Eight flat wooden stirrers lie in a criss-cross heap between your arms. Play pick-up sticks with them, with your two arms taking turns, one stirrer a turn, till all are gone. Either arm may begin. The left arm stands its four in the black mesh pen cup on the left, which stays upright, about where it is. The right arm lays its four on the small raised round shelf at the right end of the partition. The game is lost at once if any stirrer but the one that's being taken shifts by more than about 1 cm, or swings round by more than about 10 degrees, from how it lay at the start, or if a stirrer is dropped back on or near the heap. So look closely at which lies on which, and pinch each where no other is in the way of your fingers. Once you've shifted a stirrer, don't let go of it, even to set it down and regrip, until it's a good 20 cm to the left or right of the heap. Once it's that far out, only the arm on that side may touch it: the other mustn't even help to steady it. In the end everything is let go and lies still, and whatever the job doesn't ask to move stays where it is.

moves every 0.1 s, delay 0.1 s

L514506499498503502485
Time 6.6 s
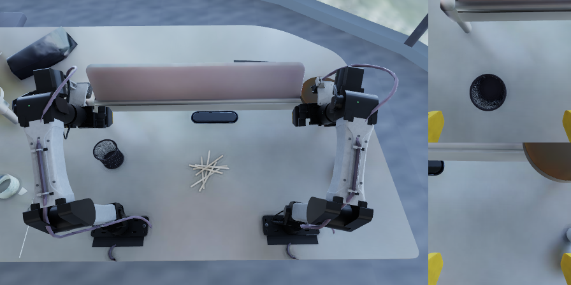C562 R577673362497588547600502504094 L402673358499588547600500503094

L528512498496507504485
L528511498496506503493
L527510498497505504485
L530511498497505505485
L536514498496507505492
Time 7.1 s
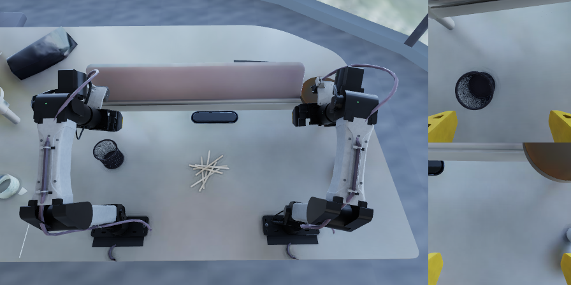C562 R577673362497588547600502504094 L415678357501592540599504489066

L524509500498504504500
L524511502497503504485
L529514502496505504485
L537518501495507505493
L526513502497504503500
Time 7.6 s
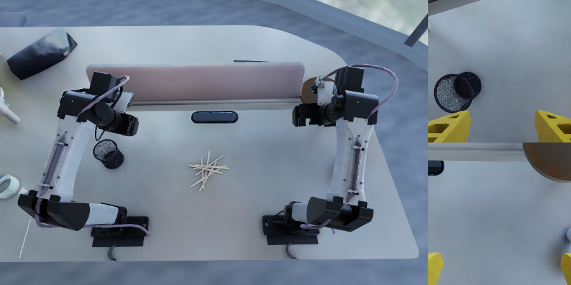C562 R577673362497588547600502504094 L429683356501594533597508476050

L526512502497504503484
L530513502497505504484
L539516501496508504493
L528512503497505503500
L528509503498505502485
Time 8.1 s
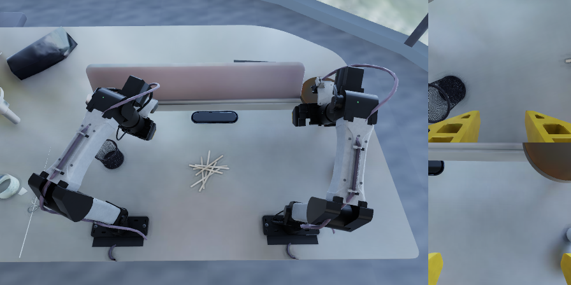C562 R577673362497588547600502504094 L442691356499597525593510464035

L532508504498506502485
L541510503498509501493
L532505504499506500500
L532504504500506500500
L537504505499507499500
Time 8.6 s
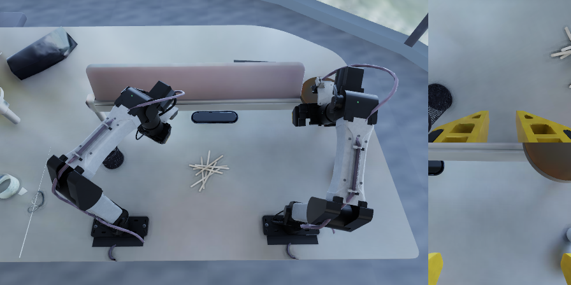C562 R577673362497588547600502504094 L453697356497598519588511454020

L544508503498510500500
L534506503498507499500
L535506502498507499500
L538506502497508498500
L545510500496511499500
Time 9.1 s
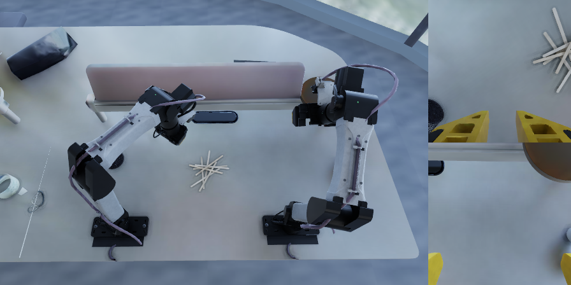C562 R577673362497588547600502504094 L467701357497599515582511444020

L535509499496509499500
L535509498496509498500
L537510497495511498500
L543514496494513498500
L534512495495511499500
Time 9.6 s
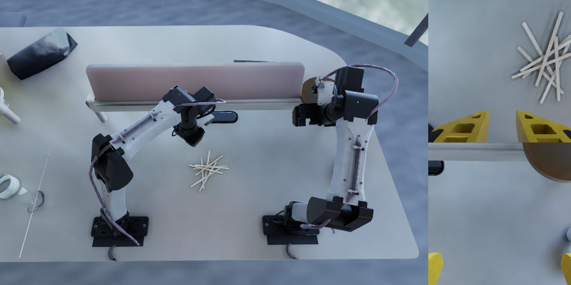C562 R577673362497588547600502504094 L481708357497600509575508434020

L532515494495511498500
L531514495496511498500
L532516495495511498500
L529516494495510498500
L521508496497507497500
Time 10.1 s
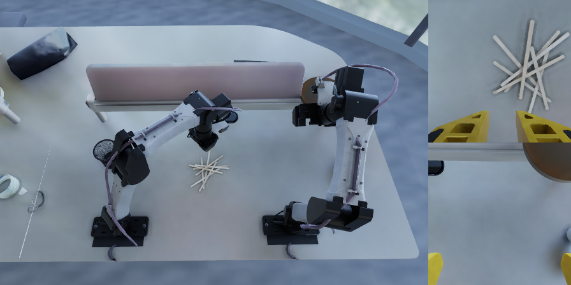C562 R577673362497588547600502504094 L491716356496600502567504425020

L517506497499505497500
L516506497500504496500
L515509497500503497500
L513511495499503498500
L509514494498502500500
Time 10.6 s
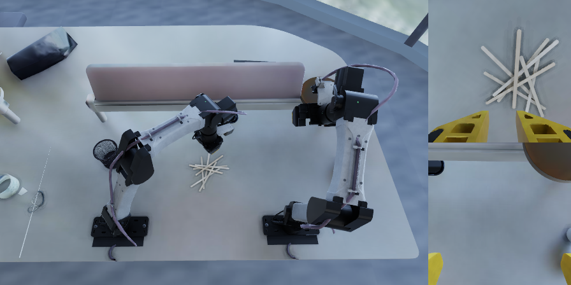C562 R577673362497588547600502504094 L494718355499600503564503424020

L508515494497502500500
L508516494
L509515494
L508512494
L507510494
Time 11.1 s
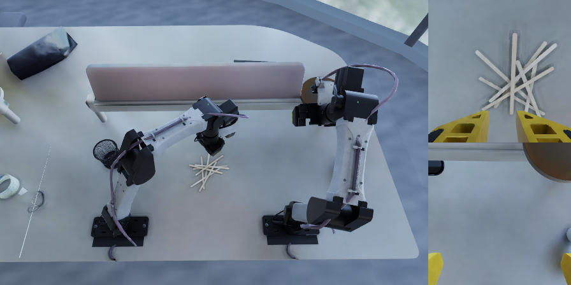C562 R577673362497588547600502504094 L496721355499600502563502423020

L505508495
L505508496
L505507496
L505507496
L505507496
L505506496
L505506496
L505506496
L505506496
L505506496
L505506496
L506506496
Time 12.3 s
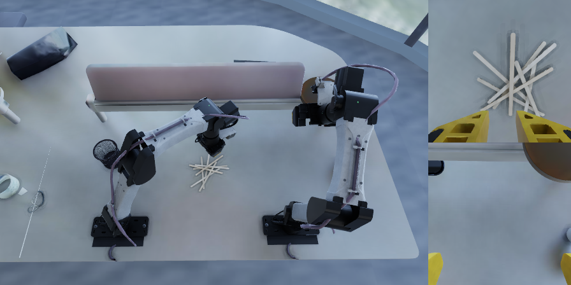C562 R577673362497588547600502504094 L496721354499600502563502423020

L504506497
L503504498
L502502499
L502502499
L502502499
L502502499
L502502499
L502502499
L502502499
L501502499
hold
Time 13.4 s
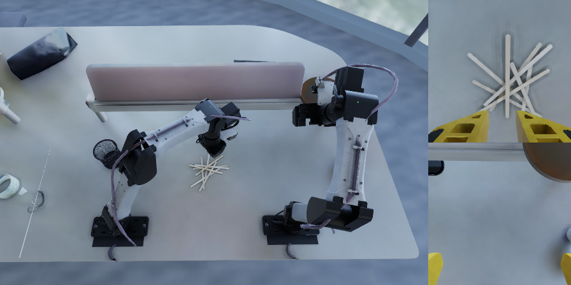C562 R577673362497588547600502504094 L497723354499600501563501422020

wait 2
L511506505
L521511510
L524520511
L520520509
L513510507
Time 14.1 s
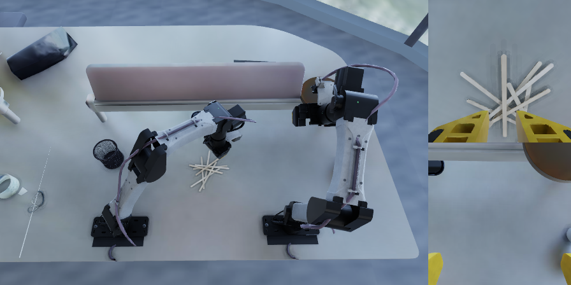C562 R577673362497588547600502504094 L502732356496600498562501422020

L510506507502499498500
L508505506503499497500
L507507505502499497500
L502509502
L498509500
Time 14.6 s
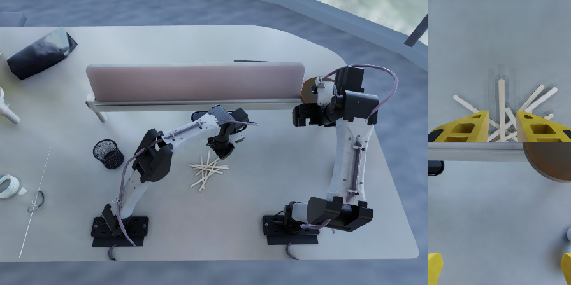C562 R577673362497588547600502504094 L505736358499600500562501422020

L499510500
L498510500
L499509500
L499509500
L499508500
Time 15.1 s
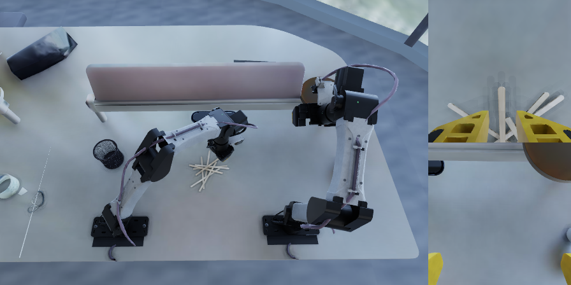C562 R577673362497588547600502504094 L505740358499600500562501422020

L498505500
L499502500
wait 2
L500503501
L500506501
L499509501
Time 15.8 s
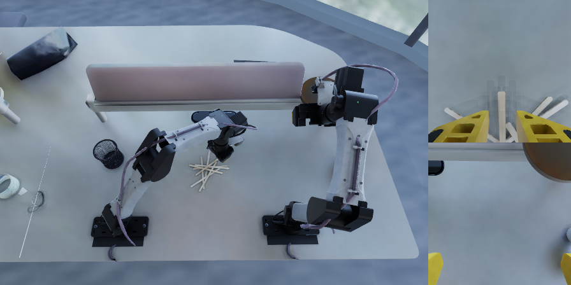C562 R577673362497588547600502504094 L505741358499600500562501422020

L498510500
L498510500
L499510500
L498507500
L498504500
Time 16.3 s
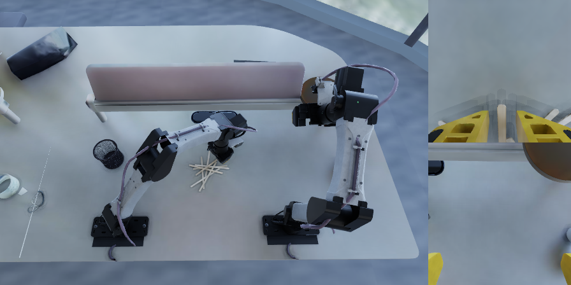C562 R577673362497588547600502504094 L505745358499600500562501422020

hold
hold
hold
L500500501501499500481
L499500501501499500481
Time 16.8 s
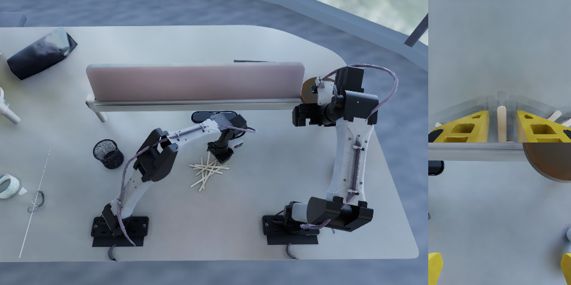C562 R577673362497588547600502504094 L505745358499600500563501422005

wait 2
L501484502503500497500
L504469504505500494497
L506454505507500491497
L508439506509500488497
L507448506508500490497
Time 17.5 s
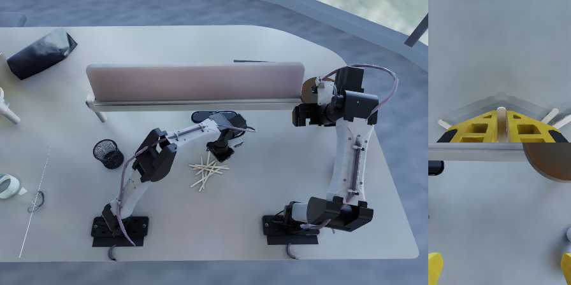C562 R577673362497588547600502504094 L505741358502600503563501422005

L504465504505500493497
L501484502503500497497
L500491501502500499497
L500494501
L500496501501500500497
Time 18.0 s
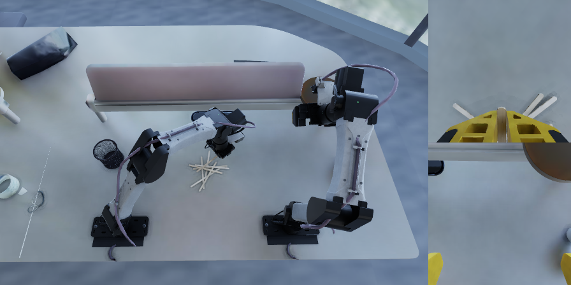C562 R577673362497588547600502504094 L506736359506600506563501422005

L500498501
L500496501
L500496501
L500497501
L500497501
L500496501
L500496501
L500496501
L500496501
L500497501
L500497501
L501497501
L501496501
L501497500
L488489502503499498497
L475482504505499495497
L474476504506499495497
L473461510510498491497
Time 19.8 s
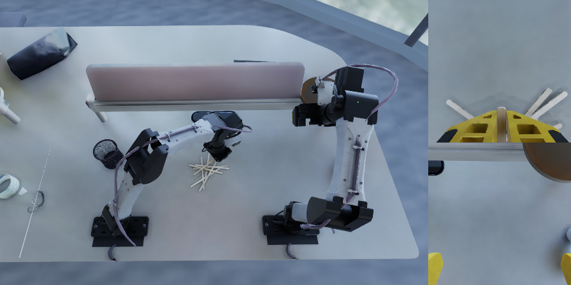C562 R577673362497588547600502504094 L500738356505600505564501423005

L470458513512499489497
L461460511512499490497
L471468510510500493497
L472470509510500494497
L469471509511500493497
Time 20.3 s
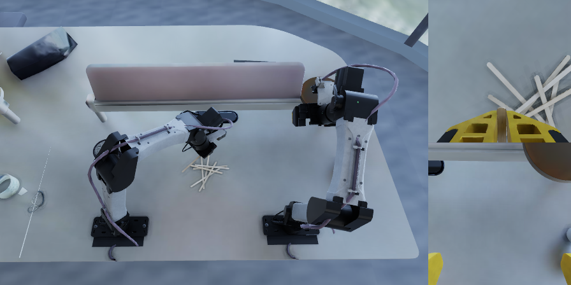C562 R577673362497588547600502504094 L490728358516597517567502426005

L460467509512499492497
L471469510510500493497
R491506498498496498486 L472469508510501493497
R482512497497493496486 L469472507511501493497
R476517495496490495493 L461470506511500492497
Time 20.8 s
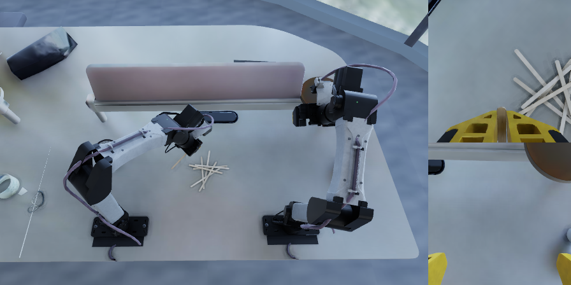C562 R574675362496589545600501508081 L476721360522593528570504429005

R484511495498493495500 L473472506510501493497
R484510494498493494485 L475472505510502492497
R480512494498491494485 L471475504509502492497
R474517493496489493493 L463471504510501491497
R483512494498493495500 L475473504509502492497
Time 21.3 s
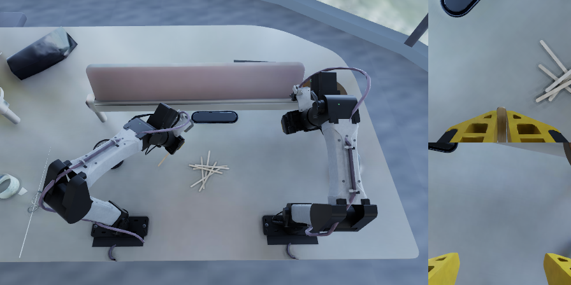C562 R563681360495592539597495524067 L462713361529587539574506433005

R483512494498493494485 L477474502510503492497
R481513494498492494485 L473476502509504492497
R475517493497489494493 L465472502510503491497
R484512495498493495500 L477475501510504493497
R483513495497492495485 L478476499510505493497
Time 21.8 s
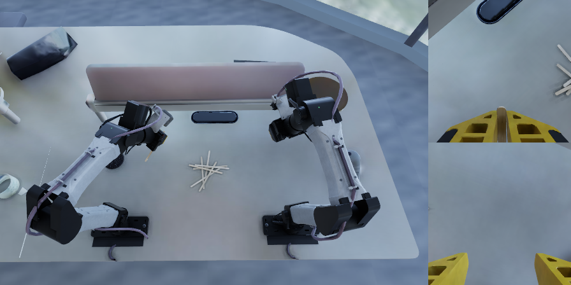C562 R554687357495594534592491538052 L449705363536580549576506436005

R480516495497491495485 L474476499510504492497
R474521495495488494493 L466472501511503491497
R483517497496492495500 L479476499510505493497
R482517498496492495485 L481477497509506493497
R479519497496491495485 L477478497509506492497
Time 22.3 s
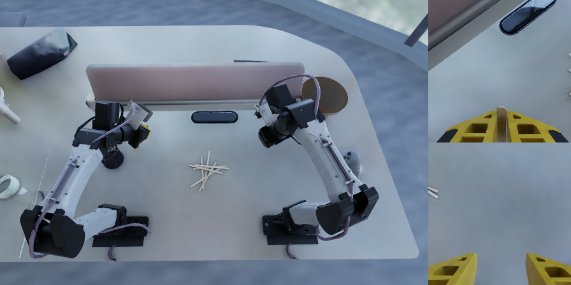C562 R546692355496595530586488550034 L438698364541572557578505438005

R473523495495488494492 L468473498511504491497
R482518496495492495500 L482477496510506493497
R482517496496491496492 L483475496511507493497
R479519496496490496493 L478472497512506492497
R473523495495487495500 L469468499514505492497
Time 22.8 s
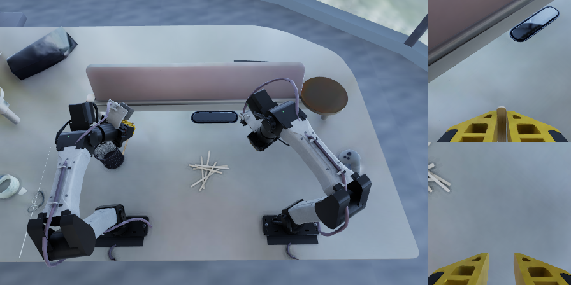C562 R535699352496597524576487563016 L424694364546563563581500441005

R482519496495491495500 L482470500513506494497
R482519496496490496500 L482470502515507494497
R479519495496488496500 L475472503515506493497
R473523493494484496500 L465472504515505492497
R481519495495488496500 L479474503514506495497
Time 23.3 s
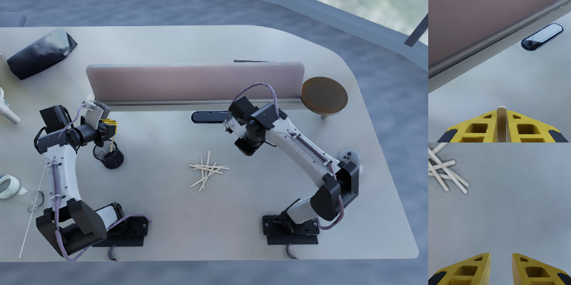C562 R525706350497598518566488574016 L410690364551553568582496443005

R480520494495488497500 L485486501515507497497
R477522493495486498500 L484499498515506497497
R472526492494484497500 L478512497513504496497
R472531490492482497500 L485525495510504497497
R472533489492481498500 L492530494509505500497
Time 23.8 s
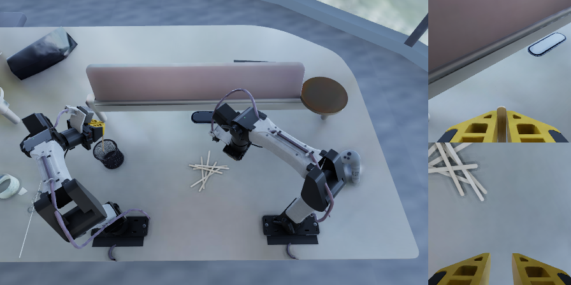C562 R515714349499599513552490585016 L401695364554543572581496441005

R475531489492482498500 L497527493508504501497
R479533487492482498500 L497525494507503501497
R482534488492483499500 L497521495506503501497
R486532488492484499500 L497518495506502500497
R490527489493487499500 L497512497506502501497
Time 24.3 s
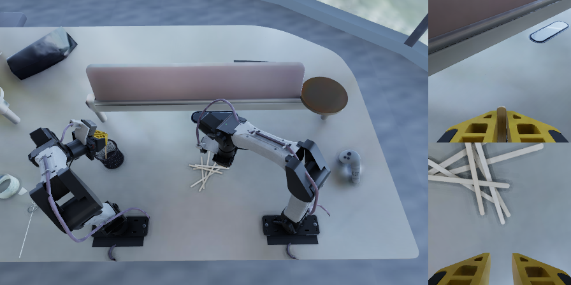C562 R507726346499600506534495594016 L400708362556542572579498439005

R493523490495490499500 L498508497505502500497
R495520491496493500500 L498505498505502500497
R497519491496496500500 L498504498506501500497
R498518491497497499500 L498502498506501501497
R498516491497497499500 L499500498505501500497
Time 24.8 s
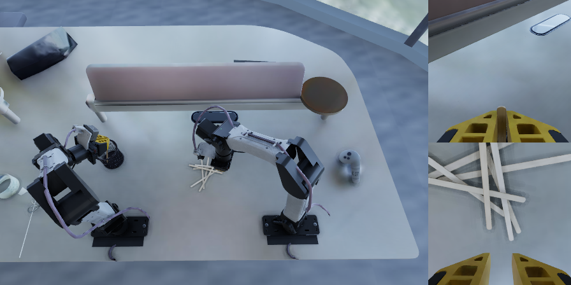C562 R505732345498600504528497596016 L399713361556542571579499439005

R498515491497497499500 L498500499505501500497
R499515492497498499500 L498501499505501500497
R499516492497498499500 L498501498504501500497
R499513493497498499500 L499499498504501500497
R499510493497498499500 L499497499505501500497
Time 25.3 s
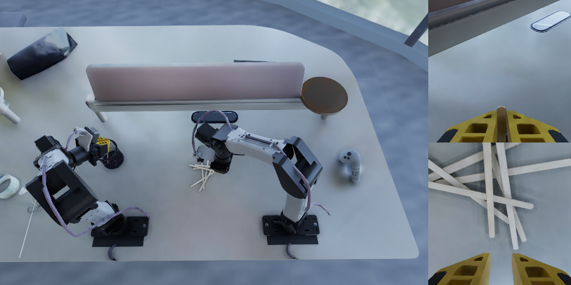C562 R505735344498600503527497596016 L399716361557542571579499438005

R499508494497499499500 L499496499505501499497
R499507494497499499500 L499495499505500499497
R499507494 L499494500505500500497
R499506494 L499494500504500500497
R499506494 L499493499504500499497
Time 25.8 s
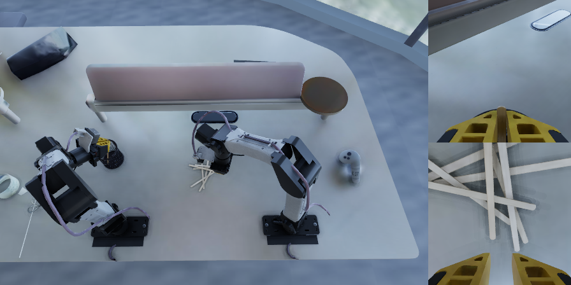C562 R505736344499600503527497596016 L399716361557541571579500438005

R499506494 L500493499504501499497
R499506494 L499493499504501499497
R499506494 L499493500504500499497
R499506494 L499492500504500500497
R499505495 L499493500504500499497
R500503496 L499493500504500499497
R500502498 L500493500504500499497
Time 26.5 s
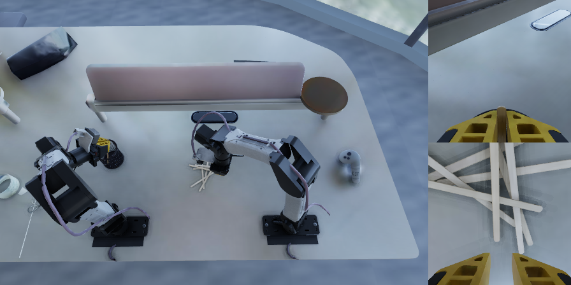C562 R504737343499600501526499596016 L399716361557541571578500438005

L500493500504500499497
L500493499503500499497
L500492499503500499497
L500492499503500499497
L500492499503500499497
L500492499504500499497
L500492499504500499497
L500492499503500499497
R500504499 L500492499503500499517
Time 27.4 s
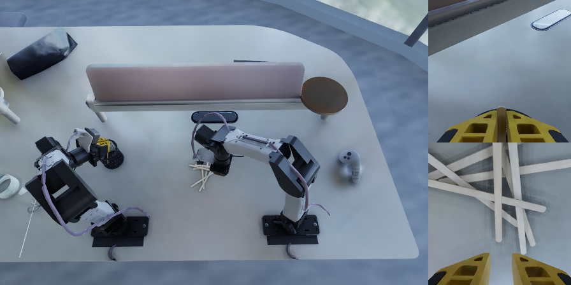C562 R505737343499600501526500596016 L399717361556541572578500438005

R500508499 L500492499503500499517
R501510498 L500492499504500499511
R501509498 L500492500504500499500
R501507498 L500492499503500499500
R501507499 L500492499503500499500
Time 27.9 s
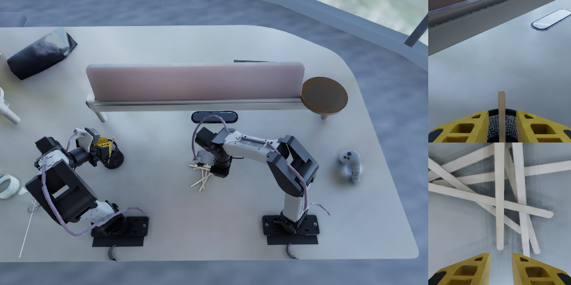C562 R505741342499600501526499597016 L399717361556541572578500438021

R501508499 L500492499503500499500
R501507499 L500492499504500499500
R501504499 L500492499504500499500
L500492499503500499500
L500492499503500499500
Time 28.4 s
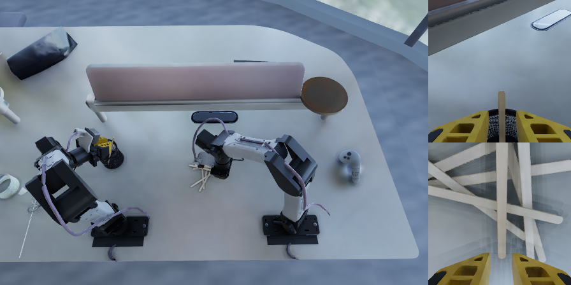C562 R505743342500600501526500597016 L399717361556541572578500438021

L500492499503500499500
L500492500504500499500
L499492500504500499500
L500492499503500499500
L500492499503500499500
L500492499503500499500
L500492499504500499500
L500492500504500499500
L500492499503500499500
L500492499503500499500
R499503501 L500492499503500499500
R499506501 L500492499504500499500
R500507500 L500492500504500499500
R501505499 L500492499503500499500
R501503499 L500492499503500499500
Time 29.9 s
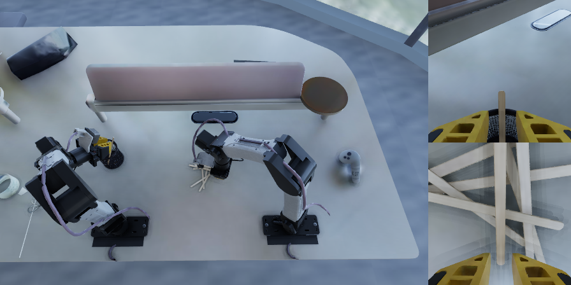C562 R505745342499600501526499597016 L399717361556541572578500438021

L500492499503500499500
L500492499504500499500
L500492500504500499500
L500492499503500499500
L500492499503500499500
L500492499503500499500
L500492499504500499500
L500492499504500499500
L500492499503500499500
L500492499503500499500
L500492499503500499500
R500500501499500500485 L501479498508500504500
R500500501499500500485 L502466497513501508500
L503456495517501512500
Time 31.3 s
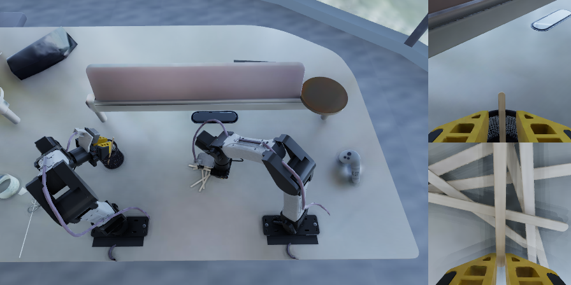C562 R505745342500600501526500597005 L399713361555540573578506438021

L505454494518501513500
R497486503503500504500 L502470497512501508500
R494476505505500507497 L501487499506501503500
R494473506506500508497 L499497501
R493467507508500509497 L499498500
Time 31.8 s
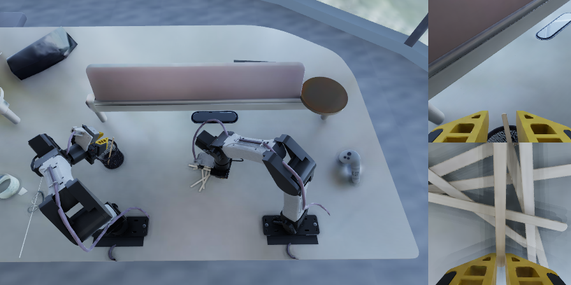C562 R504743342497600502526499597005 L400704359551537577577520439021

R494467507508500509497 L499497500
R495469506507500508497 L499497500
R496472505507500508497 L499497500
R497475505506500507497 L499497500
R497479504505500506497 L499496500
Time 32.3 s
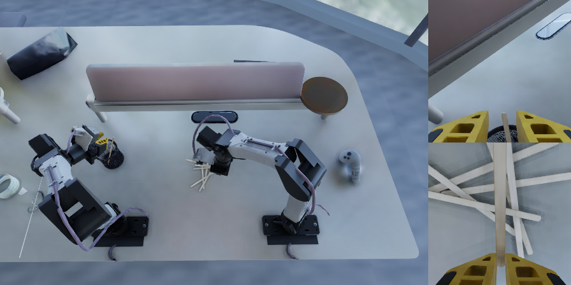C562 R502736343490599508526495596005 L400704359551537577577520439021

R499487503503500503497 L499496500
R500493502 L499496500
R500496502501500501497 L499496500
R501499501500500500497 L499496500
L500496500
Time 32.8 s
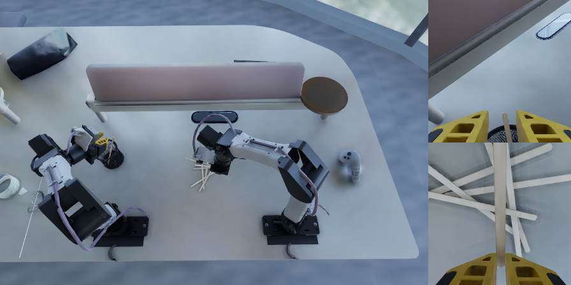C562 R502735343489599508526495596005 L400704359551537578577521439021

L500497501
L499497501
R500498501 L500498500
L500498500
L499497500
R500498501 L500498500
R500498501 L499497501
L500497501
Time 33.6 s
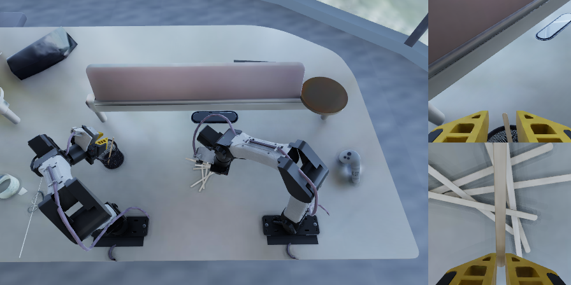C562 R502735343489599508526495596005 L400704359552536578577521439021

L500498501
L500498500
L500498500
L500498500
L500497501
R513492504502500500497 L500497501
R526486508503500499497 L500498501
R527484509504500499497 L500498500
R531481509505499499497 L500498500
R536482509506498498497 L500498500
R543481510506498497497 L500498501
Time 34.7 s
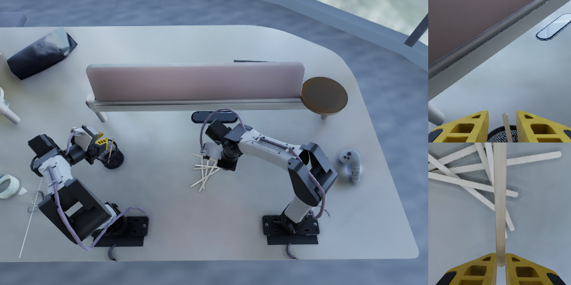C562 R512730347489599510527493596005 L400704359552536578577521439021

R532486508506498497497 L500498501
R531486508506498497497 L500498500
R536486508506498496497 L500498500
R543483509506498495497 L500498500
R533486507506498496497 L499498501
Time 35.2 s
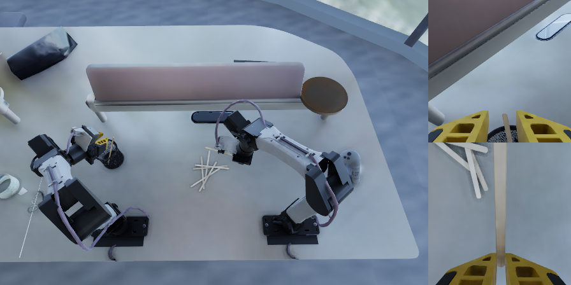C562 R525723351491598515527488596005 L400704359552536578577521439021

R533487507506497496497 L499498501
R536486508505498495497 L499498501
R542483509505498495497 L500498501
R531486507505498496497 L499498501
R531483509507497496497 L510500500497499501500
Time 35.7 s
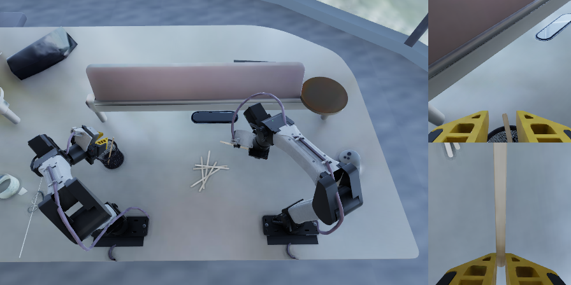C562 R539718355494598520526482595005 L400704359552536578577521439021

R534480510507497496497 L520502499494499502500
R540476512508497496497 L527504498491498503500
R529478512507497497497 L521507497490497501500
R528477512508496497497 L523512497487495502500
R532477512507497496497 L529515497485494503500
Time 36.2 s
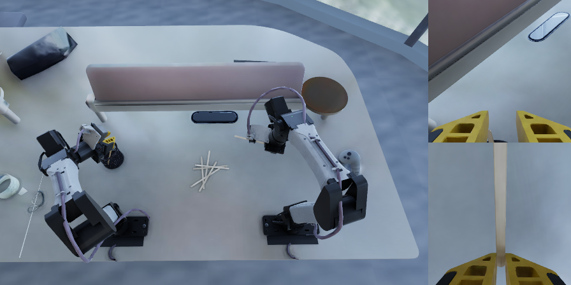C562 R551712358497597524524477594005 L409703359552542574574520436021

R538474513508497496497 L536515496484493505500
R527477511507497497497 L522513498486492504500
R527478510507496497497 L520515498485490504500
R530477511507496498497 L523516499484490505500
R536474514507497497497 L531514498484490506500
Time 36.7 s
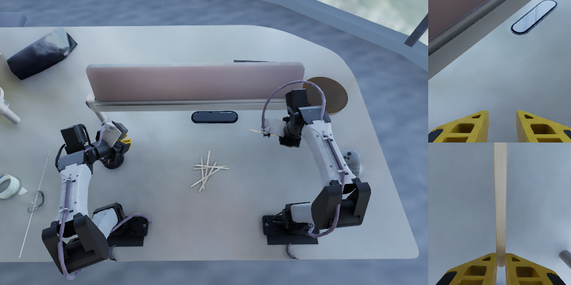C562 R565706363501595530524471593005 L425706358551556565572514432021

R525479511506496498497 L518511499488489506500
R525483513505496498497 L516508501489487506500
R528485515504496498497 L520506502489487507500
R535483518505497497497 L529503502488488508500
R525487514504497498497 L517500506492488507500
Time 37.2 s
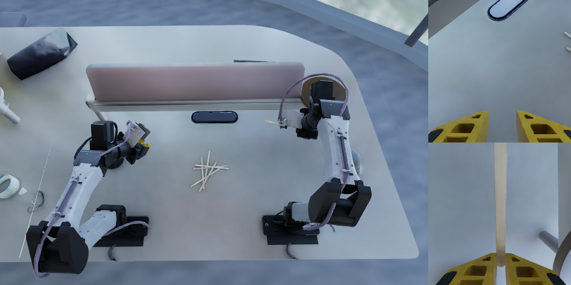C562 R578698369503593537522463590005 L440711356545571554572506431021

R525488515504496498497 L516500508492487507495
R528487520504496498497 L521501507492487507495
R535485523505497497497 L531501506491489508500
R525489518504497497497 L520499507494488506500
R524490520504497497497 L520498508495488506500
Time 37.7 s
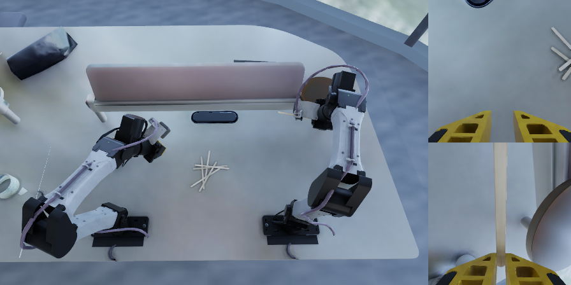C562 R590694375505591541519459589005 L452714356537582544575502434016

R527488526505498497497 L525498507494488507500
R534488530506499497497 L534499506492489507500
R525492523505499498497 L524499507495490505500
R523494525505498498497 L524498507496489505500
R524493530505498498497 L529498505495490507500
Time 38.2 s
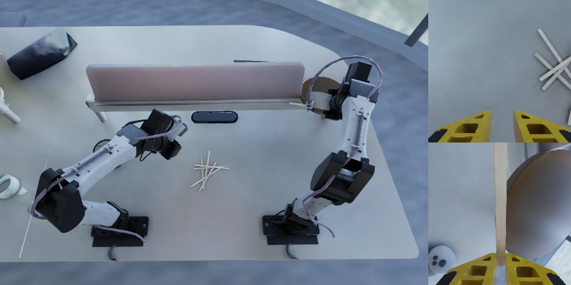C562 R599691384507589545517454587005 L463717356527590533578499438016

R530494536506499497497 L538500505494491507500
R523497526504499498497 L527500506497491505500
R522497526504499498497 L526500506497491505500
R524495531505499498497 L530500505495491507500
R528496536505499497497 L540503505494491507500
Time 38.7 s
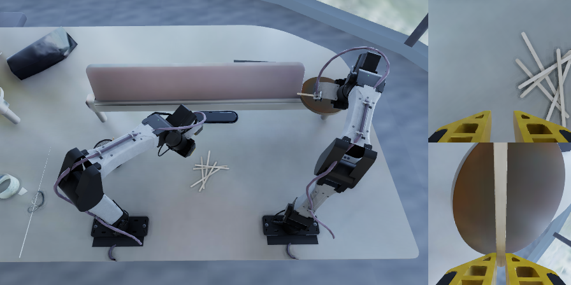C562 R608689397509586550514449585005 L477718355518596521581497442016

R522500527504500498497 L530504504497492505500
R522501527504500498497 L529506503497492506500
R525499531505500498497 L531508502496492507500
R530500537506500497497 L540513502494492508500
R522504525503500498497 L527511502497494506500
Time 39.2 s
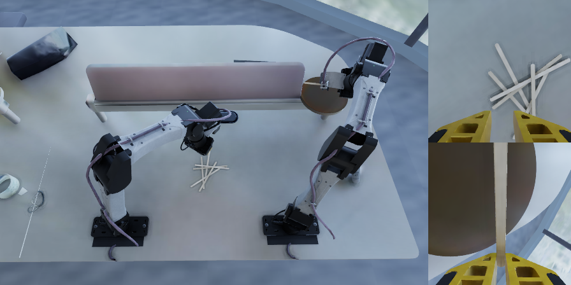C562 R617689410511583555512444582005 L491722356508599509584498446016

R516513518502500499497 L522516501497494505500
R513515515503500499497 L519517499497494505500
R513518515503500499497 L521521498496494506500
R510525510 L518522495496495506500
R506530505498500502497 L513519497499496503500
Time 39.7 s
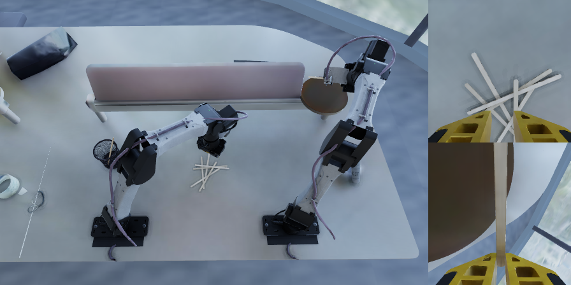C562 R622692417513579560510439579005 L498731355500600500587500451016

R505529502497500502497 L509515499501497501500
R503525499497501502497 L506512499502498501500
R503520499 L504514498502498502500
R503519499 L502517496502498503500
R503516499 L501519495501498503500
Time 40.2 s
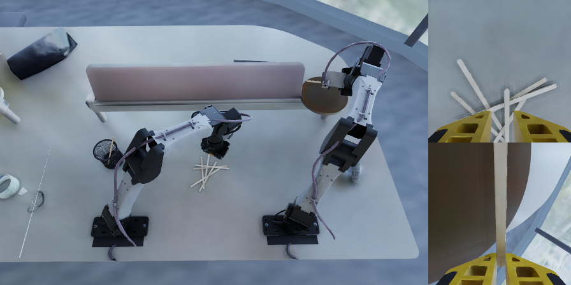C562 R622698417512580558510441580005 L500733355502600499588498452016

R503515499 L500520496501499504500
R503515499 L499519496501499504500
R503511498 L499516496501499504500
R503507498 L498513496501499503500
R503506498 L499511497502499503500
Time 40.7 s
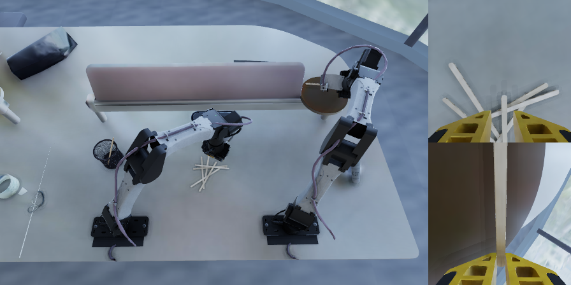C562 R622701418512581558510441580005 L501736354501600499588498452016

R503505499 L499510497502499503500
R503505498 L499508498502499503500
R503505498 L499508498502499503500
R503505498 L499508498502499503500
R503505498 L499508498502499503500
R503505499 L499508498502499503500
R503505499 L498507499501499503500
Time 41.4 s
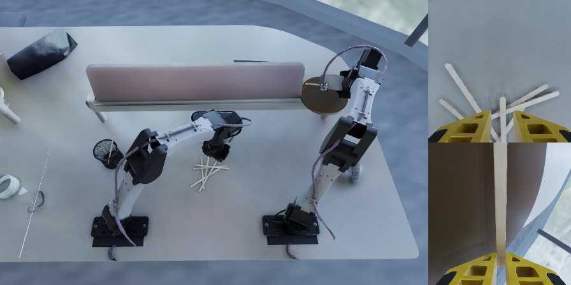C562 R622702418512581558510441580005 L501737353501600499588498452016

R502503498 L497506501501499503500
R502503499 L497504502
R502503499 L498502502
R502503499 L498501502
R502503499 L498501502
R502503499 L498501502
R502503499 L498501502
R502503499 L499501502
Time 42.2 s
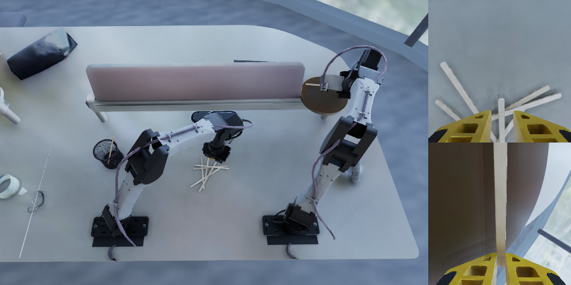C562 R623702418512581557510441580005 L501739353499600499588500453016

R502502499 L499501501
hold
hold
hold
hold
R500501500500500500517 L500503500
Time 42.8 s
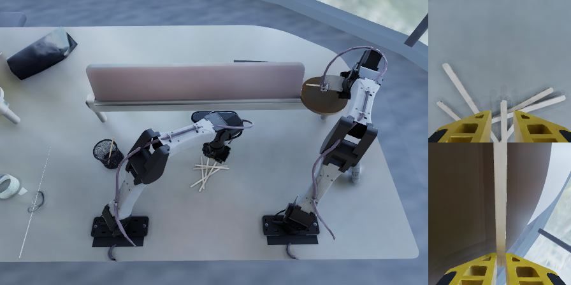C562 R623703417512581557510442580005 L501739354498600499588501453016

R500501500500500500517 L501507500
R500501499500500500511 L500510499
L500511498
L499511498
R500498500 L500510498
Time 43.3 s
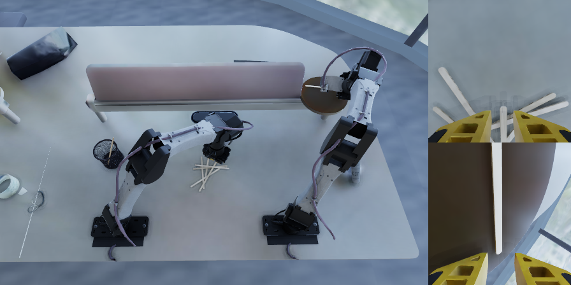C562 R623703417512581557511442581020 L501742353499600500588501453016

R500497500 L499510499
R500497500 L500510499
R500497500 L499508499
R500497500 L499505499
R500497500 L499503499
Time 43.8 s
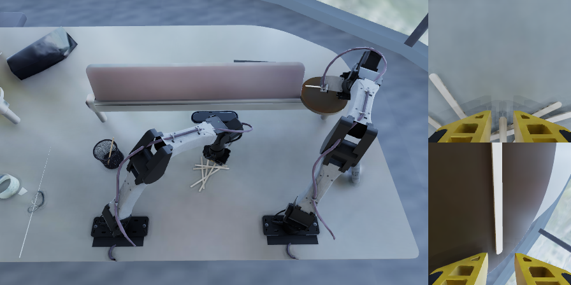C562 R623703417512581557511442581020 L501744353498600500588501453016

R500497500 L500502499
R500497500 L500502499
R500497500 L500502499
R500497500 L500502499
R500498500 L500502499
R500498500
R500497500
R499497500
R499497501
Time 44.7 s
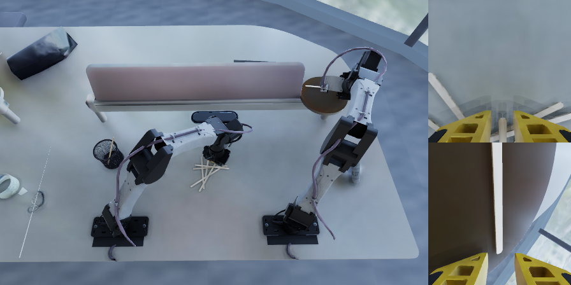C562 R623703417512581557511442581020 L501745353498600499588501453016

R499498501
R498483498504500498500 L500500500500500500485
R497468496507500497500 L500500500500500500485
R496461495507500496500
R495451493509500495500
R495448491510500495500
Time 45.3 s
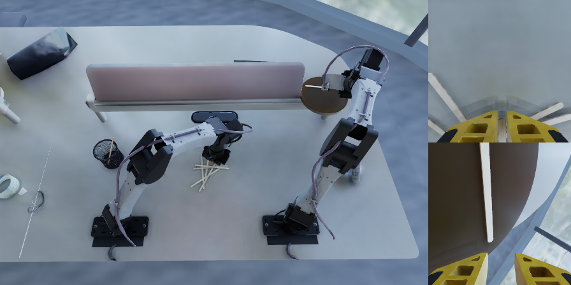C562 R623696416514578561509438578020 L501745353498600499588501453005

R495453491509500495500
R497480497504500498500 L503485502502500496497
R500507502499500501500 L505472504504500493497
R501517504497500502500 L505471504505500493497
R501516504497500502500 L506461504506500491497
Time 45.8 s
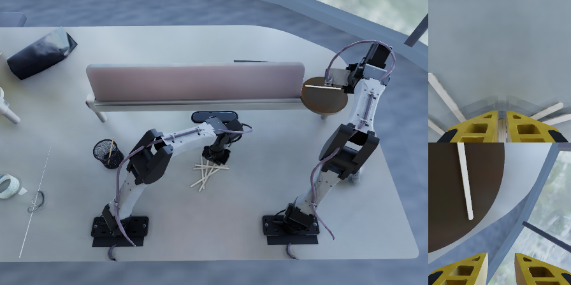C562 R622687415517574566507433574020 L501744353499600500588501453005

R501516504497500502500 L507456505507500490497
R501514504497500502500 L507455505507500490497
R501512503 L506459504506500491497
R501511503 L504468503505500493497
R501508503 L503479502503500495497
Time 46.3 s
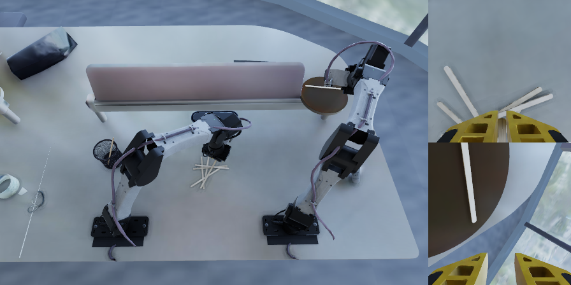C562 R622689415516575565508434575020 L502735354506600505588497453005

R501508503 L502485501502500497497
R501508503 L502488501
R501508503 L501491501501500498497
R501508503 L501494501501500499497
R501508503 L501497501500500500497
R501506503 L501498501
R500502502 L501497501
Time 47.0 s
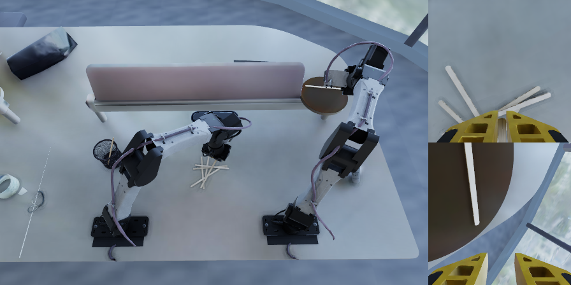C562 R622692415515576563508435576020 L502735354506600505588497453005

R500498502 L501497501
R500496501 L501497501
R500496501 L501497501
R500496501 L501497501
R500496501 L501497501
R500496501 L501497501
R500497501 L501497501
R500498501 L502497501
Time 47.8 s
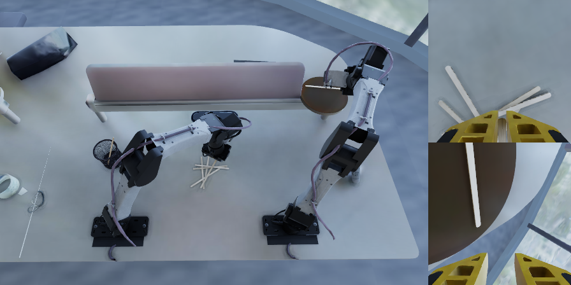C562 R622692415515576563508435576020 L502735354506600505588497453005

L502497502
L502497502
L502497502
L502497502
L490489504503500497497
L477481506506501495497
L475480504506501495497
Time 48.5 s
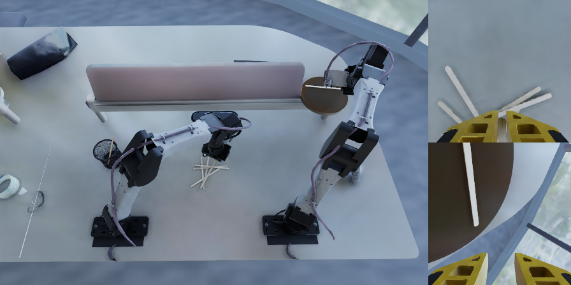C562 R622691416515576564508435576020 L500737353506600505588497453005

R493501491499500500500 L470468507509502493497
R486501481497500501500 L467464509511503491497
R479501472495500501500 L459465508511504492497
R483492477 L471473507509504494497
R479486474499500499500 L471475506509504494497
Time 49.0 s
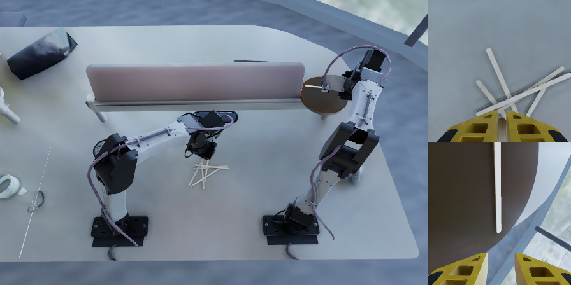C562 R620695410513580559510440579020 L488726356515598516588495452005

R472489470498500499500 L468477505509504494497
R466494464495500500500 L460473505510504494497
R474493472497500499500 L471474505509504494497
R474496474497500498500 L472475504509505494497
R470501472495501499500 L469477503509505494497
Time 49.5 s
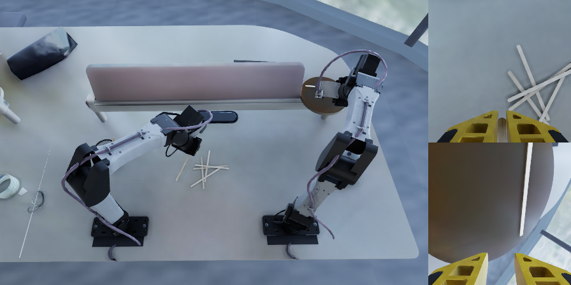C562 R611694400511582555510444582020 L477719357521594526587495450005

R464503468494500499500 L462475503510505493497
R473499475496501498500 L473478502509505493497
R473500476496501498500 L474478501509506493497
R470504474495502499500 L472480500508506493497
R463508471494501500500 L465477500509506493497
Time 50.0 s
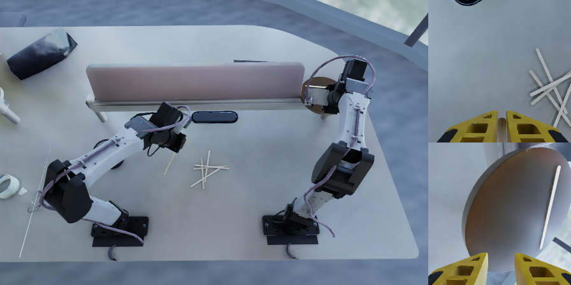C562 R598696391509587548510451587020 L464711360527589536586495449005

R473504477496502499500 L476479499509506494497
R473504479496502498495 L477479498509507494497
R470507478495502498495 L474481499509507494497
R463511475494501499500 L467478500510507493497
R474506479496502499500 L478481497509507494497
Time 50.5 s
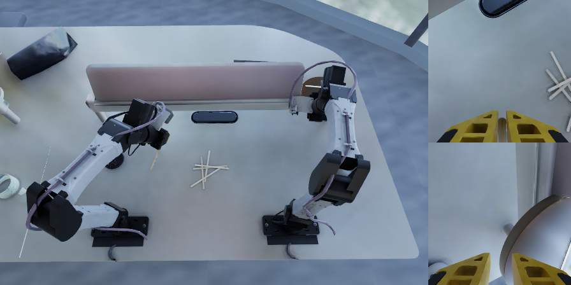C562 R584700384507591541509458590016 L451703362532583546586495449005

R475506480497503499500 L479482496509508494497
R471509479496503499500 L476482496509508494497
R464512476494502499500 L470479498511508493497
R474508480496502499500 L481483494509509494497
R476508481497503499500 L482484493509510494497
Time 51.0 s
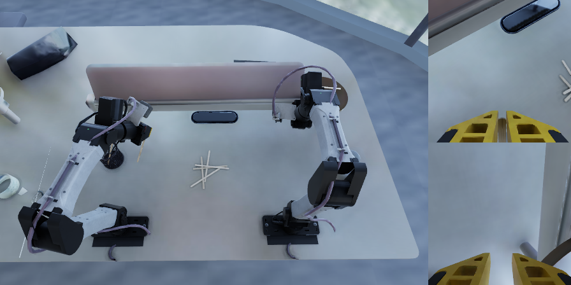C562 R570704378504594534509465593016 L438694364538574556585496447005

R473509479496503499500 L479483494509509494497
R466511476495502499500 L473478496511508493497
R476508481496503499500 L484479494511509494497
R477508481497503499500 L485475496513510494497
R474510480496503499500 L481470497515510494497
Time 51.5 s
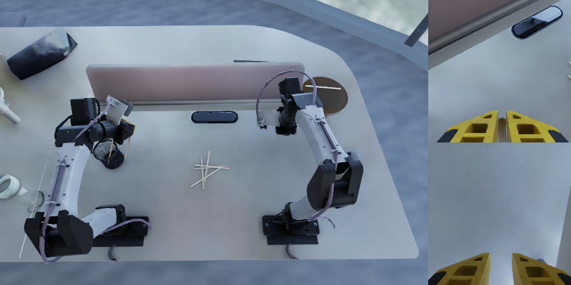C562 R558707372503596528510472595016 L427691364543568559584494446005

R467513477495502499500 L474466500517509493497
R477510482496503499500 L485470500515509495497
R477512482496503499500 L485475501515510494497
R474515480494503499500 L480477501515509494497
R467519477492502499500 L471476503517508494497
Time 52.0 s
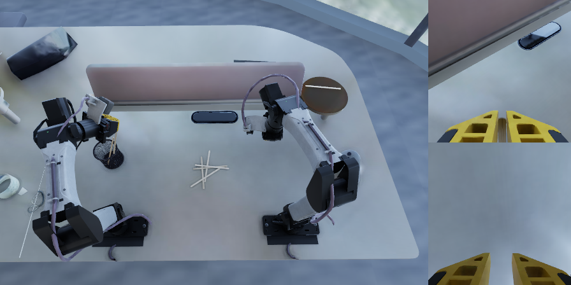C562 R545710366501597523510477597016 L414685364548558566583495444005

R477517482494502499500 L482478502515509495497
R477518483494502499500 L486490500515509497497
R474519481494502499500 L487501498515508497497
R467522478492501500500 L482512497514506497497
R476518482493502500500 L489513496510506497497
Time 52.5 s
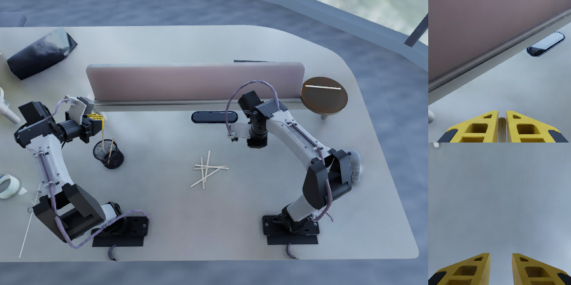C562 R532715360501599516509484598016 L403686365552549570581497442005

R477520482493502500500 L495518495508506498497
R473521481494502501500 L499522493508505499497
R467525479493501501500 L498529492507504499497
R476521483494501501500 L499522493505503498497
R481526483494501501500 L500520494505503498497
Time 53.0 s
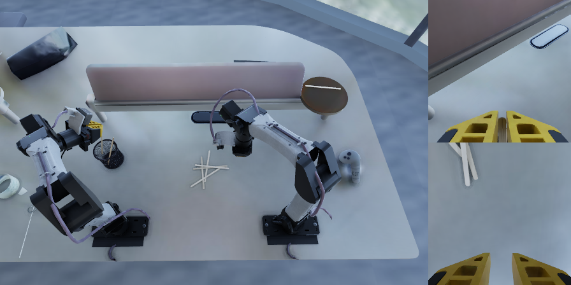C562 R520722354500600507510493599016 L399697364554547570580498439005

R484529485494501501500 L500518494506502499497
R484532483493500501500 L500519493505502498497
R488530483493500500500 L500516493505502498497
R493525485495500500500 L501512495505502498497
R496522487497500499500 L502509495505502498497
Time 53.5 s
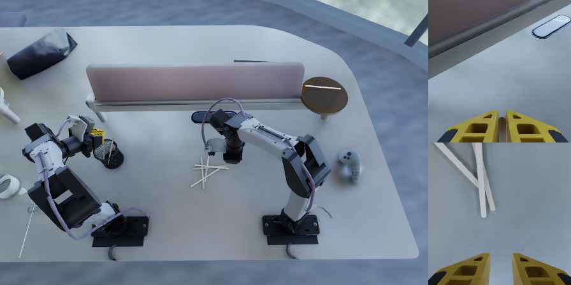C562 R514731351498600502511498599016 L398705363554547570579499439005

R499520489 L502507496505502498497
R501518489 L502505496505502498497
R502516490 L502504496505501498497
R502515490 L502504496505501498497
R501516490 L502504495504501497497
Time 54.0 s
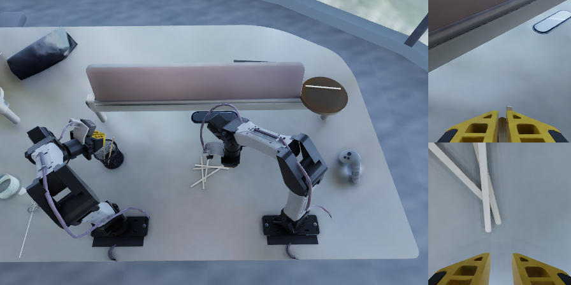C562 R513736350498600502512499599016 L397708362554547570579500439005

R502516490 L503504495504501497497
R502514490 L503502496505501497497
R503510491 L503499496505502498497
R503508491 L503498497505502497497
R503507492 L503497497504501498497
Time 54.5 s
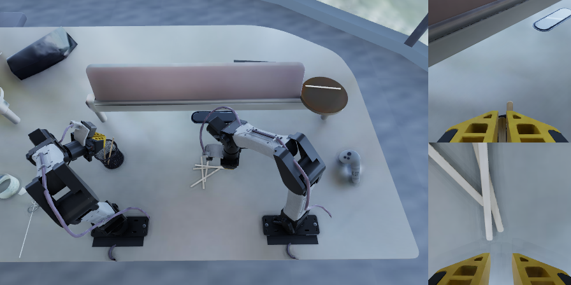C562 R512738350498600501512499599016 L397710362555546570579500438005

R503507492 L504496497504501498497
R503507492 L504496496504501497497
R503507492 L504496497504501497497
R503507492 L504495497504501497497
R502504494 L504496496504501497497
R501502497 L504496496504501497497
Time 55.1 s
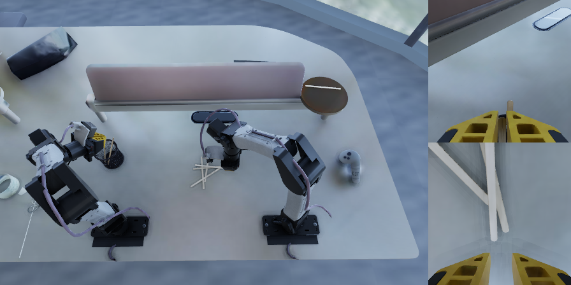C562 R513740348499600500512500599016 L397711362555546570579500438005

L504496497504501497497
L504495497504501498497
L504495496504501497497
L504495497504501497497
L504495497504501498497
L504495497504501498497
L504495497504501497497
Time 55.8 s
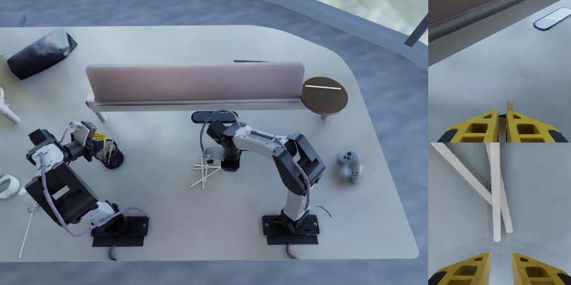C562 R513741348499600500511500599016 L397711362555546570579500438005

L504495496504501497497
R499502499 L504495497504501498517
R499505499 L503495497504501498517
R500506499 L504496496504501497511
R500508499 L504495497504501498500
R500509498 L503495497504501498500
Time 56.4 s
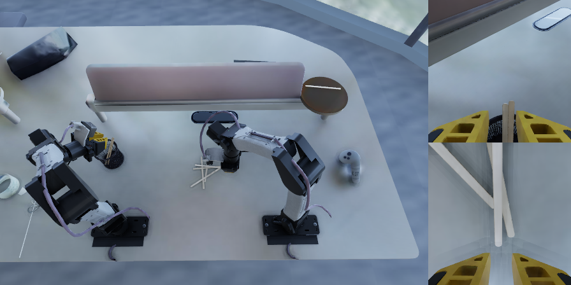C562 R513742348498600501511499599016 L397711362555546570579500438021

R500510497 L504495497504501497500
R501508498 L504495497504501498500
R501505499 L504495497504501498500
R501503500 L504496497504501497500
R501503500 L504495497504501497500
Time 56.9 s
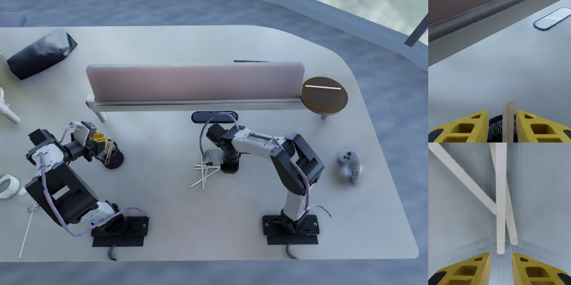C562 R512744347499600501511499599016 L397711362555546570579500438021

R501503500 L504496496504501497500
R501503500 L504495497504501497500
R501503500 L504495497504501497500
R501503500 L504495497504501497500
R501502500 L504495497504501497500
L504495497504501498500
L503497496504501498500
L503497497503501499500
L502498497
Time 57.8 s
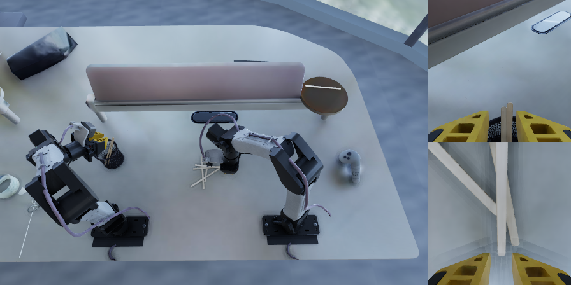C562 R512744347499600500511500599016 L397710362556544570578500438021

L502498498
L502498498
L502498498
L502498498
L502498498
L502498498
L502498498
L502499498
L501498498
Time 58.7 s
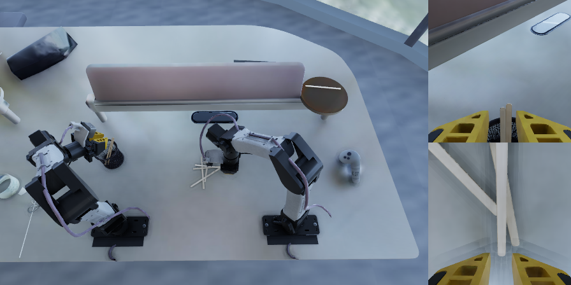C562 R512744347499600500511500599016 L398710362557543570578500437021

L500498499
L500498499
L500498500
R500503500 L500498500
R500506500 L500498499
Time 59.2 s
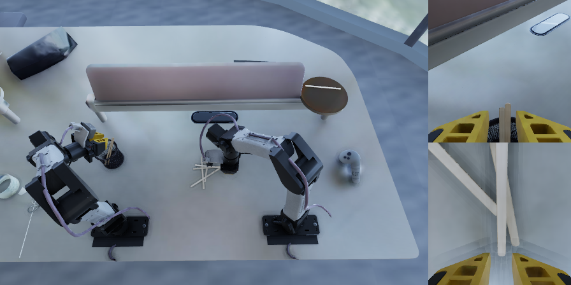C562 R512744347499600500511500599016 L398710362557543570578500437021

R501506500 L500498499
R502504499 L500498500
L500498500
L500498499
L501498499
L500498500
L500498500
L500498499
L500498499
L500498500
L501498500
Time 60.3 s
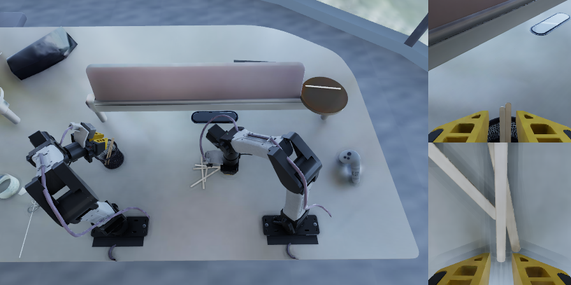C562 R513746347500600500511500599016 L398710362557543571578501437021

L501498500
L501498499
L501498499
R499497501 L501498499
R498496501501500502500 L501498500
R498496501501500502485 L500498500
R498496501501500501485 L501498499
R499496501 L501498499
R499496501 L500498500
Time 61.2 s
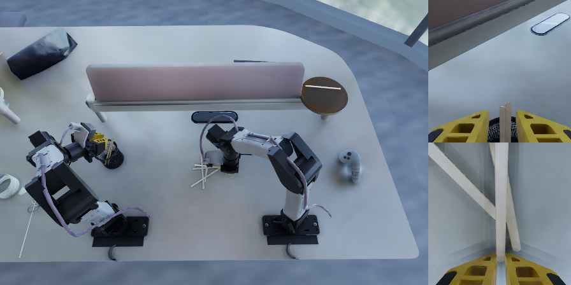C562 R513746347499600500511500599005 L398710362557543571578501437021

R499496501 L500498500
R499496501 L501498500
R499496502 L501498500
R499496502 L501498499
R499496502 L501498499
R499496502 L501498499
R499496501 L500498500
R499496501 L500498500
R499496501 L501498500
R499496502 L501498500
R499496502 L501498499
R499496502 L501498499
R499496502 L501498499
R499496501 L500498500
R498496501 L500498500
R498497501 L500498500
R499497502 L501498500
R499498502 L500498500
R499497501 L501498499
R499498501 L501498499
R499498501 L501498500
R499498501
R499498501
R499498501
R499498501
R499498501
R499498501
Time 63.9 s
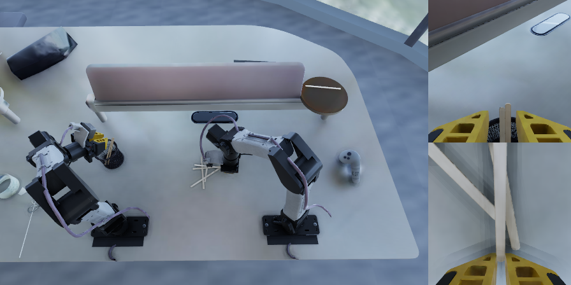C562 R513746347499600501511500599005 L398709361556543571578501437021

R497486504503500504497 L502487498504499504500
R494475506507500507497 L503474496509499508500
R492465508510499509497 L505463494513499512500
R493462507510499510497 L506463493514500513500
R497480503505500505497 L503479496508500507500
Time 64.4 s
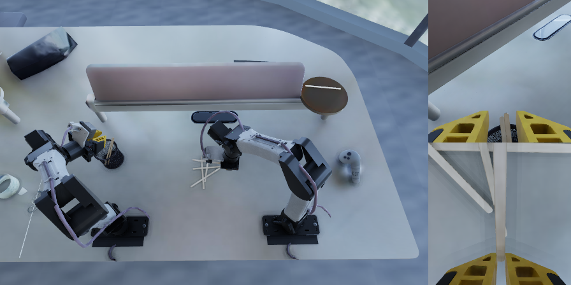C562 R510735349489599511511491599005 L400699359551540576577519439021

R499497500 L499495500502500502500
R501509498497499498497 L497506503498500499500
R501513498496499497497 L496508504497500498500
R501513497496499497497 L497507503497500498500
R501513497496499497497 L497505503
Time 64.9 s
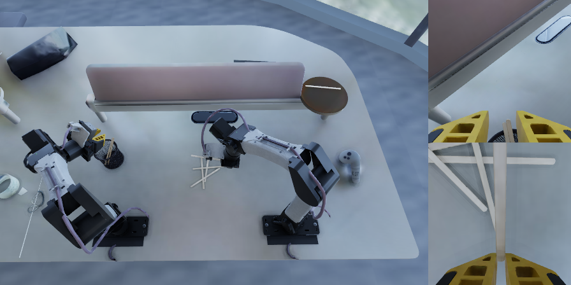C562 R510733350487598513512489599005 L400698359551539577576521439021

R501511498497499497497 L497503502
R501511498497499497497 L497503502
R501511498497500497497 L497503503
R501511498497500497497 L497503503
R502511498497500497497 L497503502
R502511499497500497497 L498503502
R502511498496500497497 L498503502
R501511498496499498497 L498503502
R501510498497499498497 L497503502
R500510499497499498497 L497503502
R500510498497499498497 L498502502
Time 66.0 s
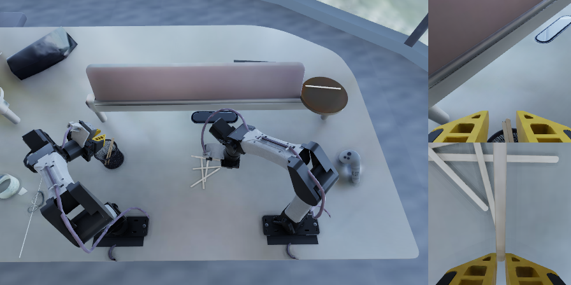C562 R510733349487598512512489599005 L400698359551539577577520439021

R500510498497499498497 L498501502
R500510499497499498497 L498501502
R500510499497500498497 L498501502
R500510498497499498497 L498501502
R500510498497499498497 L498501502
R500510499497499498497 L498501502
R501510499497500498497 L498501502
R500510498497499498497 L498500501
R500510498497499498497 L498499501
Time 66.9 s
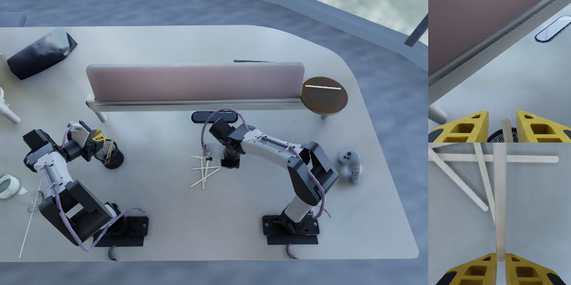C562 R510733349487598512512489599005 L400699359551539576577519439021

R500510498497499498497 L499498501
R513503503498500497497 L499498501
R526496507499500496497 L498498501
R526494508500500497497 L498498501
R528486510503499498497 L498498501
R531481510504498498497 L498498501
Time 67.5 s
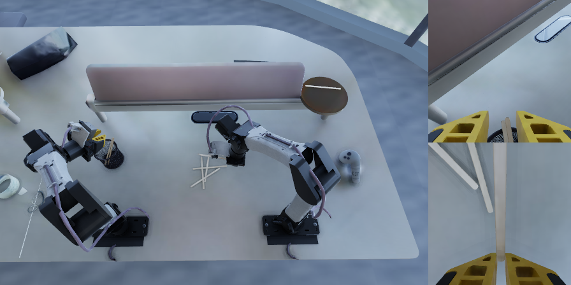C562 R517732352491599511514490599005 L400699359551539576577519439021

R537479511505498498497 L498498501
R526485509504497498497 L498498501
R527485508504497497497 L508500500499500504500
R530484509503497497497 L518502500498501507500
R536479512505498497497 L527505498496501509500
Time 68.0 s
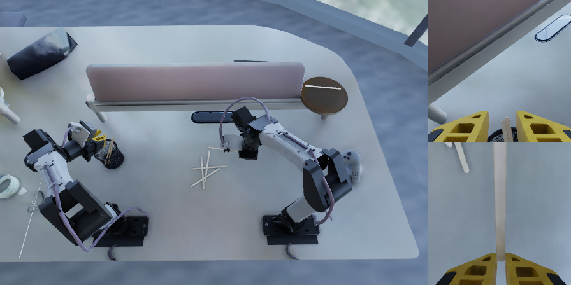C562 R530725356493599515514487598005 L402698360551541576575522438021

R526481512505498498497 L521507496495499506500
R525479513506497498497 L523512495492498506500
R528478514505497498497 L528515495491499508500
R535474516506498498497 L535515494491499511500
R525479513506497499497 L522513496493497509500
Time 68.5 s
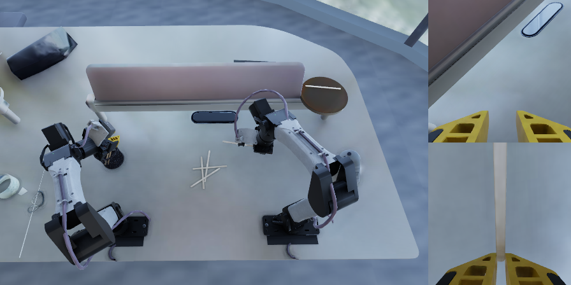C562 R543719360497598518516482597005 L416700359551551570567527431021

R525479512506496498497 L520514497492495509500
R528478512505496497497 L524517497491496510500
R534474515506498497497 L532517495491497511500
R525479512505497498497 L518513498493495509500
R525479511505497498497 L516514499493494510500
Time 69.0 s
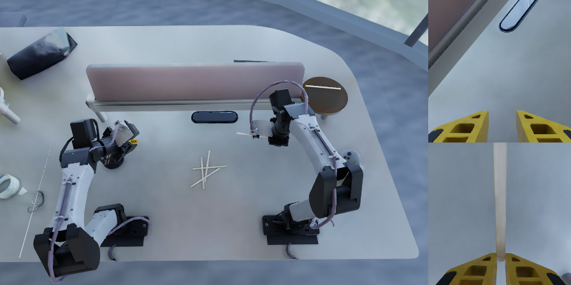C562 R555712365499597524516477596005 L430703357548562562560528425021

R529478512505497497497 L521513499493495511500
R535475515506497497497 L529513499493497512500
R525481511504497498497 L517507502496495510500
R524483511503496498497 L517502505497494510500
R527484513503496498497 L522500505497495511500
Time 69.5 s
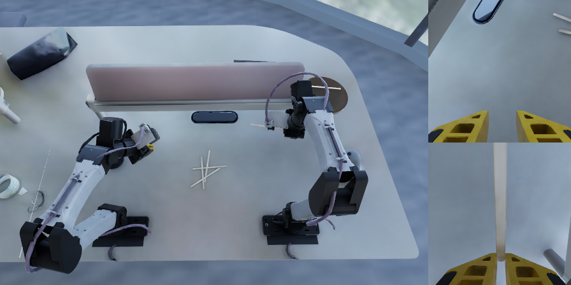C562 R567704369503596529515471594005 L442709355541574553553528420021

R533482517504497498497 L530502504496497512500
R523489513501497499497 L518501505498495509500
R522491514501496500497 L519500505498495509500
R526490516502496500497 L524499504498497509500
R533487519503497499497 L534500504497499510500
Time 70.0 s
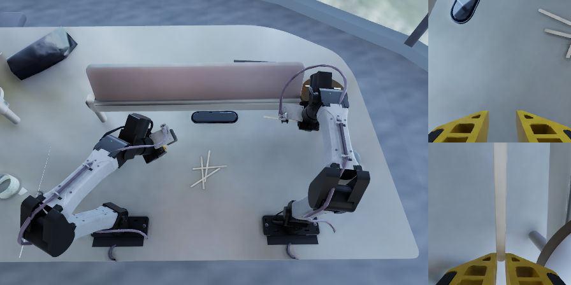C562 R580697375506594534516465592005 L455712354534583544544527414021

R523491515501497500497 L522499505499498508500
R522492516501496500497 L523499505499498507500
R525492519502497500497 L527499504498499508500
R533490523503497499497 L537501503497501509500
R523495518502497500497 L526500504499499507500
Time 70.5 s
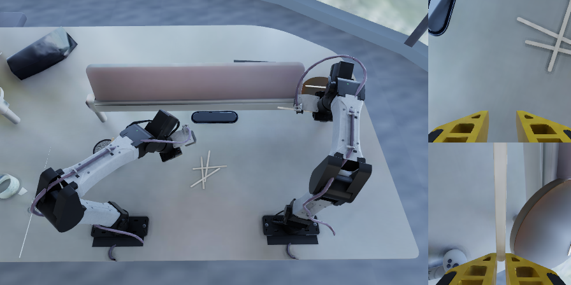C562 R593692382509592538515461591005 L469715353526591533535523409021

R523497519502497500497 L526500504499499506500
R525497523502497500497 L530499503498500507500
R532496527503498500497 L539502503496502508500
R523500520 L528502503498500506500
R522502521501497500497 L528503503498500505500
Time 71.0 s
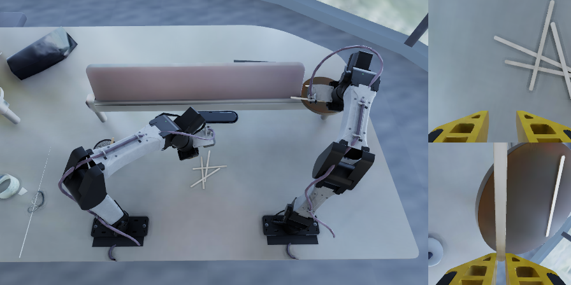C562 R604689390511590542515457589005 L482718353518596523528518406021

R524501526502497500497 L531502502498502506500
R531502532503498499497 L540505501496504507500
R522505523 L529505501498502506500
R522508523501498500497 L529509500498502505500
R525506526502498500497 L532510499496503506500
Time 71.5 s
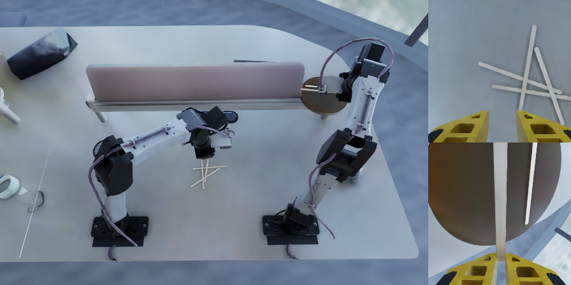C562 R613688400513588545513453587005 L493721353510598514521512403021

R531508530503499500497 L539515498495504507500
R526520525 L535524495494505507500
R518527519501498501497 L528527494494504506500
R512526515 L521524494494504505500
R508526510 L518519496496504503500
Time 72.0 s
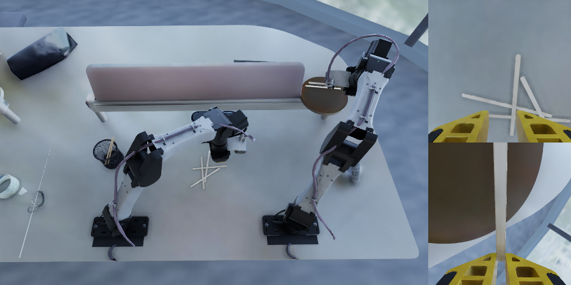C562 R623691410516585550512448584005 L505730352500600503514503401021

R504529505498499503497 L513516496498503501500
R502531504497499503497 L509514496
R500530501497499504497 L506513496
R500523501498499503497 L504514496
R500520500498499503497 L501517495
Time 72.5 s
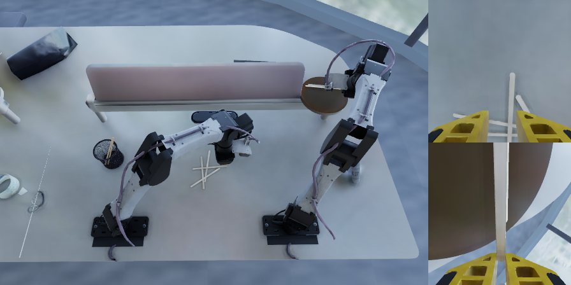C562 R624698411515586550512449585005 L508734351501600501512501401021

R500516500 L500518495
R500515500 L500518495
R500515500 L500518494
R500511499 L499516494500501503500
R500508499 L499514495
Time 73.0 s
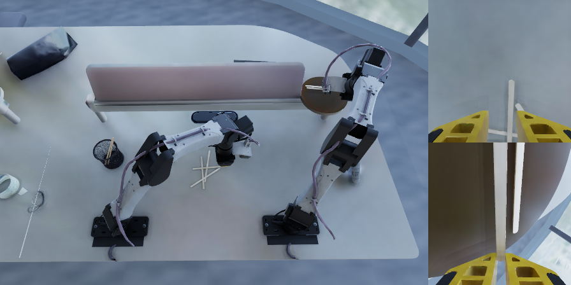C562 R624702411515586548512450586005 L509737351501600501512501401021

R500506499 L499512496
R500505500 L499511497
R499505500 L499511497
R499505500 L499511497
R500504500 L499511497
R500505500 L499511497
R499505500 L498509497
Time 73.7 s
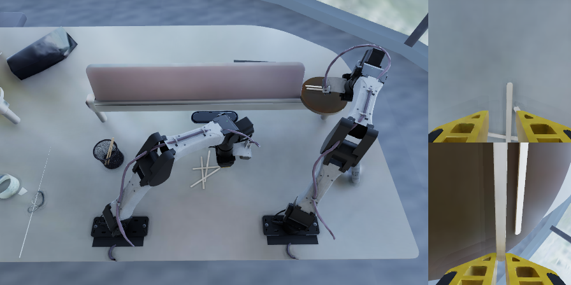C562 R624702411515586548512450586005 L509738350500600501511500401021

R500505500 L498505499
R499505500 L499501501
R499505500 L499500502
R499505500 L499500502
R499505500 L499500502
R500505500 L499500502
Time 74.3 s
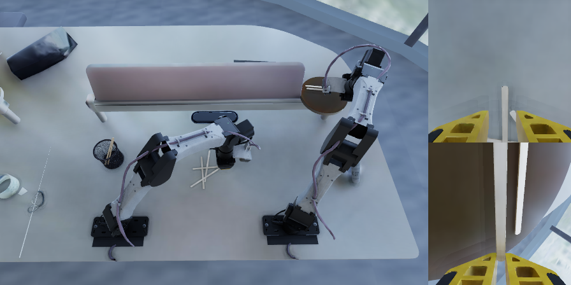C562 R624702411515586548512450586005 L509740349499600500511500401021

R500504499 L499500502
R500502499
R500502500 L499500502
hold
hold
hold
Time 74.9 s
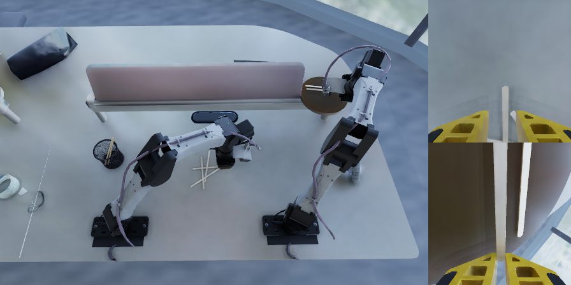C562 R624703411514586548513450586005 L508740349499600500511500401021

hold
R500501500500499500517 L501503500
R500501500500499500517 L501507499
R500501500500500500511 L500507499
L499507498
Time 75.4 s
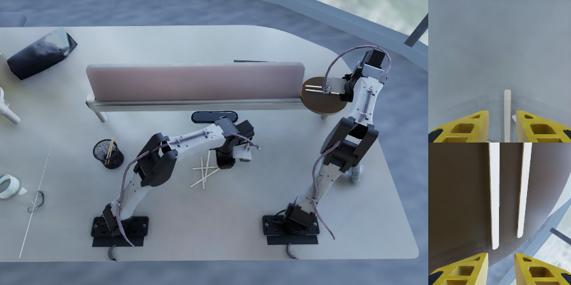C562 R624703411513586549512450586020 L509741350499600501510501401021

L500508499
L500508499
L500509498
L500510498
L500510498
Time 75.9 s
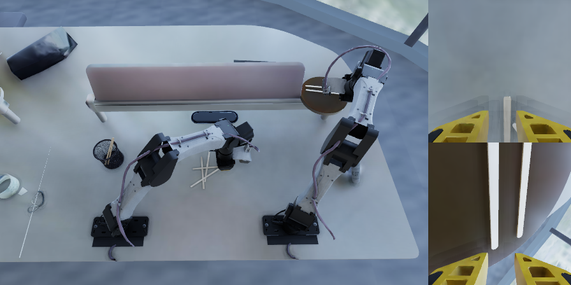C562 R624703411513586549512450586020 L509744349500600501510501401021

L499508498
L499505499
L500503499
L500502499
L500502499
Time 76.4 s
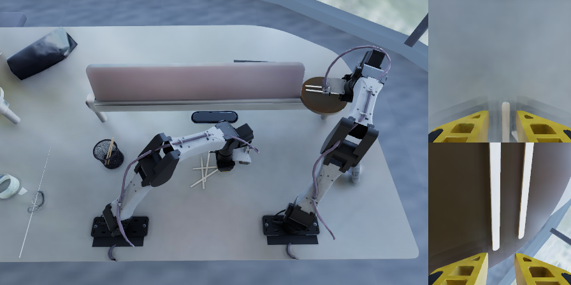C562 R624703411513586549512450586020 L509745349499600501511501401021

L500502499
hold
hold
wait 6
R499485497503500498500 L501497501
R498470495506500496500 L502494501501500499500
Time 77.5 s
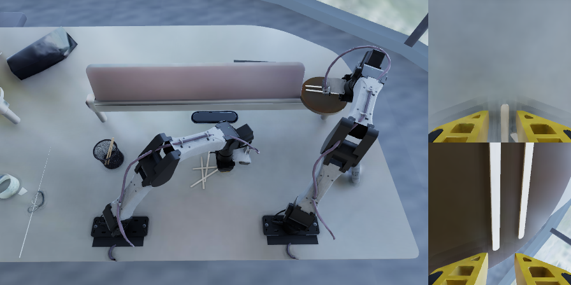C562 R624703411513586549512450586020 L509746349499600501511501401021

R497464494507500496500 L502493501
R497452493510500494500 L502493501501500498480
R496450492510500494500 L502493501501500498480
R496458492508500495500 L502493501
R499486497502500499500 L501493501
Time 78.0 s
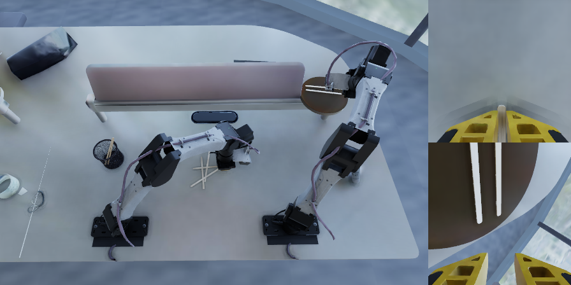C562 R623689409518580557509441580020 L509746349499600501511501401005

R502512503497500501500 L501493501
R503517504496500502500 L503481503503500496497
R503516504497500502500 L506469504504500493497
R502513503497500501500 L507459504505500491497
R502510503 L508451505506500489497
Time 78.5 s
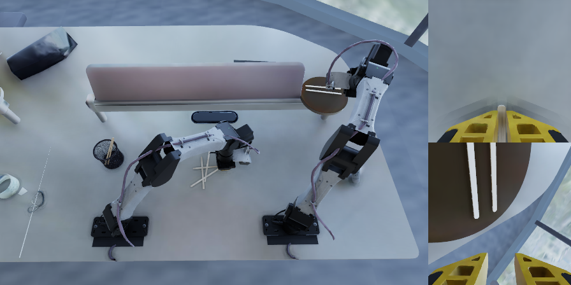C562 R623689409517580557509441580020 L509745349500600501511501401005

R502510503 L508448505507500488497
R502510503 L507452504506500489497
R502510503 L504463503505500492497
R502510503 L502477502503500495497
R502508502 L501485501502500497497
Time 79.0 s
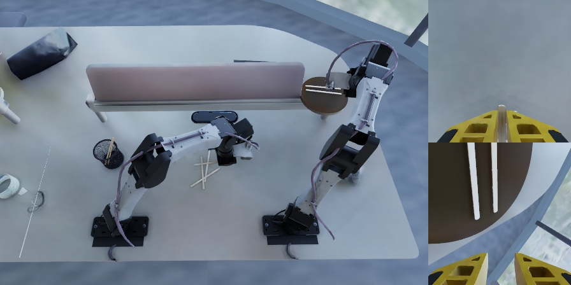C562 R623691409517581556509442581020 L511736350507600506511505401005

R501503501 L501488501501500498497
R501498500 L500491501
R501497500 L500494501501500499497
R501497500 L500497501
R501497500 L500498501500500500497
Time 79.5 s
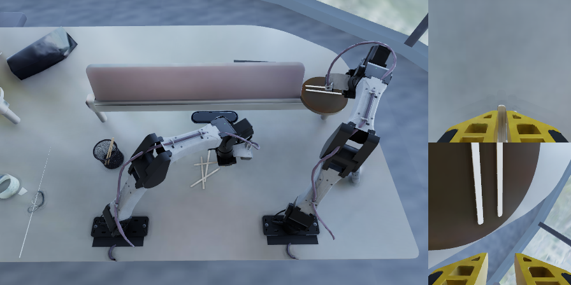C562 R623692409516582555510443582020 L511736350507600506511505401005

R501497500 L500497500
R501496500 L500497500
R501497501 L500497500
R501498501 L500497501
L500497501
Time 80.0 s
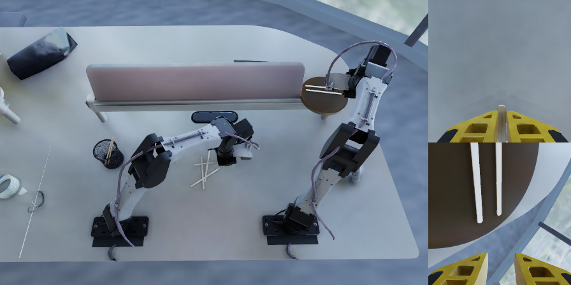C562 R623692409517582555510443581020 L511736350507600506511505401005

L500497501
L500496501
L500496501
L501496501
L501496501
L501496501
L501496501
L501496501
L488489504503497498497
L475482506506494496497
L475478506506494496497
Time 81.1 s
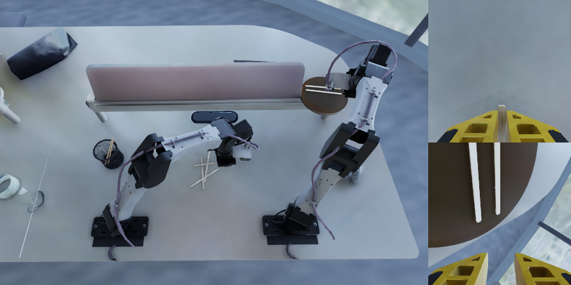C562 R623692410517582555510443581020 L507740348504600505512505401005

R493500490499498500500 L474461511509492491497
R486500481497497500500 L472457516512490488497
R480500472496496499500 L462458514512489489497
R473492466496495498500 L461460514511488490497
R468487463497494497500 L461462513511489490497
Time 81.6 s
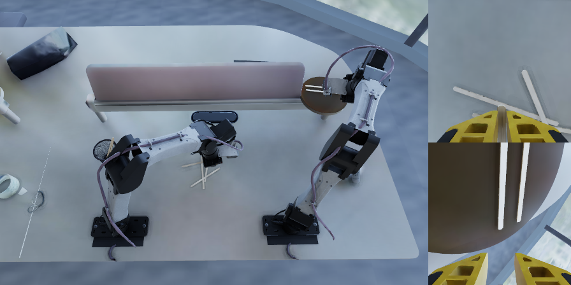C562 R620696403515585550509449585020 L495731350512598517523514404005

R464488464497493496500 L462464514511489490497
R472492474498494497500 L472471511509491492497
R471497475497494497500 L472471510509491492497
R467502474495494498500 L469472510509491491497
R460503470494493498500 L462468511509490490497
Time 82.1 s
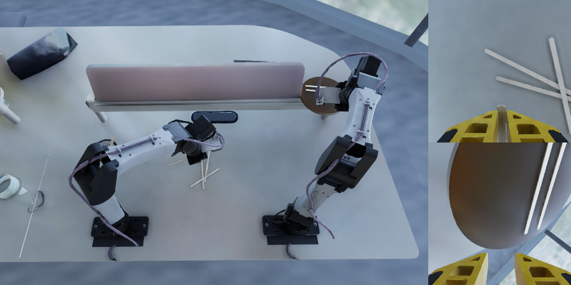C562 R609695392514588546501454589020 L482724352518594528535520409005

R470498477497495498500 L472470510509492491497
R470499478498495498500 L472471509509492491497
R467503477497495498500 L469473508508492490497
R459507475495494498500 L461471509509490489497
R469504480497496499500 L473473507508493491497
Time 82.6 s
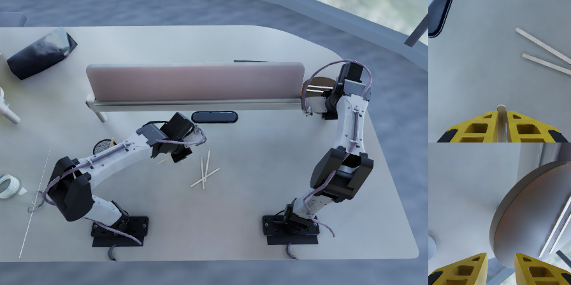C562 R595697384511590541492460591020 L469715356522589540549525416005

R470504481497497499500 L474474505508495491497
R468507480496497499500 L471476506507495490497
R459509478495496499500 L463473506508493489497
R470506483497498499500 L475475504508497490497
R471506483497498499500 L477475503508498490497
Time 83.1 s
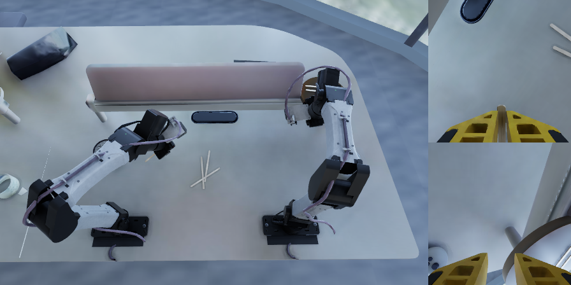C562 R581699378509593536484466592020 L456707358526582551562527426005

R469509482496498499500 L473477503507498490497
R461511479495497500500 L467474504508496489497
R472507483497499500500 L478476501508499491497
R473507483497499500500 L479477501508500490497
R469508482497498500500 L475477501508499489497
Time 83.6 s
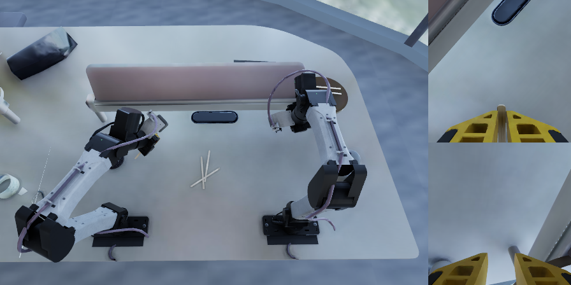C562 R569703374508595531478472593020 L445701360530575559571524433005

R462511479496496500500 L469474502509498488497
R473508483497498500500 L480477500508501491497
R473508482497499500500 L482477500508502490497
R470509482496499500500 L478477500508501489497
R463512480495497500500 L471472501510500488497
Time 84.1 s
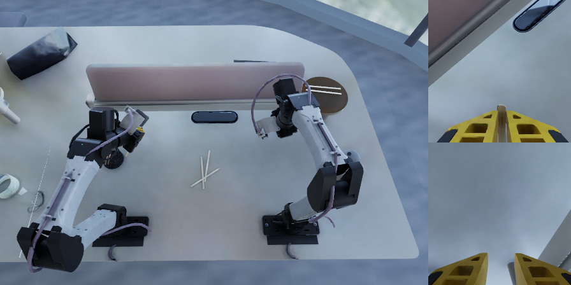C562 R554706369506596526470477592020 L431695362532567566580518443005

R474511484496499500500 L483475499509503491497
R474514484495499500500 L484475499510504490497
R471518482493498500500 L480472501511503489497
R464520480492496500500 L473469503512501488497
R474517483494498500500 L485471501511504491497
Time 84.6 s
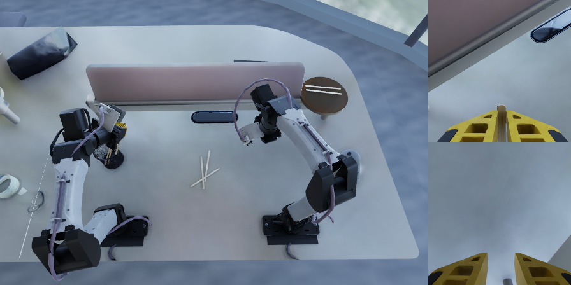C562 R540709364504597522463481591020 L417691363535558573586510451005

R474516484494499500500 L484472503512504491497
R470516483493498501500 L478469504513503491497
R463518481492496501500 L470469506514502489497
R472512485495498501500 L480471504513504492497
R470509486496498503500 L487483500512505495497
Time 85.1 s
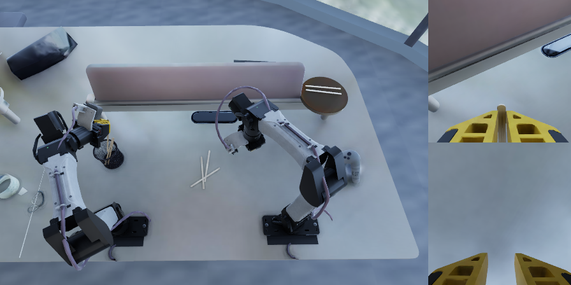C562 R528715358505599515457489589020 L405688365539548578590499456005

R466509487496497503500 L488494498512505497497
R459512485494496504500 L484507496511503497497
R468510487495498503500 L490512494507504496497
R469511487495498504500 L497516492505504498497
R466513487495497504500 L501517492506505500497
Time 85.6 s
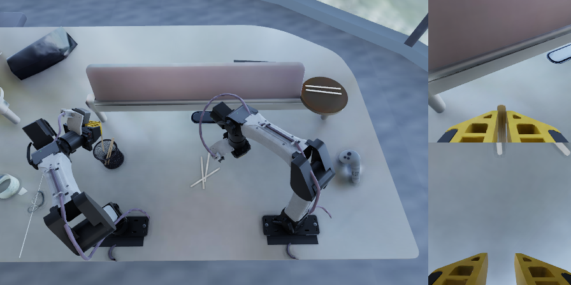C562 R517720353505599509452494587020 L399693365541541581590498456005

R460518485494495505500 L501524490505504501497
R469514488495497505500 L501517492505503501497
R474518488495497505500 L500515493505503501497
R476520489496497505500 L500513493505503501497
R476524487495496504500 L500515493504503501497
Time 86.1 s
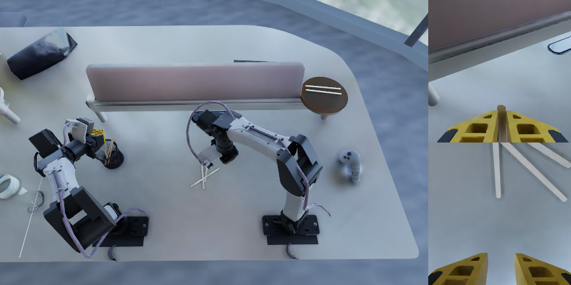C562 R505727350501600505446496584020 L398704362543540581589497455005

R483525484494496502500 L500512494505502501497
R490524485494498501500 L500508495506502502497
R496522486495499501500 L501505495505502501497
R499521487496500500500 L501503495504502501497
R500518487496500500500 L500501496504502501497
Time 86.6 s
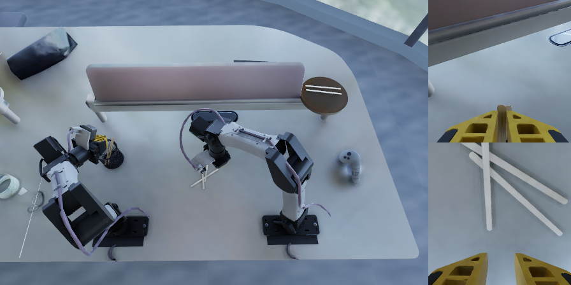C562 R500734348499600503444497582020 L398710361543540581589497455005

R500517487496500500500 L500500497505502501497
R501516487496500500500 L500500497505502501497
R501516487496500500500 L501500496505502501497
R500516487496500500500 L501500496505502501497
R500514488496500500500 L501498497505502501497
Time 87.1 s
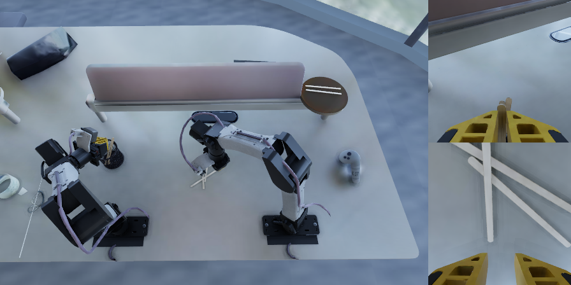C562 R499738347499600503443497582020 L398713360543540581589498454005

R501511489496500500500 L501496498504502501497
R502508489497500500500 L501494498504502501497
R502507489497500500500 L500494498504502501497
R502507489497500500500 L500493498504502501497
R501506490497500500500 L501493498504502501497
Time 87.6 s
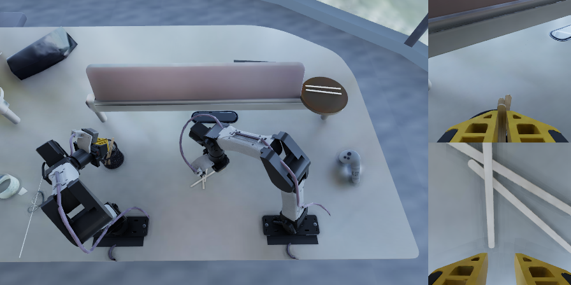C562 R499739347499600502443497582020 L398714360543540581589498454005

R502506490497500500500 L501492498504502501497
R501506490497500500500 L501492498504502501497
R502506490497500500500 L501492499505502501497
R502506490497500500500 L500492499505502501497
R502506490497500500500 L500492499504502501497
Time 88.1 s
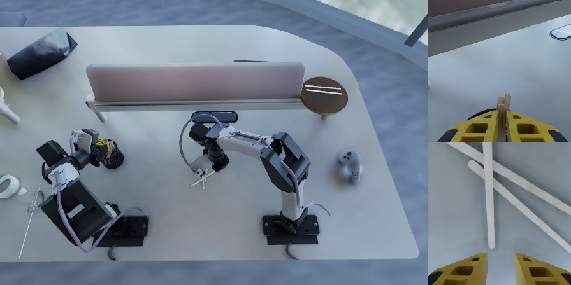C562 R499739347499600502443497582020 L398714360543540581589498454005

R502506490497500500500 L500492499504502501497
R502506490497500500500 L500491499505502501497
R500504492 L500491499505501501497
R499502495 L500491499505501501497
R499500498 L500491499504501501497
L501492498504501500497
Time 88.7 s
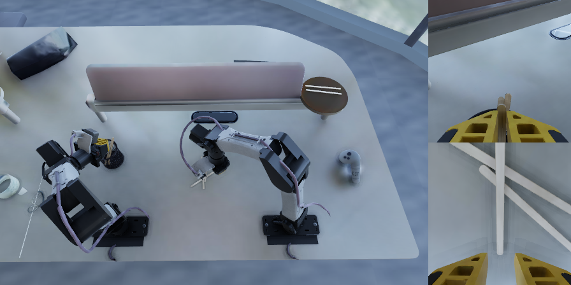C562 R500740345499600500443500582020 L398714360543540581589498454005

L500491498504501500497
R500504499 L501492498504501500517
R500508499 L501492498504501501517
R500510498 L501492498504501500512
R500511498 L501492498504502500500
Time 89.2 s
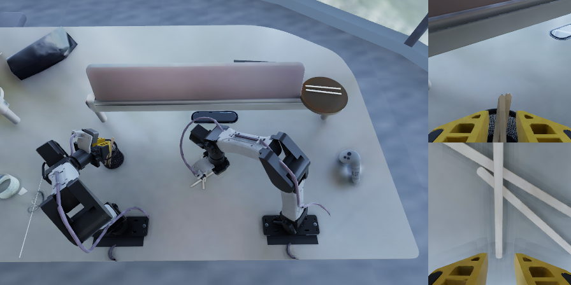C562 R499742345498600501443499582020 L398714360543540581589498454021

R500510498 L501492498504502500500
R501511497 L500491499504501500500
R501511498 L500492499504501501500
R501510498 L500492498504501501500
R501507498 L500492498504501501500
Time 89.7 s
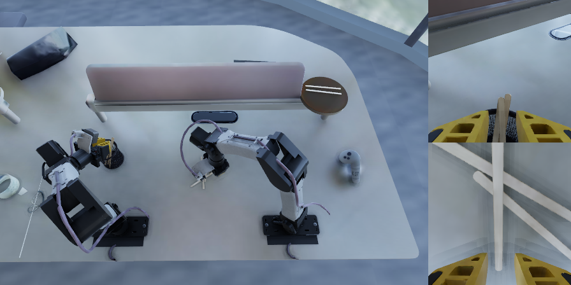C562 R499745345498600500443499582020 L398714360543540581589498454021

R501505498 L500492499504501501500
R501503498 L500492499504501501500
R501503498 L500492498504501500500
R501503498 L500492498504501501500
R500503499 L500492499504501501500
R500503499 L500492499504501501500
R500502499 L501492499504501501500
R500502499 L501492499504501501500
R500502499 L501492498504501500500
R500502499 L500492498504501501500
R500502499 L501492499504502501500
R500502499 L501492499504501501500
L500491499504501501500
L501492498504501500500
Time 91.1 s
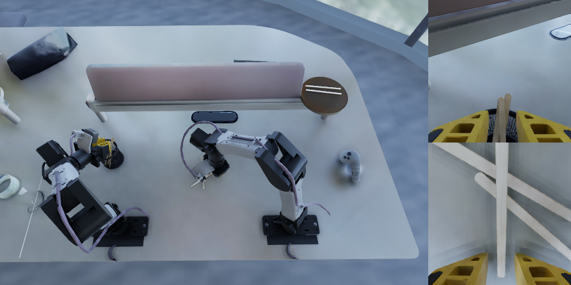C562 R500746344499600500443500582020 L398714360543540581589498454021

L501492499504501501500
L501492499504501501500
R500498501 L502479497509502505500
R499495501501500501500 L503465495514502510500
R499495501501500501480 L506454493518501514500
R499495501501500501481 L507451491520502515500
R499495501 L505470493512502509500
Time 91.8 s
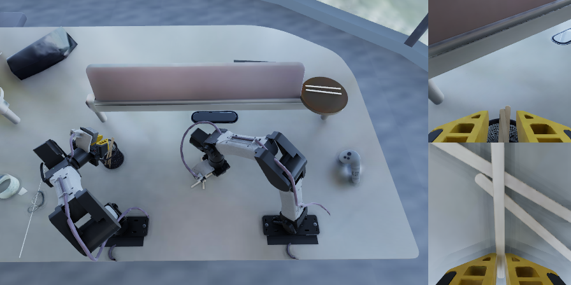C562 R499746344499600500443500582005 L399704359538534586588515455021

R499495501 L502489497505502503500
R497485503503500504500 L500496498
R495474505506500507497 L500495498
R495475505506500507497 L500492498504501501500
R494472505506500507497 L500492498504501501500
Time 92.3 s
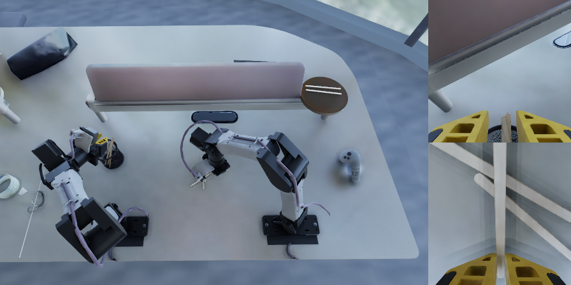C562 R499742345495600503444495582005 L400703358538534586587517454021

R496476504505500506497 L500492498504501501500
R496476504505500506497 L501492498504501502500
R496475504505500506497 L501492498504501502500
R497478503505500506497 L501492498504501501500
R498486502503500503497 L501492498504501501500
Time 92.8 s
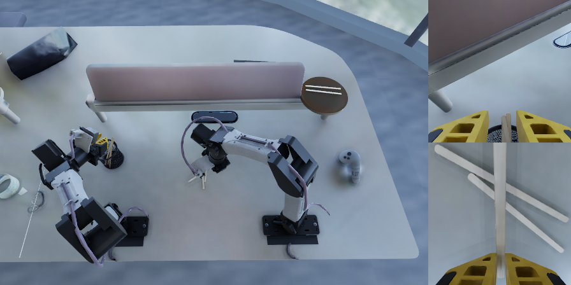C562 R497736346489599507444488582005 L399703359538534586587517454021

R499494501 L501492498504501501500
R500500500500500500497 L501493498503501501500
R501503500499500499497 L501493498503501501500
R501505500 L501493498503501501500
R501504500 L501493498503501501500
R501504500 L501493498503501501500
R501504500 L501493498503501501500
R501504500 L501493498503501501500
R501504500 L501493498503501501500
R501504500 L501495498
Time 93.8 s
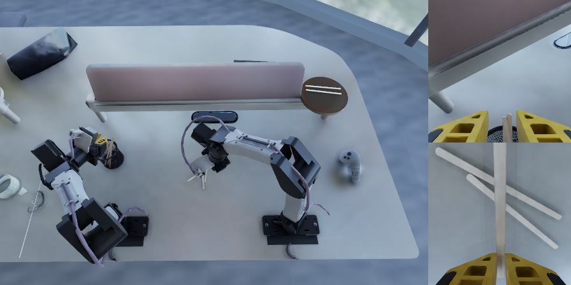C562 R497735346489599508444487582005 L399701358538532587587518455021

R501503500 L501497499
hold
hold
hold
hold
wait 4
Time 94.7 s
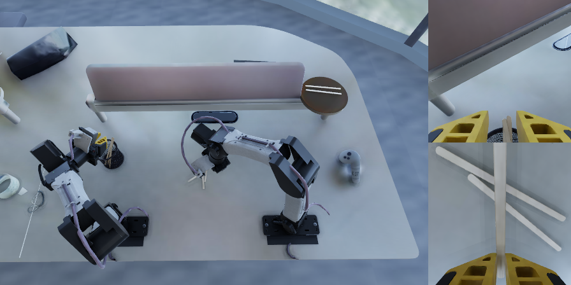C562 R497736346489599507444488582005 L400701358539531587587519454021

R513494504501502499497
R526488508502504499497
R525486508502504499497
R529476511505504500497
R531472513506504500497
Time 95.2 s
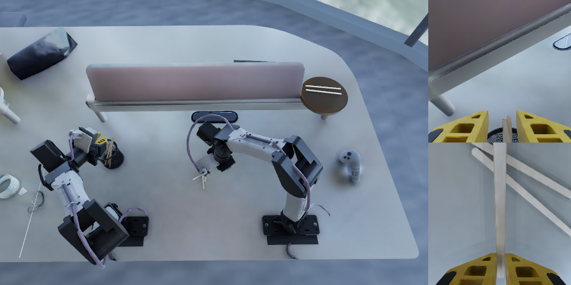C562 R504736347491599506448490585005 L400701358539531587587519454021

R539470514507505499497
R540470516508506499497
R542471515508505499497
R542472515508505498497
R543472514508505498497
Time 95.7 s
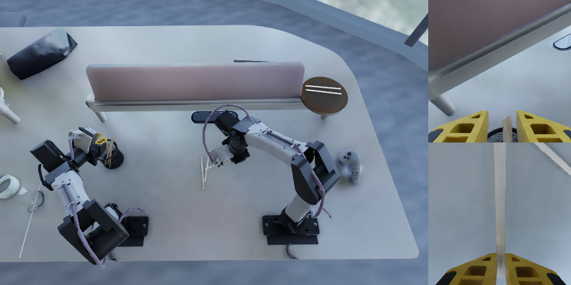C562 R519727353493599512457486589005 L400701358539531587587519454021

R543473513507504497497
R543473512507504497497
R542473513508504497497 L510502501496500501500
R542471514508504498497 L521505502492499501500
R542470514508504498497 L528507503488498502500
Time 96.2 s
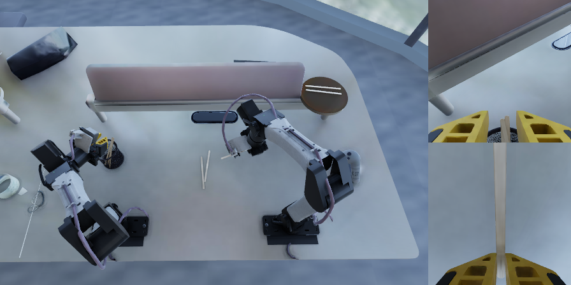C562 R535720359495599516466483593005 L403701358540533585586520452021

R541468515509504498497 L531512503484495501500
R540465517510504498497 L530516504481492501500
R540463517511504498497 L529516505481489501500
R527469513509501498497 L513511506486488501500
R527470511509501498497 L511509507486487502500
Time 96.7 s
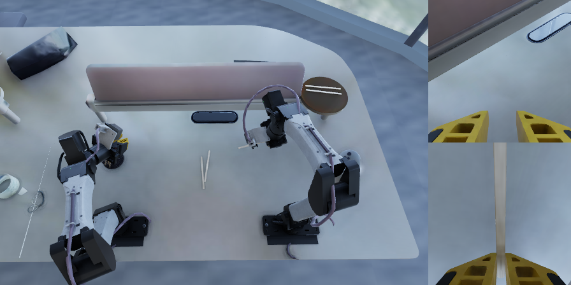C562 R551714364498598521475479595005 L420705358541549577584512447021

R532469512509502498497 L518508507485488502500
R540465515510504498497 L527506508485489503500
R540463515510504498497 L526505510485487504500
R538464515510503498497 L525508511484485504500
R537466515509503498497 L525507511484484504500
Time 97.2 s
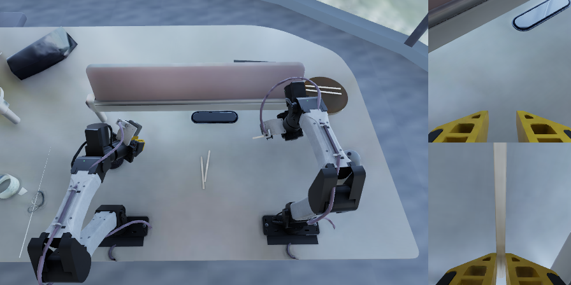C562 R566707369502596527483474595005 L434709359538566565585503448021

R537468515508503499497 L526506511485484505500
R538471516507503499497 L527504512487484505500
R538474516506503499497 L529503513488484505500
R537476517506503499497 L530504512488484505500
R537476519507503499497 L532504512488485505500
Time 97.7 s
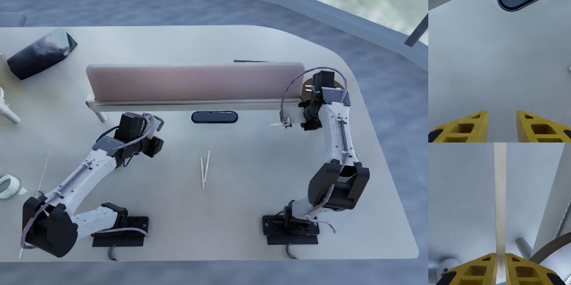C562 R582699376504594533492467594005 L449713360528582549589497455021

R537476519507504499497 L533504512489485504500
R536478521507504499497 L534504512489486504500
R536479522507504499497 L536504511490486505500
R536480523506504499497 L537505511490487505500
R535482525506504499497 L538507510490487505500
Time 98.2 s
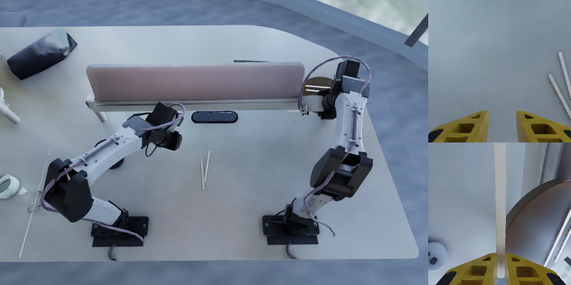C562 R597694386507592539500461592005 L464716363518593533593494465021

R534484527507504499497 L538509510490487505500
R533486527507504500497 L540510509490488505500
R533489529507505500497 L540514508490488506500
R534491531507505500497 L541518506490488506500
R531492529507505499497 L539520505490489506500
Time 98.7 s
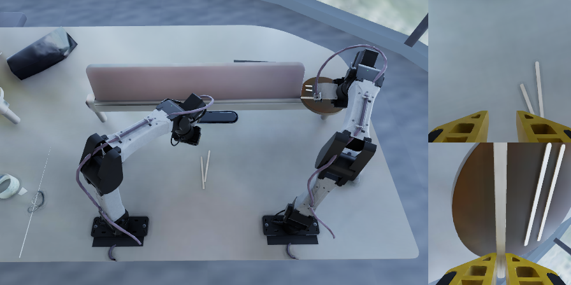C562 R610693398509590543507456590005 L480721365508598516597496476021

R525501522506505499497 L534526502490489506500
R518505515506504499497 L529528501491490505500
R512508510504503500497 L524529499491491505500
R508512504501503501497 L520524498493493505500
R505514501 L515522498497495503500
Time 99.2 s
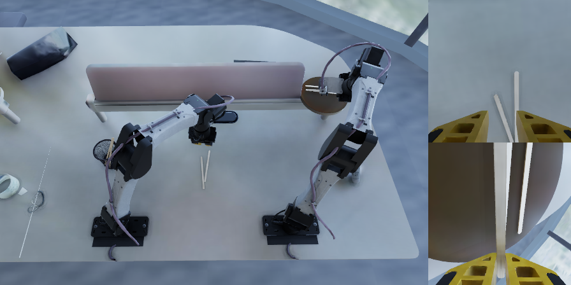C562 R617696406512586549510450586005 L489730366500600501599500486021

R504513500 L511520498500497502500
R503510499 L507518498501498502500
R503508498 L505521498501498502500
R503507498 L502524496500498504500
R503505498 L501525494499498504500
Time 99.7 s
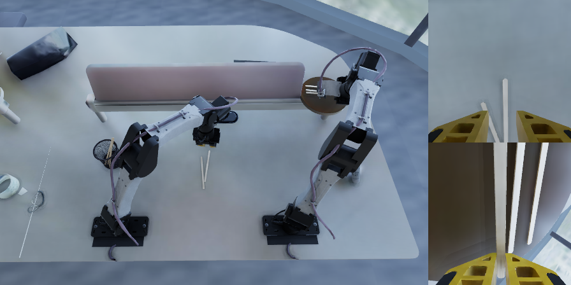C562 R617702407511587548510451587005 L492733366502600501599498488021

R503504498 L501524494499499504500
R503503497 L501525494499499504500
R503500497 L500522494499499505500
R503497497 L500520495499499505500
R503495497 L499517496499499504500
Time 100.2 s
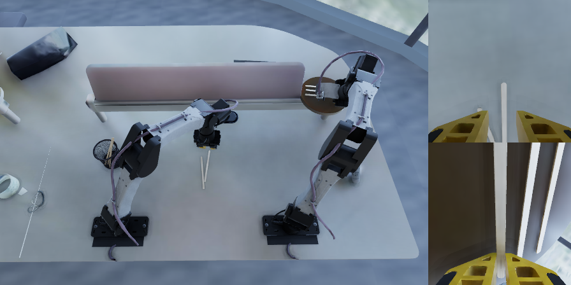C562 R617704407510587548511451587005 L492736366502600501599498488021

R503495497 L499516496500499504500
R503495497 L499516496500499504500
R503495497 L499515496500499504500
R503495497 L500514497500499504500
R503495497 L500514497500499504500
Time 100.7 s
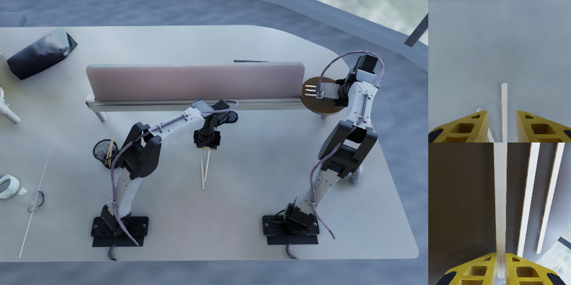C562 R617704407510587548511451587005 L492736365502600500599498488021

R503495497 L500514497500499504500
R503495497 L500514497500499504500
R503495497 L500514497500499504500
R503495498 L500512497500499503500
R502495498 L499508499
R501495498 L498504501
R501495499 L498502502
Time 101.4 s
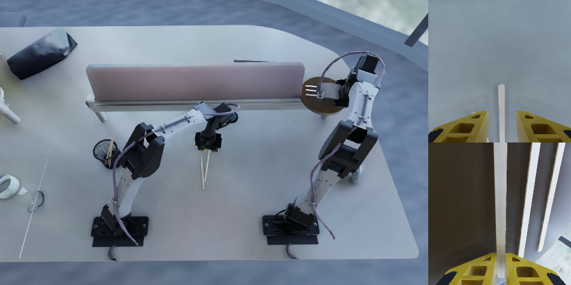C562 R618705406510587548512451587005 L493739364500600499599500489021

R501495499 L498502502
R501495499 L498503502
R501495499 L498502502
R501495499 L498503502
R501495499 L498502502
R500495499 L498502502
R500495499 L498502502
R500496499 L498503502
R499496500 L498502502
R499496500 L498502502
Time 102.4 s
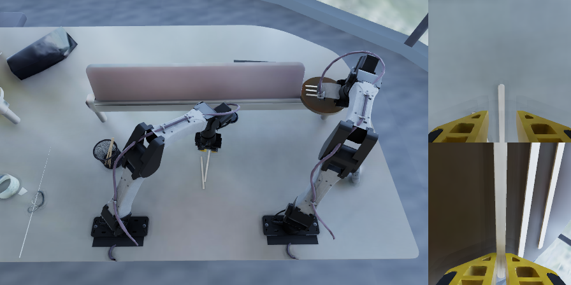C562 R618704406512587547512451587005 L493739364500600499599500489021

R498496500 L498502502
R499496500 L498502502
R498496500 L498502502
R498496500 L498502501
R498497500 L499502501
R498497500
R498497500
R498496500
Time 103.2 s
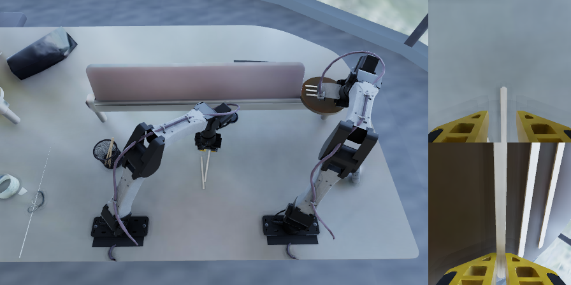C562 R618704406512587547512451586005 L493740365499600500599501489021

R498496500
R498497500
R498498500
R499498500
R499498500
R498498501
R499498501
R499498501501499500517 L500504499
R499498501501499500517 L500508499
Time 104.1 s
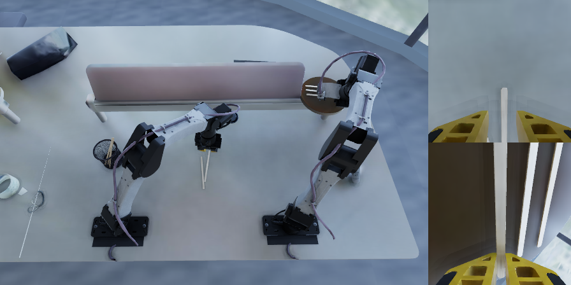C562 R618704406512587548512451586009 L493740365499600500599501489021

R499498500501499500512 L500510499
R498498500 L500509499
R498498501 L500508499
R499498501 L500507499
R499498502 L500507500
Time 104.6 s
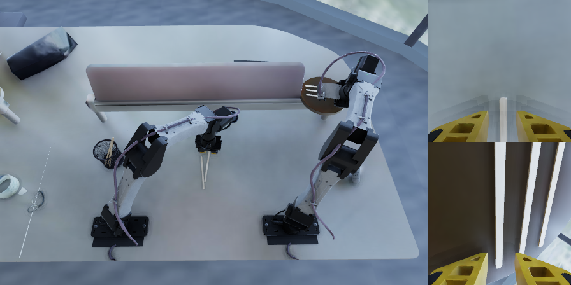C562 R618704406512587547512451586020 L493744364499600500599501489021

R499498502 L500507500
R499497502 L499505499
R499497502 L499502499
R499497502
R499497502
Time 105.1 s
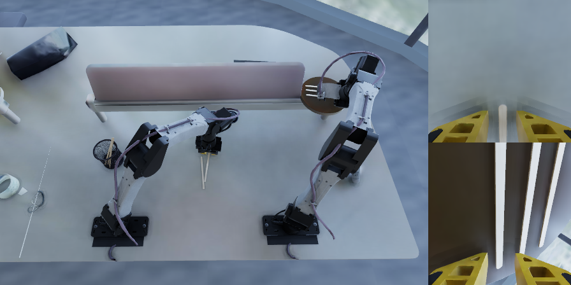C562 R618704406512587547512451586020 L493746364499600500599501489021

R499498502
R499497502
R499497502
R499497502
R499498502
R499497502
R499497502
R499498502
R499498502
R498483499504499499500 L500498500
R497468497507499497500 L500495500501500500500
R496465497508499497500 L501494501
R495460495509499496500 L501494501501500499480
R494460494509499496500 L501494501501500499480
R495468495507499497500 L500494501
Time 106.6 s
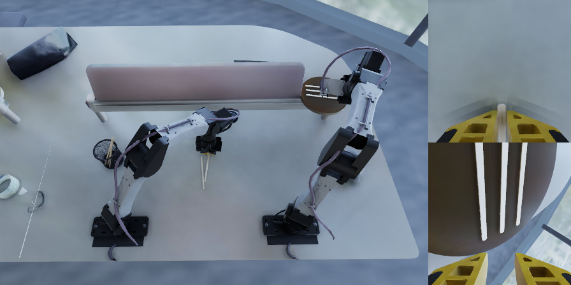C562 R617691404516581556510442581020 L493746364499600500599501489005

R498493500502499500500 L500494501
R501518506497499503500 L500494501
R501523507496499503500 L502482503503500497500
R501522507496499503500 L504471504505500495497
R501520506496499503500 L505461505507500493497
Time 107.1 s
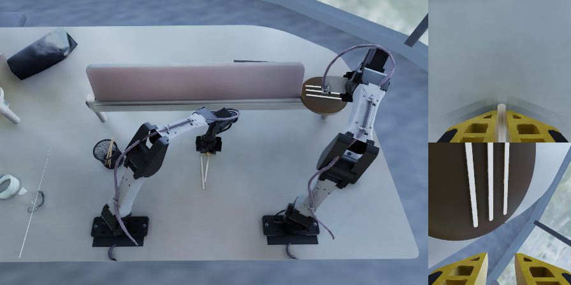C562 R617687403517579558509440579020 L493746364499600500599501489005

R501519506496499503500 L506454506508500491497
R501519506496499503500 L508450507509501490497
R500518506497499503500 L507454507508500491497
R500517506497499503500 L505465505506500493497
R500517506497499503500 L504477504504500495497
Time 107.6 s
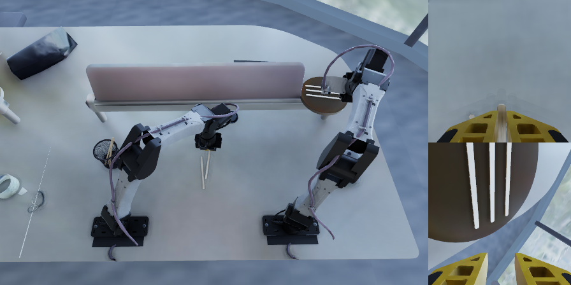C562 R617688403517580558509440580020 L494737365504600506599496489005

R500516506497499503500 L503483503503500497497
R500516506497499503500 L503486503502500497497
R500516506497499503500 L502489502502500498497
R500516506497499502500 L502492502
R500516506497499503500 L502495502501500499497
R500514505497499502500 L501495502
R499510504 L502494502
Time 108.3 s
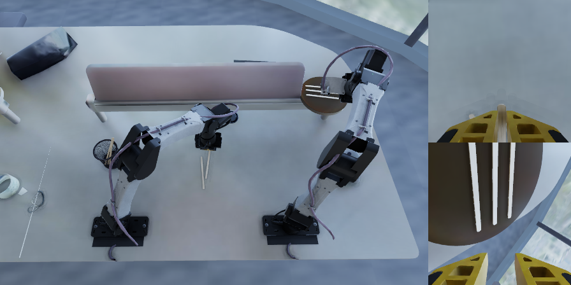C562 R617690403517581557510442581020 L494738365504600506599496489005

R499508504 L502494502
R499508504 L502494502
R499508504 L502494502
R500508504 L502494502
R499508504 L502494502
R499506504 L502494502
R499503503 L502494502
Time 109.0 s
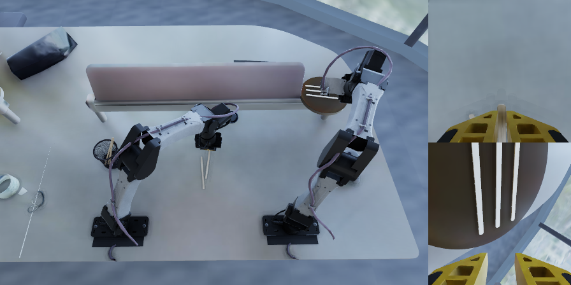C562 R617691404516582556510443581020 L494738365504600506599496489005

R499503503 L502494503
R499502503 L503494503
R499503503 L503494503
R499502503 L503494503
R499503503 L502495503
R499503503 L502495503
R499503503 L502495502
R499503503 L502495502
R499503503 L502495502
R490503491499502503500 L490487503504501498497
R481502478498505506500 L478480504507501497497
R481501476498505506500 L475478503507501498497
R476491473501508505500 L470470506510501496497
R471489472502509505500 L466468508513501495497
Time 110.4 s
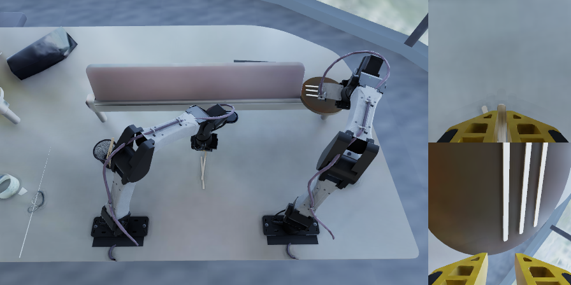C562 R614695397514585551517448583020 L489734364506599511599495488005

R466492468500510507500 L459469506513501497497
R475493476500508505500 L469475506511502498497
R475497478500509505500 L469476506511502498497
R470501476499511506500 L465478504511502498497
R464502472498512507500 L459474504512502498497
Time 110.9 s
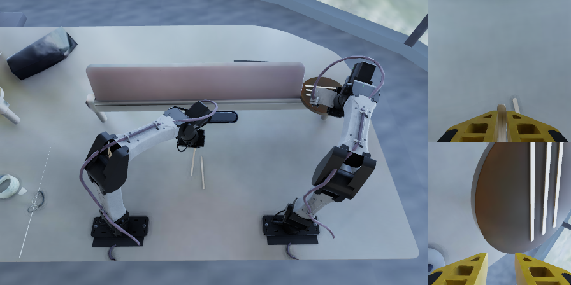C562 R603695386511587547528452583020 L477726365510596525599493488005

R474497479500510504500 L469476505511502498497
R474498481500511504500 L470477504511502499497
R470503480498512505500 L466479503511502499497
R462506476497512506500 L459477503512502499497
R474502482499511504500 L469479504511502499497
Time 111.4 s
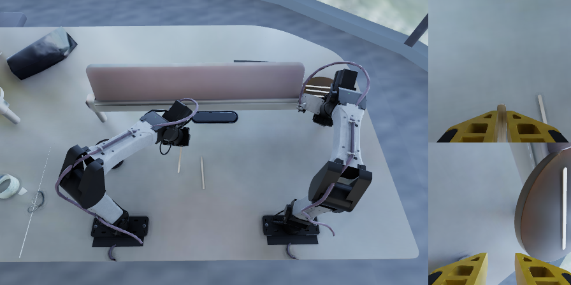C562 R589696378510590542539458582020 L464717366512592538599492488005

R474502484500512504500 L470479503511503499497
R470505483499513505500 L467481502511503499497
R462508480497514506500 L460478501512502499497
R474504484499512504500 L471481501510503499497
R475504486500513504500 L473482500510504499497
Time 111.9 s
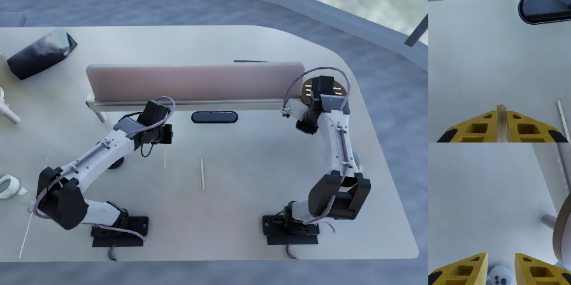C562 R576699372508592537550464579020 L451708367514584552599491488005

R471506484499514504500 L470484500510504499497
R463508482498514505500 L464480499511504498497
R474505486499513504500 L475483498509505498497
R476505486499514504500 L477483498509506499497
R472506485499515504500 L474485498509506499497
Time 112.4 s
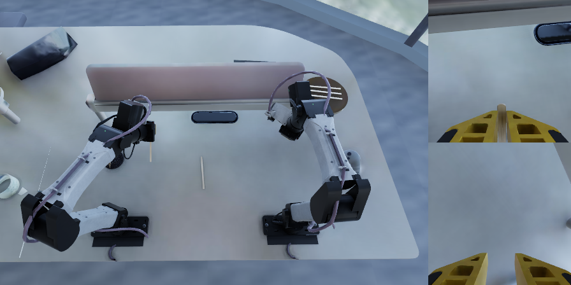C562 R564702367507594532561470574020 L439701368515577562599491487005

R464508482498515505500 L467481499512505498497
R476505486499513503500 L479484498510506498497
R476506487499514503500 L481485497509507499497
R472508486498515503500 L477486497509507498497
R465511483497515504500 L470482498512506498497
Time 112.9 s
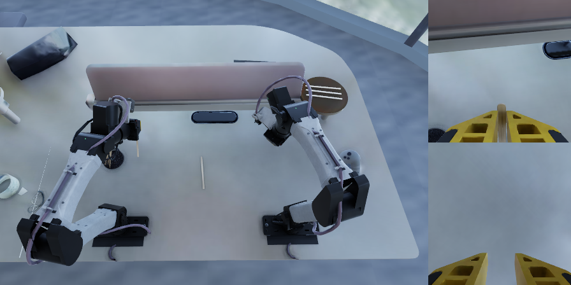C562 R550704361505596528570476568020 L426694368515568572599491488005

R476510488497514503500 L482485497510507499497
R476512488497514502500 L484486496510508499497
R472513486496515502500 L479486497511508498497
R464514484496515503500 L471482498513507498497
R476511489497513502500 L484486497510508499497
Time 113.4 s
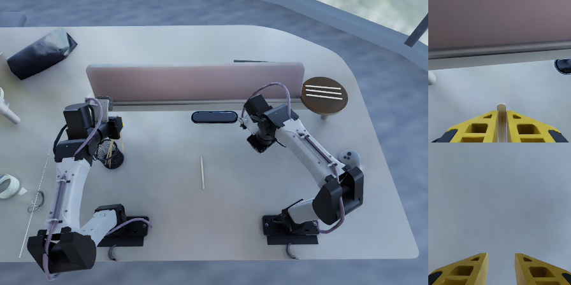C562 R537708355504597523578483560020 L411686368515557581599490489005

R475509489497514502500 L486489497510509499497
R470509488497514503500 L480488498512509498497
R461510486497515504500 L471488498514508498497
R471504492499513504500 L485494497510509498497
R469502493499514505500 L493510495507510498497
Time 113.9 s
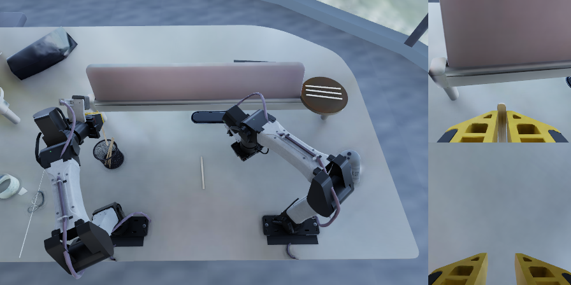C562 R526714348506599516586487550020 L399681368515545588599491487005

R464503492498514505500 L493521494507509499497
R457506488497514505500 L487530492506507499497
R468505490498512504500 L493524493504506499497
R469505490498513504500 L501525492503507499497
R464505490498514505500 L506527491503506500497
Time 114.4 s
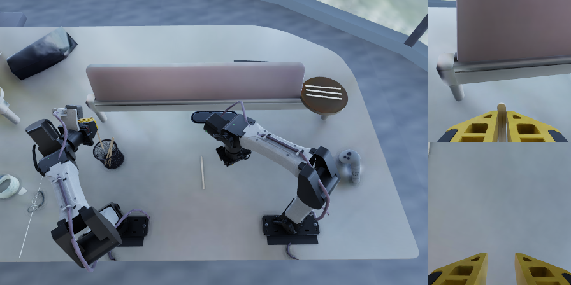C562 R514717344505599512592491539020 L393690367519540590598491483005

R457508487497514505500 L506535489502505500497
R467506491497512504500 L505525490502504500497
R467508491497512504500 L505521491502504501497
R464511491498513505500 L505519492503504501497
R458516486497513505500 L505525490503504501497
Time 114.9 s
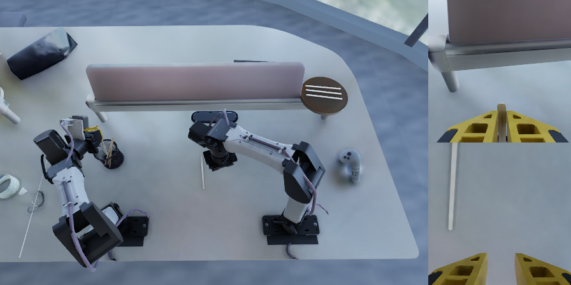C562 R502721339504600507596495527020 L394702365521540589598490482005

R469512489497511504500 L504519491502503500497
R474516490497512503500 L505518492502503500497
R476518492497512504500 L504516493502503501497
R476522491497511503500 L504518492501503500497
R481520490497509502500 L504516493501503500497
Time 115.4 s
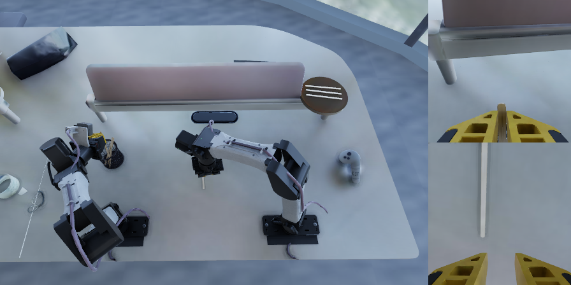C562 R492729335501600502599499514020 L394709363521539590598490482005

R488519491498507501500 L504510495502503500497
R493518492498504500500 L504506495502503500497
R498519492498502499500 L504503496502503500497
R500518492 L503502496502503500497
R501516492 L503502496502503500497
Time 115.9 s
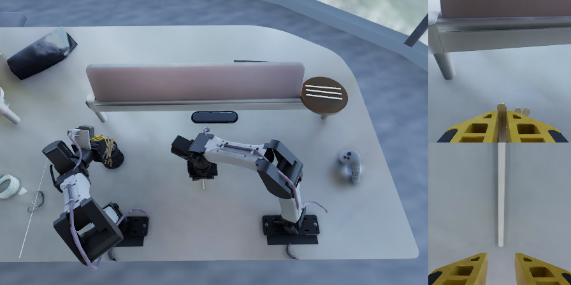C562 R488735333498600500600502509020 L395711363521539590598490482005

R500515493 L503502496502503500497
R500515493 L504502496501503500497
R500516493 L504502496501503500497
R501513493 L503502497
R501510494 L503502497
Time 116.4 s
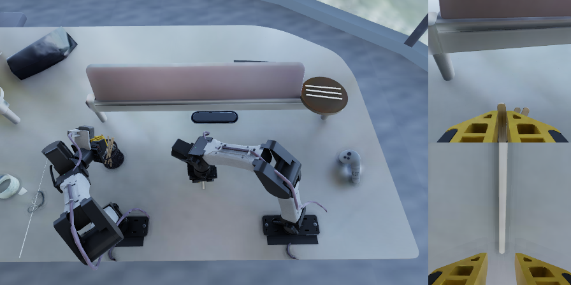C562 R488738332498600500600502509020 L395711362521539590598491481005

R501507495 L503502497
R501507495 L503502497
R500507495 L503502497
R500507495 L503502497
R501507495 L503502497
R500506495 L502502497
R501506495 L501501498
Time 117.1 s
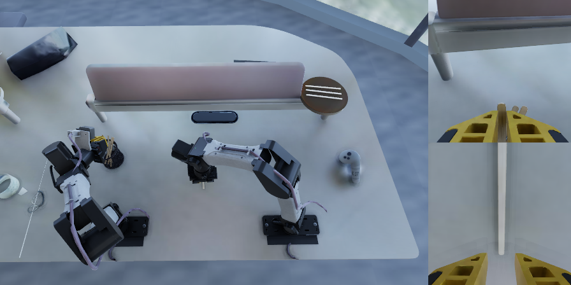C562 R488739332499600500600501509020 L395711362523538590597490480005

R500506495
R500506495
R501506495
R501506495
R501507495
R500509495 L501500500500500500517
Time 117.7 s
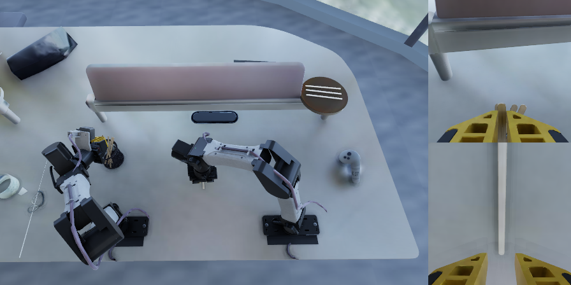C562 R488739332499600500600501509020 L395711362523538590597491479005

R500512495 L500500500500500500517
R500514495 L500500500500500500511
R501516494
R501516494
R501515493
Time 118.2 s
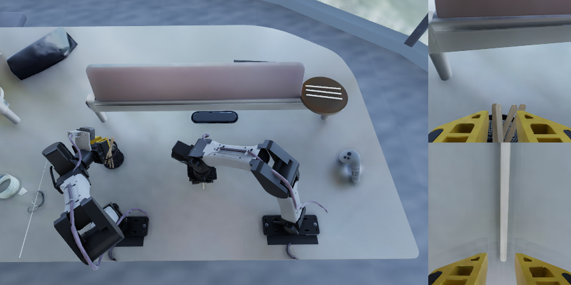C562 R487741332498600500600502509020 L395711362523538590597491479021

R501512494
R501509494
R501507495
R501507495
R501507495
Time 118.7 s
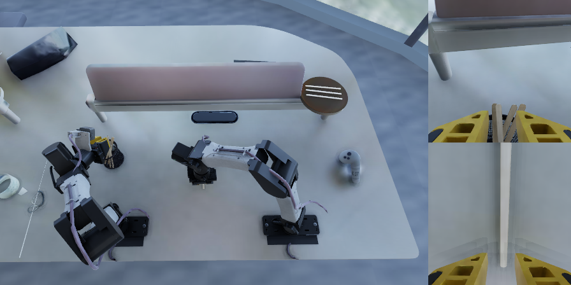C562 R487743332499600500600501509020 L395711362523538590597491479021

R501506496
R501505497
R501505497
R501504497
R501502497
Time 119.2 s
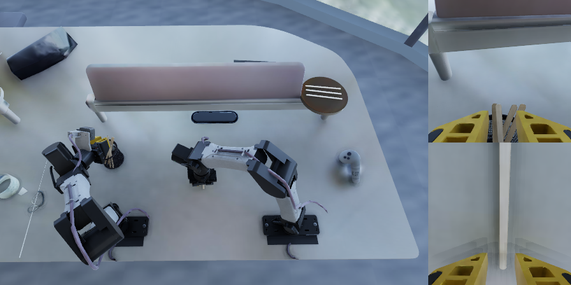C562 R488744331499600500600501509020 L395711362523538590597491479021

R501502498
R501502498
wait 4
R500504500
R500506500
R501507500
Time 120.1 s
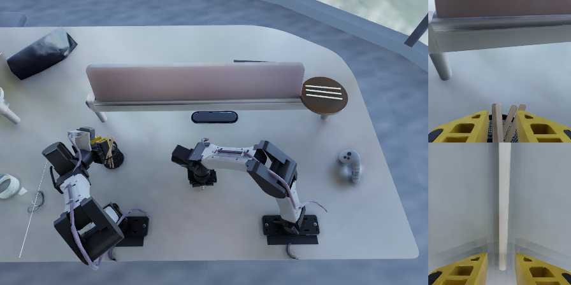C562 R488745331499600500600501509020 L395711362523538590597491479021

R502505499
R501502500
hold
hold
R500498500501500500500 L502486498505500504500
R499496501502500501500 L503473496510500508500
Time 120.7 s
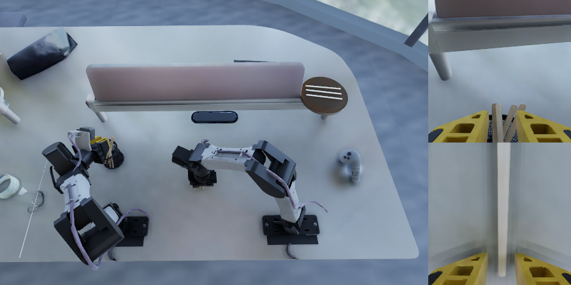C562 R488746331500600499600501509020 L395711362523538590597491479021

R499496501501500501480 L505462494514500511500
R499496501501500501480 L506462493514500512500
R499496501501500501495 L503481496507500506500
R499496501 L500498500501500501500
R496485502503500504500 L499506502
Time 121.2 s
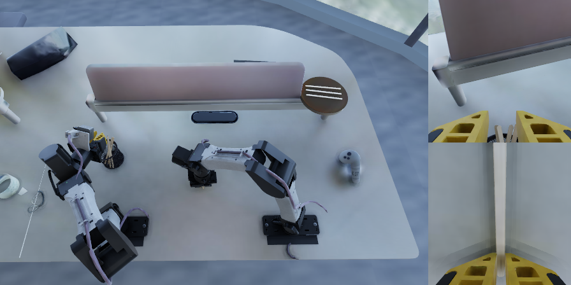C562 R488746331500600500600500509005 L397698360519526595597508479021

R494474503505500507500 L499505501
R494474504505500507497 L499503501
R493468505506500509497 L499502501
R494469505505500509497 L499502501
R494469505505500509497 L499502501
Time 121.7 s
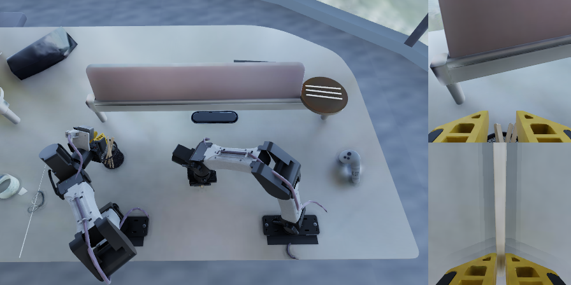C562 R486741331494600502599506509005 L397699360519527594597507478021

R495471505505500508497 L499502501
R496475504504501507497 L500502500
R497484503503501505497 L500501500
R499490503502500503497
R500495502501500501497
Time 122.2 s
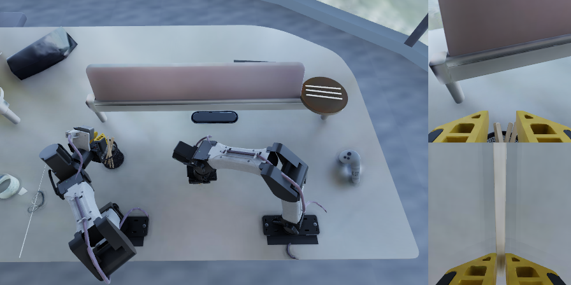C562 R485736332489599505599511509005 L397700360519527594597506478021

R500498502
R501500501500500499497
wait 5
R499499502
R499498503
R498498503
R498497503
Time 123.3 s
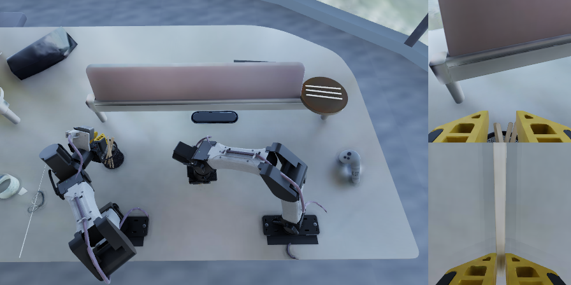C562 R486737331490599504599510509005 L397700360519527594597506479021

R498497503
R498497503
R498497503
R498497503
R511492508503497501497
R524486513504494500497
R525486512504494499497
R530479515505492500497
R533478515506489500497
R541477517507488499497
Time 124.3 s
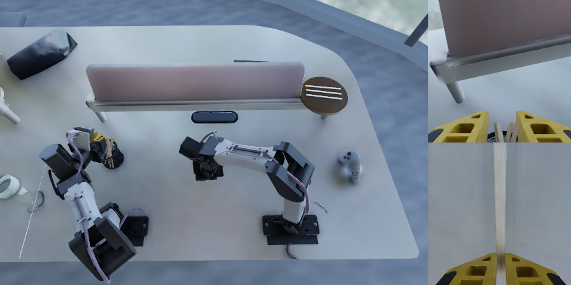C562 R494734335492600505599507515005 L397700360519527594598506479021

R541476518507486499497
R542477517507485498497
R542478517507485498497
R529484511506488498497
R529484511506487498497
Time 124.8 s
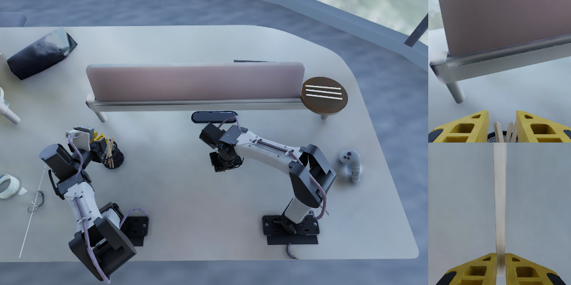C562 R509726343493599509596504528005 L397700360519527594598506479021

R534484511506487497497
R542480514506487497497
R530483511506489498497
R529485510506488498497
R534485510505487497497
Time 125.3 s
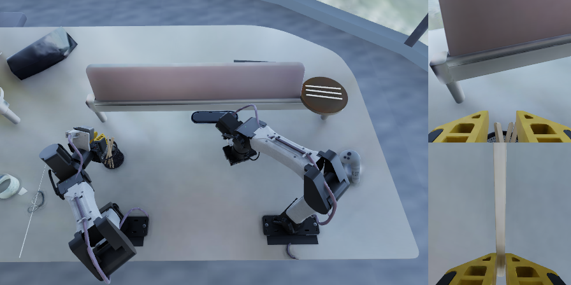C562 R520721348494599513592500539005 L397700360519527594598506479021

R542481513505486496497
R529485509505488497497
R527484510506487497497
R531481512506487497497
R539477515507486497497
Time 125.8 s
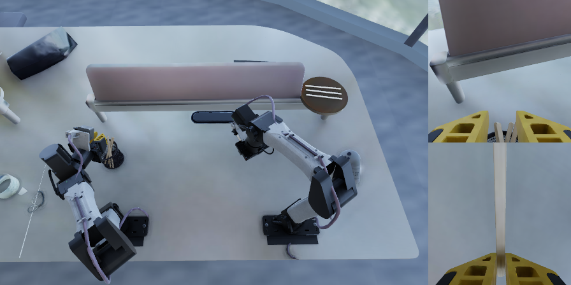C562 R533718353498599514587495549005 L397700360519527594598506479021

R527479512507488498497
R525477514507487498497
R529475515507486497497
R536473518508486497497
R525477513508488498497
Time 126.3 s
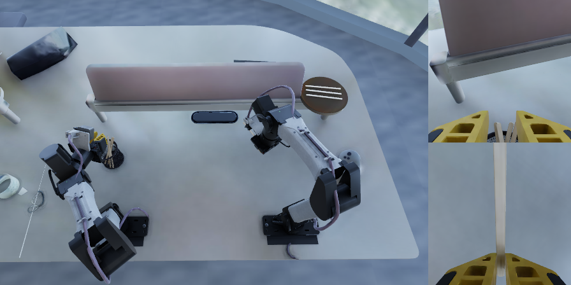C562 R546713358500599517580490559005 L397700360519527594598506479021

R525477512507487498497
R529475513507486497497
R536472516507486496497
R524478512506488497497
R524480512506487497497
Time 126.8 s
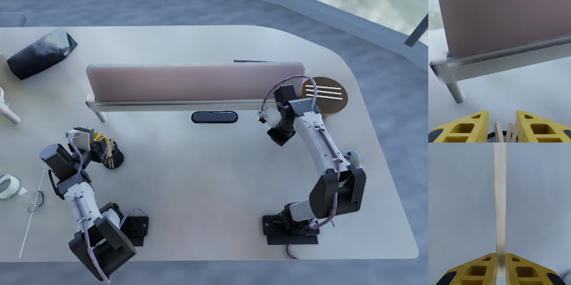C562 R559706364502598522573483567005 L397700360519527594598506479021

R528481513505486497497
R535478516505486496497
R522484512504487497497
R521485512503486497497
R526484514503486497497
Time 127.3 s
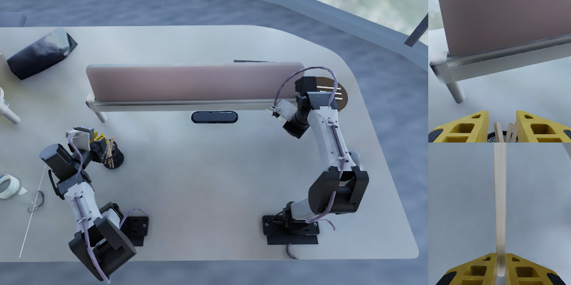C562 R570701368504597526563477574005 L397700360519527594598506479021

R534481518504486496497
R522486512504488498497
R522486512503487498497
R525484515504486497497
R534482520504486496497
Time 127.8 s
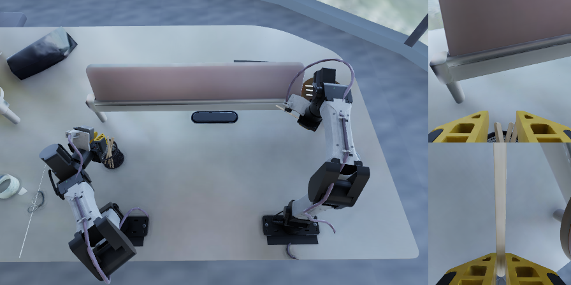C562 R582696375506596529553473580005 L397700360519527594598506479021

R522487513503488497497
R522488514503488497497
R525487517504487497497
R534485521505487496497
R522489514503489497497
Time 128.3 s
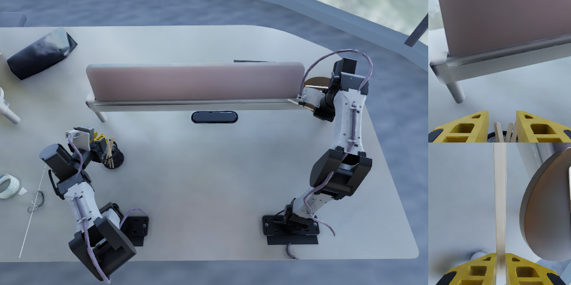C562 R595693382508594532542468585005 L397700360519527594598506479021

R521491515503488497497
R525490519503487496497
R533490524504487495497
R522494516503489497497
R521497517503489497497
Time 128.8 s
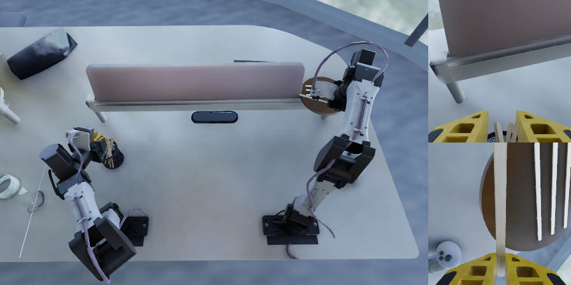C562 R606691390510593534530464588005 L397700360519527594598506479021

R525496521503488496497
R530498524503488495497
R524509519502489496497
R516515513502491497497
R510514510503493498497
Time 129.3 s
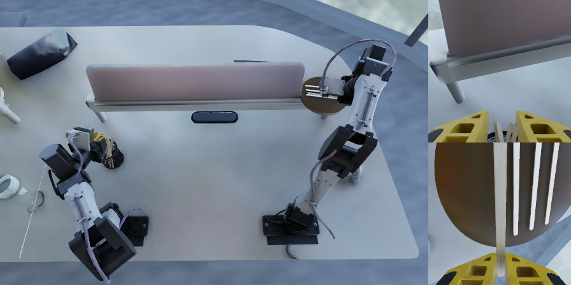C562 R616693398512592538517460590005 L397700360519527594598506479021

R506516505501495500497
R503517501500496501497
R502516500500497502497
R500515499500498502497
R500511499
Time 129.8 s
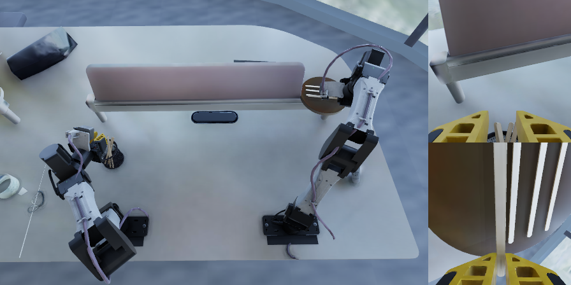C562 R618699400512591539514460590005 L397700360519527594598506479021

R499510498
R499508498
R499505498
R499500498
R499496498
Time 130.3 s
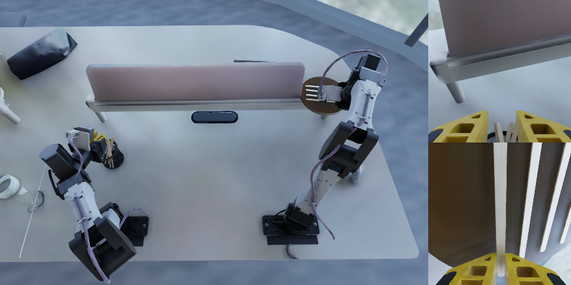C562 R617704400511592538514461591005 L397700360519527594598506479021

R499496497
R499496497
R499496497
R499496497
R500495497
R500495496
R500495497
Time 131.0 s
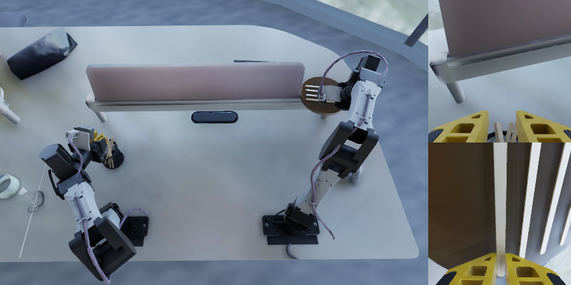C562 R617705400510592539514460591005 L397700360519527594598506479021

R500494497
R500494497
R500494498
R500494498
R500494498501499499517
R500494498501499499517
R500494498501499499511
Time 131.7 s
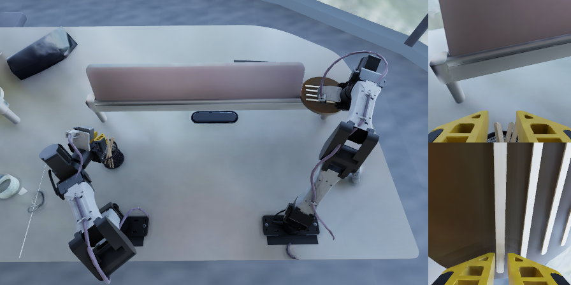C562 R617704400510592539514460591020 L397700360519527594598506479021

R500495497
R500494498
R500495497
R500494498
R500495498
R498474494505500497500
R497453491510500495500
R494434486514500493500
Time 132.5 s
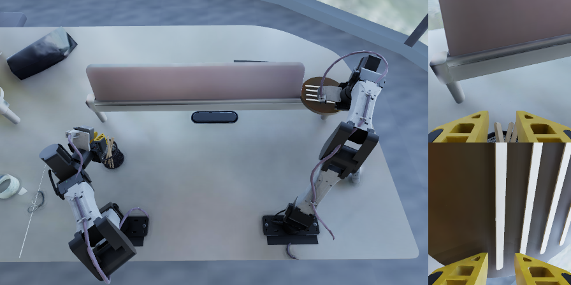C562 R617702400511591541513458590020 L397700360519527594598506479021

R492425483517500491500
R495451488511500494500
R498480495505500498500
R502504501499500501500
R503511502498500502500
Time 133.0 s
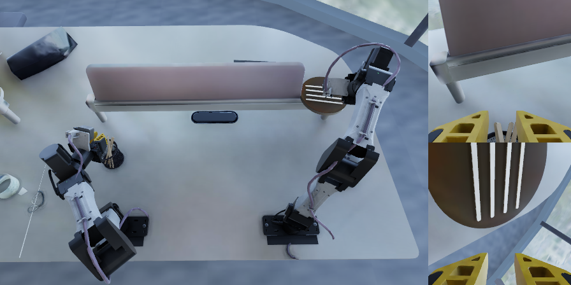C562 R615683396517583553509445583020 L397700360519527594598506479021

R503513503497500502500
R503515504497500502500
R503516504496500502500
R503513503497500502500
R502510503
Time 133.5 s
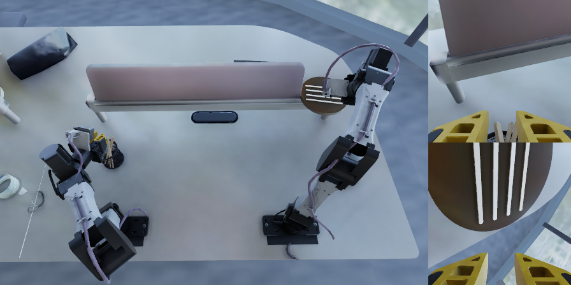C562 R616686396516584551510447584020 L397700360519527594598506479021

R502507502
R502506502
R502506502
R502506502
R502506502
R502506502
R502504501
R501503501
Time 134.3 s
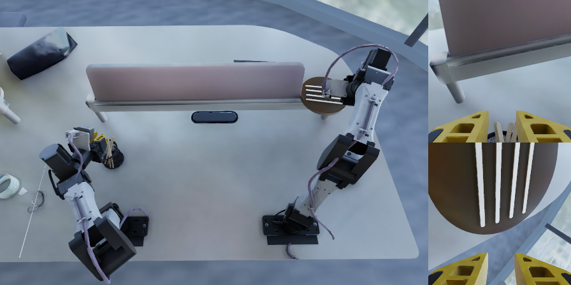C562 R616687397515585551510448585020 L397700360519527594598506479021

R501502501
R501502501
R501502501
R501502501
R501502501
R501502501
R501502501
R501502501
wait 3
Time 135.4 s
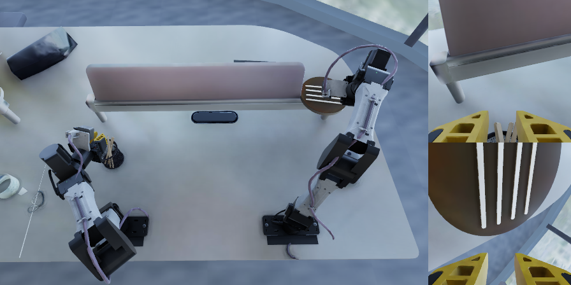C562 R616688397515585550510448585020 L397700360519527594598506479021

R500498500
R500498500
R500498500
R500498501
R500498501
R500498501
R500498501
R500498501
R500498501
R500498501
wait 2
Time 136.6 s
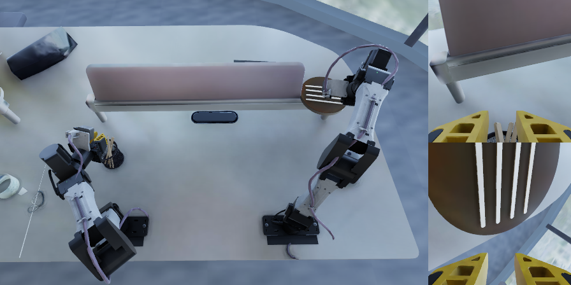C562 R616688397515585550510448585020 L397700360519527594598506479021

done
